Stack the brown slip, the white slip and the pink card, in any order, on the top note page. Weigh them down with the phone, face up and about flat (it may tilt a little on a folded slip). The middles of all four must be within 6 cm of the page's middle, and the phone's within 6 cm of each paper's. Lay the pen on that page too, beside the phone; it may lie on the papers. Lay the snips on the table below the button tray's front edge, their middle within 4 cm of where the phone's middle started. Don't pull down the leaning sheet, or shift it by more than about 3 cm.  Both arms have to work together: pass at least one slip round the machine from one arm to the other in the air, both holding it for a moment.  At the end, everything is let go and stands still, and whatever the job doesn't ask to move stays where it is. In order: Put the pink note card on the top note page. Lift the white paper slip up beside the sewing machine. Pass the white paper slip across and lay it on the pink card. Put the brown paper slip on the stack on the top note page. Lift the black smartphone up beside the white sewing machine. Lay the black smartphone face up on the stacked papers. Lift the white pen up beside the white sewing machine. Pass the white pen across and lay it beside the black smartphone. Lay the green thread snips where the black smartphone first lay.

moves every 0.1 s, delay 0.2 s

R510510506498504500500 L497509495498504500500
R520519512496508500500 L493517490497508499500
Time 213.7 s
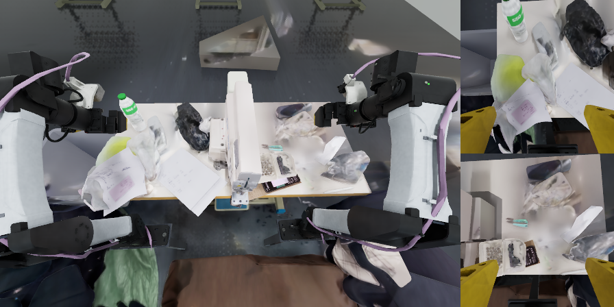C560 R589606342499586552600500504094 L411606336500587550600499502094

R528528517494511500500 L491525485496512499500
R524525515495509500500 L494516488499511499500
R525524515496510500500 L498513490500514499500
R526523515496510500500 L498514490501516499500
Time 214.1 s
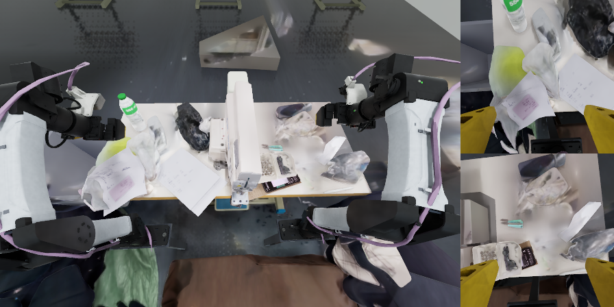C560 R594612345501588548600500497094 L408613333502590544600498499094

R531527518495512500500 L495520488499517499500
R524523515495510500500 L497515491500514499500
R524525514495510500500 L498514492501515499500
R526524514496511500500 L497516490500516499500
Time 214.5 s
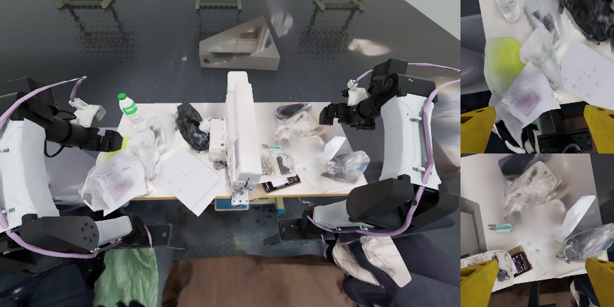C560 R602619350505590543599500487094 L405619328508591540599496489094

R531528516495513501500 L495521487499517499500
R525525513495511501500 L497515490500515499500
R525525513495511501500 L498516491500515499500
R526523514496511501500 L498519490499516499500
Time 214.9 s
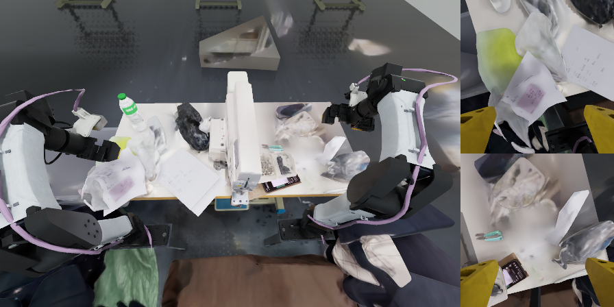C560 R610627354509592538597500477094 L402625324513593535597495478094

R531526516495513501500 L496524487497516498500
R526519514496511500500 L497519490499514498500
R526518515497511500500 L496519491499514498500
R527517515497511500500 L496520489499515499500
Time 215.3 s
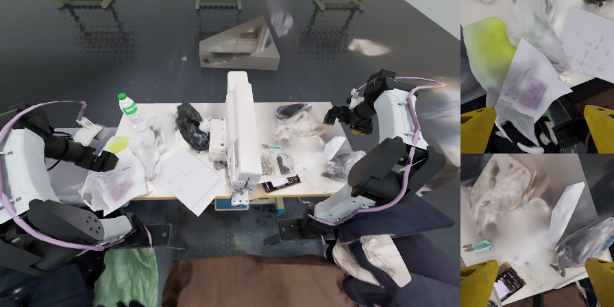C560 R617636358510595530594500467094 L400632320517594530594494467094

R532521518497513500500 L495524488498516499500
R526519513496511501500 L497519491498514498500
R525521512495511501500 L496521491498514499500
R526521513495512502500 L494523490498514500500
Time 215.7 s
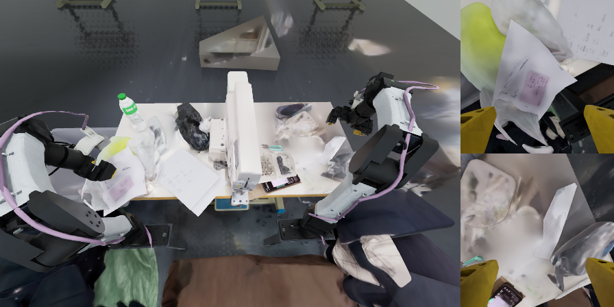C560 R625643363512596526590500457094 L398638316521595525589492456094

R530524515495513502500 L493528487496515500500
R523523508494511502500 L494522490497512500500
R519528504492511504500 L495525492497513501500
R516530503491511505500 L496529493497513502500
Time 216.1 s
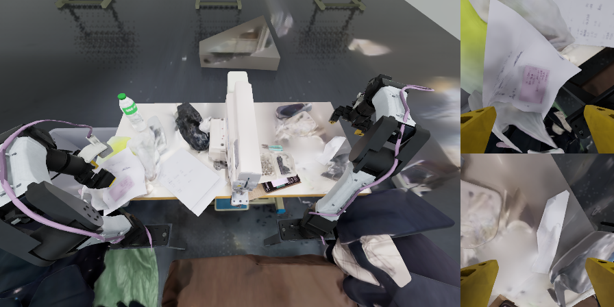C560 R633650369513597522585500448094 L396645313523595519584490446094

R518533505490512506500 L496534492496513502500
R514530500490510506500 L496529494497511502500
R508528496490509506478 L496524498498509502487
R503523493491507506478 L497521501499508502486
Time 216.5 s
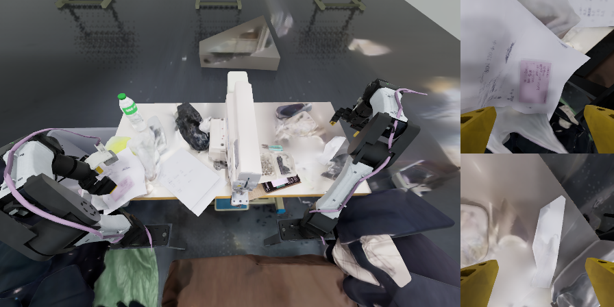C560 R639659374511598515580500440094 L394654311524596513577490437094

R502520494492507506488 L499520501498507501492
R502520494492506506500 L501519500498506501500
R501519493492505506500 L502515500498505500500
R499516492493504505500 L503513500499504500500
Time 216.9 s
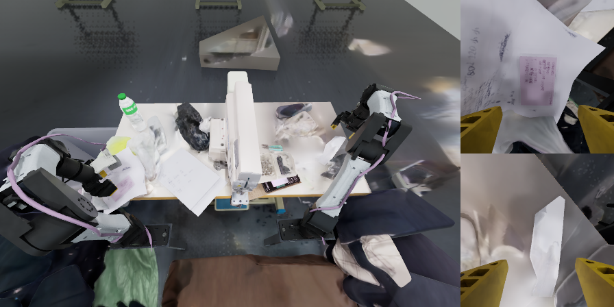C560 R642666375508599509576500435073 L392661311521597510573491433081

R498514492493504505500 L503511500499504499500
R497512493494503505500 L504511499498504499500
R498512494494503505500 L505511499498504499500
R498514492494503505500 L506511499498504499500
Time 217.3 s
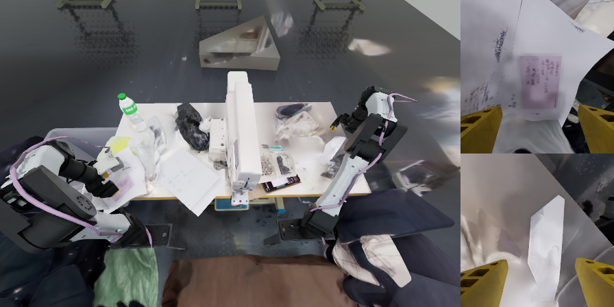C560 R643670375506600505574500432073 L392664311520598509572492431081

R498511491494503504500 L506509498498503498500
R497508491495502504500 L505506498498502498500
R497505492496502503500 L505504497498502498500
R497504493496501503500 L505503497498502498500
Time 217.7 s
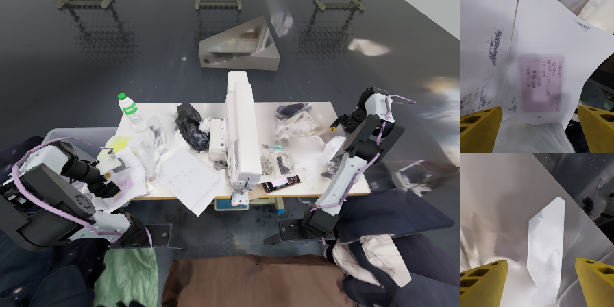C560 R643673375504600503572499431073 L392666312519598508570492429081

R497504493496501503500 L506503497498502497500
R497504493496501503500 L506503497498502497500
R497505494496501503500 L506502496499501497500
R497504495497501502500 L506501497
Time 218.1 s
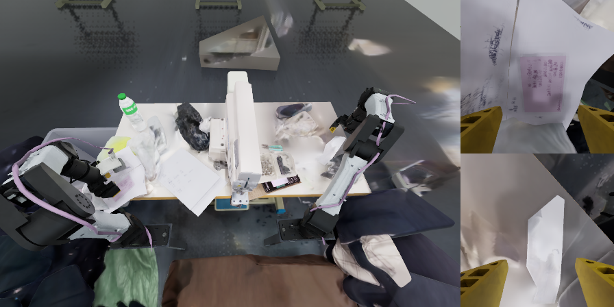C560 R643673374504600502572499431073 L392667312519598508570492429081

R498502497 L505500497
R498500499 L503499499
L503498500
L502498500
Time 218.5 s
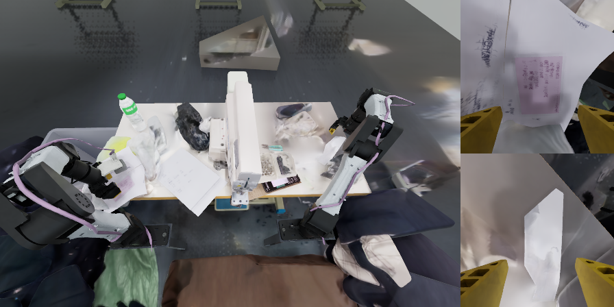C560 R643674373502600499571498430073 L392667311520598506569491428081

L501498500
L500499501
hold
hold
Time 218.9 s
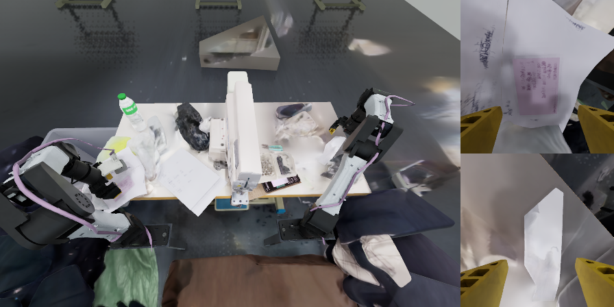C560 R642674373502600499571498430073 L393667311521598506569489428081

hold
R501510498 L499509501
R501519496 L498517501500501501500
R501517497 L498518501
R504508502504500498500 L496518503
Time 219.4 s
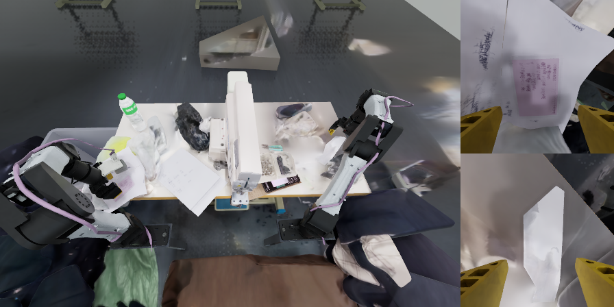C560 R642677372501600498571498430073 L394668311522597506569489428081

R508500507506500497500 L494518505
R508495507505500497500 L495515504
R507493506505500497500 L496512504
R506496505504500497500 L496508504
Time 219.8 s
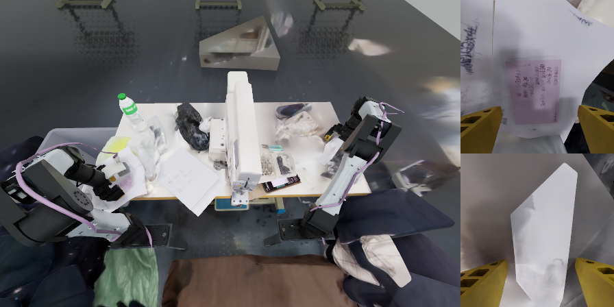C560 R641684370499600495571498430073 L394673310522597506569489428081

R505499504504500497500 L497509503
R505502505503500498500 L498511502
R505504505503499498500 L500513502
R505505505503499498500 L500514503
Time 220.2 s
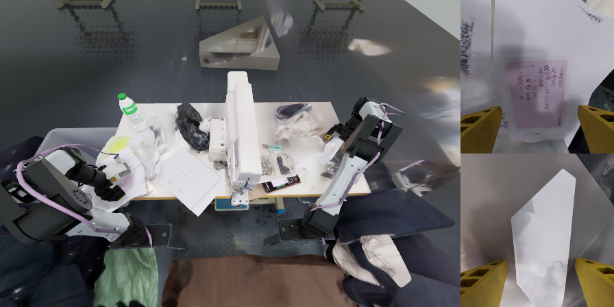C560 R641684370499600497571499429073 L394674311521597507569490428081

R504506504503499498500 L499514503
R504506504 L499511503
R504506504 L498508503
R504506504 L498505503
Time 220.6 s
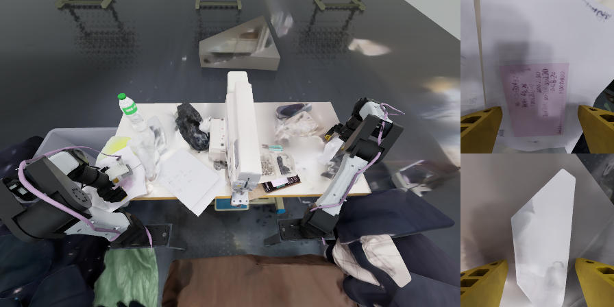C560 R641684370499600498571499429073 L394677311522597506568489428081

R504506504501500498475 L498505503
R504506504501500498475 L498505502
R503506503501499499487 L499505502
R502506502501499499494 L499504502
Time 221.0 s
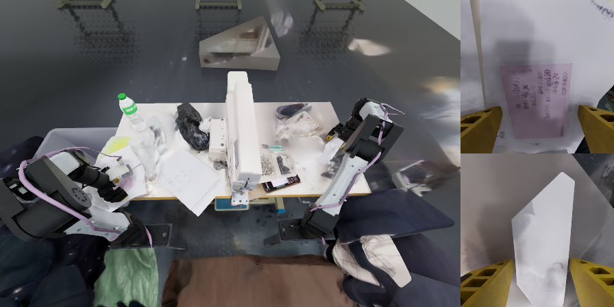C560 R641684371500600499571499429058 L394678311521597507568490427081

R502506501500500499494 L499504501
R502506501500500499494 L499504501
R502506501500500499504 L499504501500500500473
R502506501 L499504501500500500473
R502506501 L498504502500500501486
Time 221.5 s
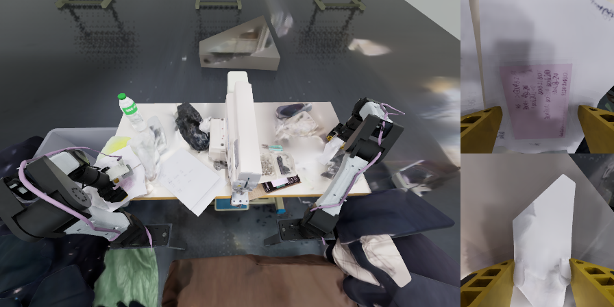C560 R642684371500600499571499429054 L394678311522597506568489428074

R502506501 L498504503500500501494
R502506501 L498504503500500501494
R502506501 L498504502500500501494
R502506501 L498504502500500501504
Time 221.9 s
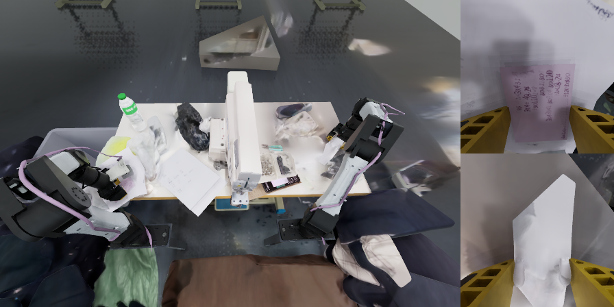C560 R642684371500600499571499429054 L395678311522597506568489428060

R502506501 L498504502
R502506501 L498504503
R502506501 L498504502
R502506501 L498504502
R502506501 L498504502
R502506501 L498504502
R502506501 L498504502
R502506501 L498504502
R502506501 L498504503
R496483499502500498500 L498484501500499501500
R490460497504499496500 L497464500500498502500
R486448495505500495500 L510461502500496504500
R484435497506500494500 L524462501500493505500
R482429500508500493500 L539471495497491505500
R484442499506500494500 L533482490495489503500
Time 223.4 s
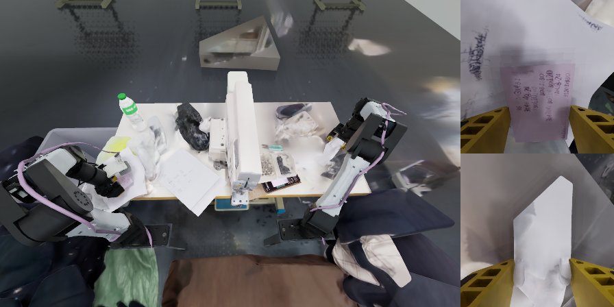C560 R640680369501600501570500429054 L395671313519598508569493428060

R479450493504501496500 L533488488493487503500
R475455491503502496500 L533490489493485503500
R470453489503502497500 L538489491494484505500
R474455493504501496500 L529490491495485505500
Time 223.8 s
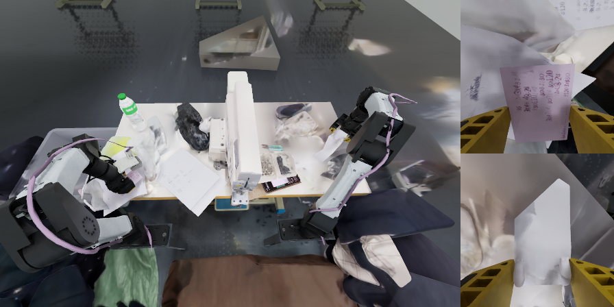C560 R635666370506600508571501429054 L407666314515598508571495430060

R474452493505502496500 L528492494496484505500
R473453491505502496500 L529494497495484505500
R469452489504502496500 L534495500496484506500
R473457490504502497500 L526494501497485506500
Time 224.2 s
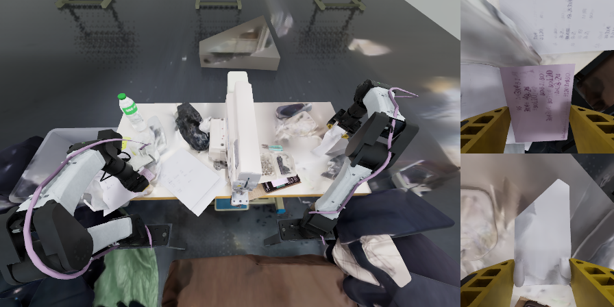C560 R627656369508599511570502429054 L420664314512599506576495435060

R472457489504502497500 L523496507498484506500
R471459485504503497500 L524497515499485505500
R467457483505503497500 L529497521500486505500
R472461485505502497500 L523496520502488504500
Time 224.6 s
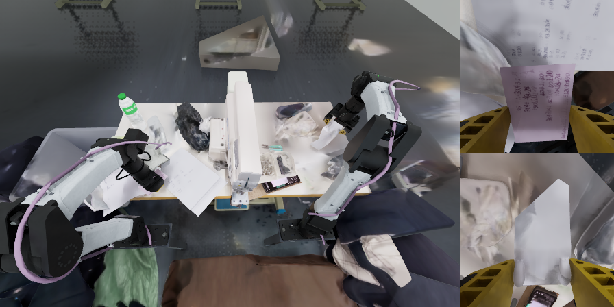C560 R619647368510598515570504429054 L432665314508600500581494441060

R472461483505503498500 L523497524503488504500
R471464480505503498500 L525499527504489504500
R466464477505503499500 L531501531504491503500
R471467480505502499500 L525500527504492502500
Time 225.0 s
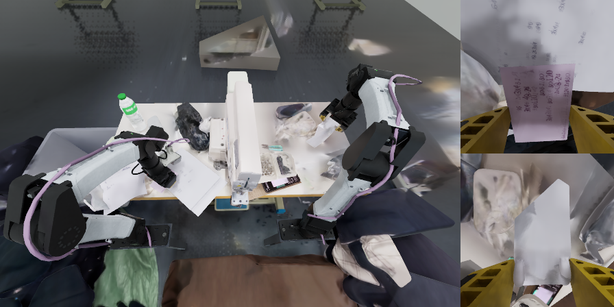C560 R609639365510598519570507428054 L442667317505600496584494447060

R472468478506502499500 L520502525505492502500
R471471476506502500500 L518504524504492502500
R465472472505502501500 L521509524504494502500
R471472478505502500500 L517506522504495502500
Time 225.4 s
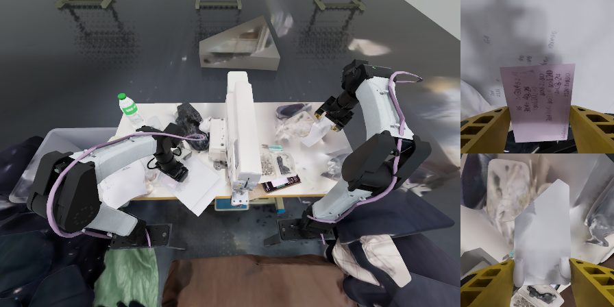C560 R600632360510597523569510429054 L451671323503600495587495451060

R472474476506502501500 L509506518505496501500
R471477473506502501500 L503506515506496501500
R466478468506502502500 L500510512505497501500
R474478475506502501500 L498509509504498502500
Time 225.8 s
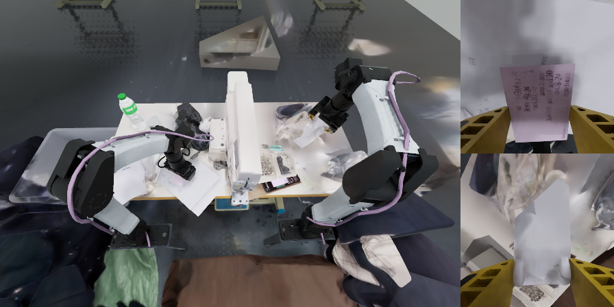C560 R589627354508596527569514429054 L456675326503600495588495453060

R476479474505502502500 L496508505502498502500
R476483471504502502500 L496505505503498502500
R470485465503501503500 L496504505503498502500
R479485471503501502500 L496503504502499502500
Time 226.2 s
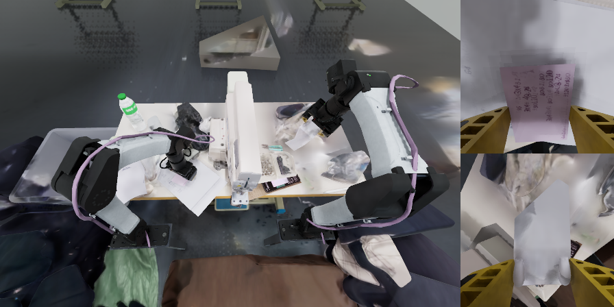C560 R580623348505595531569519431054 L457679328503600496589495454060

R482487469503502502500 L496501504502499503514
R481492466501501503500 L496499504502499503512
R475495460500499504500 L495498503502499503507
R484492469 L495498503502499503500
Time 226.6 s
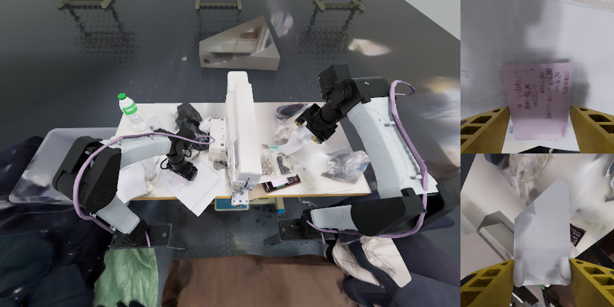C560 R571622340501595532570522432054 L457680328504600497589495454068

R486495467500500503500 L495485500502499503500
R485500464498499504500 L496472496503499503500
R481504456496497505500 L498459493504499502500
R486500462497498505500 L499458495504499501500
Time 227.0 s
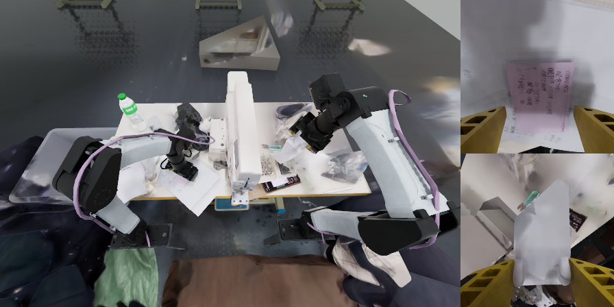C560 R565622331497595531571524433054 L456680328502600497589497454072

R488502462496499505500 L500461486508499502516
R488506460494498506500 L498469473510498504516
R487511454492496506500 L497472461511498505509
R490507461494497505500 L494478467509497505500
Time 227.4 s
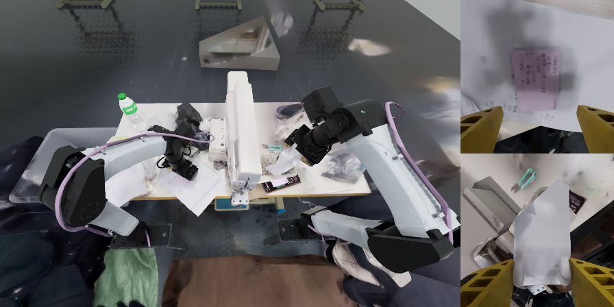C560 R559625321492596526572524435054 L457670325502600503589500454083

R490506461494498506500 L497482471511496504500
R489508460493497506500 L501485470512497504500
R488511455492496506500 L505484464515498504500
R491507463493498505500 L503483474513497502500
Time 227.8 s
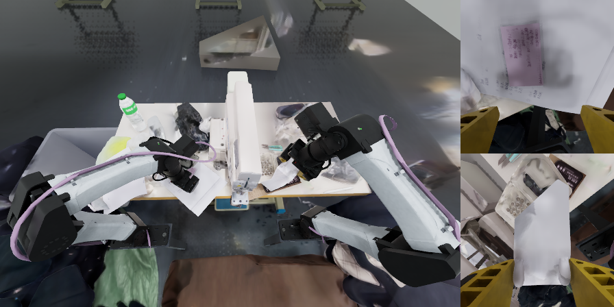C560 R555630310486597518575522437054 L459664313499599513587508452087

R492507463493498505500 L506484479514496500500
R491509461492499505500 L510486480514496499500
R489512455491497506500 L516486475516499498500
R491507465493499506500 L512487482513498497500
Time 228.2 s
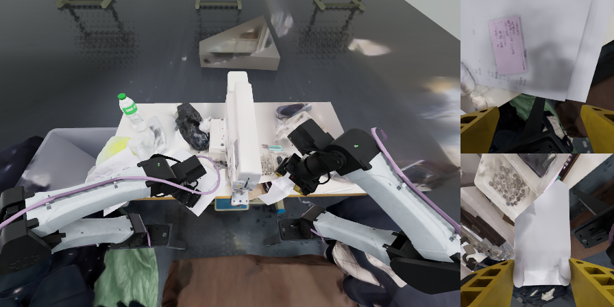C560 R551634299482598510577520440054 L464660302499597525585514449087

R493504472495501505500 L514487486514497495500
R494503477496502505500 L519486488515498494500
R493505476495500505500 L527484484517501492500
R496502482497501504500 L522486491514499493500
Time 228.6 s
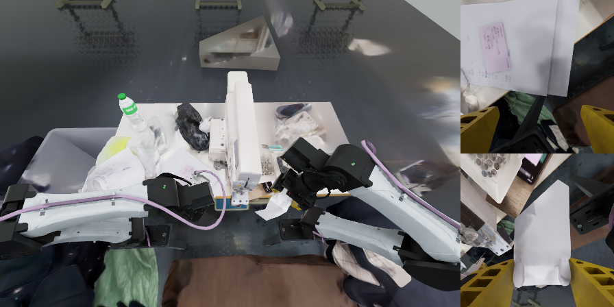C560 R548638288478598501579518442054 L471658293504593536582518446087

R498498490498502503500 L527483494514498490500
R500495495500502502500 L533480493515499488500
R502495497 L541479487516502487500
R502495497 L534481491513502488500
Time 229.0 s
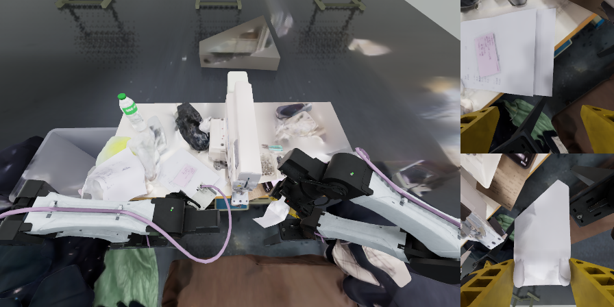C560 R546640283476597497579518442054 L477657287509589546580521443087

R502495497 L534480494513501487500
R502495497 L536478494514501487500
R502496498 L544477490516502486500
R502496499 L538479491513502487500
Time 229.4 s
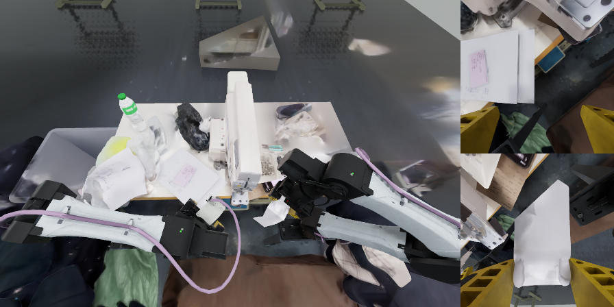C560 R546640283475597497579518441054 L487655281518582554578522441087

R501497500 L538479494513501487500
R501497500 L539476495514501486500
R501497500 L547475491515503485500
R500498500 L539477493513502487500
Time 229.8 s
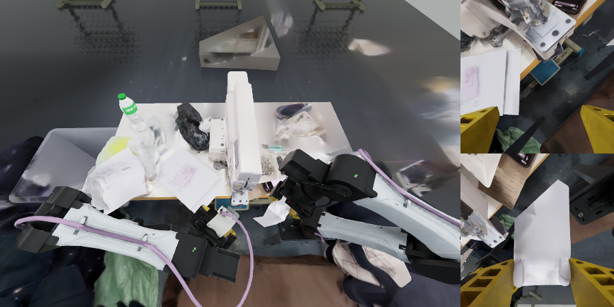C560 R546640282474597498578520441054 L498653276527575561576522439087

L540476496513501487500
L542475497513501487500
L547474496514502487500
L540476496513502488500
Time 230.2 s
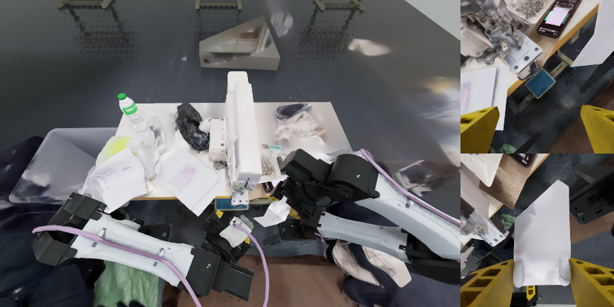C560 R547639282474596498578520441054 L509650272536565567576522438087

L535476498512502489500
L531477499512501491500
L529477499511501491500
L526479499510501492500
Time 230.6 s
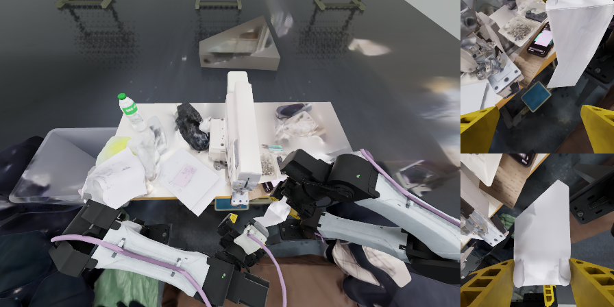C560 R547639282474596498578520441054 L520648270542556571576520438087

L521481500509501493500
L519481500508500494500
L517482500507500494500
L516482500507500495500
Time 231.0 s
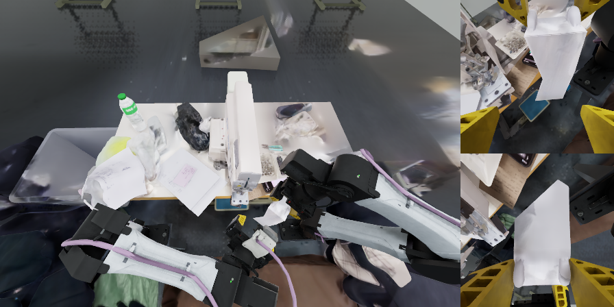C560 R547639282474596498578520441054 L526646269546550573576521438087

L514483500506500495500
L515483500506500495500
L513484500506500495500
L510485501505500496500
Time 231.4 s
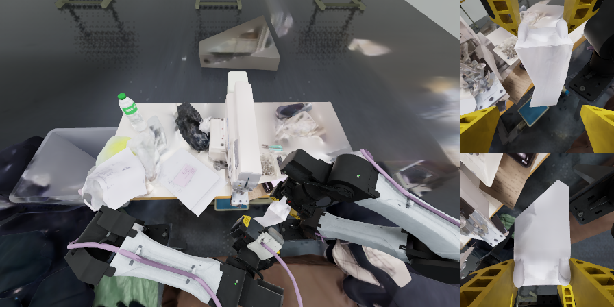C560 R547639282474596498578520441054 L530645268548547574576521438087

L507485501505500496500
L506486502504499497500
L505486502504499497500
L505486502504499497500
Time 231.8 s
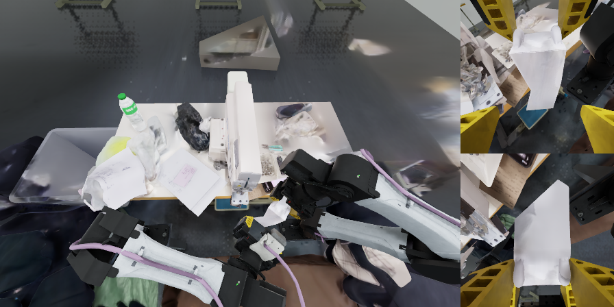C560 R547639282474596498578520441054 L531645268549545575576521438087

L504489502503499498500
L502493501
L501497501
hold
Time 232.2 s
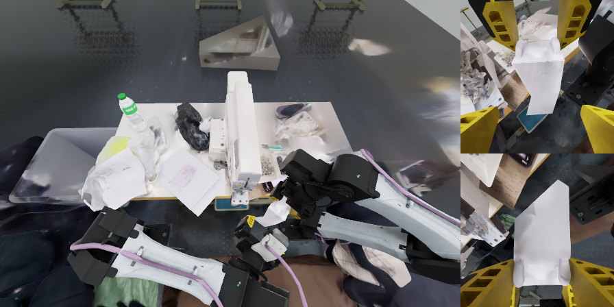C560 R547639282474596498578520441054 L533642268549542576576520439087

hold
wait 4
L505503506503500498492
L509505512505500496492
L509505512505500495495
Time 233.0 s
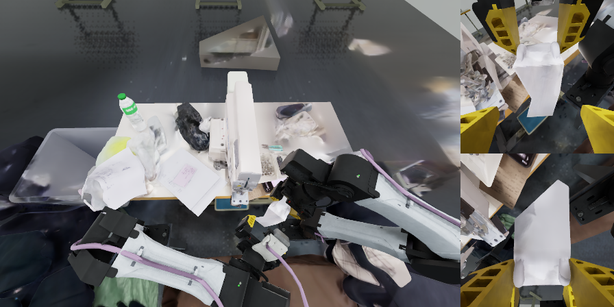C560 R547639282474597498578520441054 L533641268550541576577521439086

L509507514505500495500
L510504515505500494500
L510504514505500494500
L509503512504500494500
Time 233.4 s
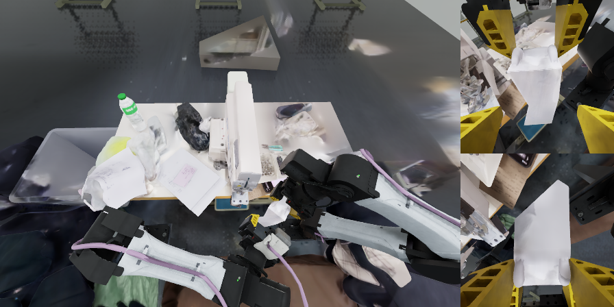C560 R547639282474597498578520441054 L535643270552536577576521439080

L509502510504500495500
L508502510504500495500
L507503510503499495500
L506503511503499495500
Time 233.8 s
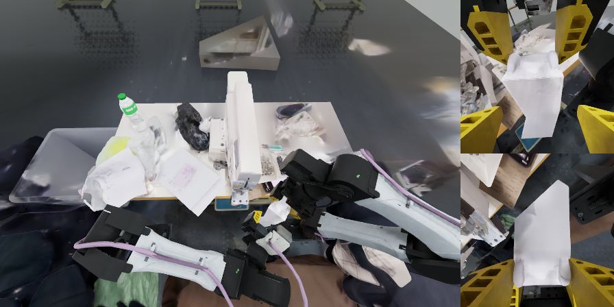C560 R547639282474597498578520441054 L538643273554531578577521439080

L505503509502499496500
L502502507501499497500
L501502505
L499502505
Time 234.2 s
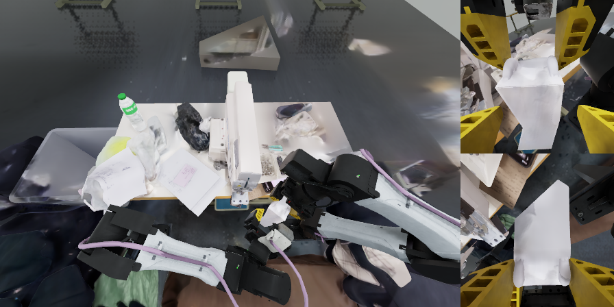C560 R547639282474597498578520441054 L540644275554527580577521440080

L499503505
L499504505500500499468
L499503504500500499468
L500501501500500499483
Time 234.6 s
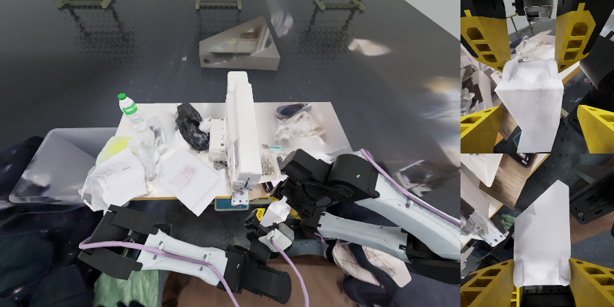C560 R547639282474597498578520441054 L540644275554526580578520441072

L501501499499501500489
L500501499499501500489
L500501499499501500489
hold
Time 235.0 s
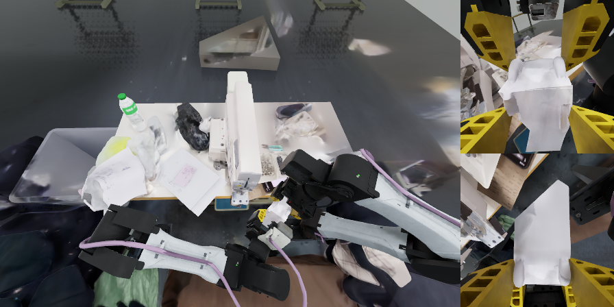C560 R547639282475597498578519441054 L540644276554525580578520441059

hold
hold
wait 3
R499500501500500501525
R499500501500500501525
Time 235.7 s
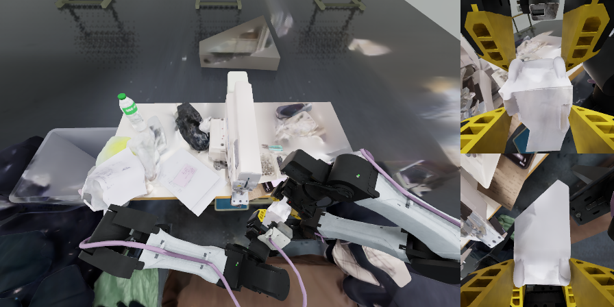C560 R547639282475597498578519441054 L540644276554525580578519441059

R500500500500500501515
R503501499 L500497501
R504501498 L500496501
R504501498 L499496501
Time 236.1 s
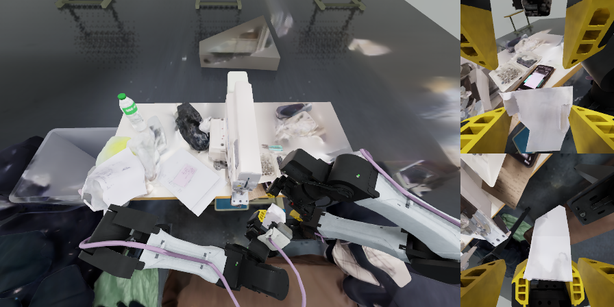C560 R546639283473596499578521441078 L540646276555527579577520439059

R506496502502501497500 L500496501
R507489507505502496500 L500496501
R511486515507503496500 L500496501
R516486522509505495500 L500496501
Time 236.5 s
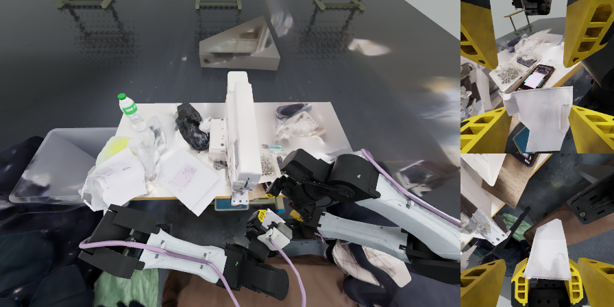C560 R546638283473596499578522442078 L540646276555527579577520439059

R525496529506507494517 L492494494497498501490
R530502532503506494517 L483492487493498504490
R532506534500505494509 L476489481490498506490
R523506523499499496500 L477490482490499504490
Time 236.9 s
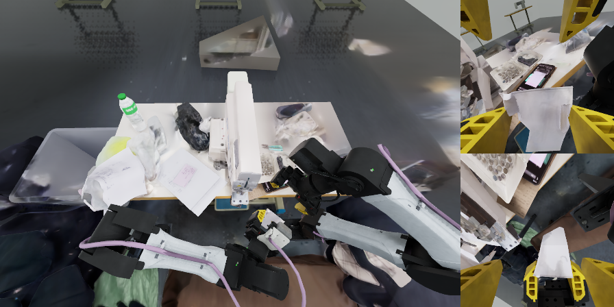C560 R550634290474596509572525436090 L539646276554528580577521440059

R520507522498496498500 L474494479488499506490
R520507523498497500500 L470500479487499509490
R525508529498501500500 L467500476485499511490
R518507524 L470500480487499509490
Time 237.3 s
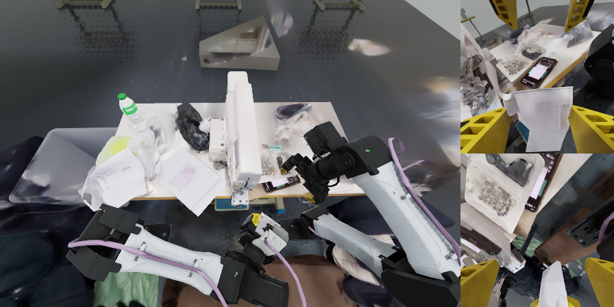C560 R560636300480597510567521429094 L534641271551537578578519440059

R517509524499499501500 L466499484487498509490
R518511527499501502500 L462500487486497510490
R524515531497505502500 L458498486485497511490
R518513526498503501500 L465497488487498509490
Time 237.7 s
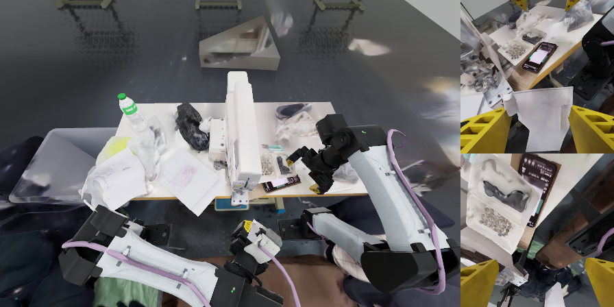C560 R567639308481598506563517424094 L526640266546549574577518439059

R516514525498503502500 L460498492486497509490
R516515524498504502500 L455500496485496509490
R520519526496507503500 L449500497484496510490
R514514520498505502500 L458503498488497510490
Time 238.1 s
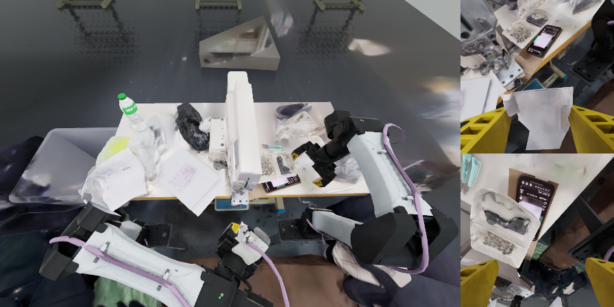C560 R574644315480598503557514419094 L517638264541561568578515439059

R513514520498505502500 L456507501489497511490
R514515521498506503500 L454511505489496512490
R517521523495509504500 L448510508487496512490
R514518519496507503500 L456507506489496510490
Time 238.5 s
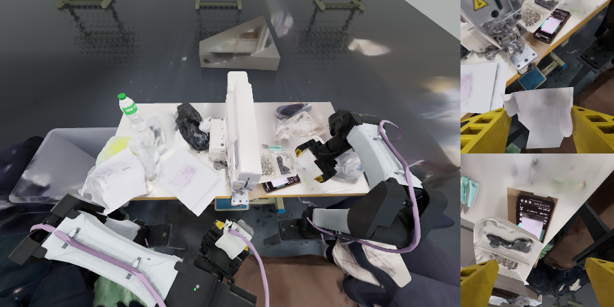C560 R579650321478598500551511415094 L506636264536571561579511440059

R508523516496508503500 L458506511489496509490
R505528515495510504500 L457510515489496510490
R504537516492513505500 L452512520488496511490
R503534511492512504500 L461509514491498510490
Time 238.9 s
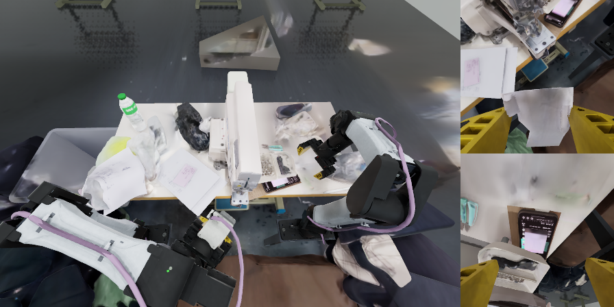C560 R583656327475597496545508411094 L494635267530579553581508442059

R495534503493511503500 L465510516491499510490
R488533497494510503500 L467513520490500511490
R483537493493510503500 L464515527489499511490
R485531494493508503500 L472511518491502508490
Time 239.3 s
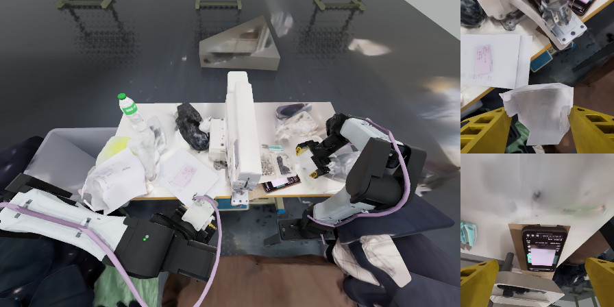C560 R584666331472596494536504407094 L483636275524585547584506447059

R489520497495506502500 L477512518491504507490
R494510499497505502500 L481515522490505508490
R495506497497503502500 L481517530490504507490
R495506494496502502500 L488514520491506505490
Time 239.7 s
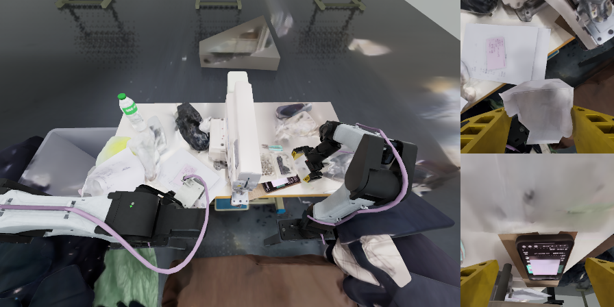C560 R582673330470595492530502405094 L474638285517589541587506451059

R495506493495502502500 L493514519491508503490
R495506492495502502500 L496514523491508502490
R495505493495502501500 L495515532491506502490
R496503494497501501500 L498514523492507502490
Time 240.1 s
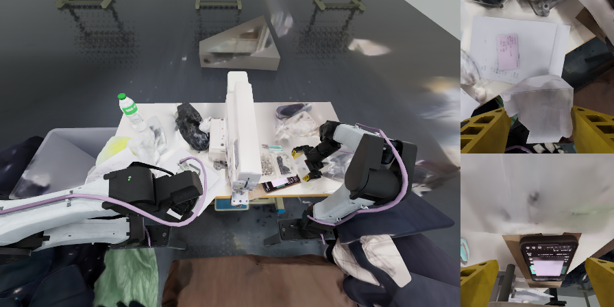C560 R581674331470595493529502404094 L468640295512593535588506453059

R497501497 L501515523492508501490
R499501497 L501514527492507500490
L499514534491505500490
L502510527493506499490
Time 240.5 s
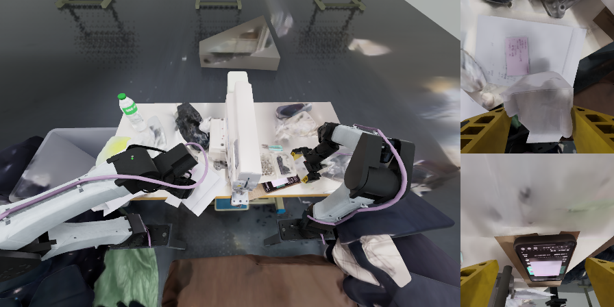C560 R580675329469595491527500404094 L464644306509595529589506454059

L505507528494507497490
L504505532495506496490
L501507540494504497490
L503506532495504497490
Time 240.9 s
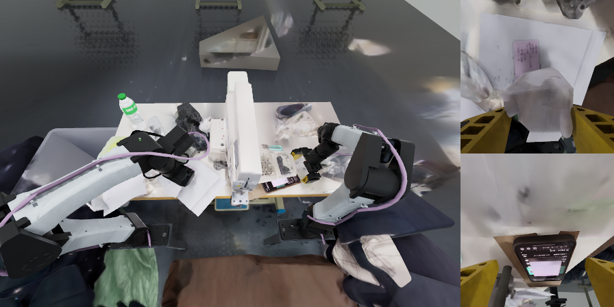C560 R580675329469594491527499404094 L461647316506597522589504455059

L502514526493505497490
L500521523492504498490
L497525524490502499490
L498532511490501500490
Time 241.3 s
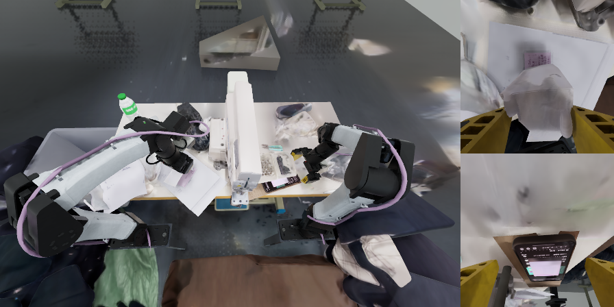C560 R580675329469594490527499404094 L458651326505599516590503456059

L500535496491501500490
L500539484491500500490
L500534483491500500490
L499536481492499499490
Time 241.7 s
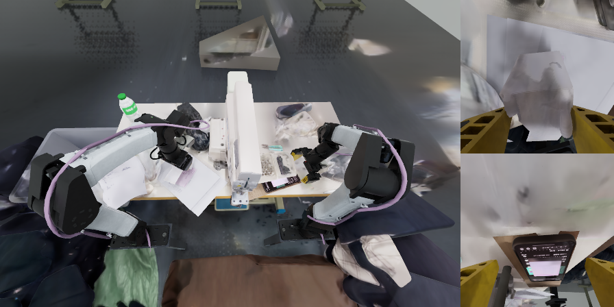C560 R580675329469594490527499404094 L455660330501600508590502457059

L499537480494499499490
L499533481495499498490
L499528482496499498490
L501525486499499496490
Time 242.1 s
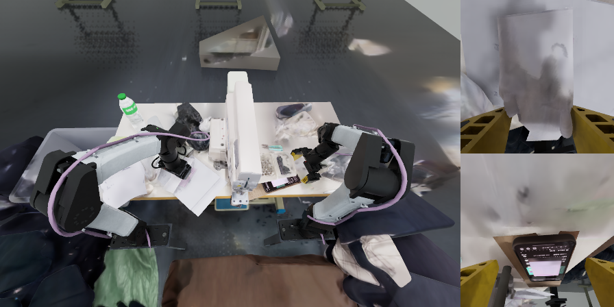C560 R580675329469594490527499404094 L452670324498600501590502457059

L502520488499499496490
L504513492499499496490
L507505498500499496516
L507503498500499496516
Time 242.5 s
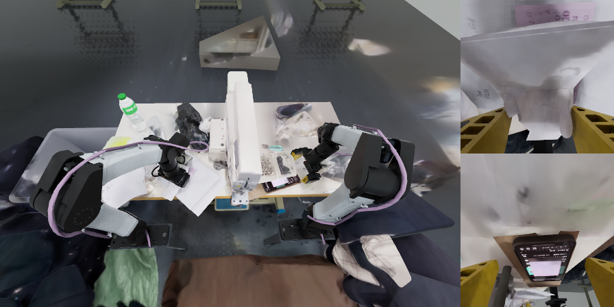C560 R580675329469594490527499404094 L450677320497600499590502457059

L506503495499499497511
L505503494498499497500
L504503493497499497500
L503503493497499498500
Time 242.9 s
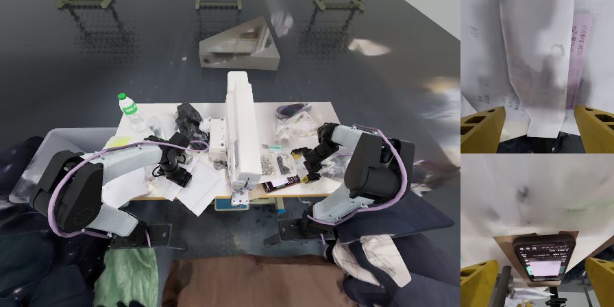C560 R580675329469594490527499404094 L450678321499600501590502457073

L503499493497499498500
L502495494
L500485494
L499478494
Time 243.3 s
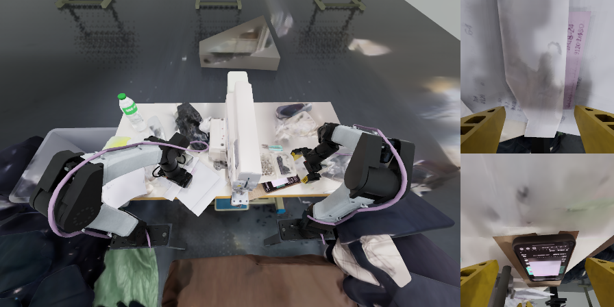C560 R580675329469594490527499404094 L451678321500600500591500458073

L498475494
L499476497
L499480496
L499483496
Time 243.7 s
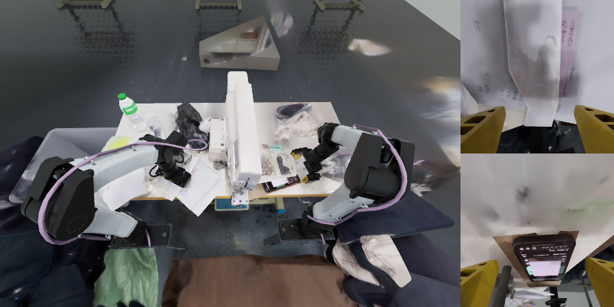C560 R580675329469594490527499404094 L451673319502600501591499458073

L499485496
L500485498
L500485498
L500485499
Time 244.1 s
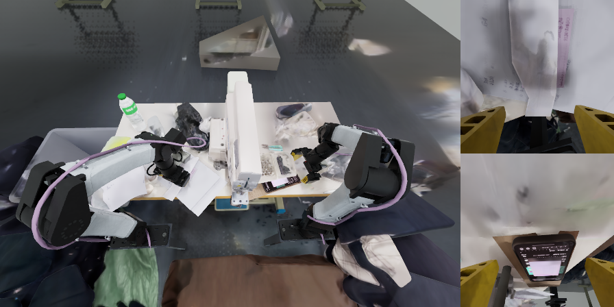C560 R580675329469594490527499404094 L450669318501600500591499458073

L500488499
L501491500
L501493500
L501494501
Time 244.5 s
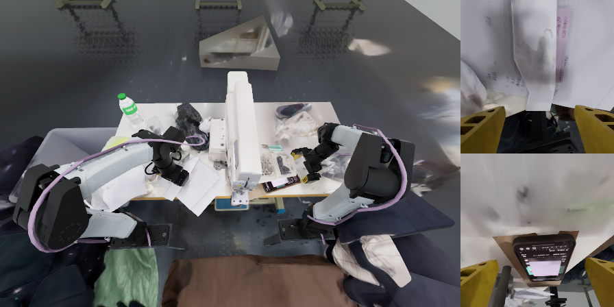C560 R580675329469594490527499404094 L450666318501600499591499458073

L502494502
L502494502
L502495502
L501497500
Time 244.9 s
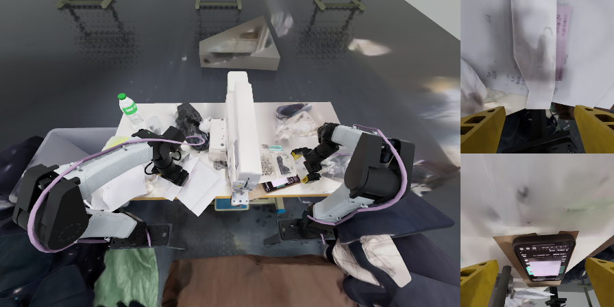C560 R580675329469594490527499404094 L450666318501600499591499458073

hold
hold
hold
hold
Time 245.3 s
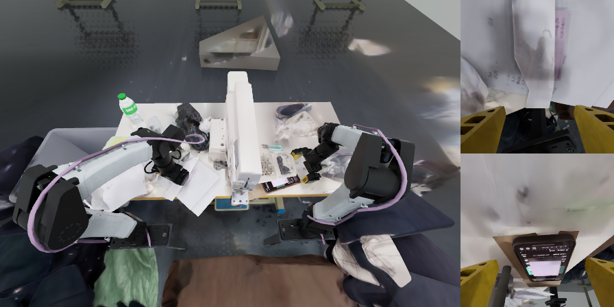C560 R580675329469594490527499404094 L450665318501600499591499458073

hold
R498505498498497506500 L510499495506507499495
R495511496496494512500 L520498489511513498495
R494513495496494512500 L527498484516518497495
R495511498497495509500 L527501483517518496495
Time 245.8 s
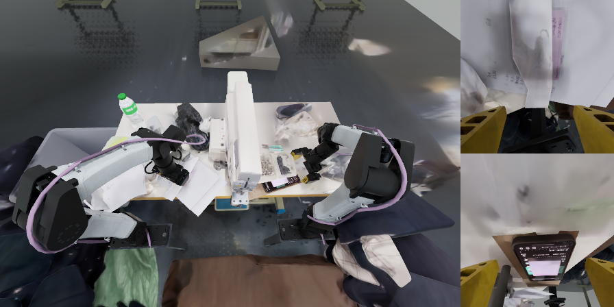C560 R580675329467594489529499404094 L452664317502600501589498455070

R495507502501497505500 L525503487518517496495
R494508502501499503500 L526503490518517495495
R494511502 L527503491518517495495
R495513502 L528503492519518494495
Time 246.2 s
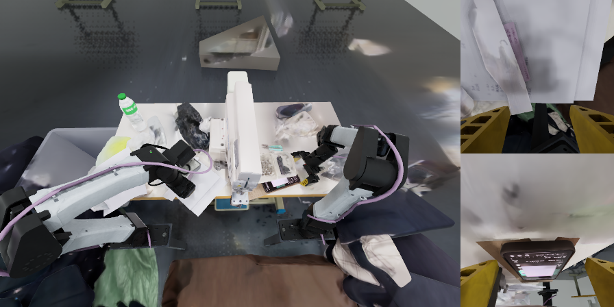C560 R579679327461591484533498406094 L462662308510598514577502436063

R496510503 L527504492519518494495
R497507504 L527505492519518494495
R497504504 L528505493519519495495
R497504504 L529506493519520495495
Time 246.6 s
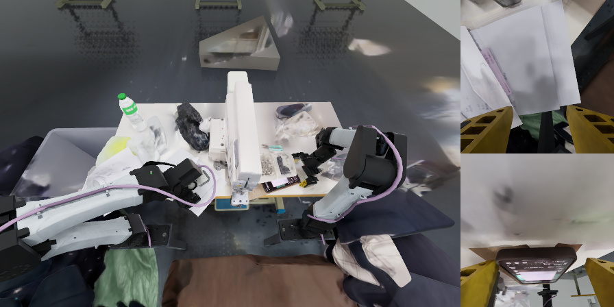C560 R579681326460590484533498406094 L470663302520594526561508421056

R497504503 L527508492520520496495
R497504503 L526509492520521497495
R497503502 L519506498516514497495
R498502502500500501495 L518505500516512498495
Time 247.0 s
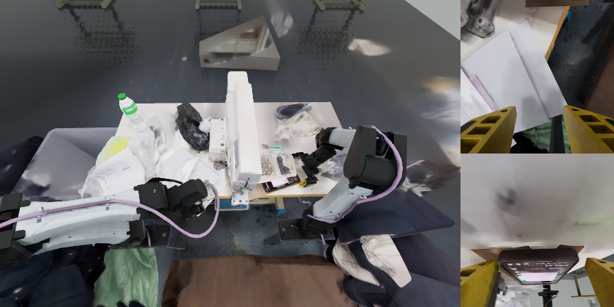C560 R579681327460590485533499406094 L478666295530589533542518411049

R499501501500500501495 L517506500516511498495
R500500501500500500495 L515509496515512499495
R500500501500500500495 L510508499512509500495
R500499501500500500495 L509506502511507499495
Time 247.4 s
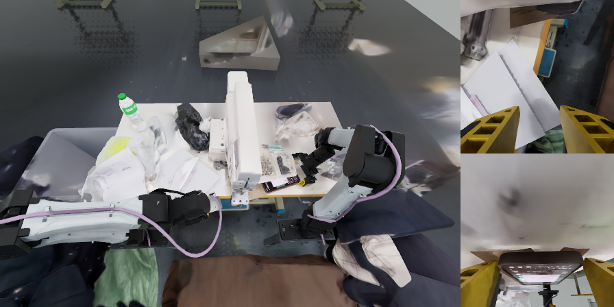C560 R578682327459590485533499406089 L483667292537585538528529408042

R500499501500500500495 L510505503511506499500
R500499501500500500495 L509507500510507499500
R500499501500500500495 L508507500510507499500
R500499501500500500495 L507506500509506499500
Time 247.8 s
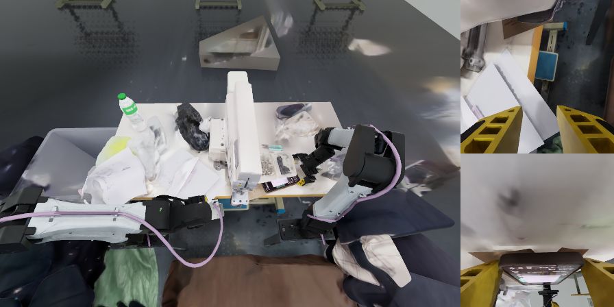C560 R578682327459590484533499406083 L485669290540582541520535409036

R500499501500500500495 L508506500509506499500
R500499501500500500509 L507506501508505499500
L504505503507503499500
L502504504506502499500
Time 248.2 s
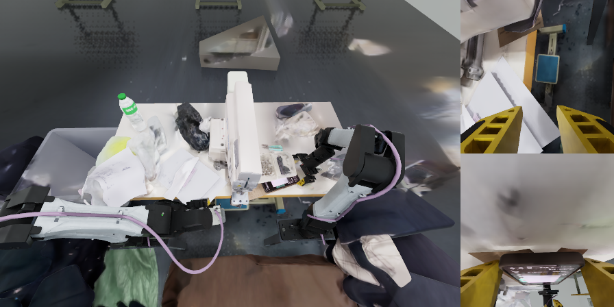C560 R578682327459590484533499406083 L487670288543580542514540409036

L502503505505501499500
L501503504505501499500
L500504504504500500500
L500503503503500500500
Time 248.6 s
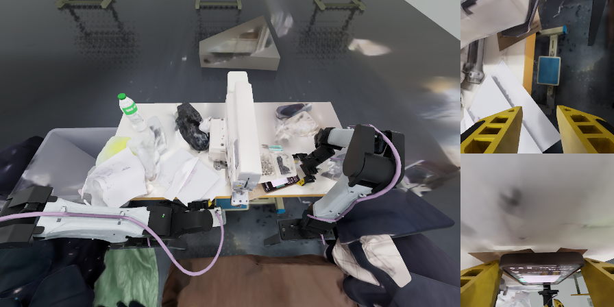C560 R578682327459590484534499406083 L488670288545579543513542410036

L501501503
L501500502
hold
hold
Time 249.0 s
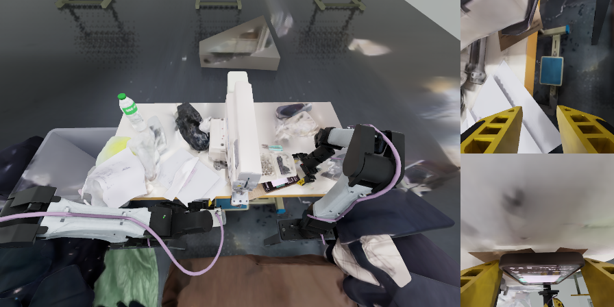C560 R578682328459590485533499406083 L488671289545577545512544411036

hold
hold
R506500496501498497500 L507505493506505502500
R511501493502496495500 L514510485512510503500
R515501489503494492500 L520514479517514503500
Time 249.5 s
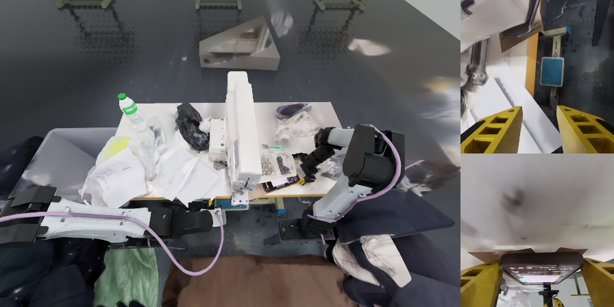C560 R578682328459590485533499406083 L488671289545577545512545412036

R518502486504492490500 L523512480520515501500
R519502483504490489500 L528506485521514499500
R519502483505489488500 L532502487522514498500
R518503484505489488500 L537500488522513498500
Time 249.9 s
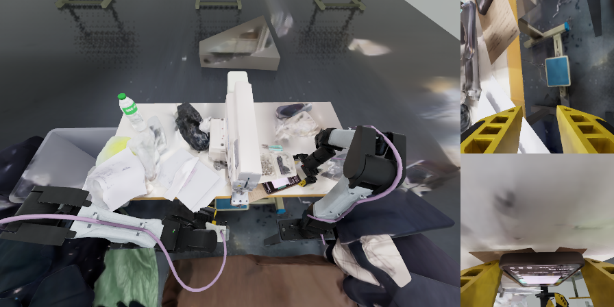C560 R579682326462591484536499407083 L492678281547573549493558419036

R517503483505489488500 L540498489522513498500
R518503484505489489500 L547494490522513497500
R518503484505489489500 L551491490523513496500
R517503485505489489500 L551490491522512495500
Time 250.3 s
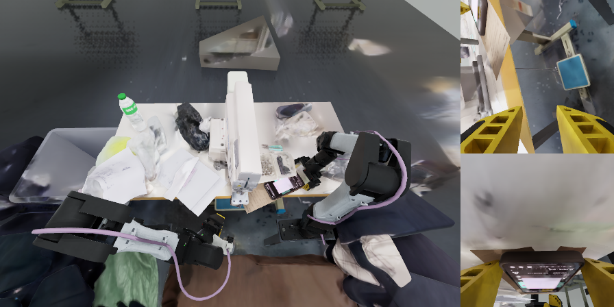C560 R582682322470594485543500410083 L500684277552565556477573436036

R516503487505490489500 L547490492521511494500
R515503488504491490500 L540490493518509494500
R513503492503493492500 L535489494514507493500
R512503494502494493500 L531489493511506492500
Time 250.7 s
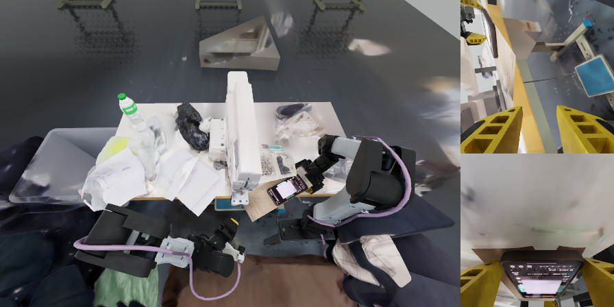C560 R584682318476596487550500413083 L512686276559553561469585457036

R511503496502496494500 L527489494509505492500
R510503496502496494500 L523491494507504493500
R510503496502497494500 L520491494506503494500
R510503496502497495500 L519492494505503494500
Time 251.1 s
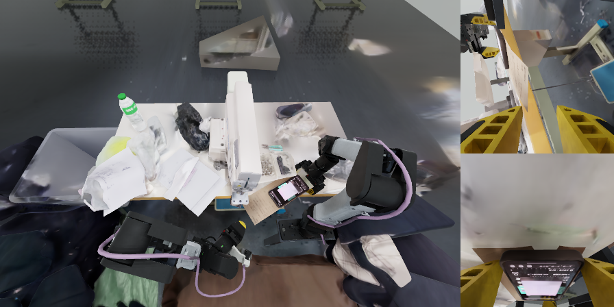C560 R585682317478597487552501415083 L518686275565543563469590469036

R509502496501498495500 L518494494504503494500
R507502498500498496500 L517496495504503495500
R505502499500499497500 L514495495503502495500
R504502499 L511494496501501496500
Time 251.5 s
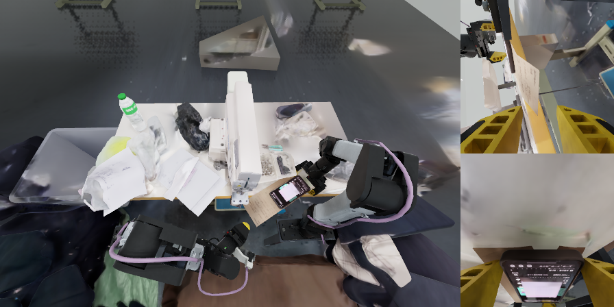C560 R586682317480597489554501416083 L522685274568538563471593475036

R503502499 L509494497500501496500
R503501499 L507495497499501497500
R503501499 L507496497499500497500
R502501499 L506497497
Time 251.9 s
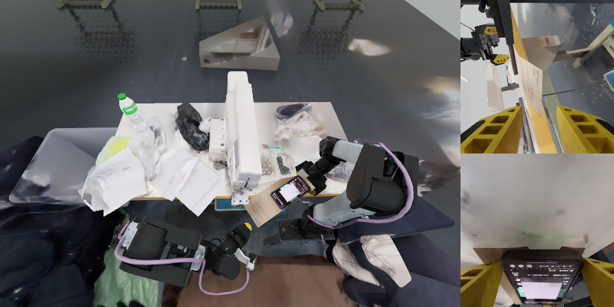C560 R587682316481598489555501416083 L524685274569536563472593478036

R502501499 L506497497
R502501499 L503499498
R502501499
hold
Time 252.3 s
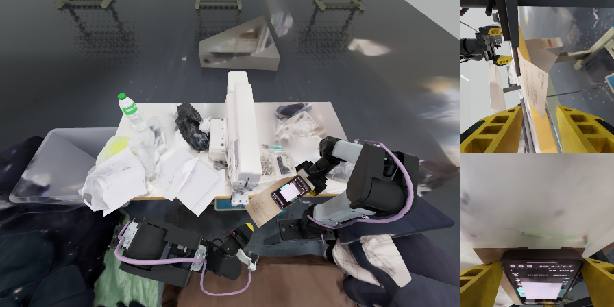C560 R587683316482598489555501416083 L525684273570534563474594478036

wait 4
R500501500499500499490 L506503505500501499508
L513506510501501499508
L518508515
L521507517501503499500
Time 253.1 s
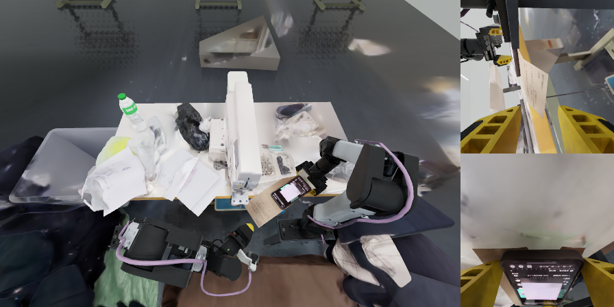C560 R587683316482598489555500416083 L526685273570534563475594477041

L521505518501504499500
L522505516502505499500
L523506514502506499500
L522505513502506499500
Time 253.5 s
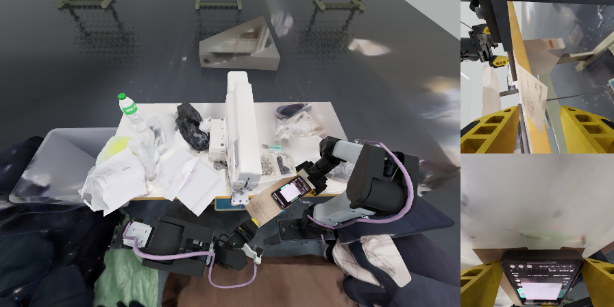C560 R587683316482598489555500416083 L531688279570533563476595478043

L516503509501505500500
L510500504501504500500
L506499501501504501500
L503499500501504501500
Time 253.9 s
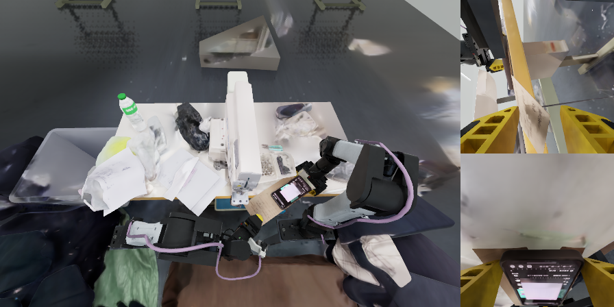C560 R587683316482598489555500416083 L536690283572531562477595479043

L502499500501503501500
L502494501501502501460
L501491501501502502460
L501491501501502502478
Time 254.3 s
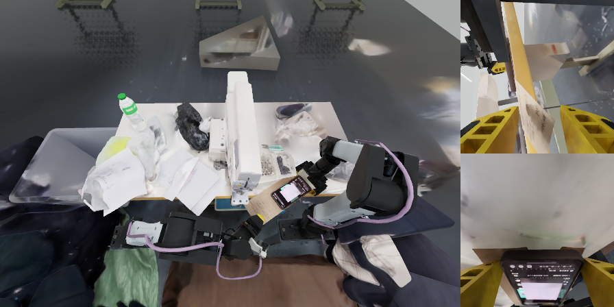C560 R587683316482598489555500416083 L537690282573531561477595479033

L499491503500502502492
L499489504500501502492
L499487504500501502492
L499486504
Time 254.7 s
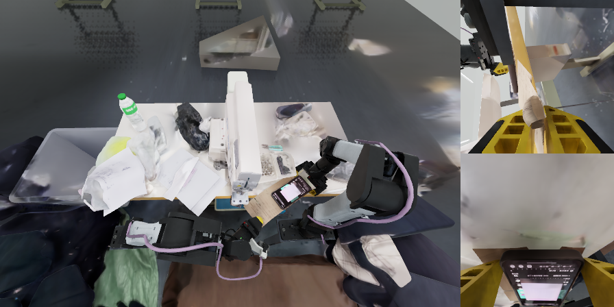C560 R587683316483598489555500416083 L538688282574530561477595480008

L499485504
L499484504
L500486505
L500488505
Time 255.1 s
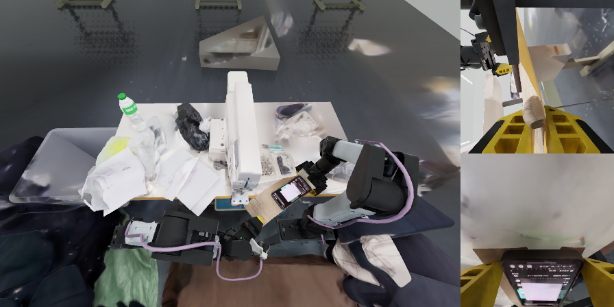C560 R587683316483598489555500416083 L538687281573531560476595480008

L500490504
L500490505
L500490505
L499492505
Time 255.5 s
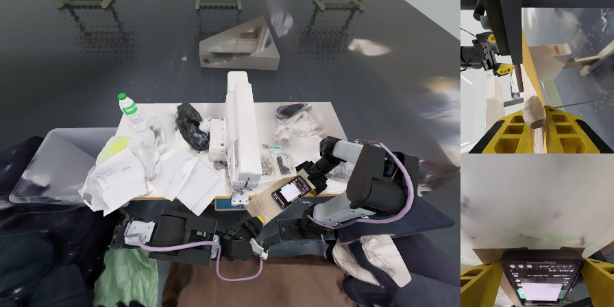C560 R587683316483598489555500416083 L538686281573532560475595480008

L500496504
L499500503
L499502503
L499501503
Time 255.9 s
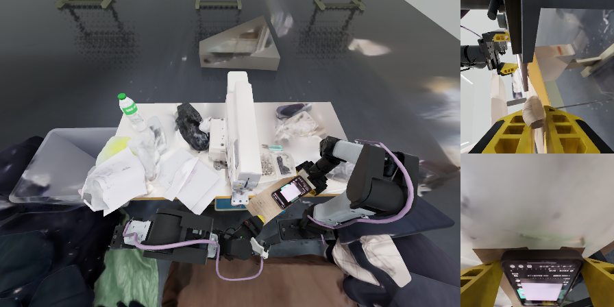C560 R587683316483598489555500416083 L538683282574531560476595480008

L499501502
hold
hold
hold
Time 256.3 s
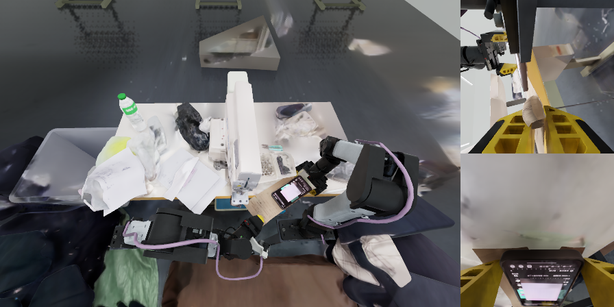C560 R588683317483598489555500416083 L538683282574532559475595480008

R500488496
R501475492
R501462490500499502490 L495497492
R497452491502498505490 L490495482499500501493
R489449496504496511490 L484492467498501502493
R483451496504495514490 L480489456496502503493
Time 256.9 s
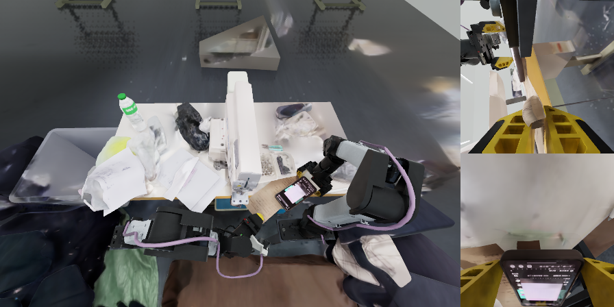C560 R592678314490599488554496416083 L537683284572532561475595480008

R480453496503494517490 L478490451496502503493
R478463496502495516490 L481497464496500503493
R477474499502497515490 L477499470497499505493
R476483500503498514490 L475497467496501506493
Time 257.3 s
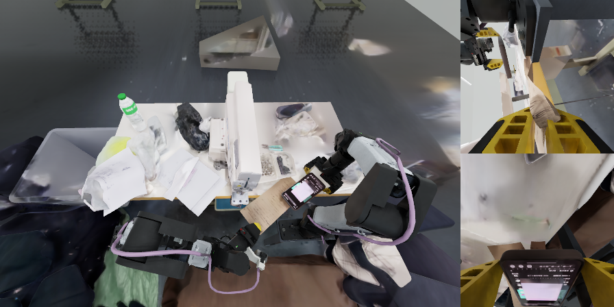C560 R594666313490599491558498418083 L532677273573533560475594479008

R478486503503500513490 L471490459496503505493
R479486505504500513490 L478492466496503504493
R480486506504501512490 L476490472497504504493
R480486506504501512490 L474488475497505506493
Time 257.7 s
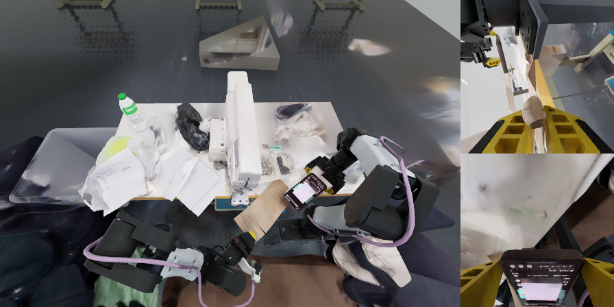C560 R593664311488599489560498420083 L526673265571536560472593477008

R482488506504501511490 L470480472496507505493
R485491506504501509490 L477483475496506504493
R488495504503501508490 L476483481497506504493
R491498504502501506490 L474484485499507506493
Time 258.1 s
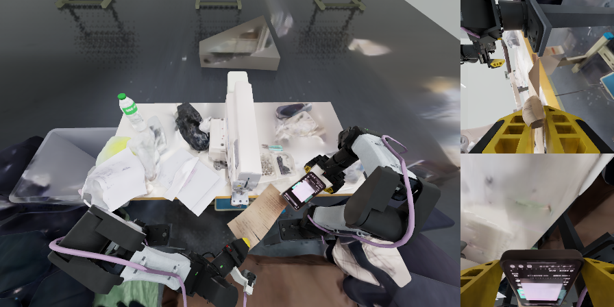C560 R591661312483598490560502420083 L520665259573539557470592475008

R494499503502501504490 L471477485499508506493
R497499503 L478482486498508505493
R499500502 L477483487499508506493
L476484486499508507493
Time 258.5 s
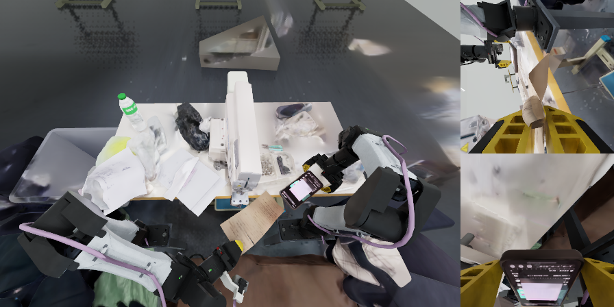C560 R588661312477597492559507419083 L513655257574540553469592475008

L473477484499510507493
L479480485498508505493
L480477487498507505493
L479476488498507506493
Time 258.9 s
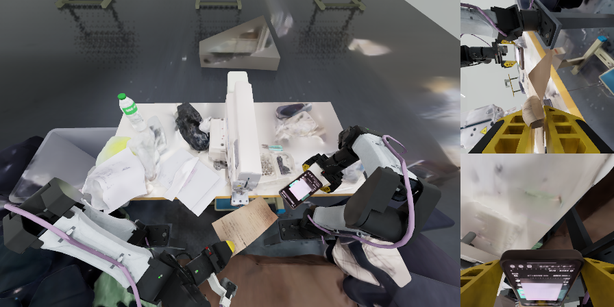C560 R588660313476597492558508419083 L506647256576542549465591477008

L474471488498507506493
L479477490498506504493
L477479498500502505493
L474482505501499506493
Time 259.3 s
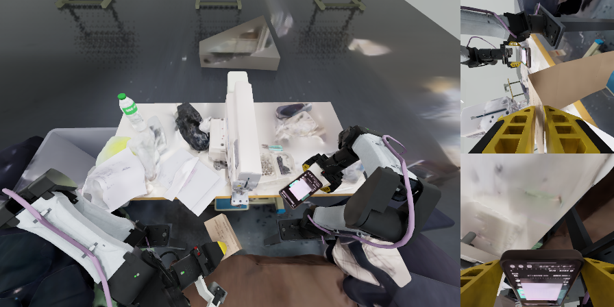C560 R588660313476597492558508419083 L500636254578544544463590476008

L470475509501498505493
L476478508501498503493
L475480516502494502493
L474484522503491503493
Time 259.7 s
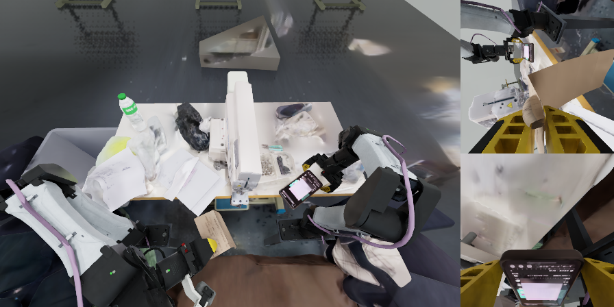C560 R588660313477597493558508419083 L494629256577547544461588474008

L472481527503488502493
L477482522502490501493
L476481525502489500492
L475481528503488501492
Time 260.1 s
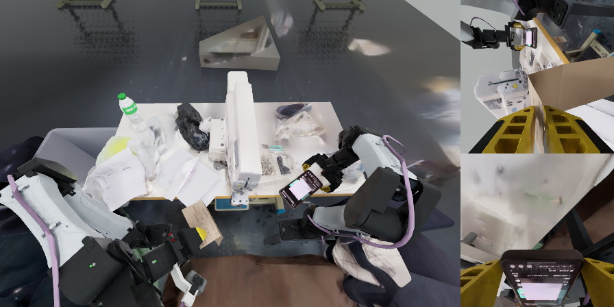C560 R588661313477597493558508419083 L487623262572547550462588471008

L472478534503486501492
L477482526503489500492
L477482528503488500493
L476483530504487501492
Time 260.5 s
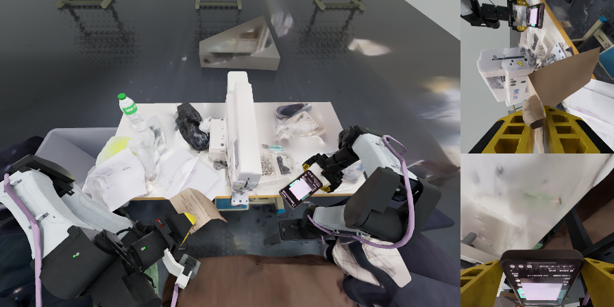C560 R588661313477597493559508419083 L481617271566547559467588466008

L474479535504485501492
L479482526504489501492
L480485528503489501492
L481488532503488502492
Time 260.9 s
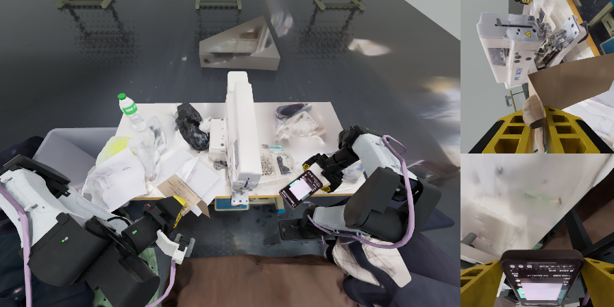C560 R588661313477597493558508419083 L475613280556547568472588462008

L480488537502486502492
L484492537501487503492
L490497536500489504492
L497501533498491504492
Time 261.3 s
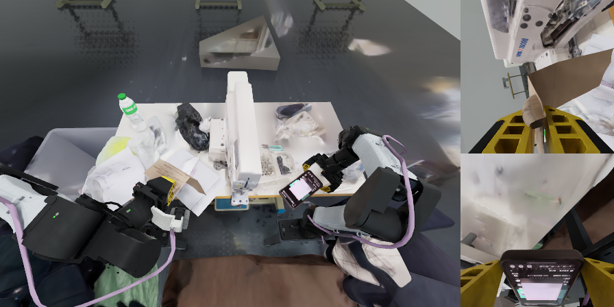C560 R588661313477597493558508419083 L467609293542546578481589458008

L502507532497493505492
L508511532496494505492
L510512533496495504492
L511511534496494502492
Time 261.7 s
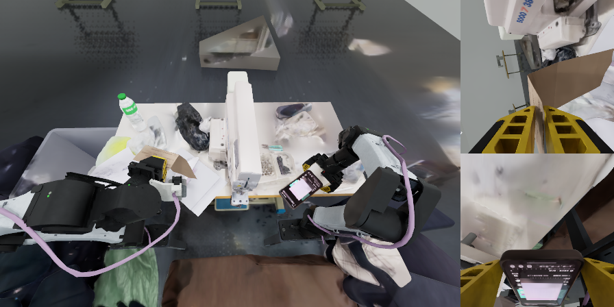C560 R588661313477597493558508419083 L460609307524547585490588454008

L512511536496494501492
L512511537496494500492
L511512538496493500492
L510511539496492499492
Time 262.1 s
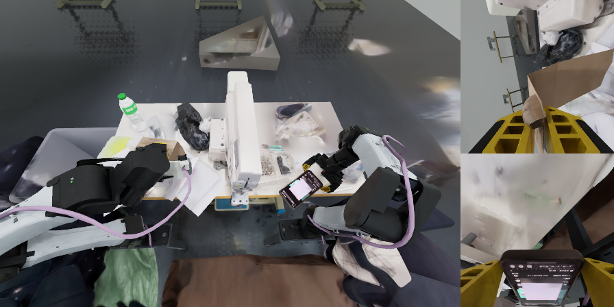C560 R588661313477597493558508419083 L457612320508551586496586449008

L509510539496492498492
L507506540497490496492
L508501541499490495492
L509499540499490495492
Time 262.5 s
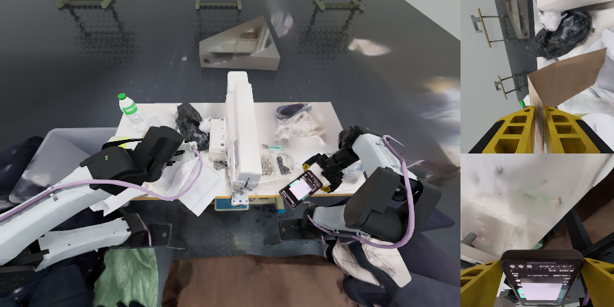C560 R588661313477597493558508419083 L455618333492556582501583444008

L510499529500494495492
L510499524500495494492
L509499520500495494492
L509499521500495494492
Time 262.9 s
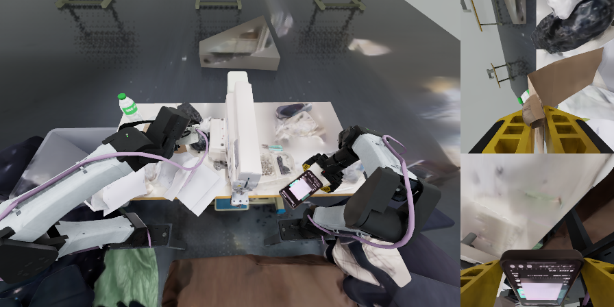C560 R588661313477597493558508419083 L453619344481558579508581442008

L510501519500495495492
L510501515500497496492
L510500513500497496492
L509500512501498496492
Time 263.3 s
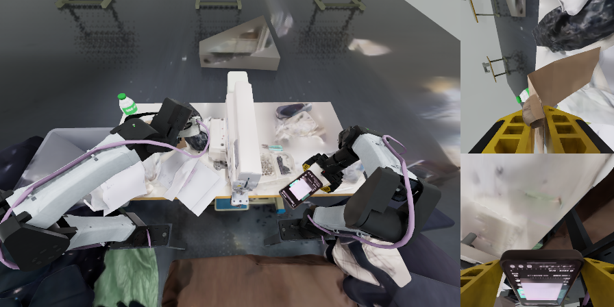C560 R588661313477597493558508419083 L453620350477559577513581442008

L509500511501498496492
L509501511500498497492
L510500511500498497492
L510500509500499497492
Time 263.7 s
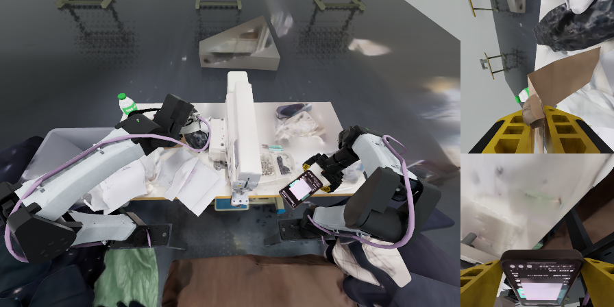C560 R588661313477597493558508419083 L452620353474560576516580443008

L509500505
L509500503
L510500502
L510500502
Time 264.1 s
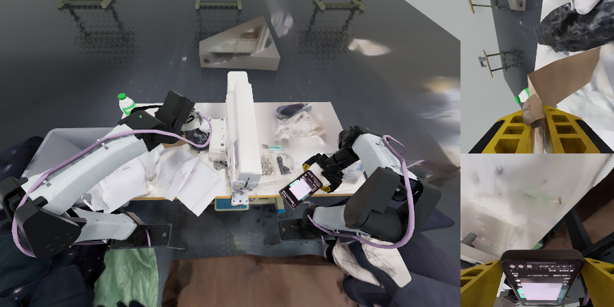C560 R588661313477597493558508419083 L452620355473560576518580443008

L510501502
L509501501
L506502500
L504501499
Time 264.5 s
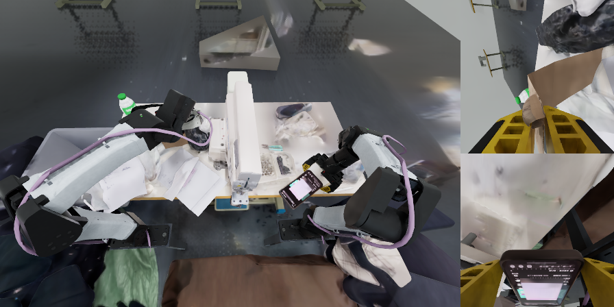C560 R588661313477597493558508419083 L453620356473560576519580444008

L504501499
L503501499
L502501499
hold
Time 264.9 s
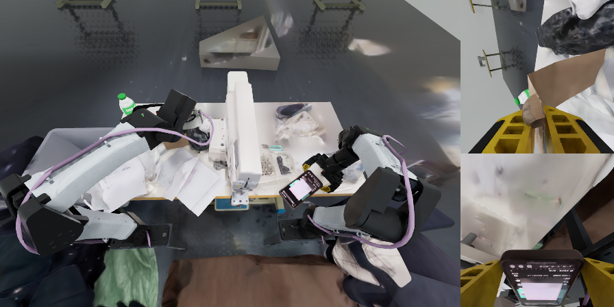C560 R588661313477597493558508419083 L454620356474560576520580443008

hold
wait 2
L503510489
L506520478
L506529469
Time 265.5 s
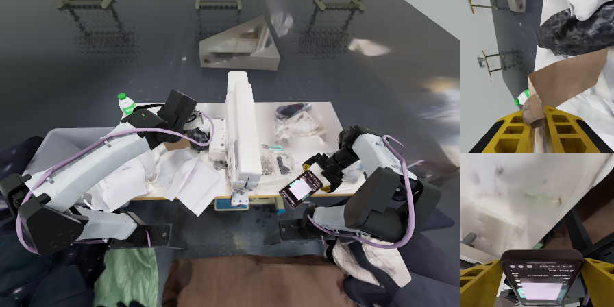C560 R588661313477597493558508419083 L454620356475560576520580443008

L500523473
L498518475504496499492
L498518473505495499492
L499524468504496500492
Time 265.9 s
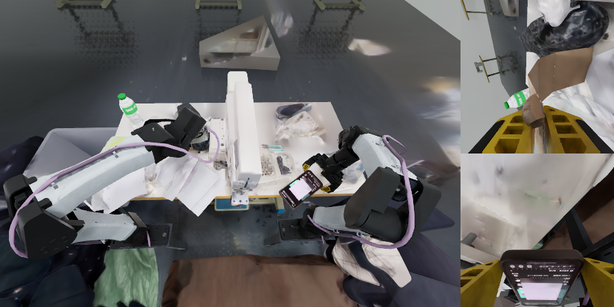C560 R588661313477597493558508419083 L459629347477563574517578440008

L497519475504496500492
R497496497501499500490 L495519475504495500492
R494492495 L495521473504495500492
R491488493502499501490 L497525467503496501492
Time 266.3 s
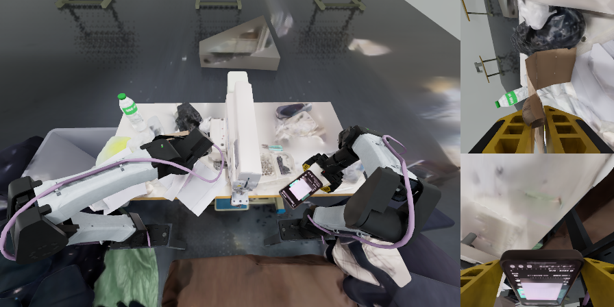C560 R588660313477597493558508419083 L462637339477562575517578440008

R491490493 L494521473503496501492
R482485488502498502490 L493520474503495501492
R473479485503496502490 L493523473503494502492
R466473482505495502490 L495528468503495503492
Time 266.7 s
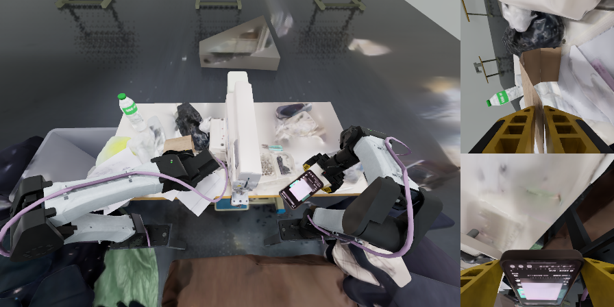C560 R587658312479598496559510420083 L464644329478562575518578441008

R471478483503496503490 L492525474502495504492
R470485485502495503490 L490525474502495504492
R468490489501492501490 L491524474503495503492
R463491491503489500490 L493528469503496504492
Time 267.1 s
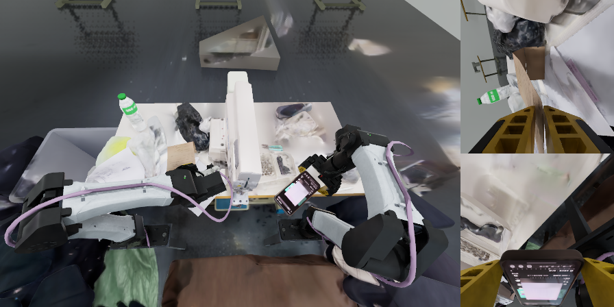C560 R579651307480598502564514425083 L467651320478562575519578441008

R471494492502493500490 L491522475503496504492
R476497494502496499490 L489522477504496503492
R478500496502496498490 L489524476503496503492
R477501498503494497490 L490529473503497504492
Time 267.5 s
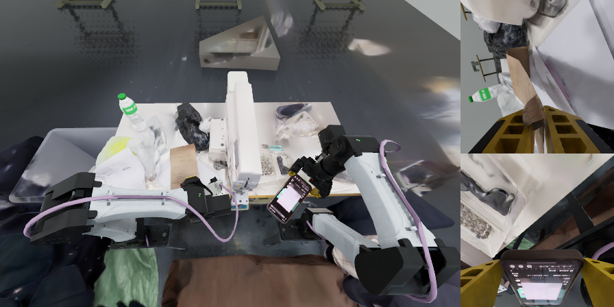C560 R569648304480598502574517435083 L471659311478562576520579442008

R479501501504494497490 L490532478502497505492
R480500504505495498490 L487533486502496504492
R480500505506495498490 L485527494501496503492
R479500505506495498490 L487522497501497502492
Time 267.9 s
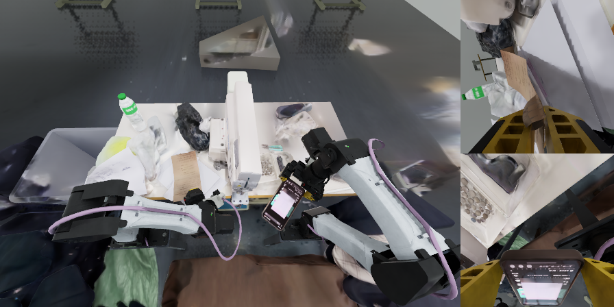C560 R562648300482598501581515443083 L472668303478560577520580443008

R480500506506496498490 L489511499501498502514
R482500507506497499490 L490504500501499502514
R487500509506499500490 L491493492501500504512
R491500510505501500490 L493485483501500505500
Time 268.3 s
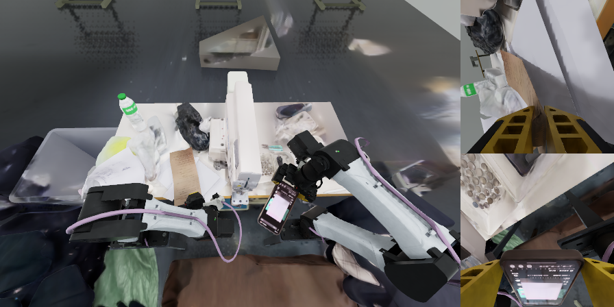C560 R556648299485599502586514451083 L472674302476560576523580444015

R494500510504501501490 L499477474500500504500
R495500509503501501490 L503473471499498502500
R495500509 L502472471498497503500
R496500509 L493478480499496505500
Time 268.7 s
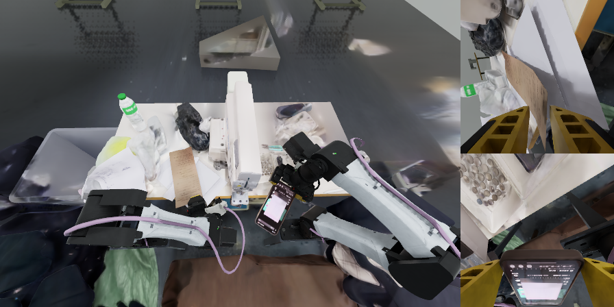C560 R555648299485599504586515452083 L476670296480562576525578443021

R496500508 L498482484498496504540
R497499506 L504484486497495501540
R498499503 L516483483496496497540
L511487487497497498534
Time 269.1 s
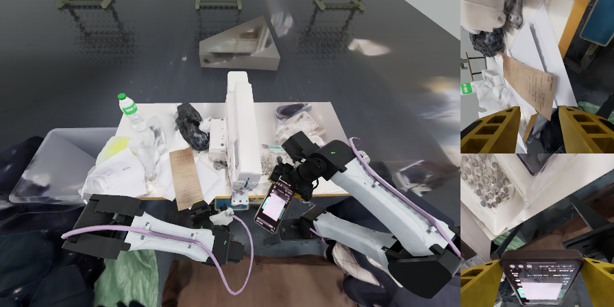C560 R554648300485599505586516452083 L482664287483566573531574440051

L511488487498497498523
L512489486498496497507
L520487483498496494500
L511490489499497497500
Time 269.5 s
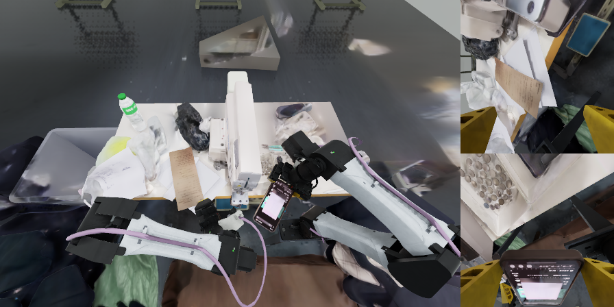C560 R554649301484599506586516452083 L491660282489572569541566437093

L511491491499496496500
L515492492499495494500
L518492492500496492500
L524493492500496489500
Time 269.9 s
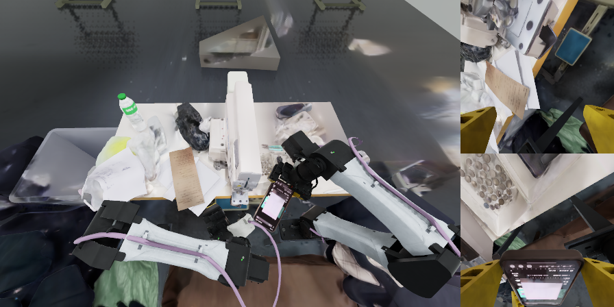C560 R554649301484599506586516452083 L501656276497575566551558436093

L528494493500495486500
L524497496501495488500
L528498497502495485500
L530498498503494484500
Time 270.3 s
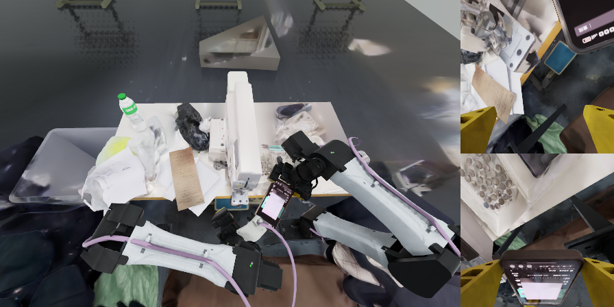C560 R554649301484599506586516452083 L511653273506577563562547437093

L524498500503495487500
L525497502505495486500
L523497504506495486500
L525497504506495486500
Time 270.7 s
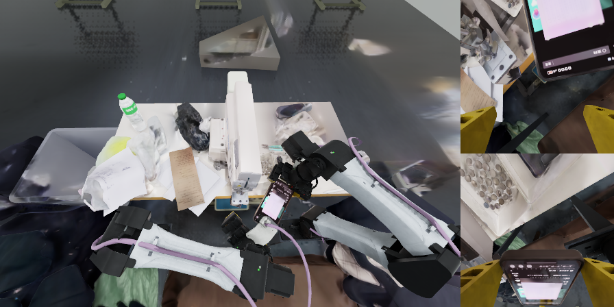C560 R554649301484599506586516452083 L520653270515577562573534440093

L518497505506496490500
L515497505506496492500
L512497506507496493500
L511497506507496493500
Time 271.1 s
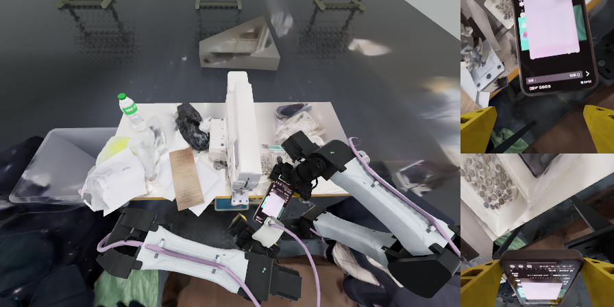C560 R553648301484599506586517452083 L526652270522574564579525444093

L510498506507497494500
L509498505506497495500
L509498505506497495500
L508498505506498496500
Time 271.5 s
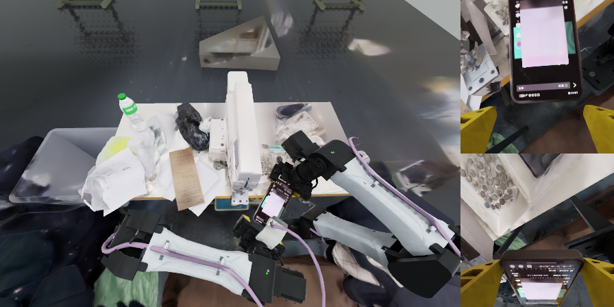C560 R553648301484599506586517452083 L530652270525571565583519447093

L506499506507498497500
L503499506506498498500
L501499506506499499500
L499499506506499501500
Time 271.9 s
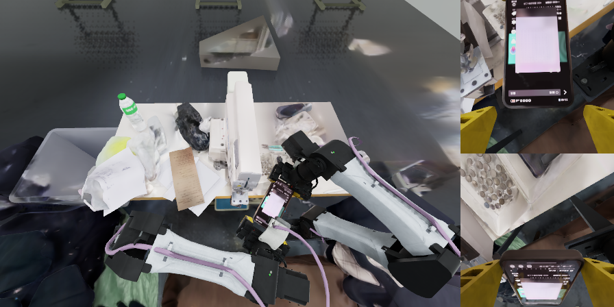C560 R553648301484599506586517452083 L533652269528569567585515449093

L499499506506500501500
L498499506506500502500
L497500506505500502500
L497501505505500502500
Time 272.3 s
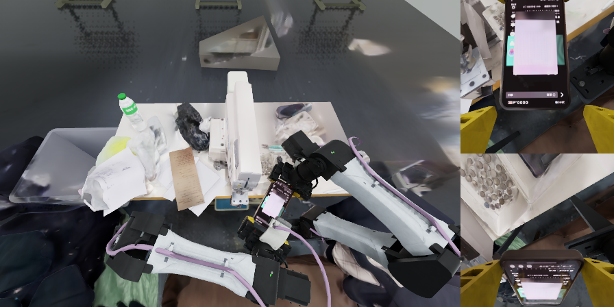C560 R553648301484599506586517452083 L534651269528568567586513450093

L497501504504500503500
L497502503502500503500
L497502501
L498500500
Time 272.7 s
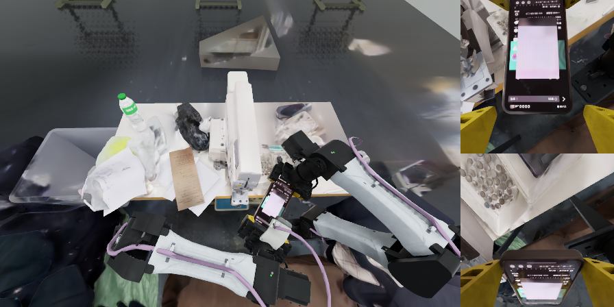C560 R553648301484599506586517452083 L534651270528566570586515451093

hold
hold
hold
hold
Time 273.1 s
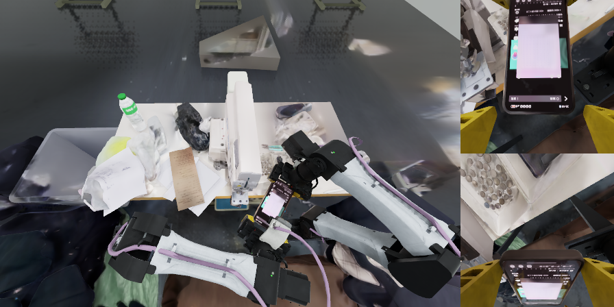C560 R553648301484599506586517452083 L534652271527566570586517451093

hold
hold
L504502507
L507504513499501500500
L509505516
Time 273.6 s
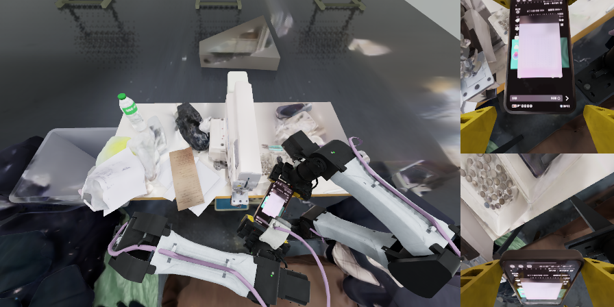C560 R553648301484599506586517452083 L534652271527566570585517451093

L508506515
L507508513
L506509510
L505510509
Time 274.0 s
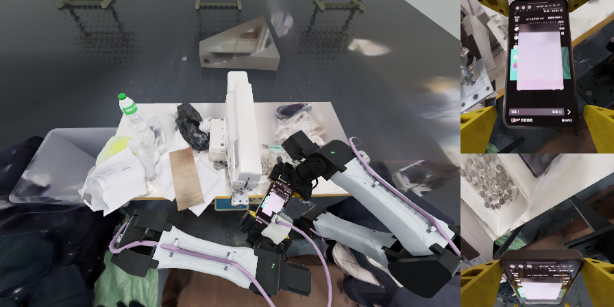C560 R553648301484599506586517452083 L536651274527565571585518451093

L504511509
L504512509
L504512509
L504512508
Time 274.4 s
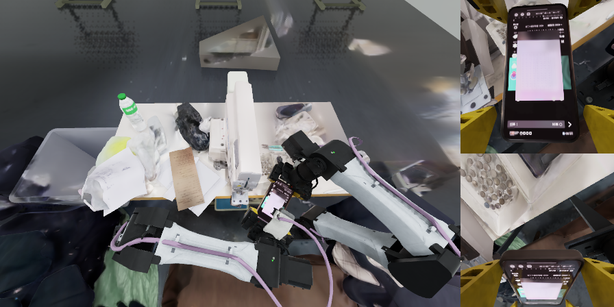C560 R553648301484599506586517452083 L537651277528565571585517450093

L502512505
L501511503
L501511502
L500511502
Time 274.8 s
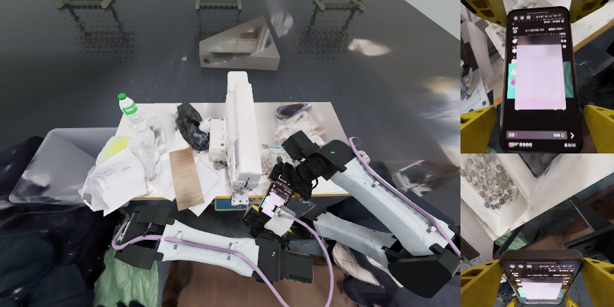C560 R553648301484599506586517452083 L538652278528565571585518450093

L500511502
L500510502
L500506501
L501502500
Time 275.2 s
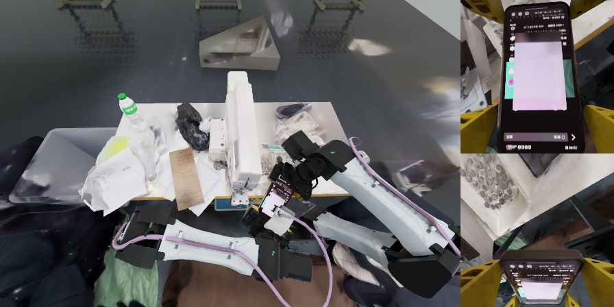C560 R553648301484599506586517452083 L538653279528566570585518450093

L500500499500501500476
L500499500500501500476
L500499500500501500487
L499498500500501500488
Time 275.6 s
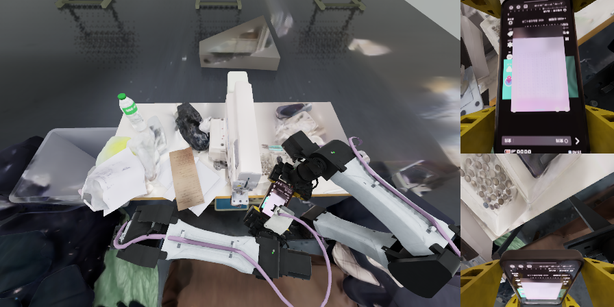C560 R554648301485599506586516452083 L538655279528567569585517449083

L499498500500501500488
L499498500
L498498499
L498498499
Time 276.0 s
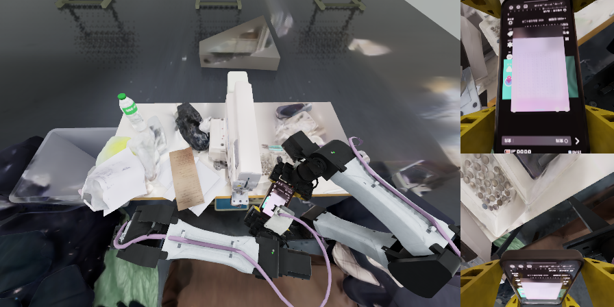C560 R554648301486599506586515452083 L539655279528566569585517449083

L498498499
L498498499
L498498499
L499498499
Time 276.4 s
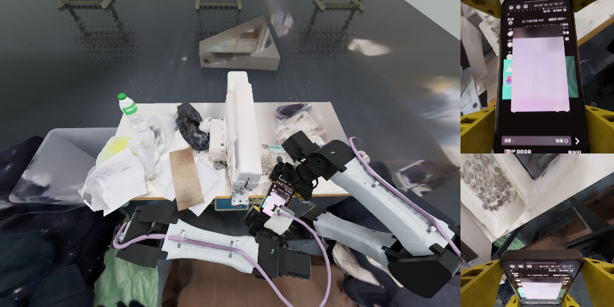C560 R554648301486599506586515452083 L538655279528566570584517449083

L499498499
hold
hold
hold
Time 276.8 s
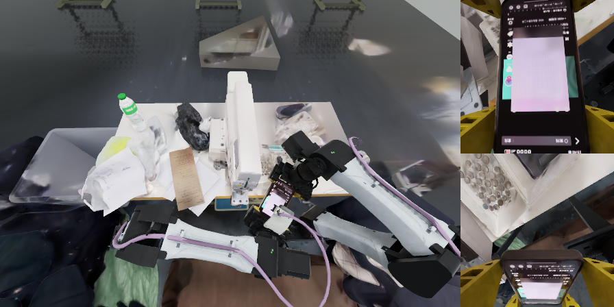C560 R554648301485599506586516451083 L538655279528566569584517449083

hold
hold
R500500500500499499514
R500500500500499499513
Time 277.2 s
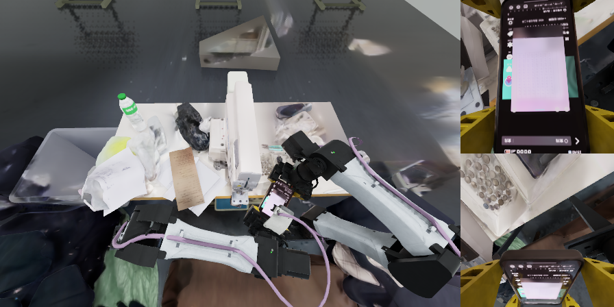C560 R554648301485599506586516451083 L538655279528566569584518449083

R501500501500500499510
R503502501 L503495503502498497490
R504503501 L503494504503498496490
R504503501 L503494504503498497490
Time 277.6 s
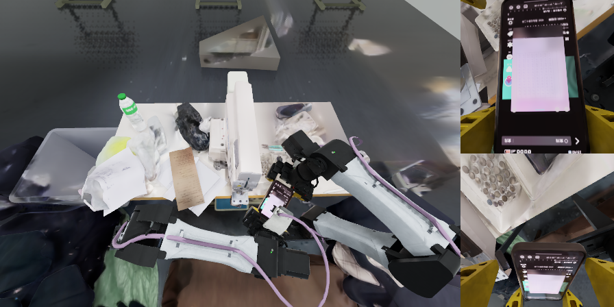C560 R553648300482598505586518452094 L537656278527569567583519447083

R504503501 L503494503503498497490
R504503501 L503494503503498497490
R507493504 L497490494500499497490
R511483507 L491487485496501497490
R514479509500501499500 L484482475492503497490
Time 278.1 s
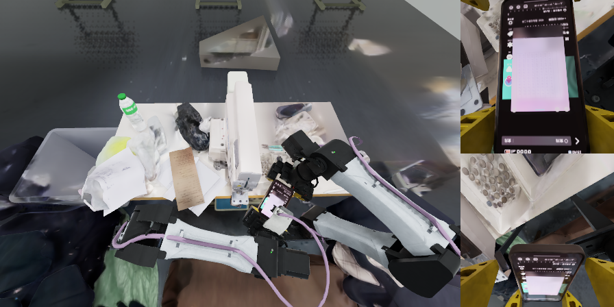C560 R553648301484598506586517452094 L537656279527568568583519448083

R516482507500502500500 L477477465489505498490
R516489502498501499500 L474477460486506499490
R512493499 L477485468487504500490
R511495500498501500500 L473491470486504503490
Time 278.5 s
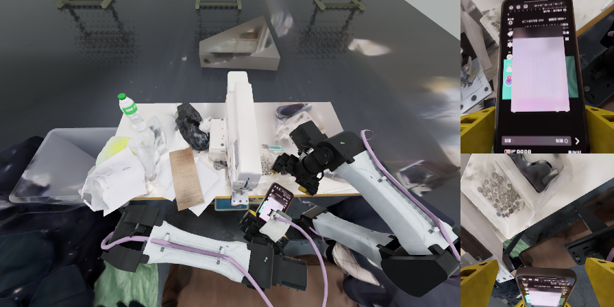C560 R557642305484598508584518449094 L534650272532570564582513445083

R512496501498502501500 L468495470485504505490
R514497502498504501500 L464492467484505506490
R510497501499503502500 L470492470486504505490
R510498502499503502460 L465493476485503505490
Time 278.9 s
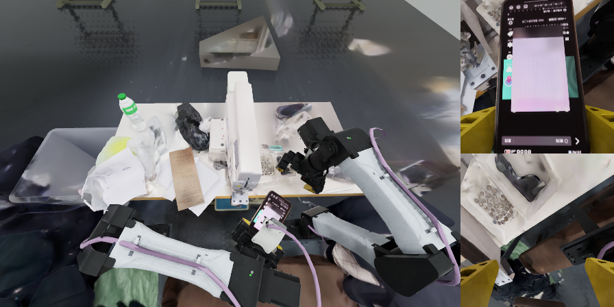C560 R561641306486599508582516445094 L527644264535576555580507440083

R511499503499504502460 L459496482484501507490
R513499504499505502460 L451496484483501509490
R509499503499503502468 L459496484485501508490
R510500503499503503478 L458498489486500509490
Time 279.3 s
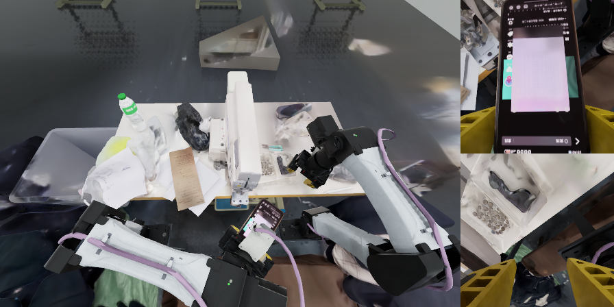C560 R566641308487599509578515439050 L518640258535582546578501438083

R512500504499505503493 L454503494486499511490
R515500506499507503500 L447505498485498512490
R510500505499504503500 L455504497486498511490
R510500505500504503500 L456503500486498510490
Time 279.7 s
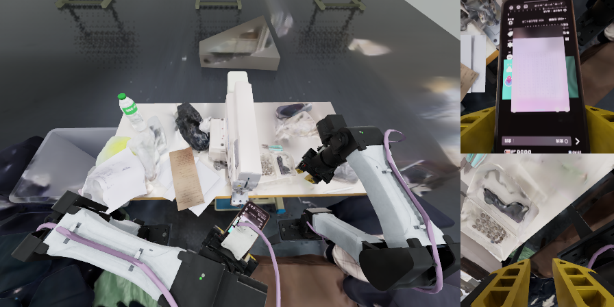C560 R571642310488599509573515433024 L507637257531588537579498438083

R512500506501504503500 L456505504487497510490
R516500508501506503500 L449508507486496512490
R512500507501504503500 L457506504488497511490
R513501507502505503500 L459507506489497510490
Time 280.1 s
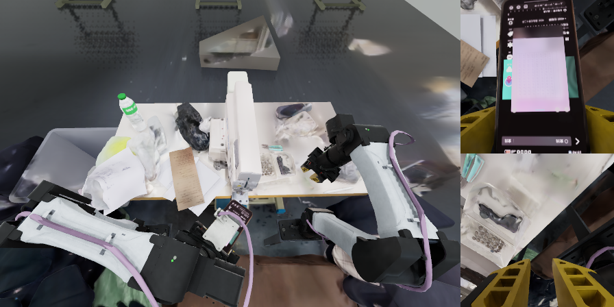C560 R576643311488599508568514428023 L495636259525592529581497441083

R515501507503505503500 L459510508489497509490
R520503507503507503500 L454513513489497510490
R514503506502505503500 L462509509491499508490
R514505505502504503500 L465511510493500506490
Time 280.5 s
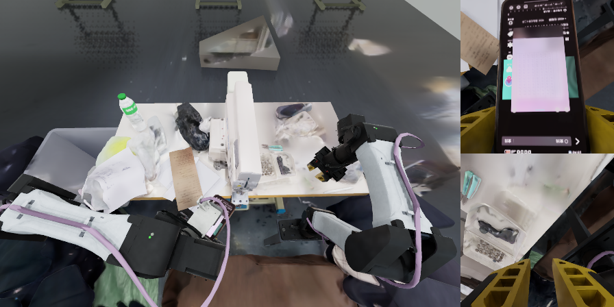C560 R582644312488599509561515422023 L484637265519595524585496447083

R516506504503505503500 L468515513495501505490
R520508503503506503500 L466519520496500505490
R516508502502505503500 L475515514496501504490
R517511501502504504500 L481516516498502501490
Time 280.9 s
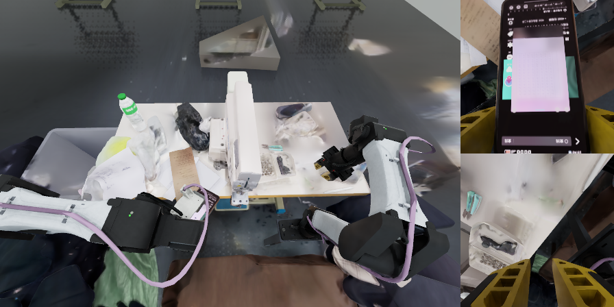C560 R589645314489599512554516417023 L472639272515596523587498452083

R521514499503505504500 L485519519500502500490
R527517498504507504500 L483523527502501498490
R519513499504504503500 L489518520502503498490
R522514499505504502500 L494517523505504497490
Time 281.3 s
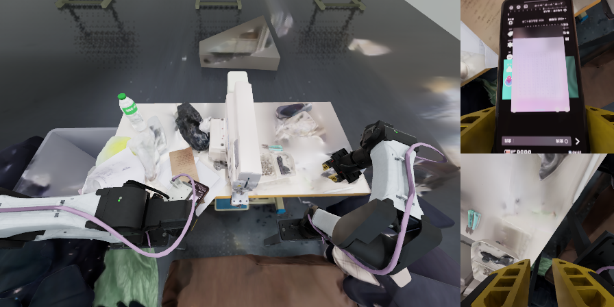C560 R597648313489598515546518413023 L464644280514596525590499456083

R526517498507505502500 L498518526507504496490
R533521495507507503500 L496522532508503495490
R526518497506505503500 L498517527507504495490
R526516499508503502500 L501515528508505494490
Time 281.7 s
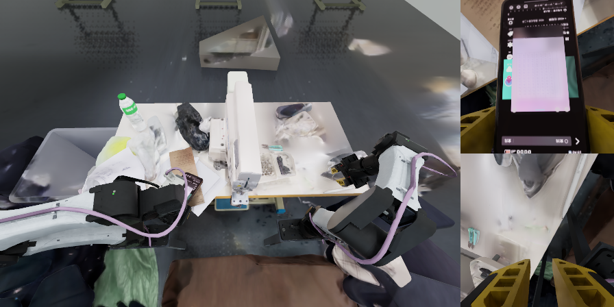C560 R606652311491598519537521409023 L458650289514594532591500459083

R529517499509504501500 L504515531509506493490
R534520496509506501500 L502519536510504492490
R527517498508505501500 L506514529508506493490
R525519501508504500500 L510513530509507492490
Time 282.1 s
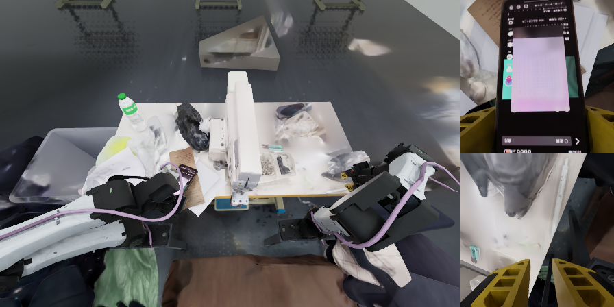C560 R617657308492597523528525407023 L453656299514590541593502463083

R526521501508504500500 L512513533510508490490
R529525500508505500500 L510516537511507489490
R525522500508505500500 L511511532510507489490
R515518504507502500500 L519509527509510489490
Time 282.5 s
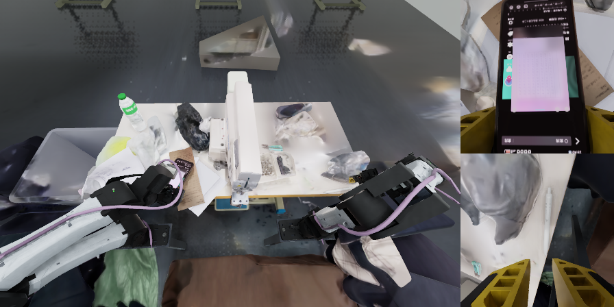C560 R626664306494596528521528406023 L448663308513587548594504467083

R507514507506500500500 L525508523508511489490
R502513507505499501500 L524510519507510490490
R499512506504499501500 L522509516505508491490
R498511505504499502500 L521506515505507491490
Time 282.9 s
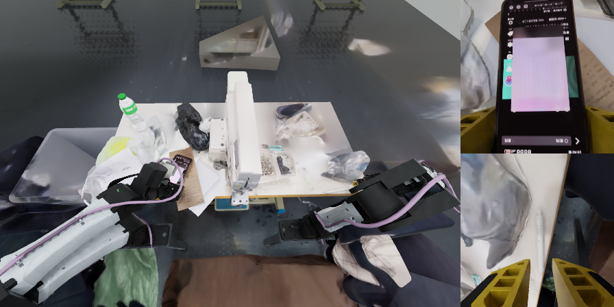C560 R632669306497595531518531407023 L446669314516584553594503467083

R497509504504499502500 L520501515506506490490
R497509504503500502500 L520501514506506490490
R496508504503499502500 L518501512505506491490
R496508504503500503500 L518502511504506492490
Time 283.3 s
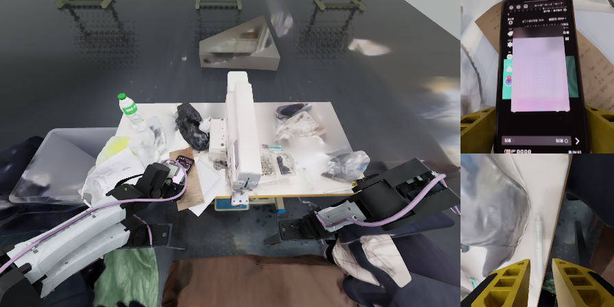C560 R633672306497595532518532407023 L447674316516583553594504466083

R496508503503500503500 L517502511504506492490
R495508502503500503500 L517500509504506492490
R494506502503500503500 L517497508503506491490
R494504502503500503500 L517495507503506491490
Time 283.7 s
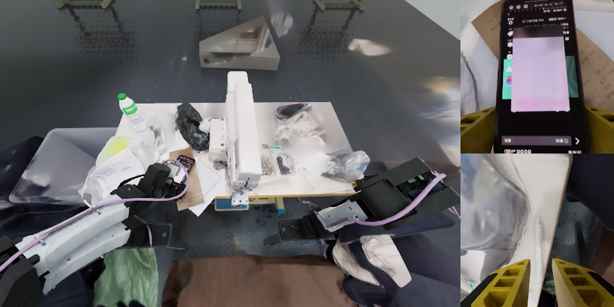C560 R634673307498595532518532407023 L448677317517583554594504465083

R494504503503500503500 L517495506503506492490
R494504503503500503500 L516495505503506492490
R493504503503500504500 L516496504502506493490
R494503502502500503500 L514496504502505493490
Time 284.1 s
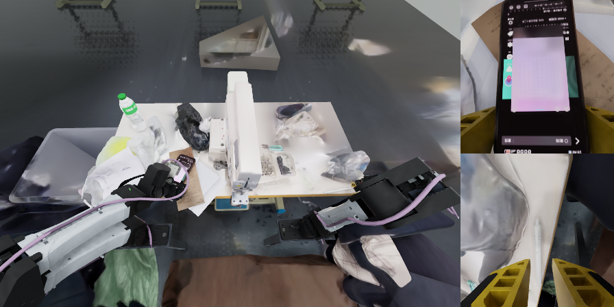C560 R634674307498595532518532407023 L448677318518582555594503465083

R496501502 L511497503502504495490
R498500501 L508497502501503496490
L504498501
hold
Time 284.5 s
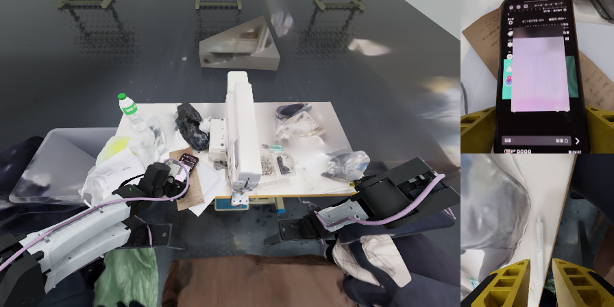C560 R633674307496594534518534408023 L451676319524580555592499462083

hold
hold
hold
R499510502498500500500 L499504500
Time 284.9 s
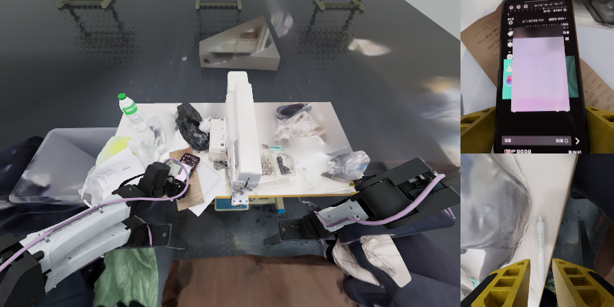C560 R632674308495594534518535408023 L452676319526579555592497460083

R499520505497499500500 L499508500
R500521505 L499512500
R501517505 L499514500
R505511504498501497500 L500511501
R505511504499501496500 L501507503
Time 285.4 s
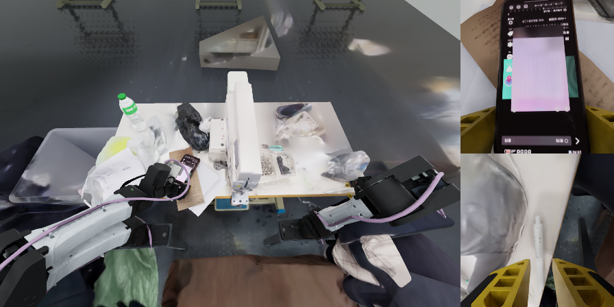C560 R631679309492594533517534408023 L452678319525580554592498461083

R503513504498500497500 L501503503
R502514504 L501502502
R503509503 L500501500501499500514
R504505502 L499502499500499500512
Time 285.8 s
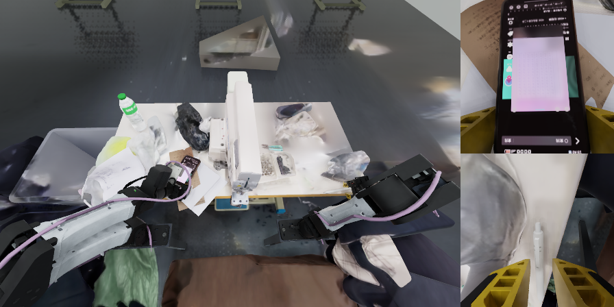C560 R631683310494594533518534408023 L452681319526580555592497461083

R504502500 L499502498500499501510
R503502500 L497505495
R502502500 L496507494497499502500
R501502499 L496507494497499502500
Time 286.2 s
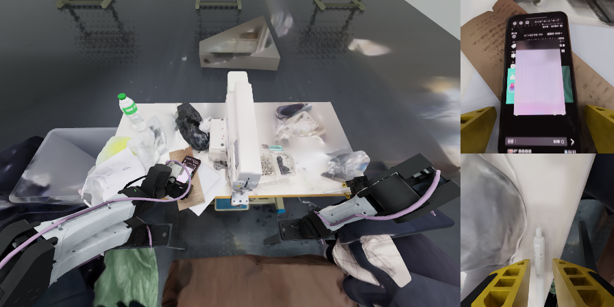C560 R632684311494594533518534408023 L453679321527577557592497461093

L496507494497500502500
L497505494497500501500
L497493494
L498483494
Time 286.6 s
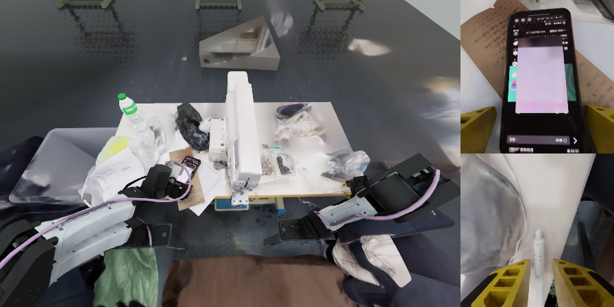C560 R632684310496595532519532407023 L452680320526578557592498461093

L498476496
L501479500
L501483499
L500486498
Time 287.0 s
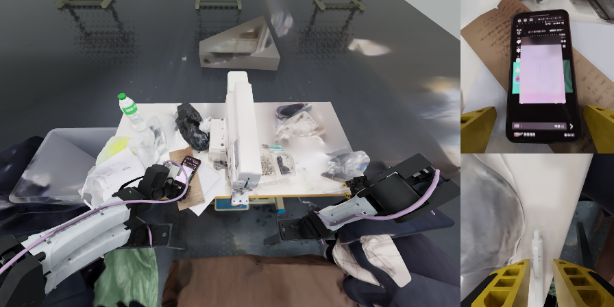C560 R632684310496595531518532407023 L451676319526578557592498461093

L500483499
L502481501
L502482502
L502483501
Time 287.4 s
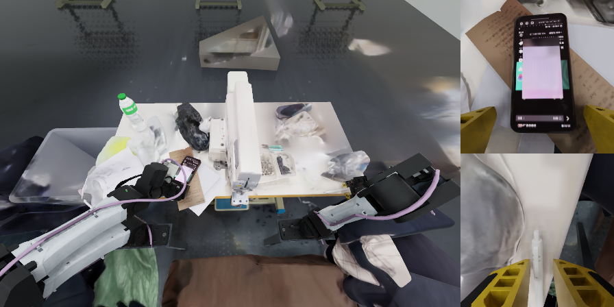C560 R632684310496595531518532407023 L450673318525580555592498461093

L502483502
L503483502
R500500501500501501477 L503485503
R500500501501500501477 L503488503
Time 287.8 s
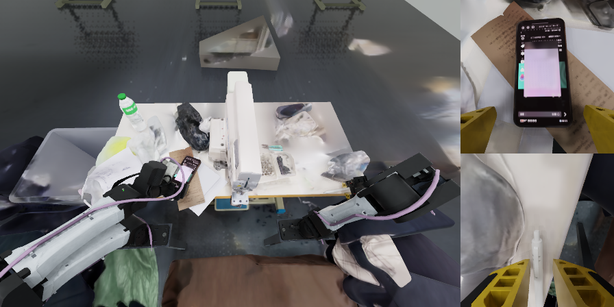C560 R632684310496595531518532407023 L450671317524580555592498461093

R499499503502500501492 L503490503
R500499503502500501492 L504490504
R500499503502500501492 L504489504
R500499503 L504490504
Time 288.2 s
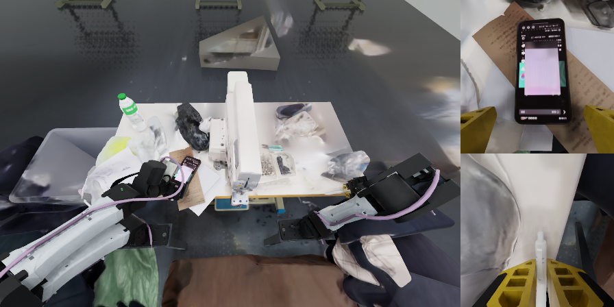C560 R632685310496595530518530406009 L450670317524581554592498462093

R500499503 L503494502
R500499503 L501498500
R500499503 L501500499
R500499503
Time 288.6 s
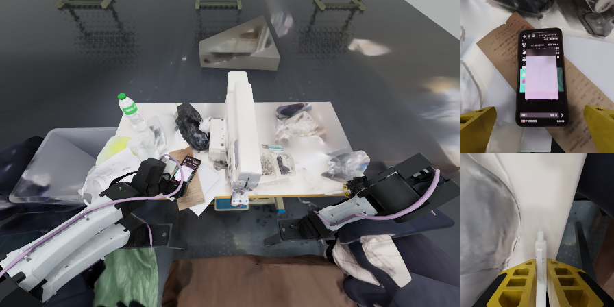C560 R632685310496595530518530406009 L451667318525579556592498462093

R500499503
R500499503
R500499503
R493477497502499501492 L515485491497500503460
R486455491501497501492 L529470481495500505460
R467443494499492502492 L539458474493499507461
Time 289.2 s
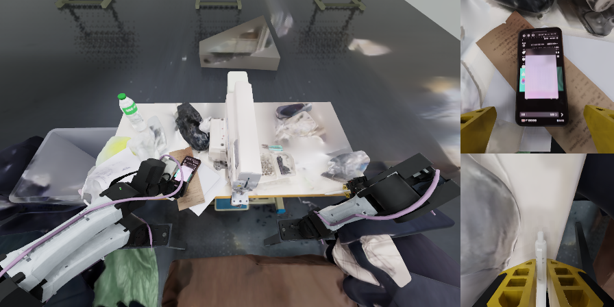C560 R632685309496595530518530406009 L451667317525580555592498461084

R454439500498487500492 L531460472492494510481
R447453503496486502492 L515476471492490512490
R445466500494487504492 L505486472494490513500
R453473497493490504492 L500490474496490513500
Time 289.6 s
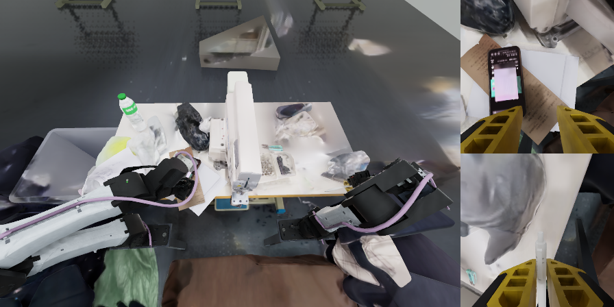C560 R623670310494595531526531409009 L470651310530582549588497452036

R468478496494494501492 L496493483498491511500
R471476497494494499492 L499493483500492510500
R471474499494494498492 L501493480502493510500
R466471500495493498492 L506490475503495511500
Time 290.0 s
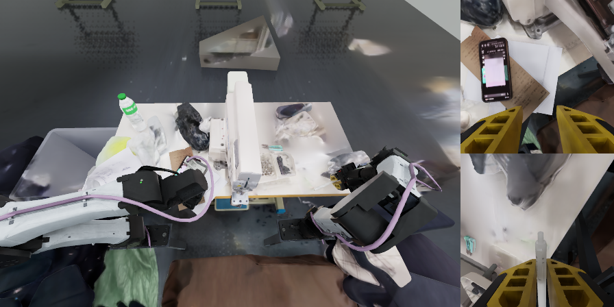C560 R608663312484596525537529412009 L476645301522587545589501454036

R474475499496496498492 L503492481503495509500
R476478496495497498492 L502493482505494509500
R475479496495496498492 L503494480506495509500
R471477497495494497492 L509493475508497510500
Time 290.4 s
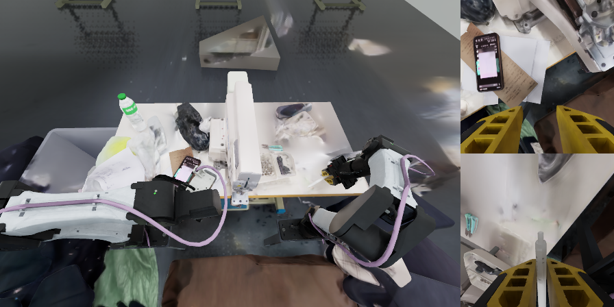C560 R597657314481596520546527415009 L482642291518588544588505454036

R481480496497497496492 L504496484507497508500
R483482494498497496492 L507497489508496508500
R482484493497497497492 L512497490509496507500
R476482494498493497492 L521496486510498507500
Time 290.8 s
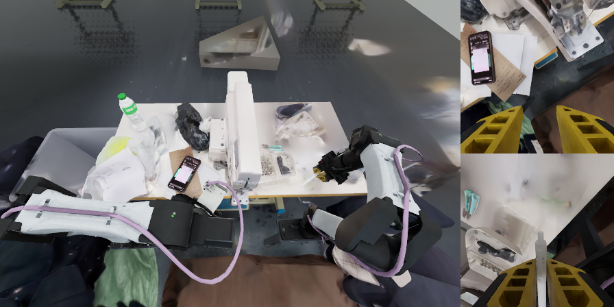C560 R588652315479597514553523419009 L489639281516587546588509453036

R484484496499496496492 L514499491509499506500
R486486493500497496492 L515501498510499505500
R485488492499496496492 L520501502510499504500
R481487491499493496492 L531502500511500503500
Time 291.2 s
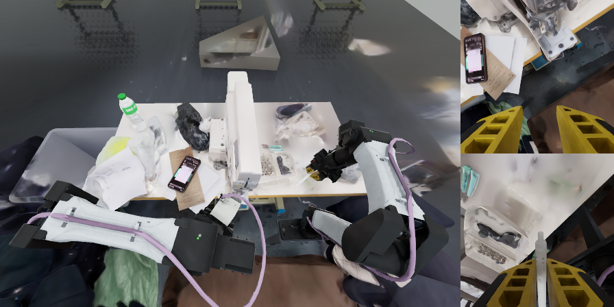C560 R580650314478597509560521423009 L497638275514586549587513453036

R488488493500496496492 L522504501510500503500
R491490492501496496492 L522506505510501503500
R491492490501496496492 L527506508510501501500
R487492489501493496492 L538506509511502499500
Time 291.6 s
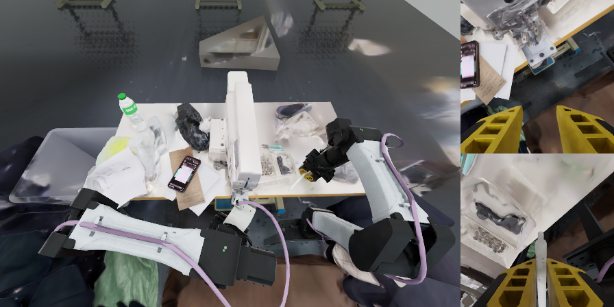C560 R573648312477597505566519427009 L507639273515583553587514453036

R492493491501495496492 L528508509510502501500
R493495490501496496492 L529509510510503501500
R492496489501496496492 L532507510511503501500
R488496487502494496492 L540508510511503500500
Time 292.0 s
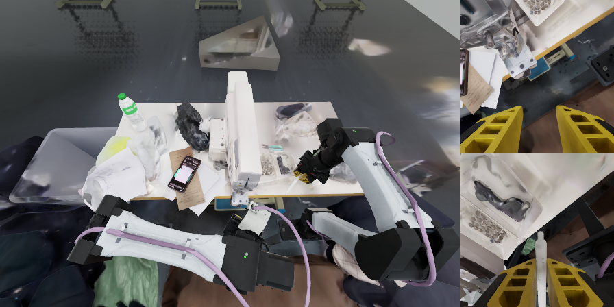C560 R568647310477597502572519433009 L517640272518580557587513453036

R493497489501496497492 L530509510510503501500
R494499488500497497492 L528511514510503502500
R493501487500497497492 L531511518511502502500
R491501486500495497492 L534511519511502501500
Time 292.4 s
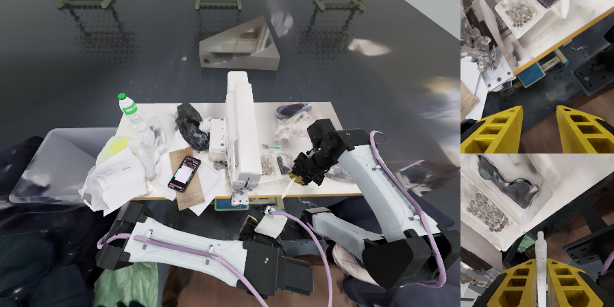C560 R563646308477597502577519439009 L529642271523577559586512451036

R489501484501495497492 L528515525510501502500
R489501484501496497492 L517517528508501504500
R493502487501497497492 L510512526507501504500
R495501491502499497492 L507511524507501503500
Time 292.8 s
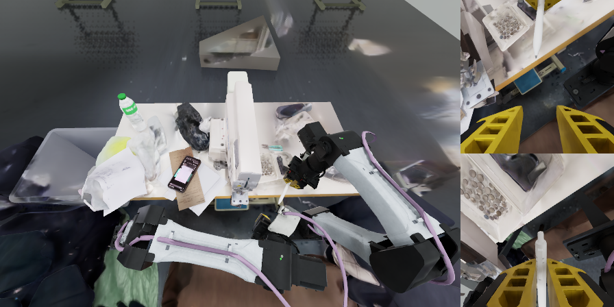C560 R558647303477597498582518445009 L539645274526574562586512450036

R496502493502500497492 L506512520506501504500
R495501493503499498492 L503515519506501505500
R497501494503499498492 L501517520506500506500
R500500497504500498492 L499517518506500507500
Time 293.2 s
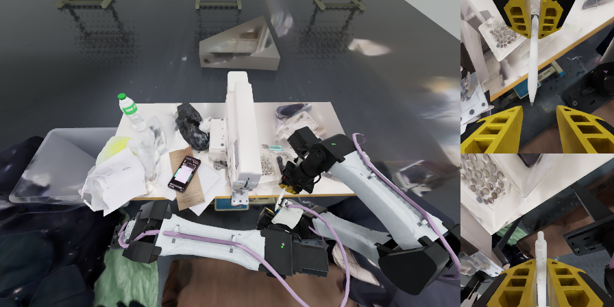C560 R554648299478597495585516449009 L542645278528573563586510450036

R500500498504500498492 L496518514505500507500
R500500498504500498492 L495517512505500508500
R499501497504500498492 L494516511505500507500
R499501497504500498492 L494515511505499507500
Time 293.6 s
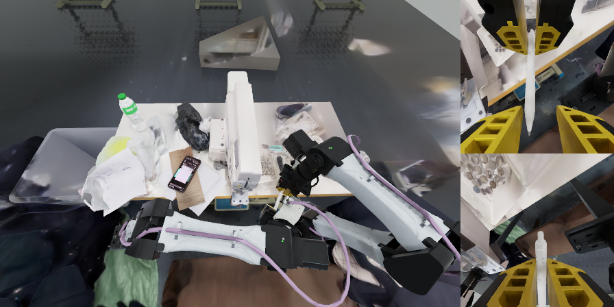C560 R552648297478597494586516451009 L544645280529572563586509450036

R502500499504500498492 L494516511505499507500
R504499502504501498492 L494514510505499507500
R505499503504502498492 L495509507504500505500
R505499503504501498492 L497503503502500503500
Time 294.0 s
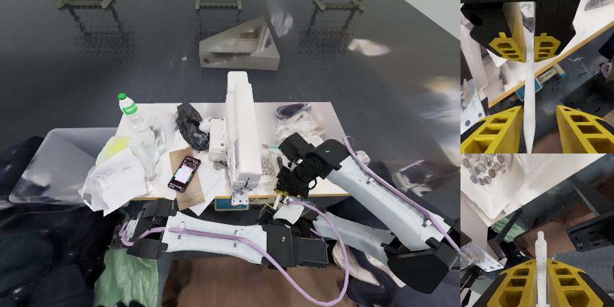C560 R550649295478597493587516453009 L543648282527572564586513450036

R505499503504501498492 L498498501
R505499503504501498492 L499498500
R505499503503501499492 L499498500500500500464
R504500502 L500498500500500500464
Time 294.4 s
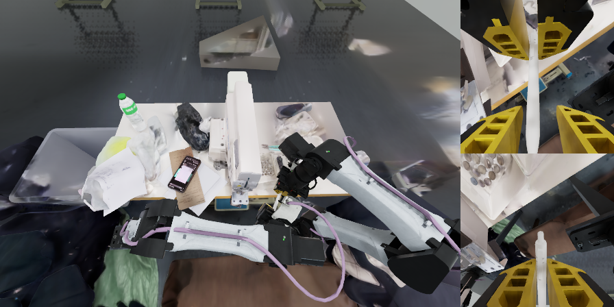C560 R550649296479598494586516452009 L542650283524571566585517450036

R502500501 L500498500500500500486
L501498499499500499492
L501499499499500499492
L501499499499500499492
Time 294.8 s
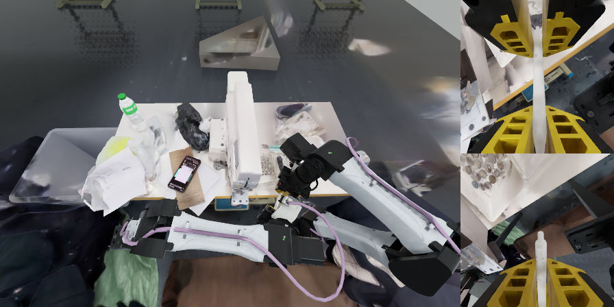C560 R551649296480598496586516452009 L542650283524571566585518450009

L501499499
L501499499
L501499499
L501499499
L501499499
L501499499
L501499499
L501499499
L501498499
L501499499
L501499499
L501498499
L501498499
L501498499
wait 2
R500500500501499500524
R500500500501499500524
R500500500500499500518
hold
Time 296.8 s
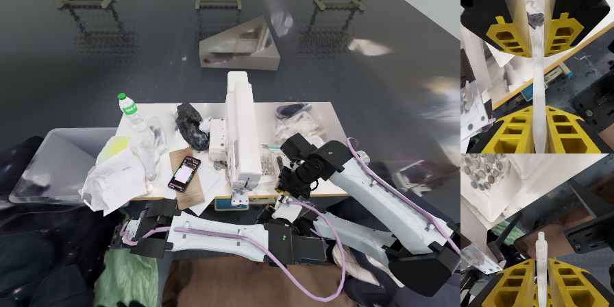C560 R551649296479598496586516452022 L542649283524571566585517450009

L498502500
L498502500
R505492503 L498502500
R509484508 L498502501
R512480515501496498500 L486498492500501501492
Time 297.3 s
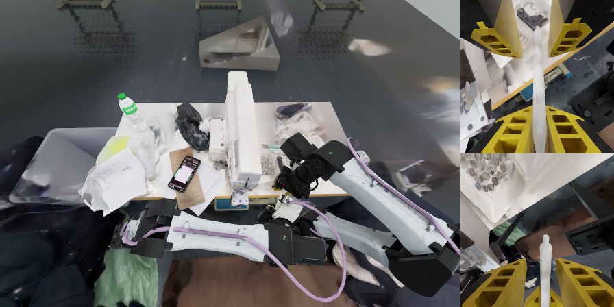C560 R551649296479598497586517452032 L543649283525571566585517450009

R511479519503490497500 L475495483499501502492
R512483520504486496500 L465490477498502502492
R511488515503487496500 L472484477498502499492
R510492515504486496520 L469484477497502499492
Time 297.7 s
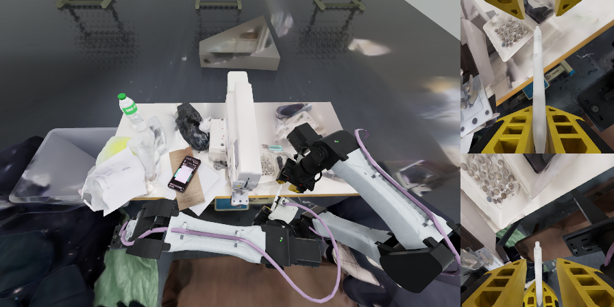C560 R555644302481598498587516454032 L538650281522572566584519450009

R509494515504485496520 L467487478496501500492
R509495518505484495511 L461491477496502503492
R507495516505486496500 L467493479497502503492
R506495517506486496500 L464494481497501503492
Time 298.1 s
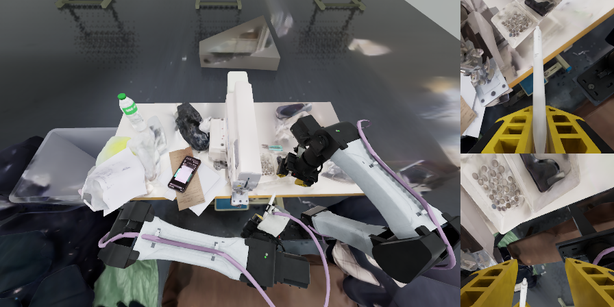C560 R558642307485599499593514466052 L530645274526573563583516447009

R506495519507486497500 L460495483496500503492
R507494523508485496500 L454495483496500503492
R505495521507487497500 L462494486496500502492
R505495522508486497500 L461496490496500502492
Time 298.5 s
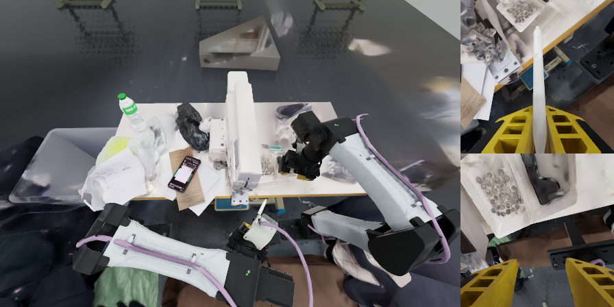C560 R560642311489599501597511479052 L520643267526575561582516445009

R505495523508486498500 L457500493496499502492
R506495525509485498500 L450503493495499504492
R504494522508487498500 L459500493496499503492
R504495524509486498500 L461503500496498502492
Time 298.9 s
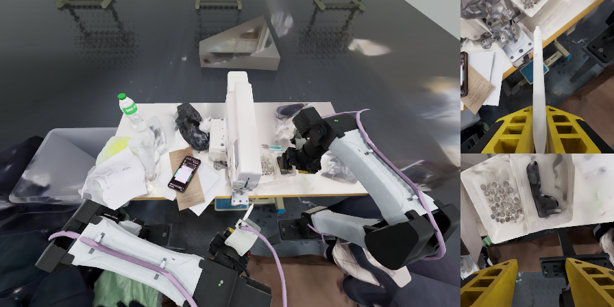C560 R563642316492600505599509492052 L508642264527577558582514444009

R505495526509484498500 L459508508497497501492
R506495528510484499500 L456511511497497501492
R506495530510482499500 L462512516498497499492
R505495531511480499500 L468514521499497497492
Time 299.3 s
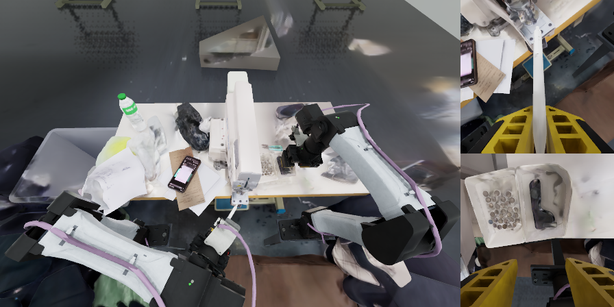C560 R565642321493599509600506505052 L495643264525579556583512445009

R504495529511481500500 L475516522500497497492
R503496529511481500500 L480517527501497496492
R503496529511481501500 L485517531502497495492
R502498529510481501500 L487518533503498495492
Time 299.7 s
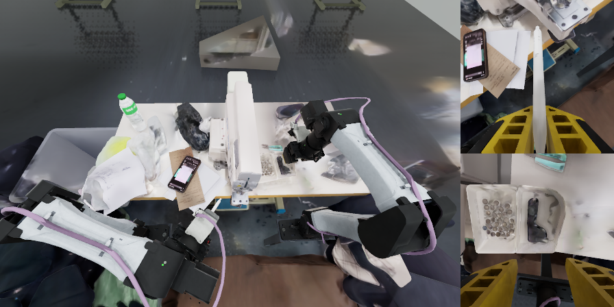C560 R568643328493599515598504522052 L484647271525579555585510448009

R501499529510480503500 L489517535505499495492
R499499530510479504500 L492517536506499494492
R498499528510480504500 L494515535506500495492
R497500529510479505500 L495515536507500495492
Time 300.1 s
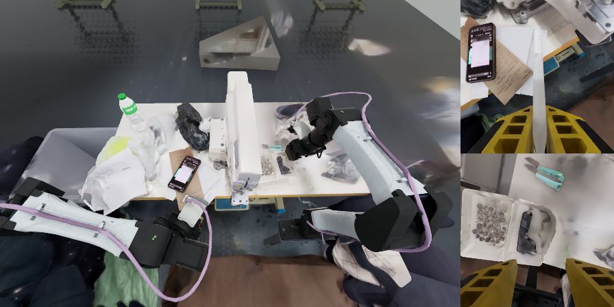C560 R571644334491597521593501538052 L477653281525578557588506454009

R497501531511477506500 L496514536507501494492
R496501527509480506500 L498511529507502495492
R495503529510478507500 L499511529507502495492
R495503531510475508500 L500512531507502495492
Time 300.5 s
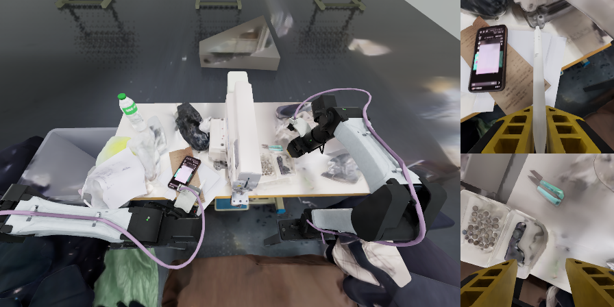C560 R573646341485596524584500554052 L472660293525575561591503459009

R495506534511473509500 L497516535506501495492
R495507536511472509500 L499517532505503495492
R493507536511470510500 L508516525505505494492
R493506537511470511500 L514517521504506494492
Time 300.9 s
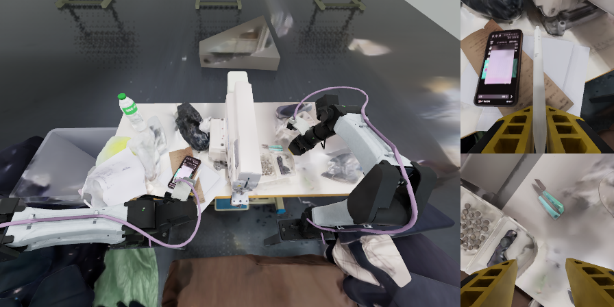C560 R574650348475594524571501570052 L466666303524571566593502464009

R493508536511470512500 L519519517503507495492
R492509533510470512500 L520521515503506495492
R491515529509470512500 L519512510503506495492
R490519526507471512500 L517502506503505493492
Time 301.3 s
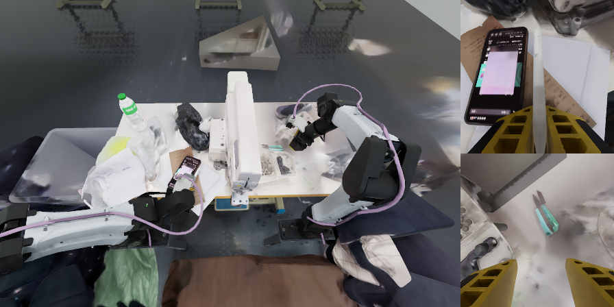C560 R575656358462590521550501586052 L466674309524570567593502464009

R490514516505478511500 L516491506504504492492
R490514508504484509500 L512493504503503494492
R490512502503489507500 L507496502502503497492
R490513502502492507500 L505497501502502497492
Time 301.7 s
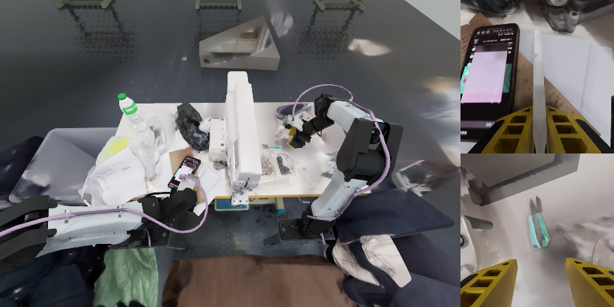C560 R574663366452587514527500596052 L468677311527569567592501462009

R491517501500494506500 L503499501
R491518499499495506500 L502500501
R491515499499496506500
R491513499499497506500
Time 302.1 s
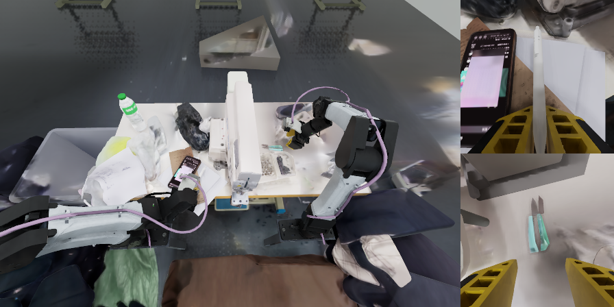C560 R573667366450586512519497598052 L470676311530567568592499460009

R491512499499497506500
R491513498499497506500
R491513498498497506500 L499501499
R492510498498498506500 L499501499
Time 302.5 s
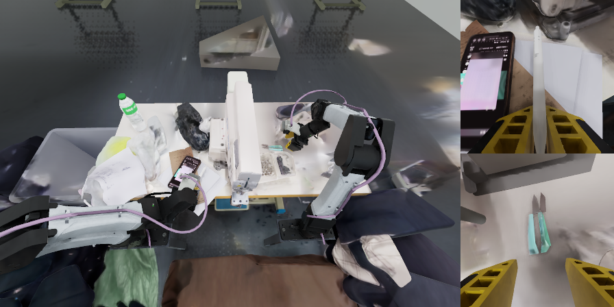C560 R573670366450586511516497599052 L470676311531566568592498460009

R492507499498499506500 L499501499
R492504499498500505500 L499501499
R492503498498500505500
R492503498498500506500
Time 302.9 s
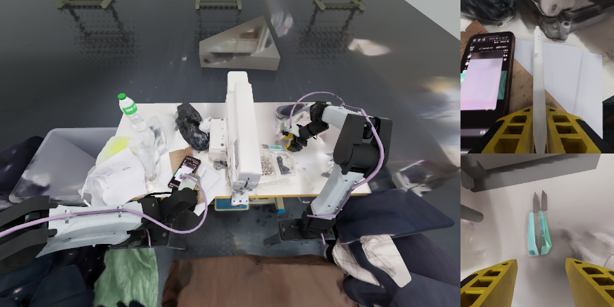C560 R573672367449585510515497599052 L470676311531566568592498460009

R493503497497500506500
R493503497498500505500
R495502498498500503500
R497500498
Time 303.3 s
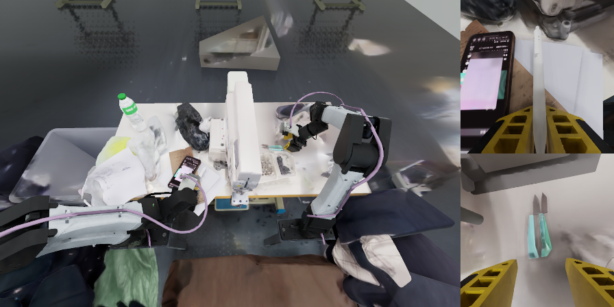C560 R572673367447584510515498599052 L470676311531567568592498460009

hold
hold
hold
hold
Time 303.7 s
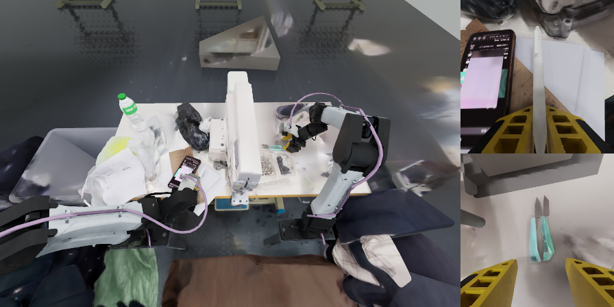C560 R571673366445583509515498599052 L470676311530567568592499460009

R496510501 L500504501
R493520502 L500509501
R492522503 L500513501
R491518504 L502513501
R493512506 L504506502501500497492
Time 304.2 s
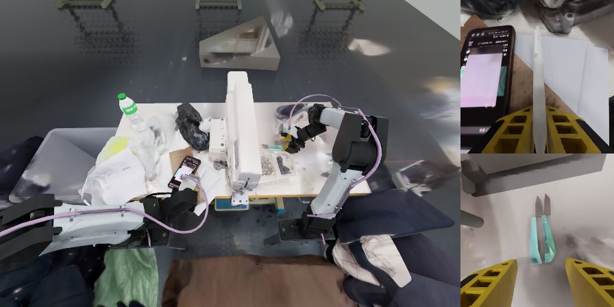C560 R571676366445583508515500599052 L469678311529568567592500460009

R494510507503501499500 L505500502502500496492
R494511505 L503499501501501497514
R494513505 L502500500500501498511
R495509504 L502498499500501498508
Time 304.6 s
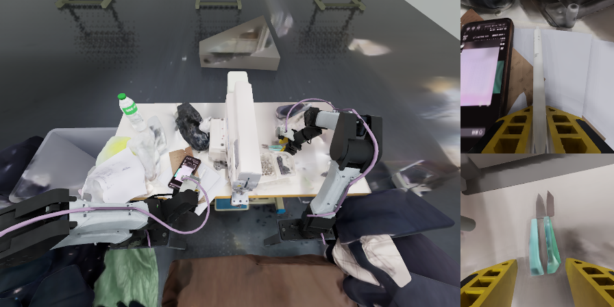C560 R569681366445583508515501599052 L469681311529568568592500460009

R497505504 L501497498
R498502504 L501482495
R498501504 L500469492
R498501503 L495458493497500501500
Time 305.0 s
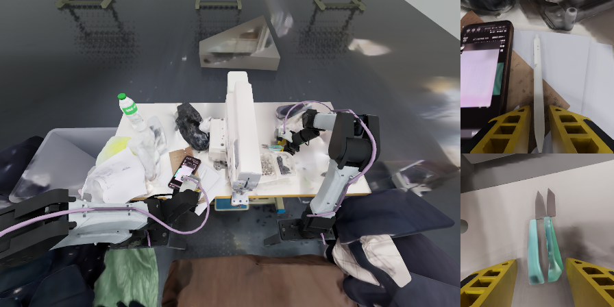C560 R568683366445583508515501599052 L470680311530567568592499461019

R498501503 L490456495495500504500
R498501502 L482465495493500508500
R498501501 L477477493490501510540
L477485493490501510540
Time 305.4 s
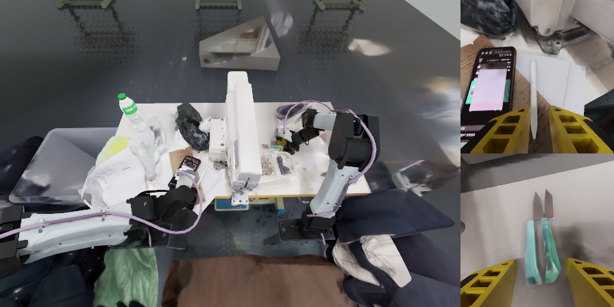C560 R568683367445583509515499599052 L471665311534564569592494460019

L482487493491503509540
L487488493492504507536
L491488494494504505526
L493489495495504504509
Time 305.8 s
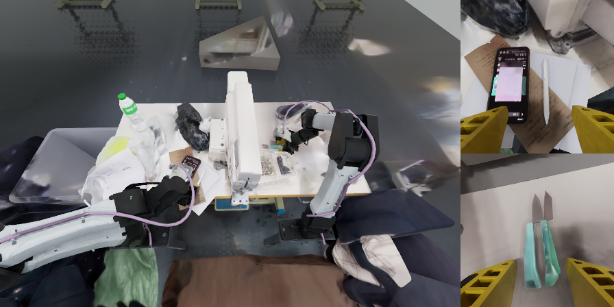C560 R567683367445583509515499599052 L465658311528571565593497463076

L495489496496504502500
L496488497497503502500
L497487498497503501500
L498486498498503501500
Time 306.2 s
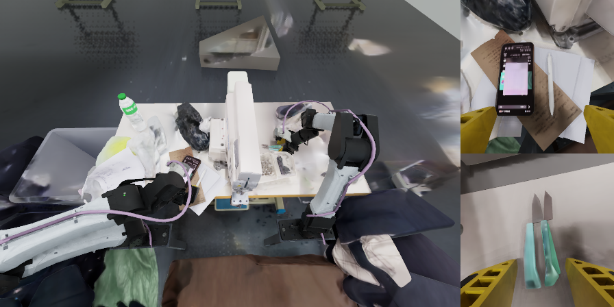C560 R567683367445583509515499599052 L462656310525575561593499463093

L499488499498503500500
R501500500500500500468 L500491498499503500500
R501500500500500500468 L501492498
R501500500500500500484 L502492499
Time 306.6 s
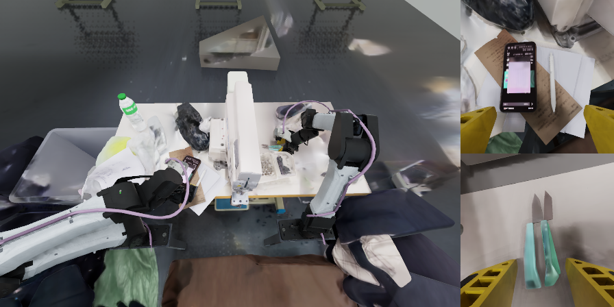C560 R567683367445583509515499599045 L461654310524577559593499462093

R501500500500500500486 L503492499
R501500500500500500486 L503491500500503498500
R501500500500500500486 L503493500
L501496500
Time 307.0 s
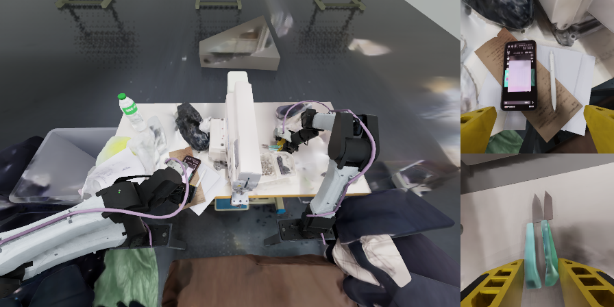C560 R567683367445583509515499599035 L461654310525577558592499462093

hold
hold
hold
hold
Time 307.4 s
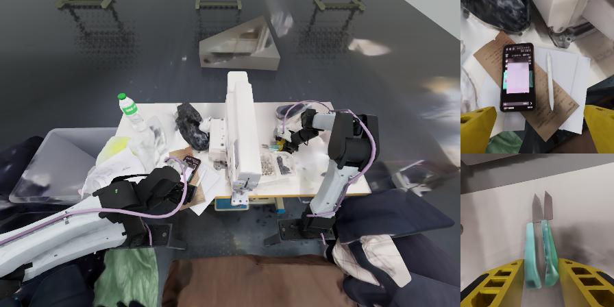C560 R567683367445583509515499599035 L462652309527577558592498460093

hold
R513487497500504500490
R524474495501507500490
R535475488502513500490
R541476485505518500490
R530482487505515500490
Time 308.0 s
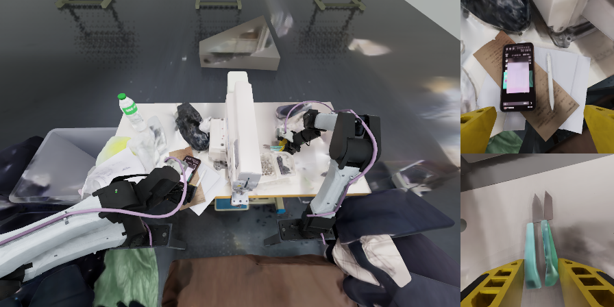C560 R571682366445583510520501598035 L462652309527577558592498460093

R523487484505512500490
R519490480506511500490
R519490471506511501490
R516487482507508500490
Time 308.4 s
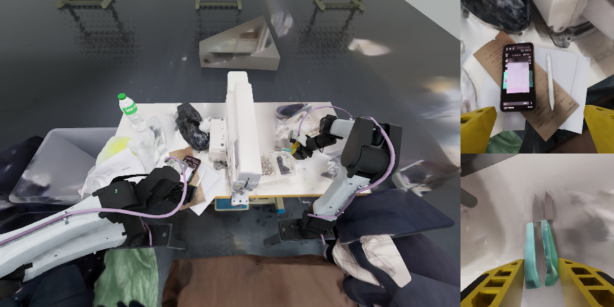C560 R582680358447583518535501594035 L462652309527577558592498460093

R512486484508505500490
R506488479508502501490
R503490466506501502490
R503489476506501501490
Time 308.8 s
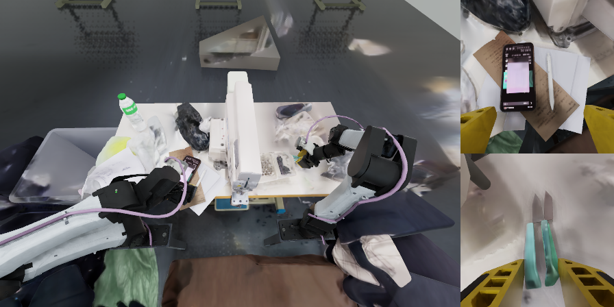C560 R587680348449583524544501590035 L462652309527577558592498460093

R497489475506500502490
R491490471506499502490
R487492462505499503490
R491491473505499503490
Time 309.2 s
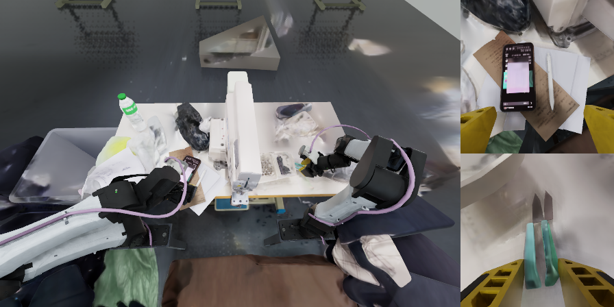C560 R588679337450582526547501588035 L462652309527577558592498460093

R486493476505498503490
R479496474505498503490
R475498470504498503490
R477499484505499503490
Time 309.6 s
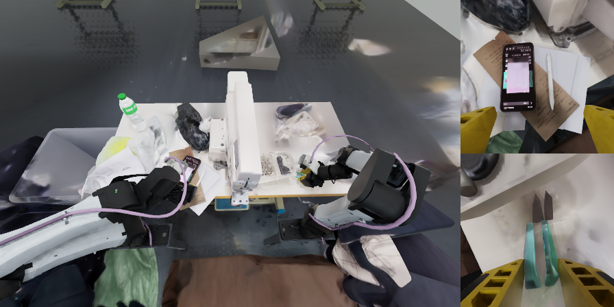C560 R585680326448582526547501588035 L462652309527577558592498460093

R479502500504500502490
R481505509504500502490
R481505514505501502490
R490501515505502501490
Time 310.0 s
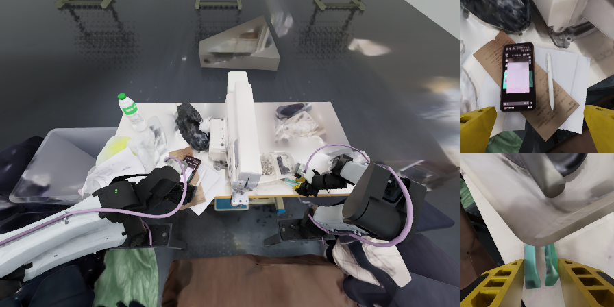C560 R578682319447581525545502589035 L462652309527577558592498460093

R495497514505503501490
R498497510504502501518
R497497506503502502518
R497497505503501502514
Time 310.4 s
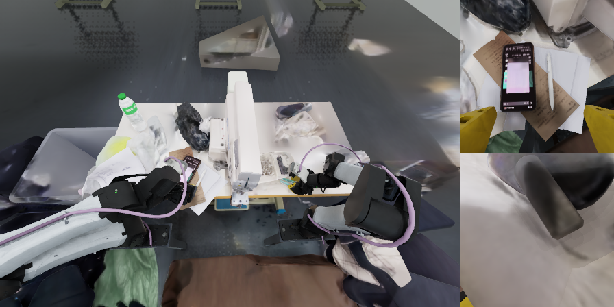C560 R575683321447581526546501589037 L462652309527577558592498460093

R496496504503500502500
R497496504503500502500
R498497503
R499497502
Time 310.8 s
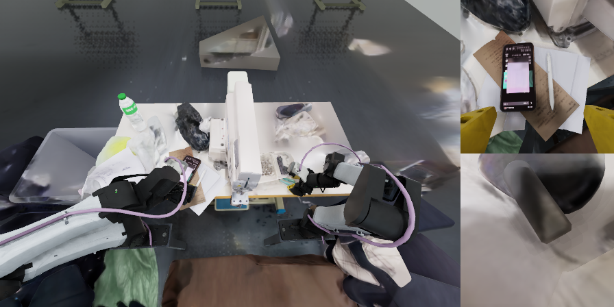C560 R574683322447580528547500589052 L462652309527577558592498460093

R499498501
R509493496
R518489490
R530479489499501498500
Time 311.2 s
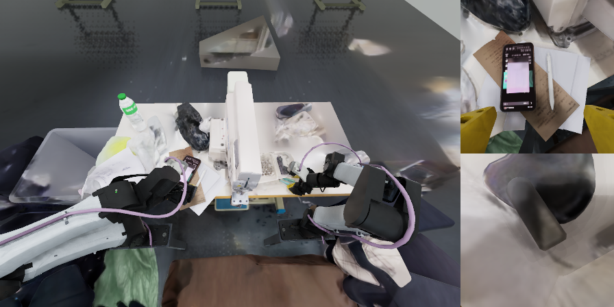C560 R574682322446579529546499589052 L462652309527577558592498460093

R538470491499501497500
R542460501497505494540
R543456505493509492540
R527469501491506494523
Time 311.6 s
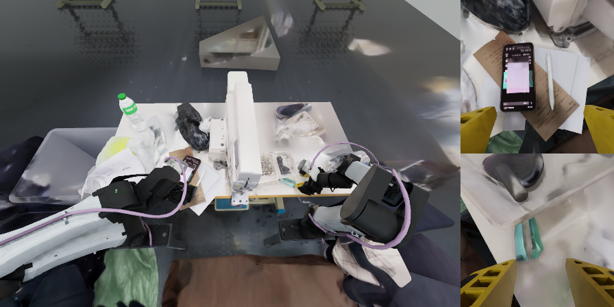C560 R584676322449579535553497585062 L462652309527577558592498460093

R513485495491504496500
R502499487491502500500
R501502488492501500500
R503501491494501499500
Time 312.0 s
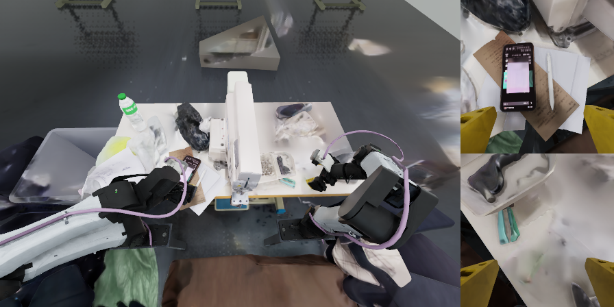C560 R593666326455582537557494582094 L462652309527577558592498460093

R504501493495501498500
R504501495497501498500
R504500498
R503499500
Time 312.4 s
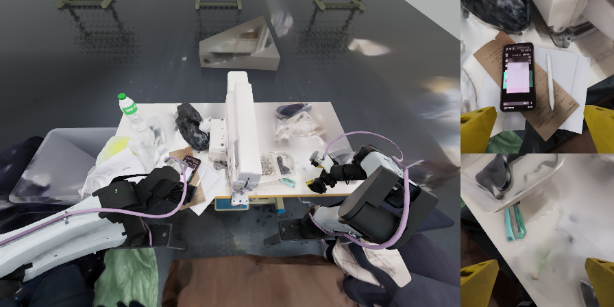C560 R592666323455583533557499582094 L462652309527577558592498460093

R502498501
R502498502
R501499502
hold
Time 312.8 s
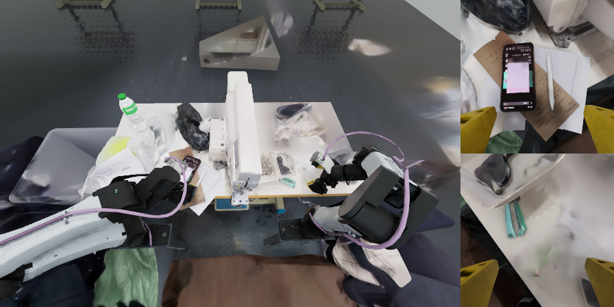C560 R593667323456584532558499582094 L462652309527577558592498460093

hold
hold
hold
hold
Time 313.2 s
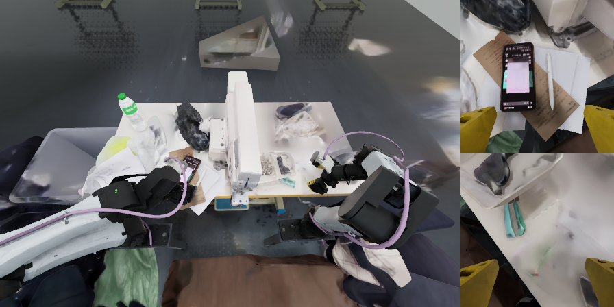C560 R593666323457584532558499582094 L462652309527577558592498460093

hold
hold
hold
hold
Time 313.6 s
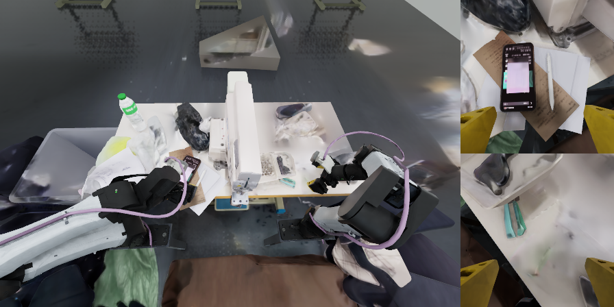C560 R593666323457584532558499582094 L462652309527577558592498460093

hold
hold
hold
hold
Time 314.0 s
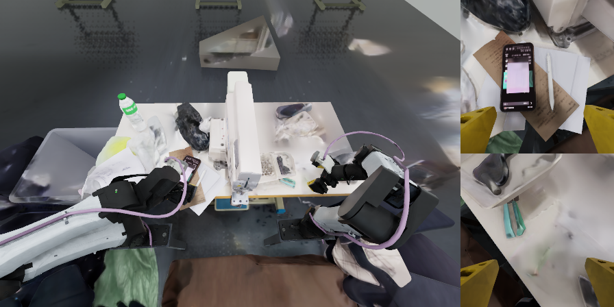C560 R593666323457584532558498582094 L462652309527577558592498460093

done
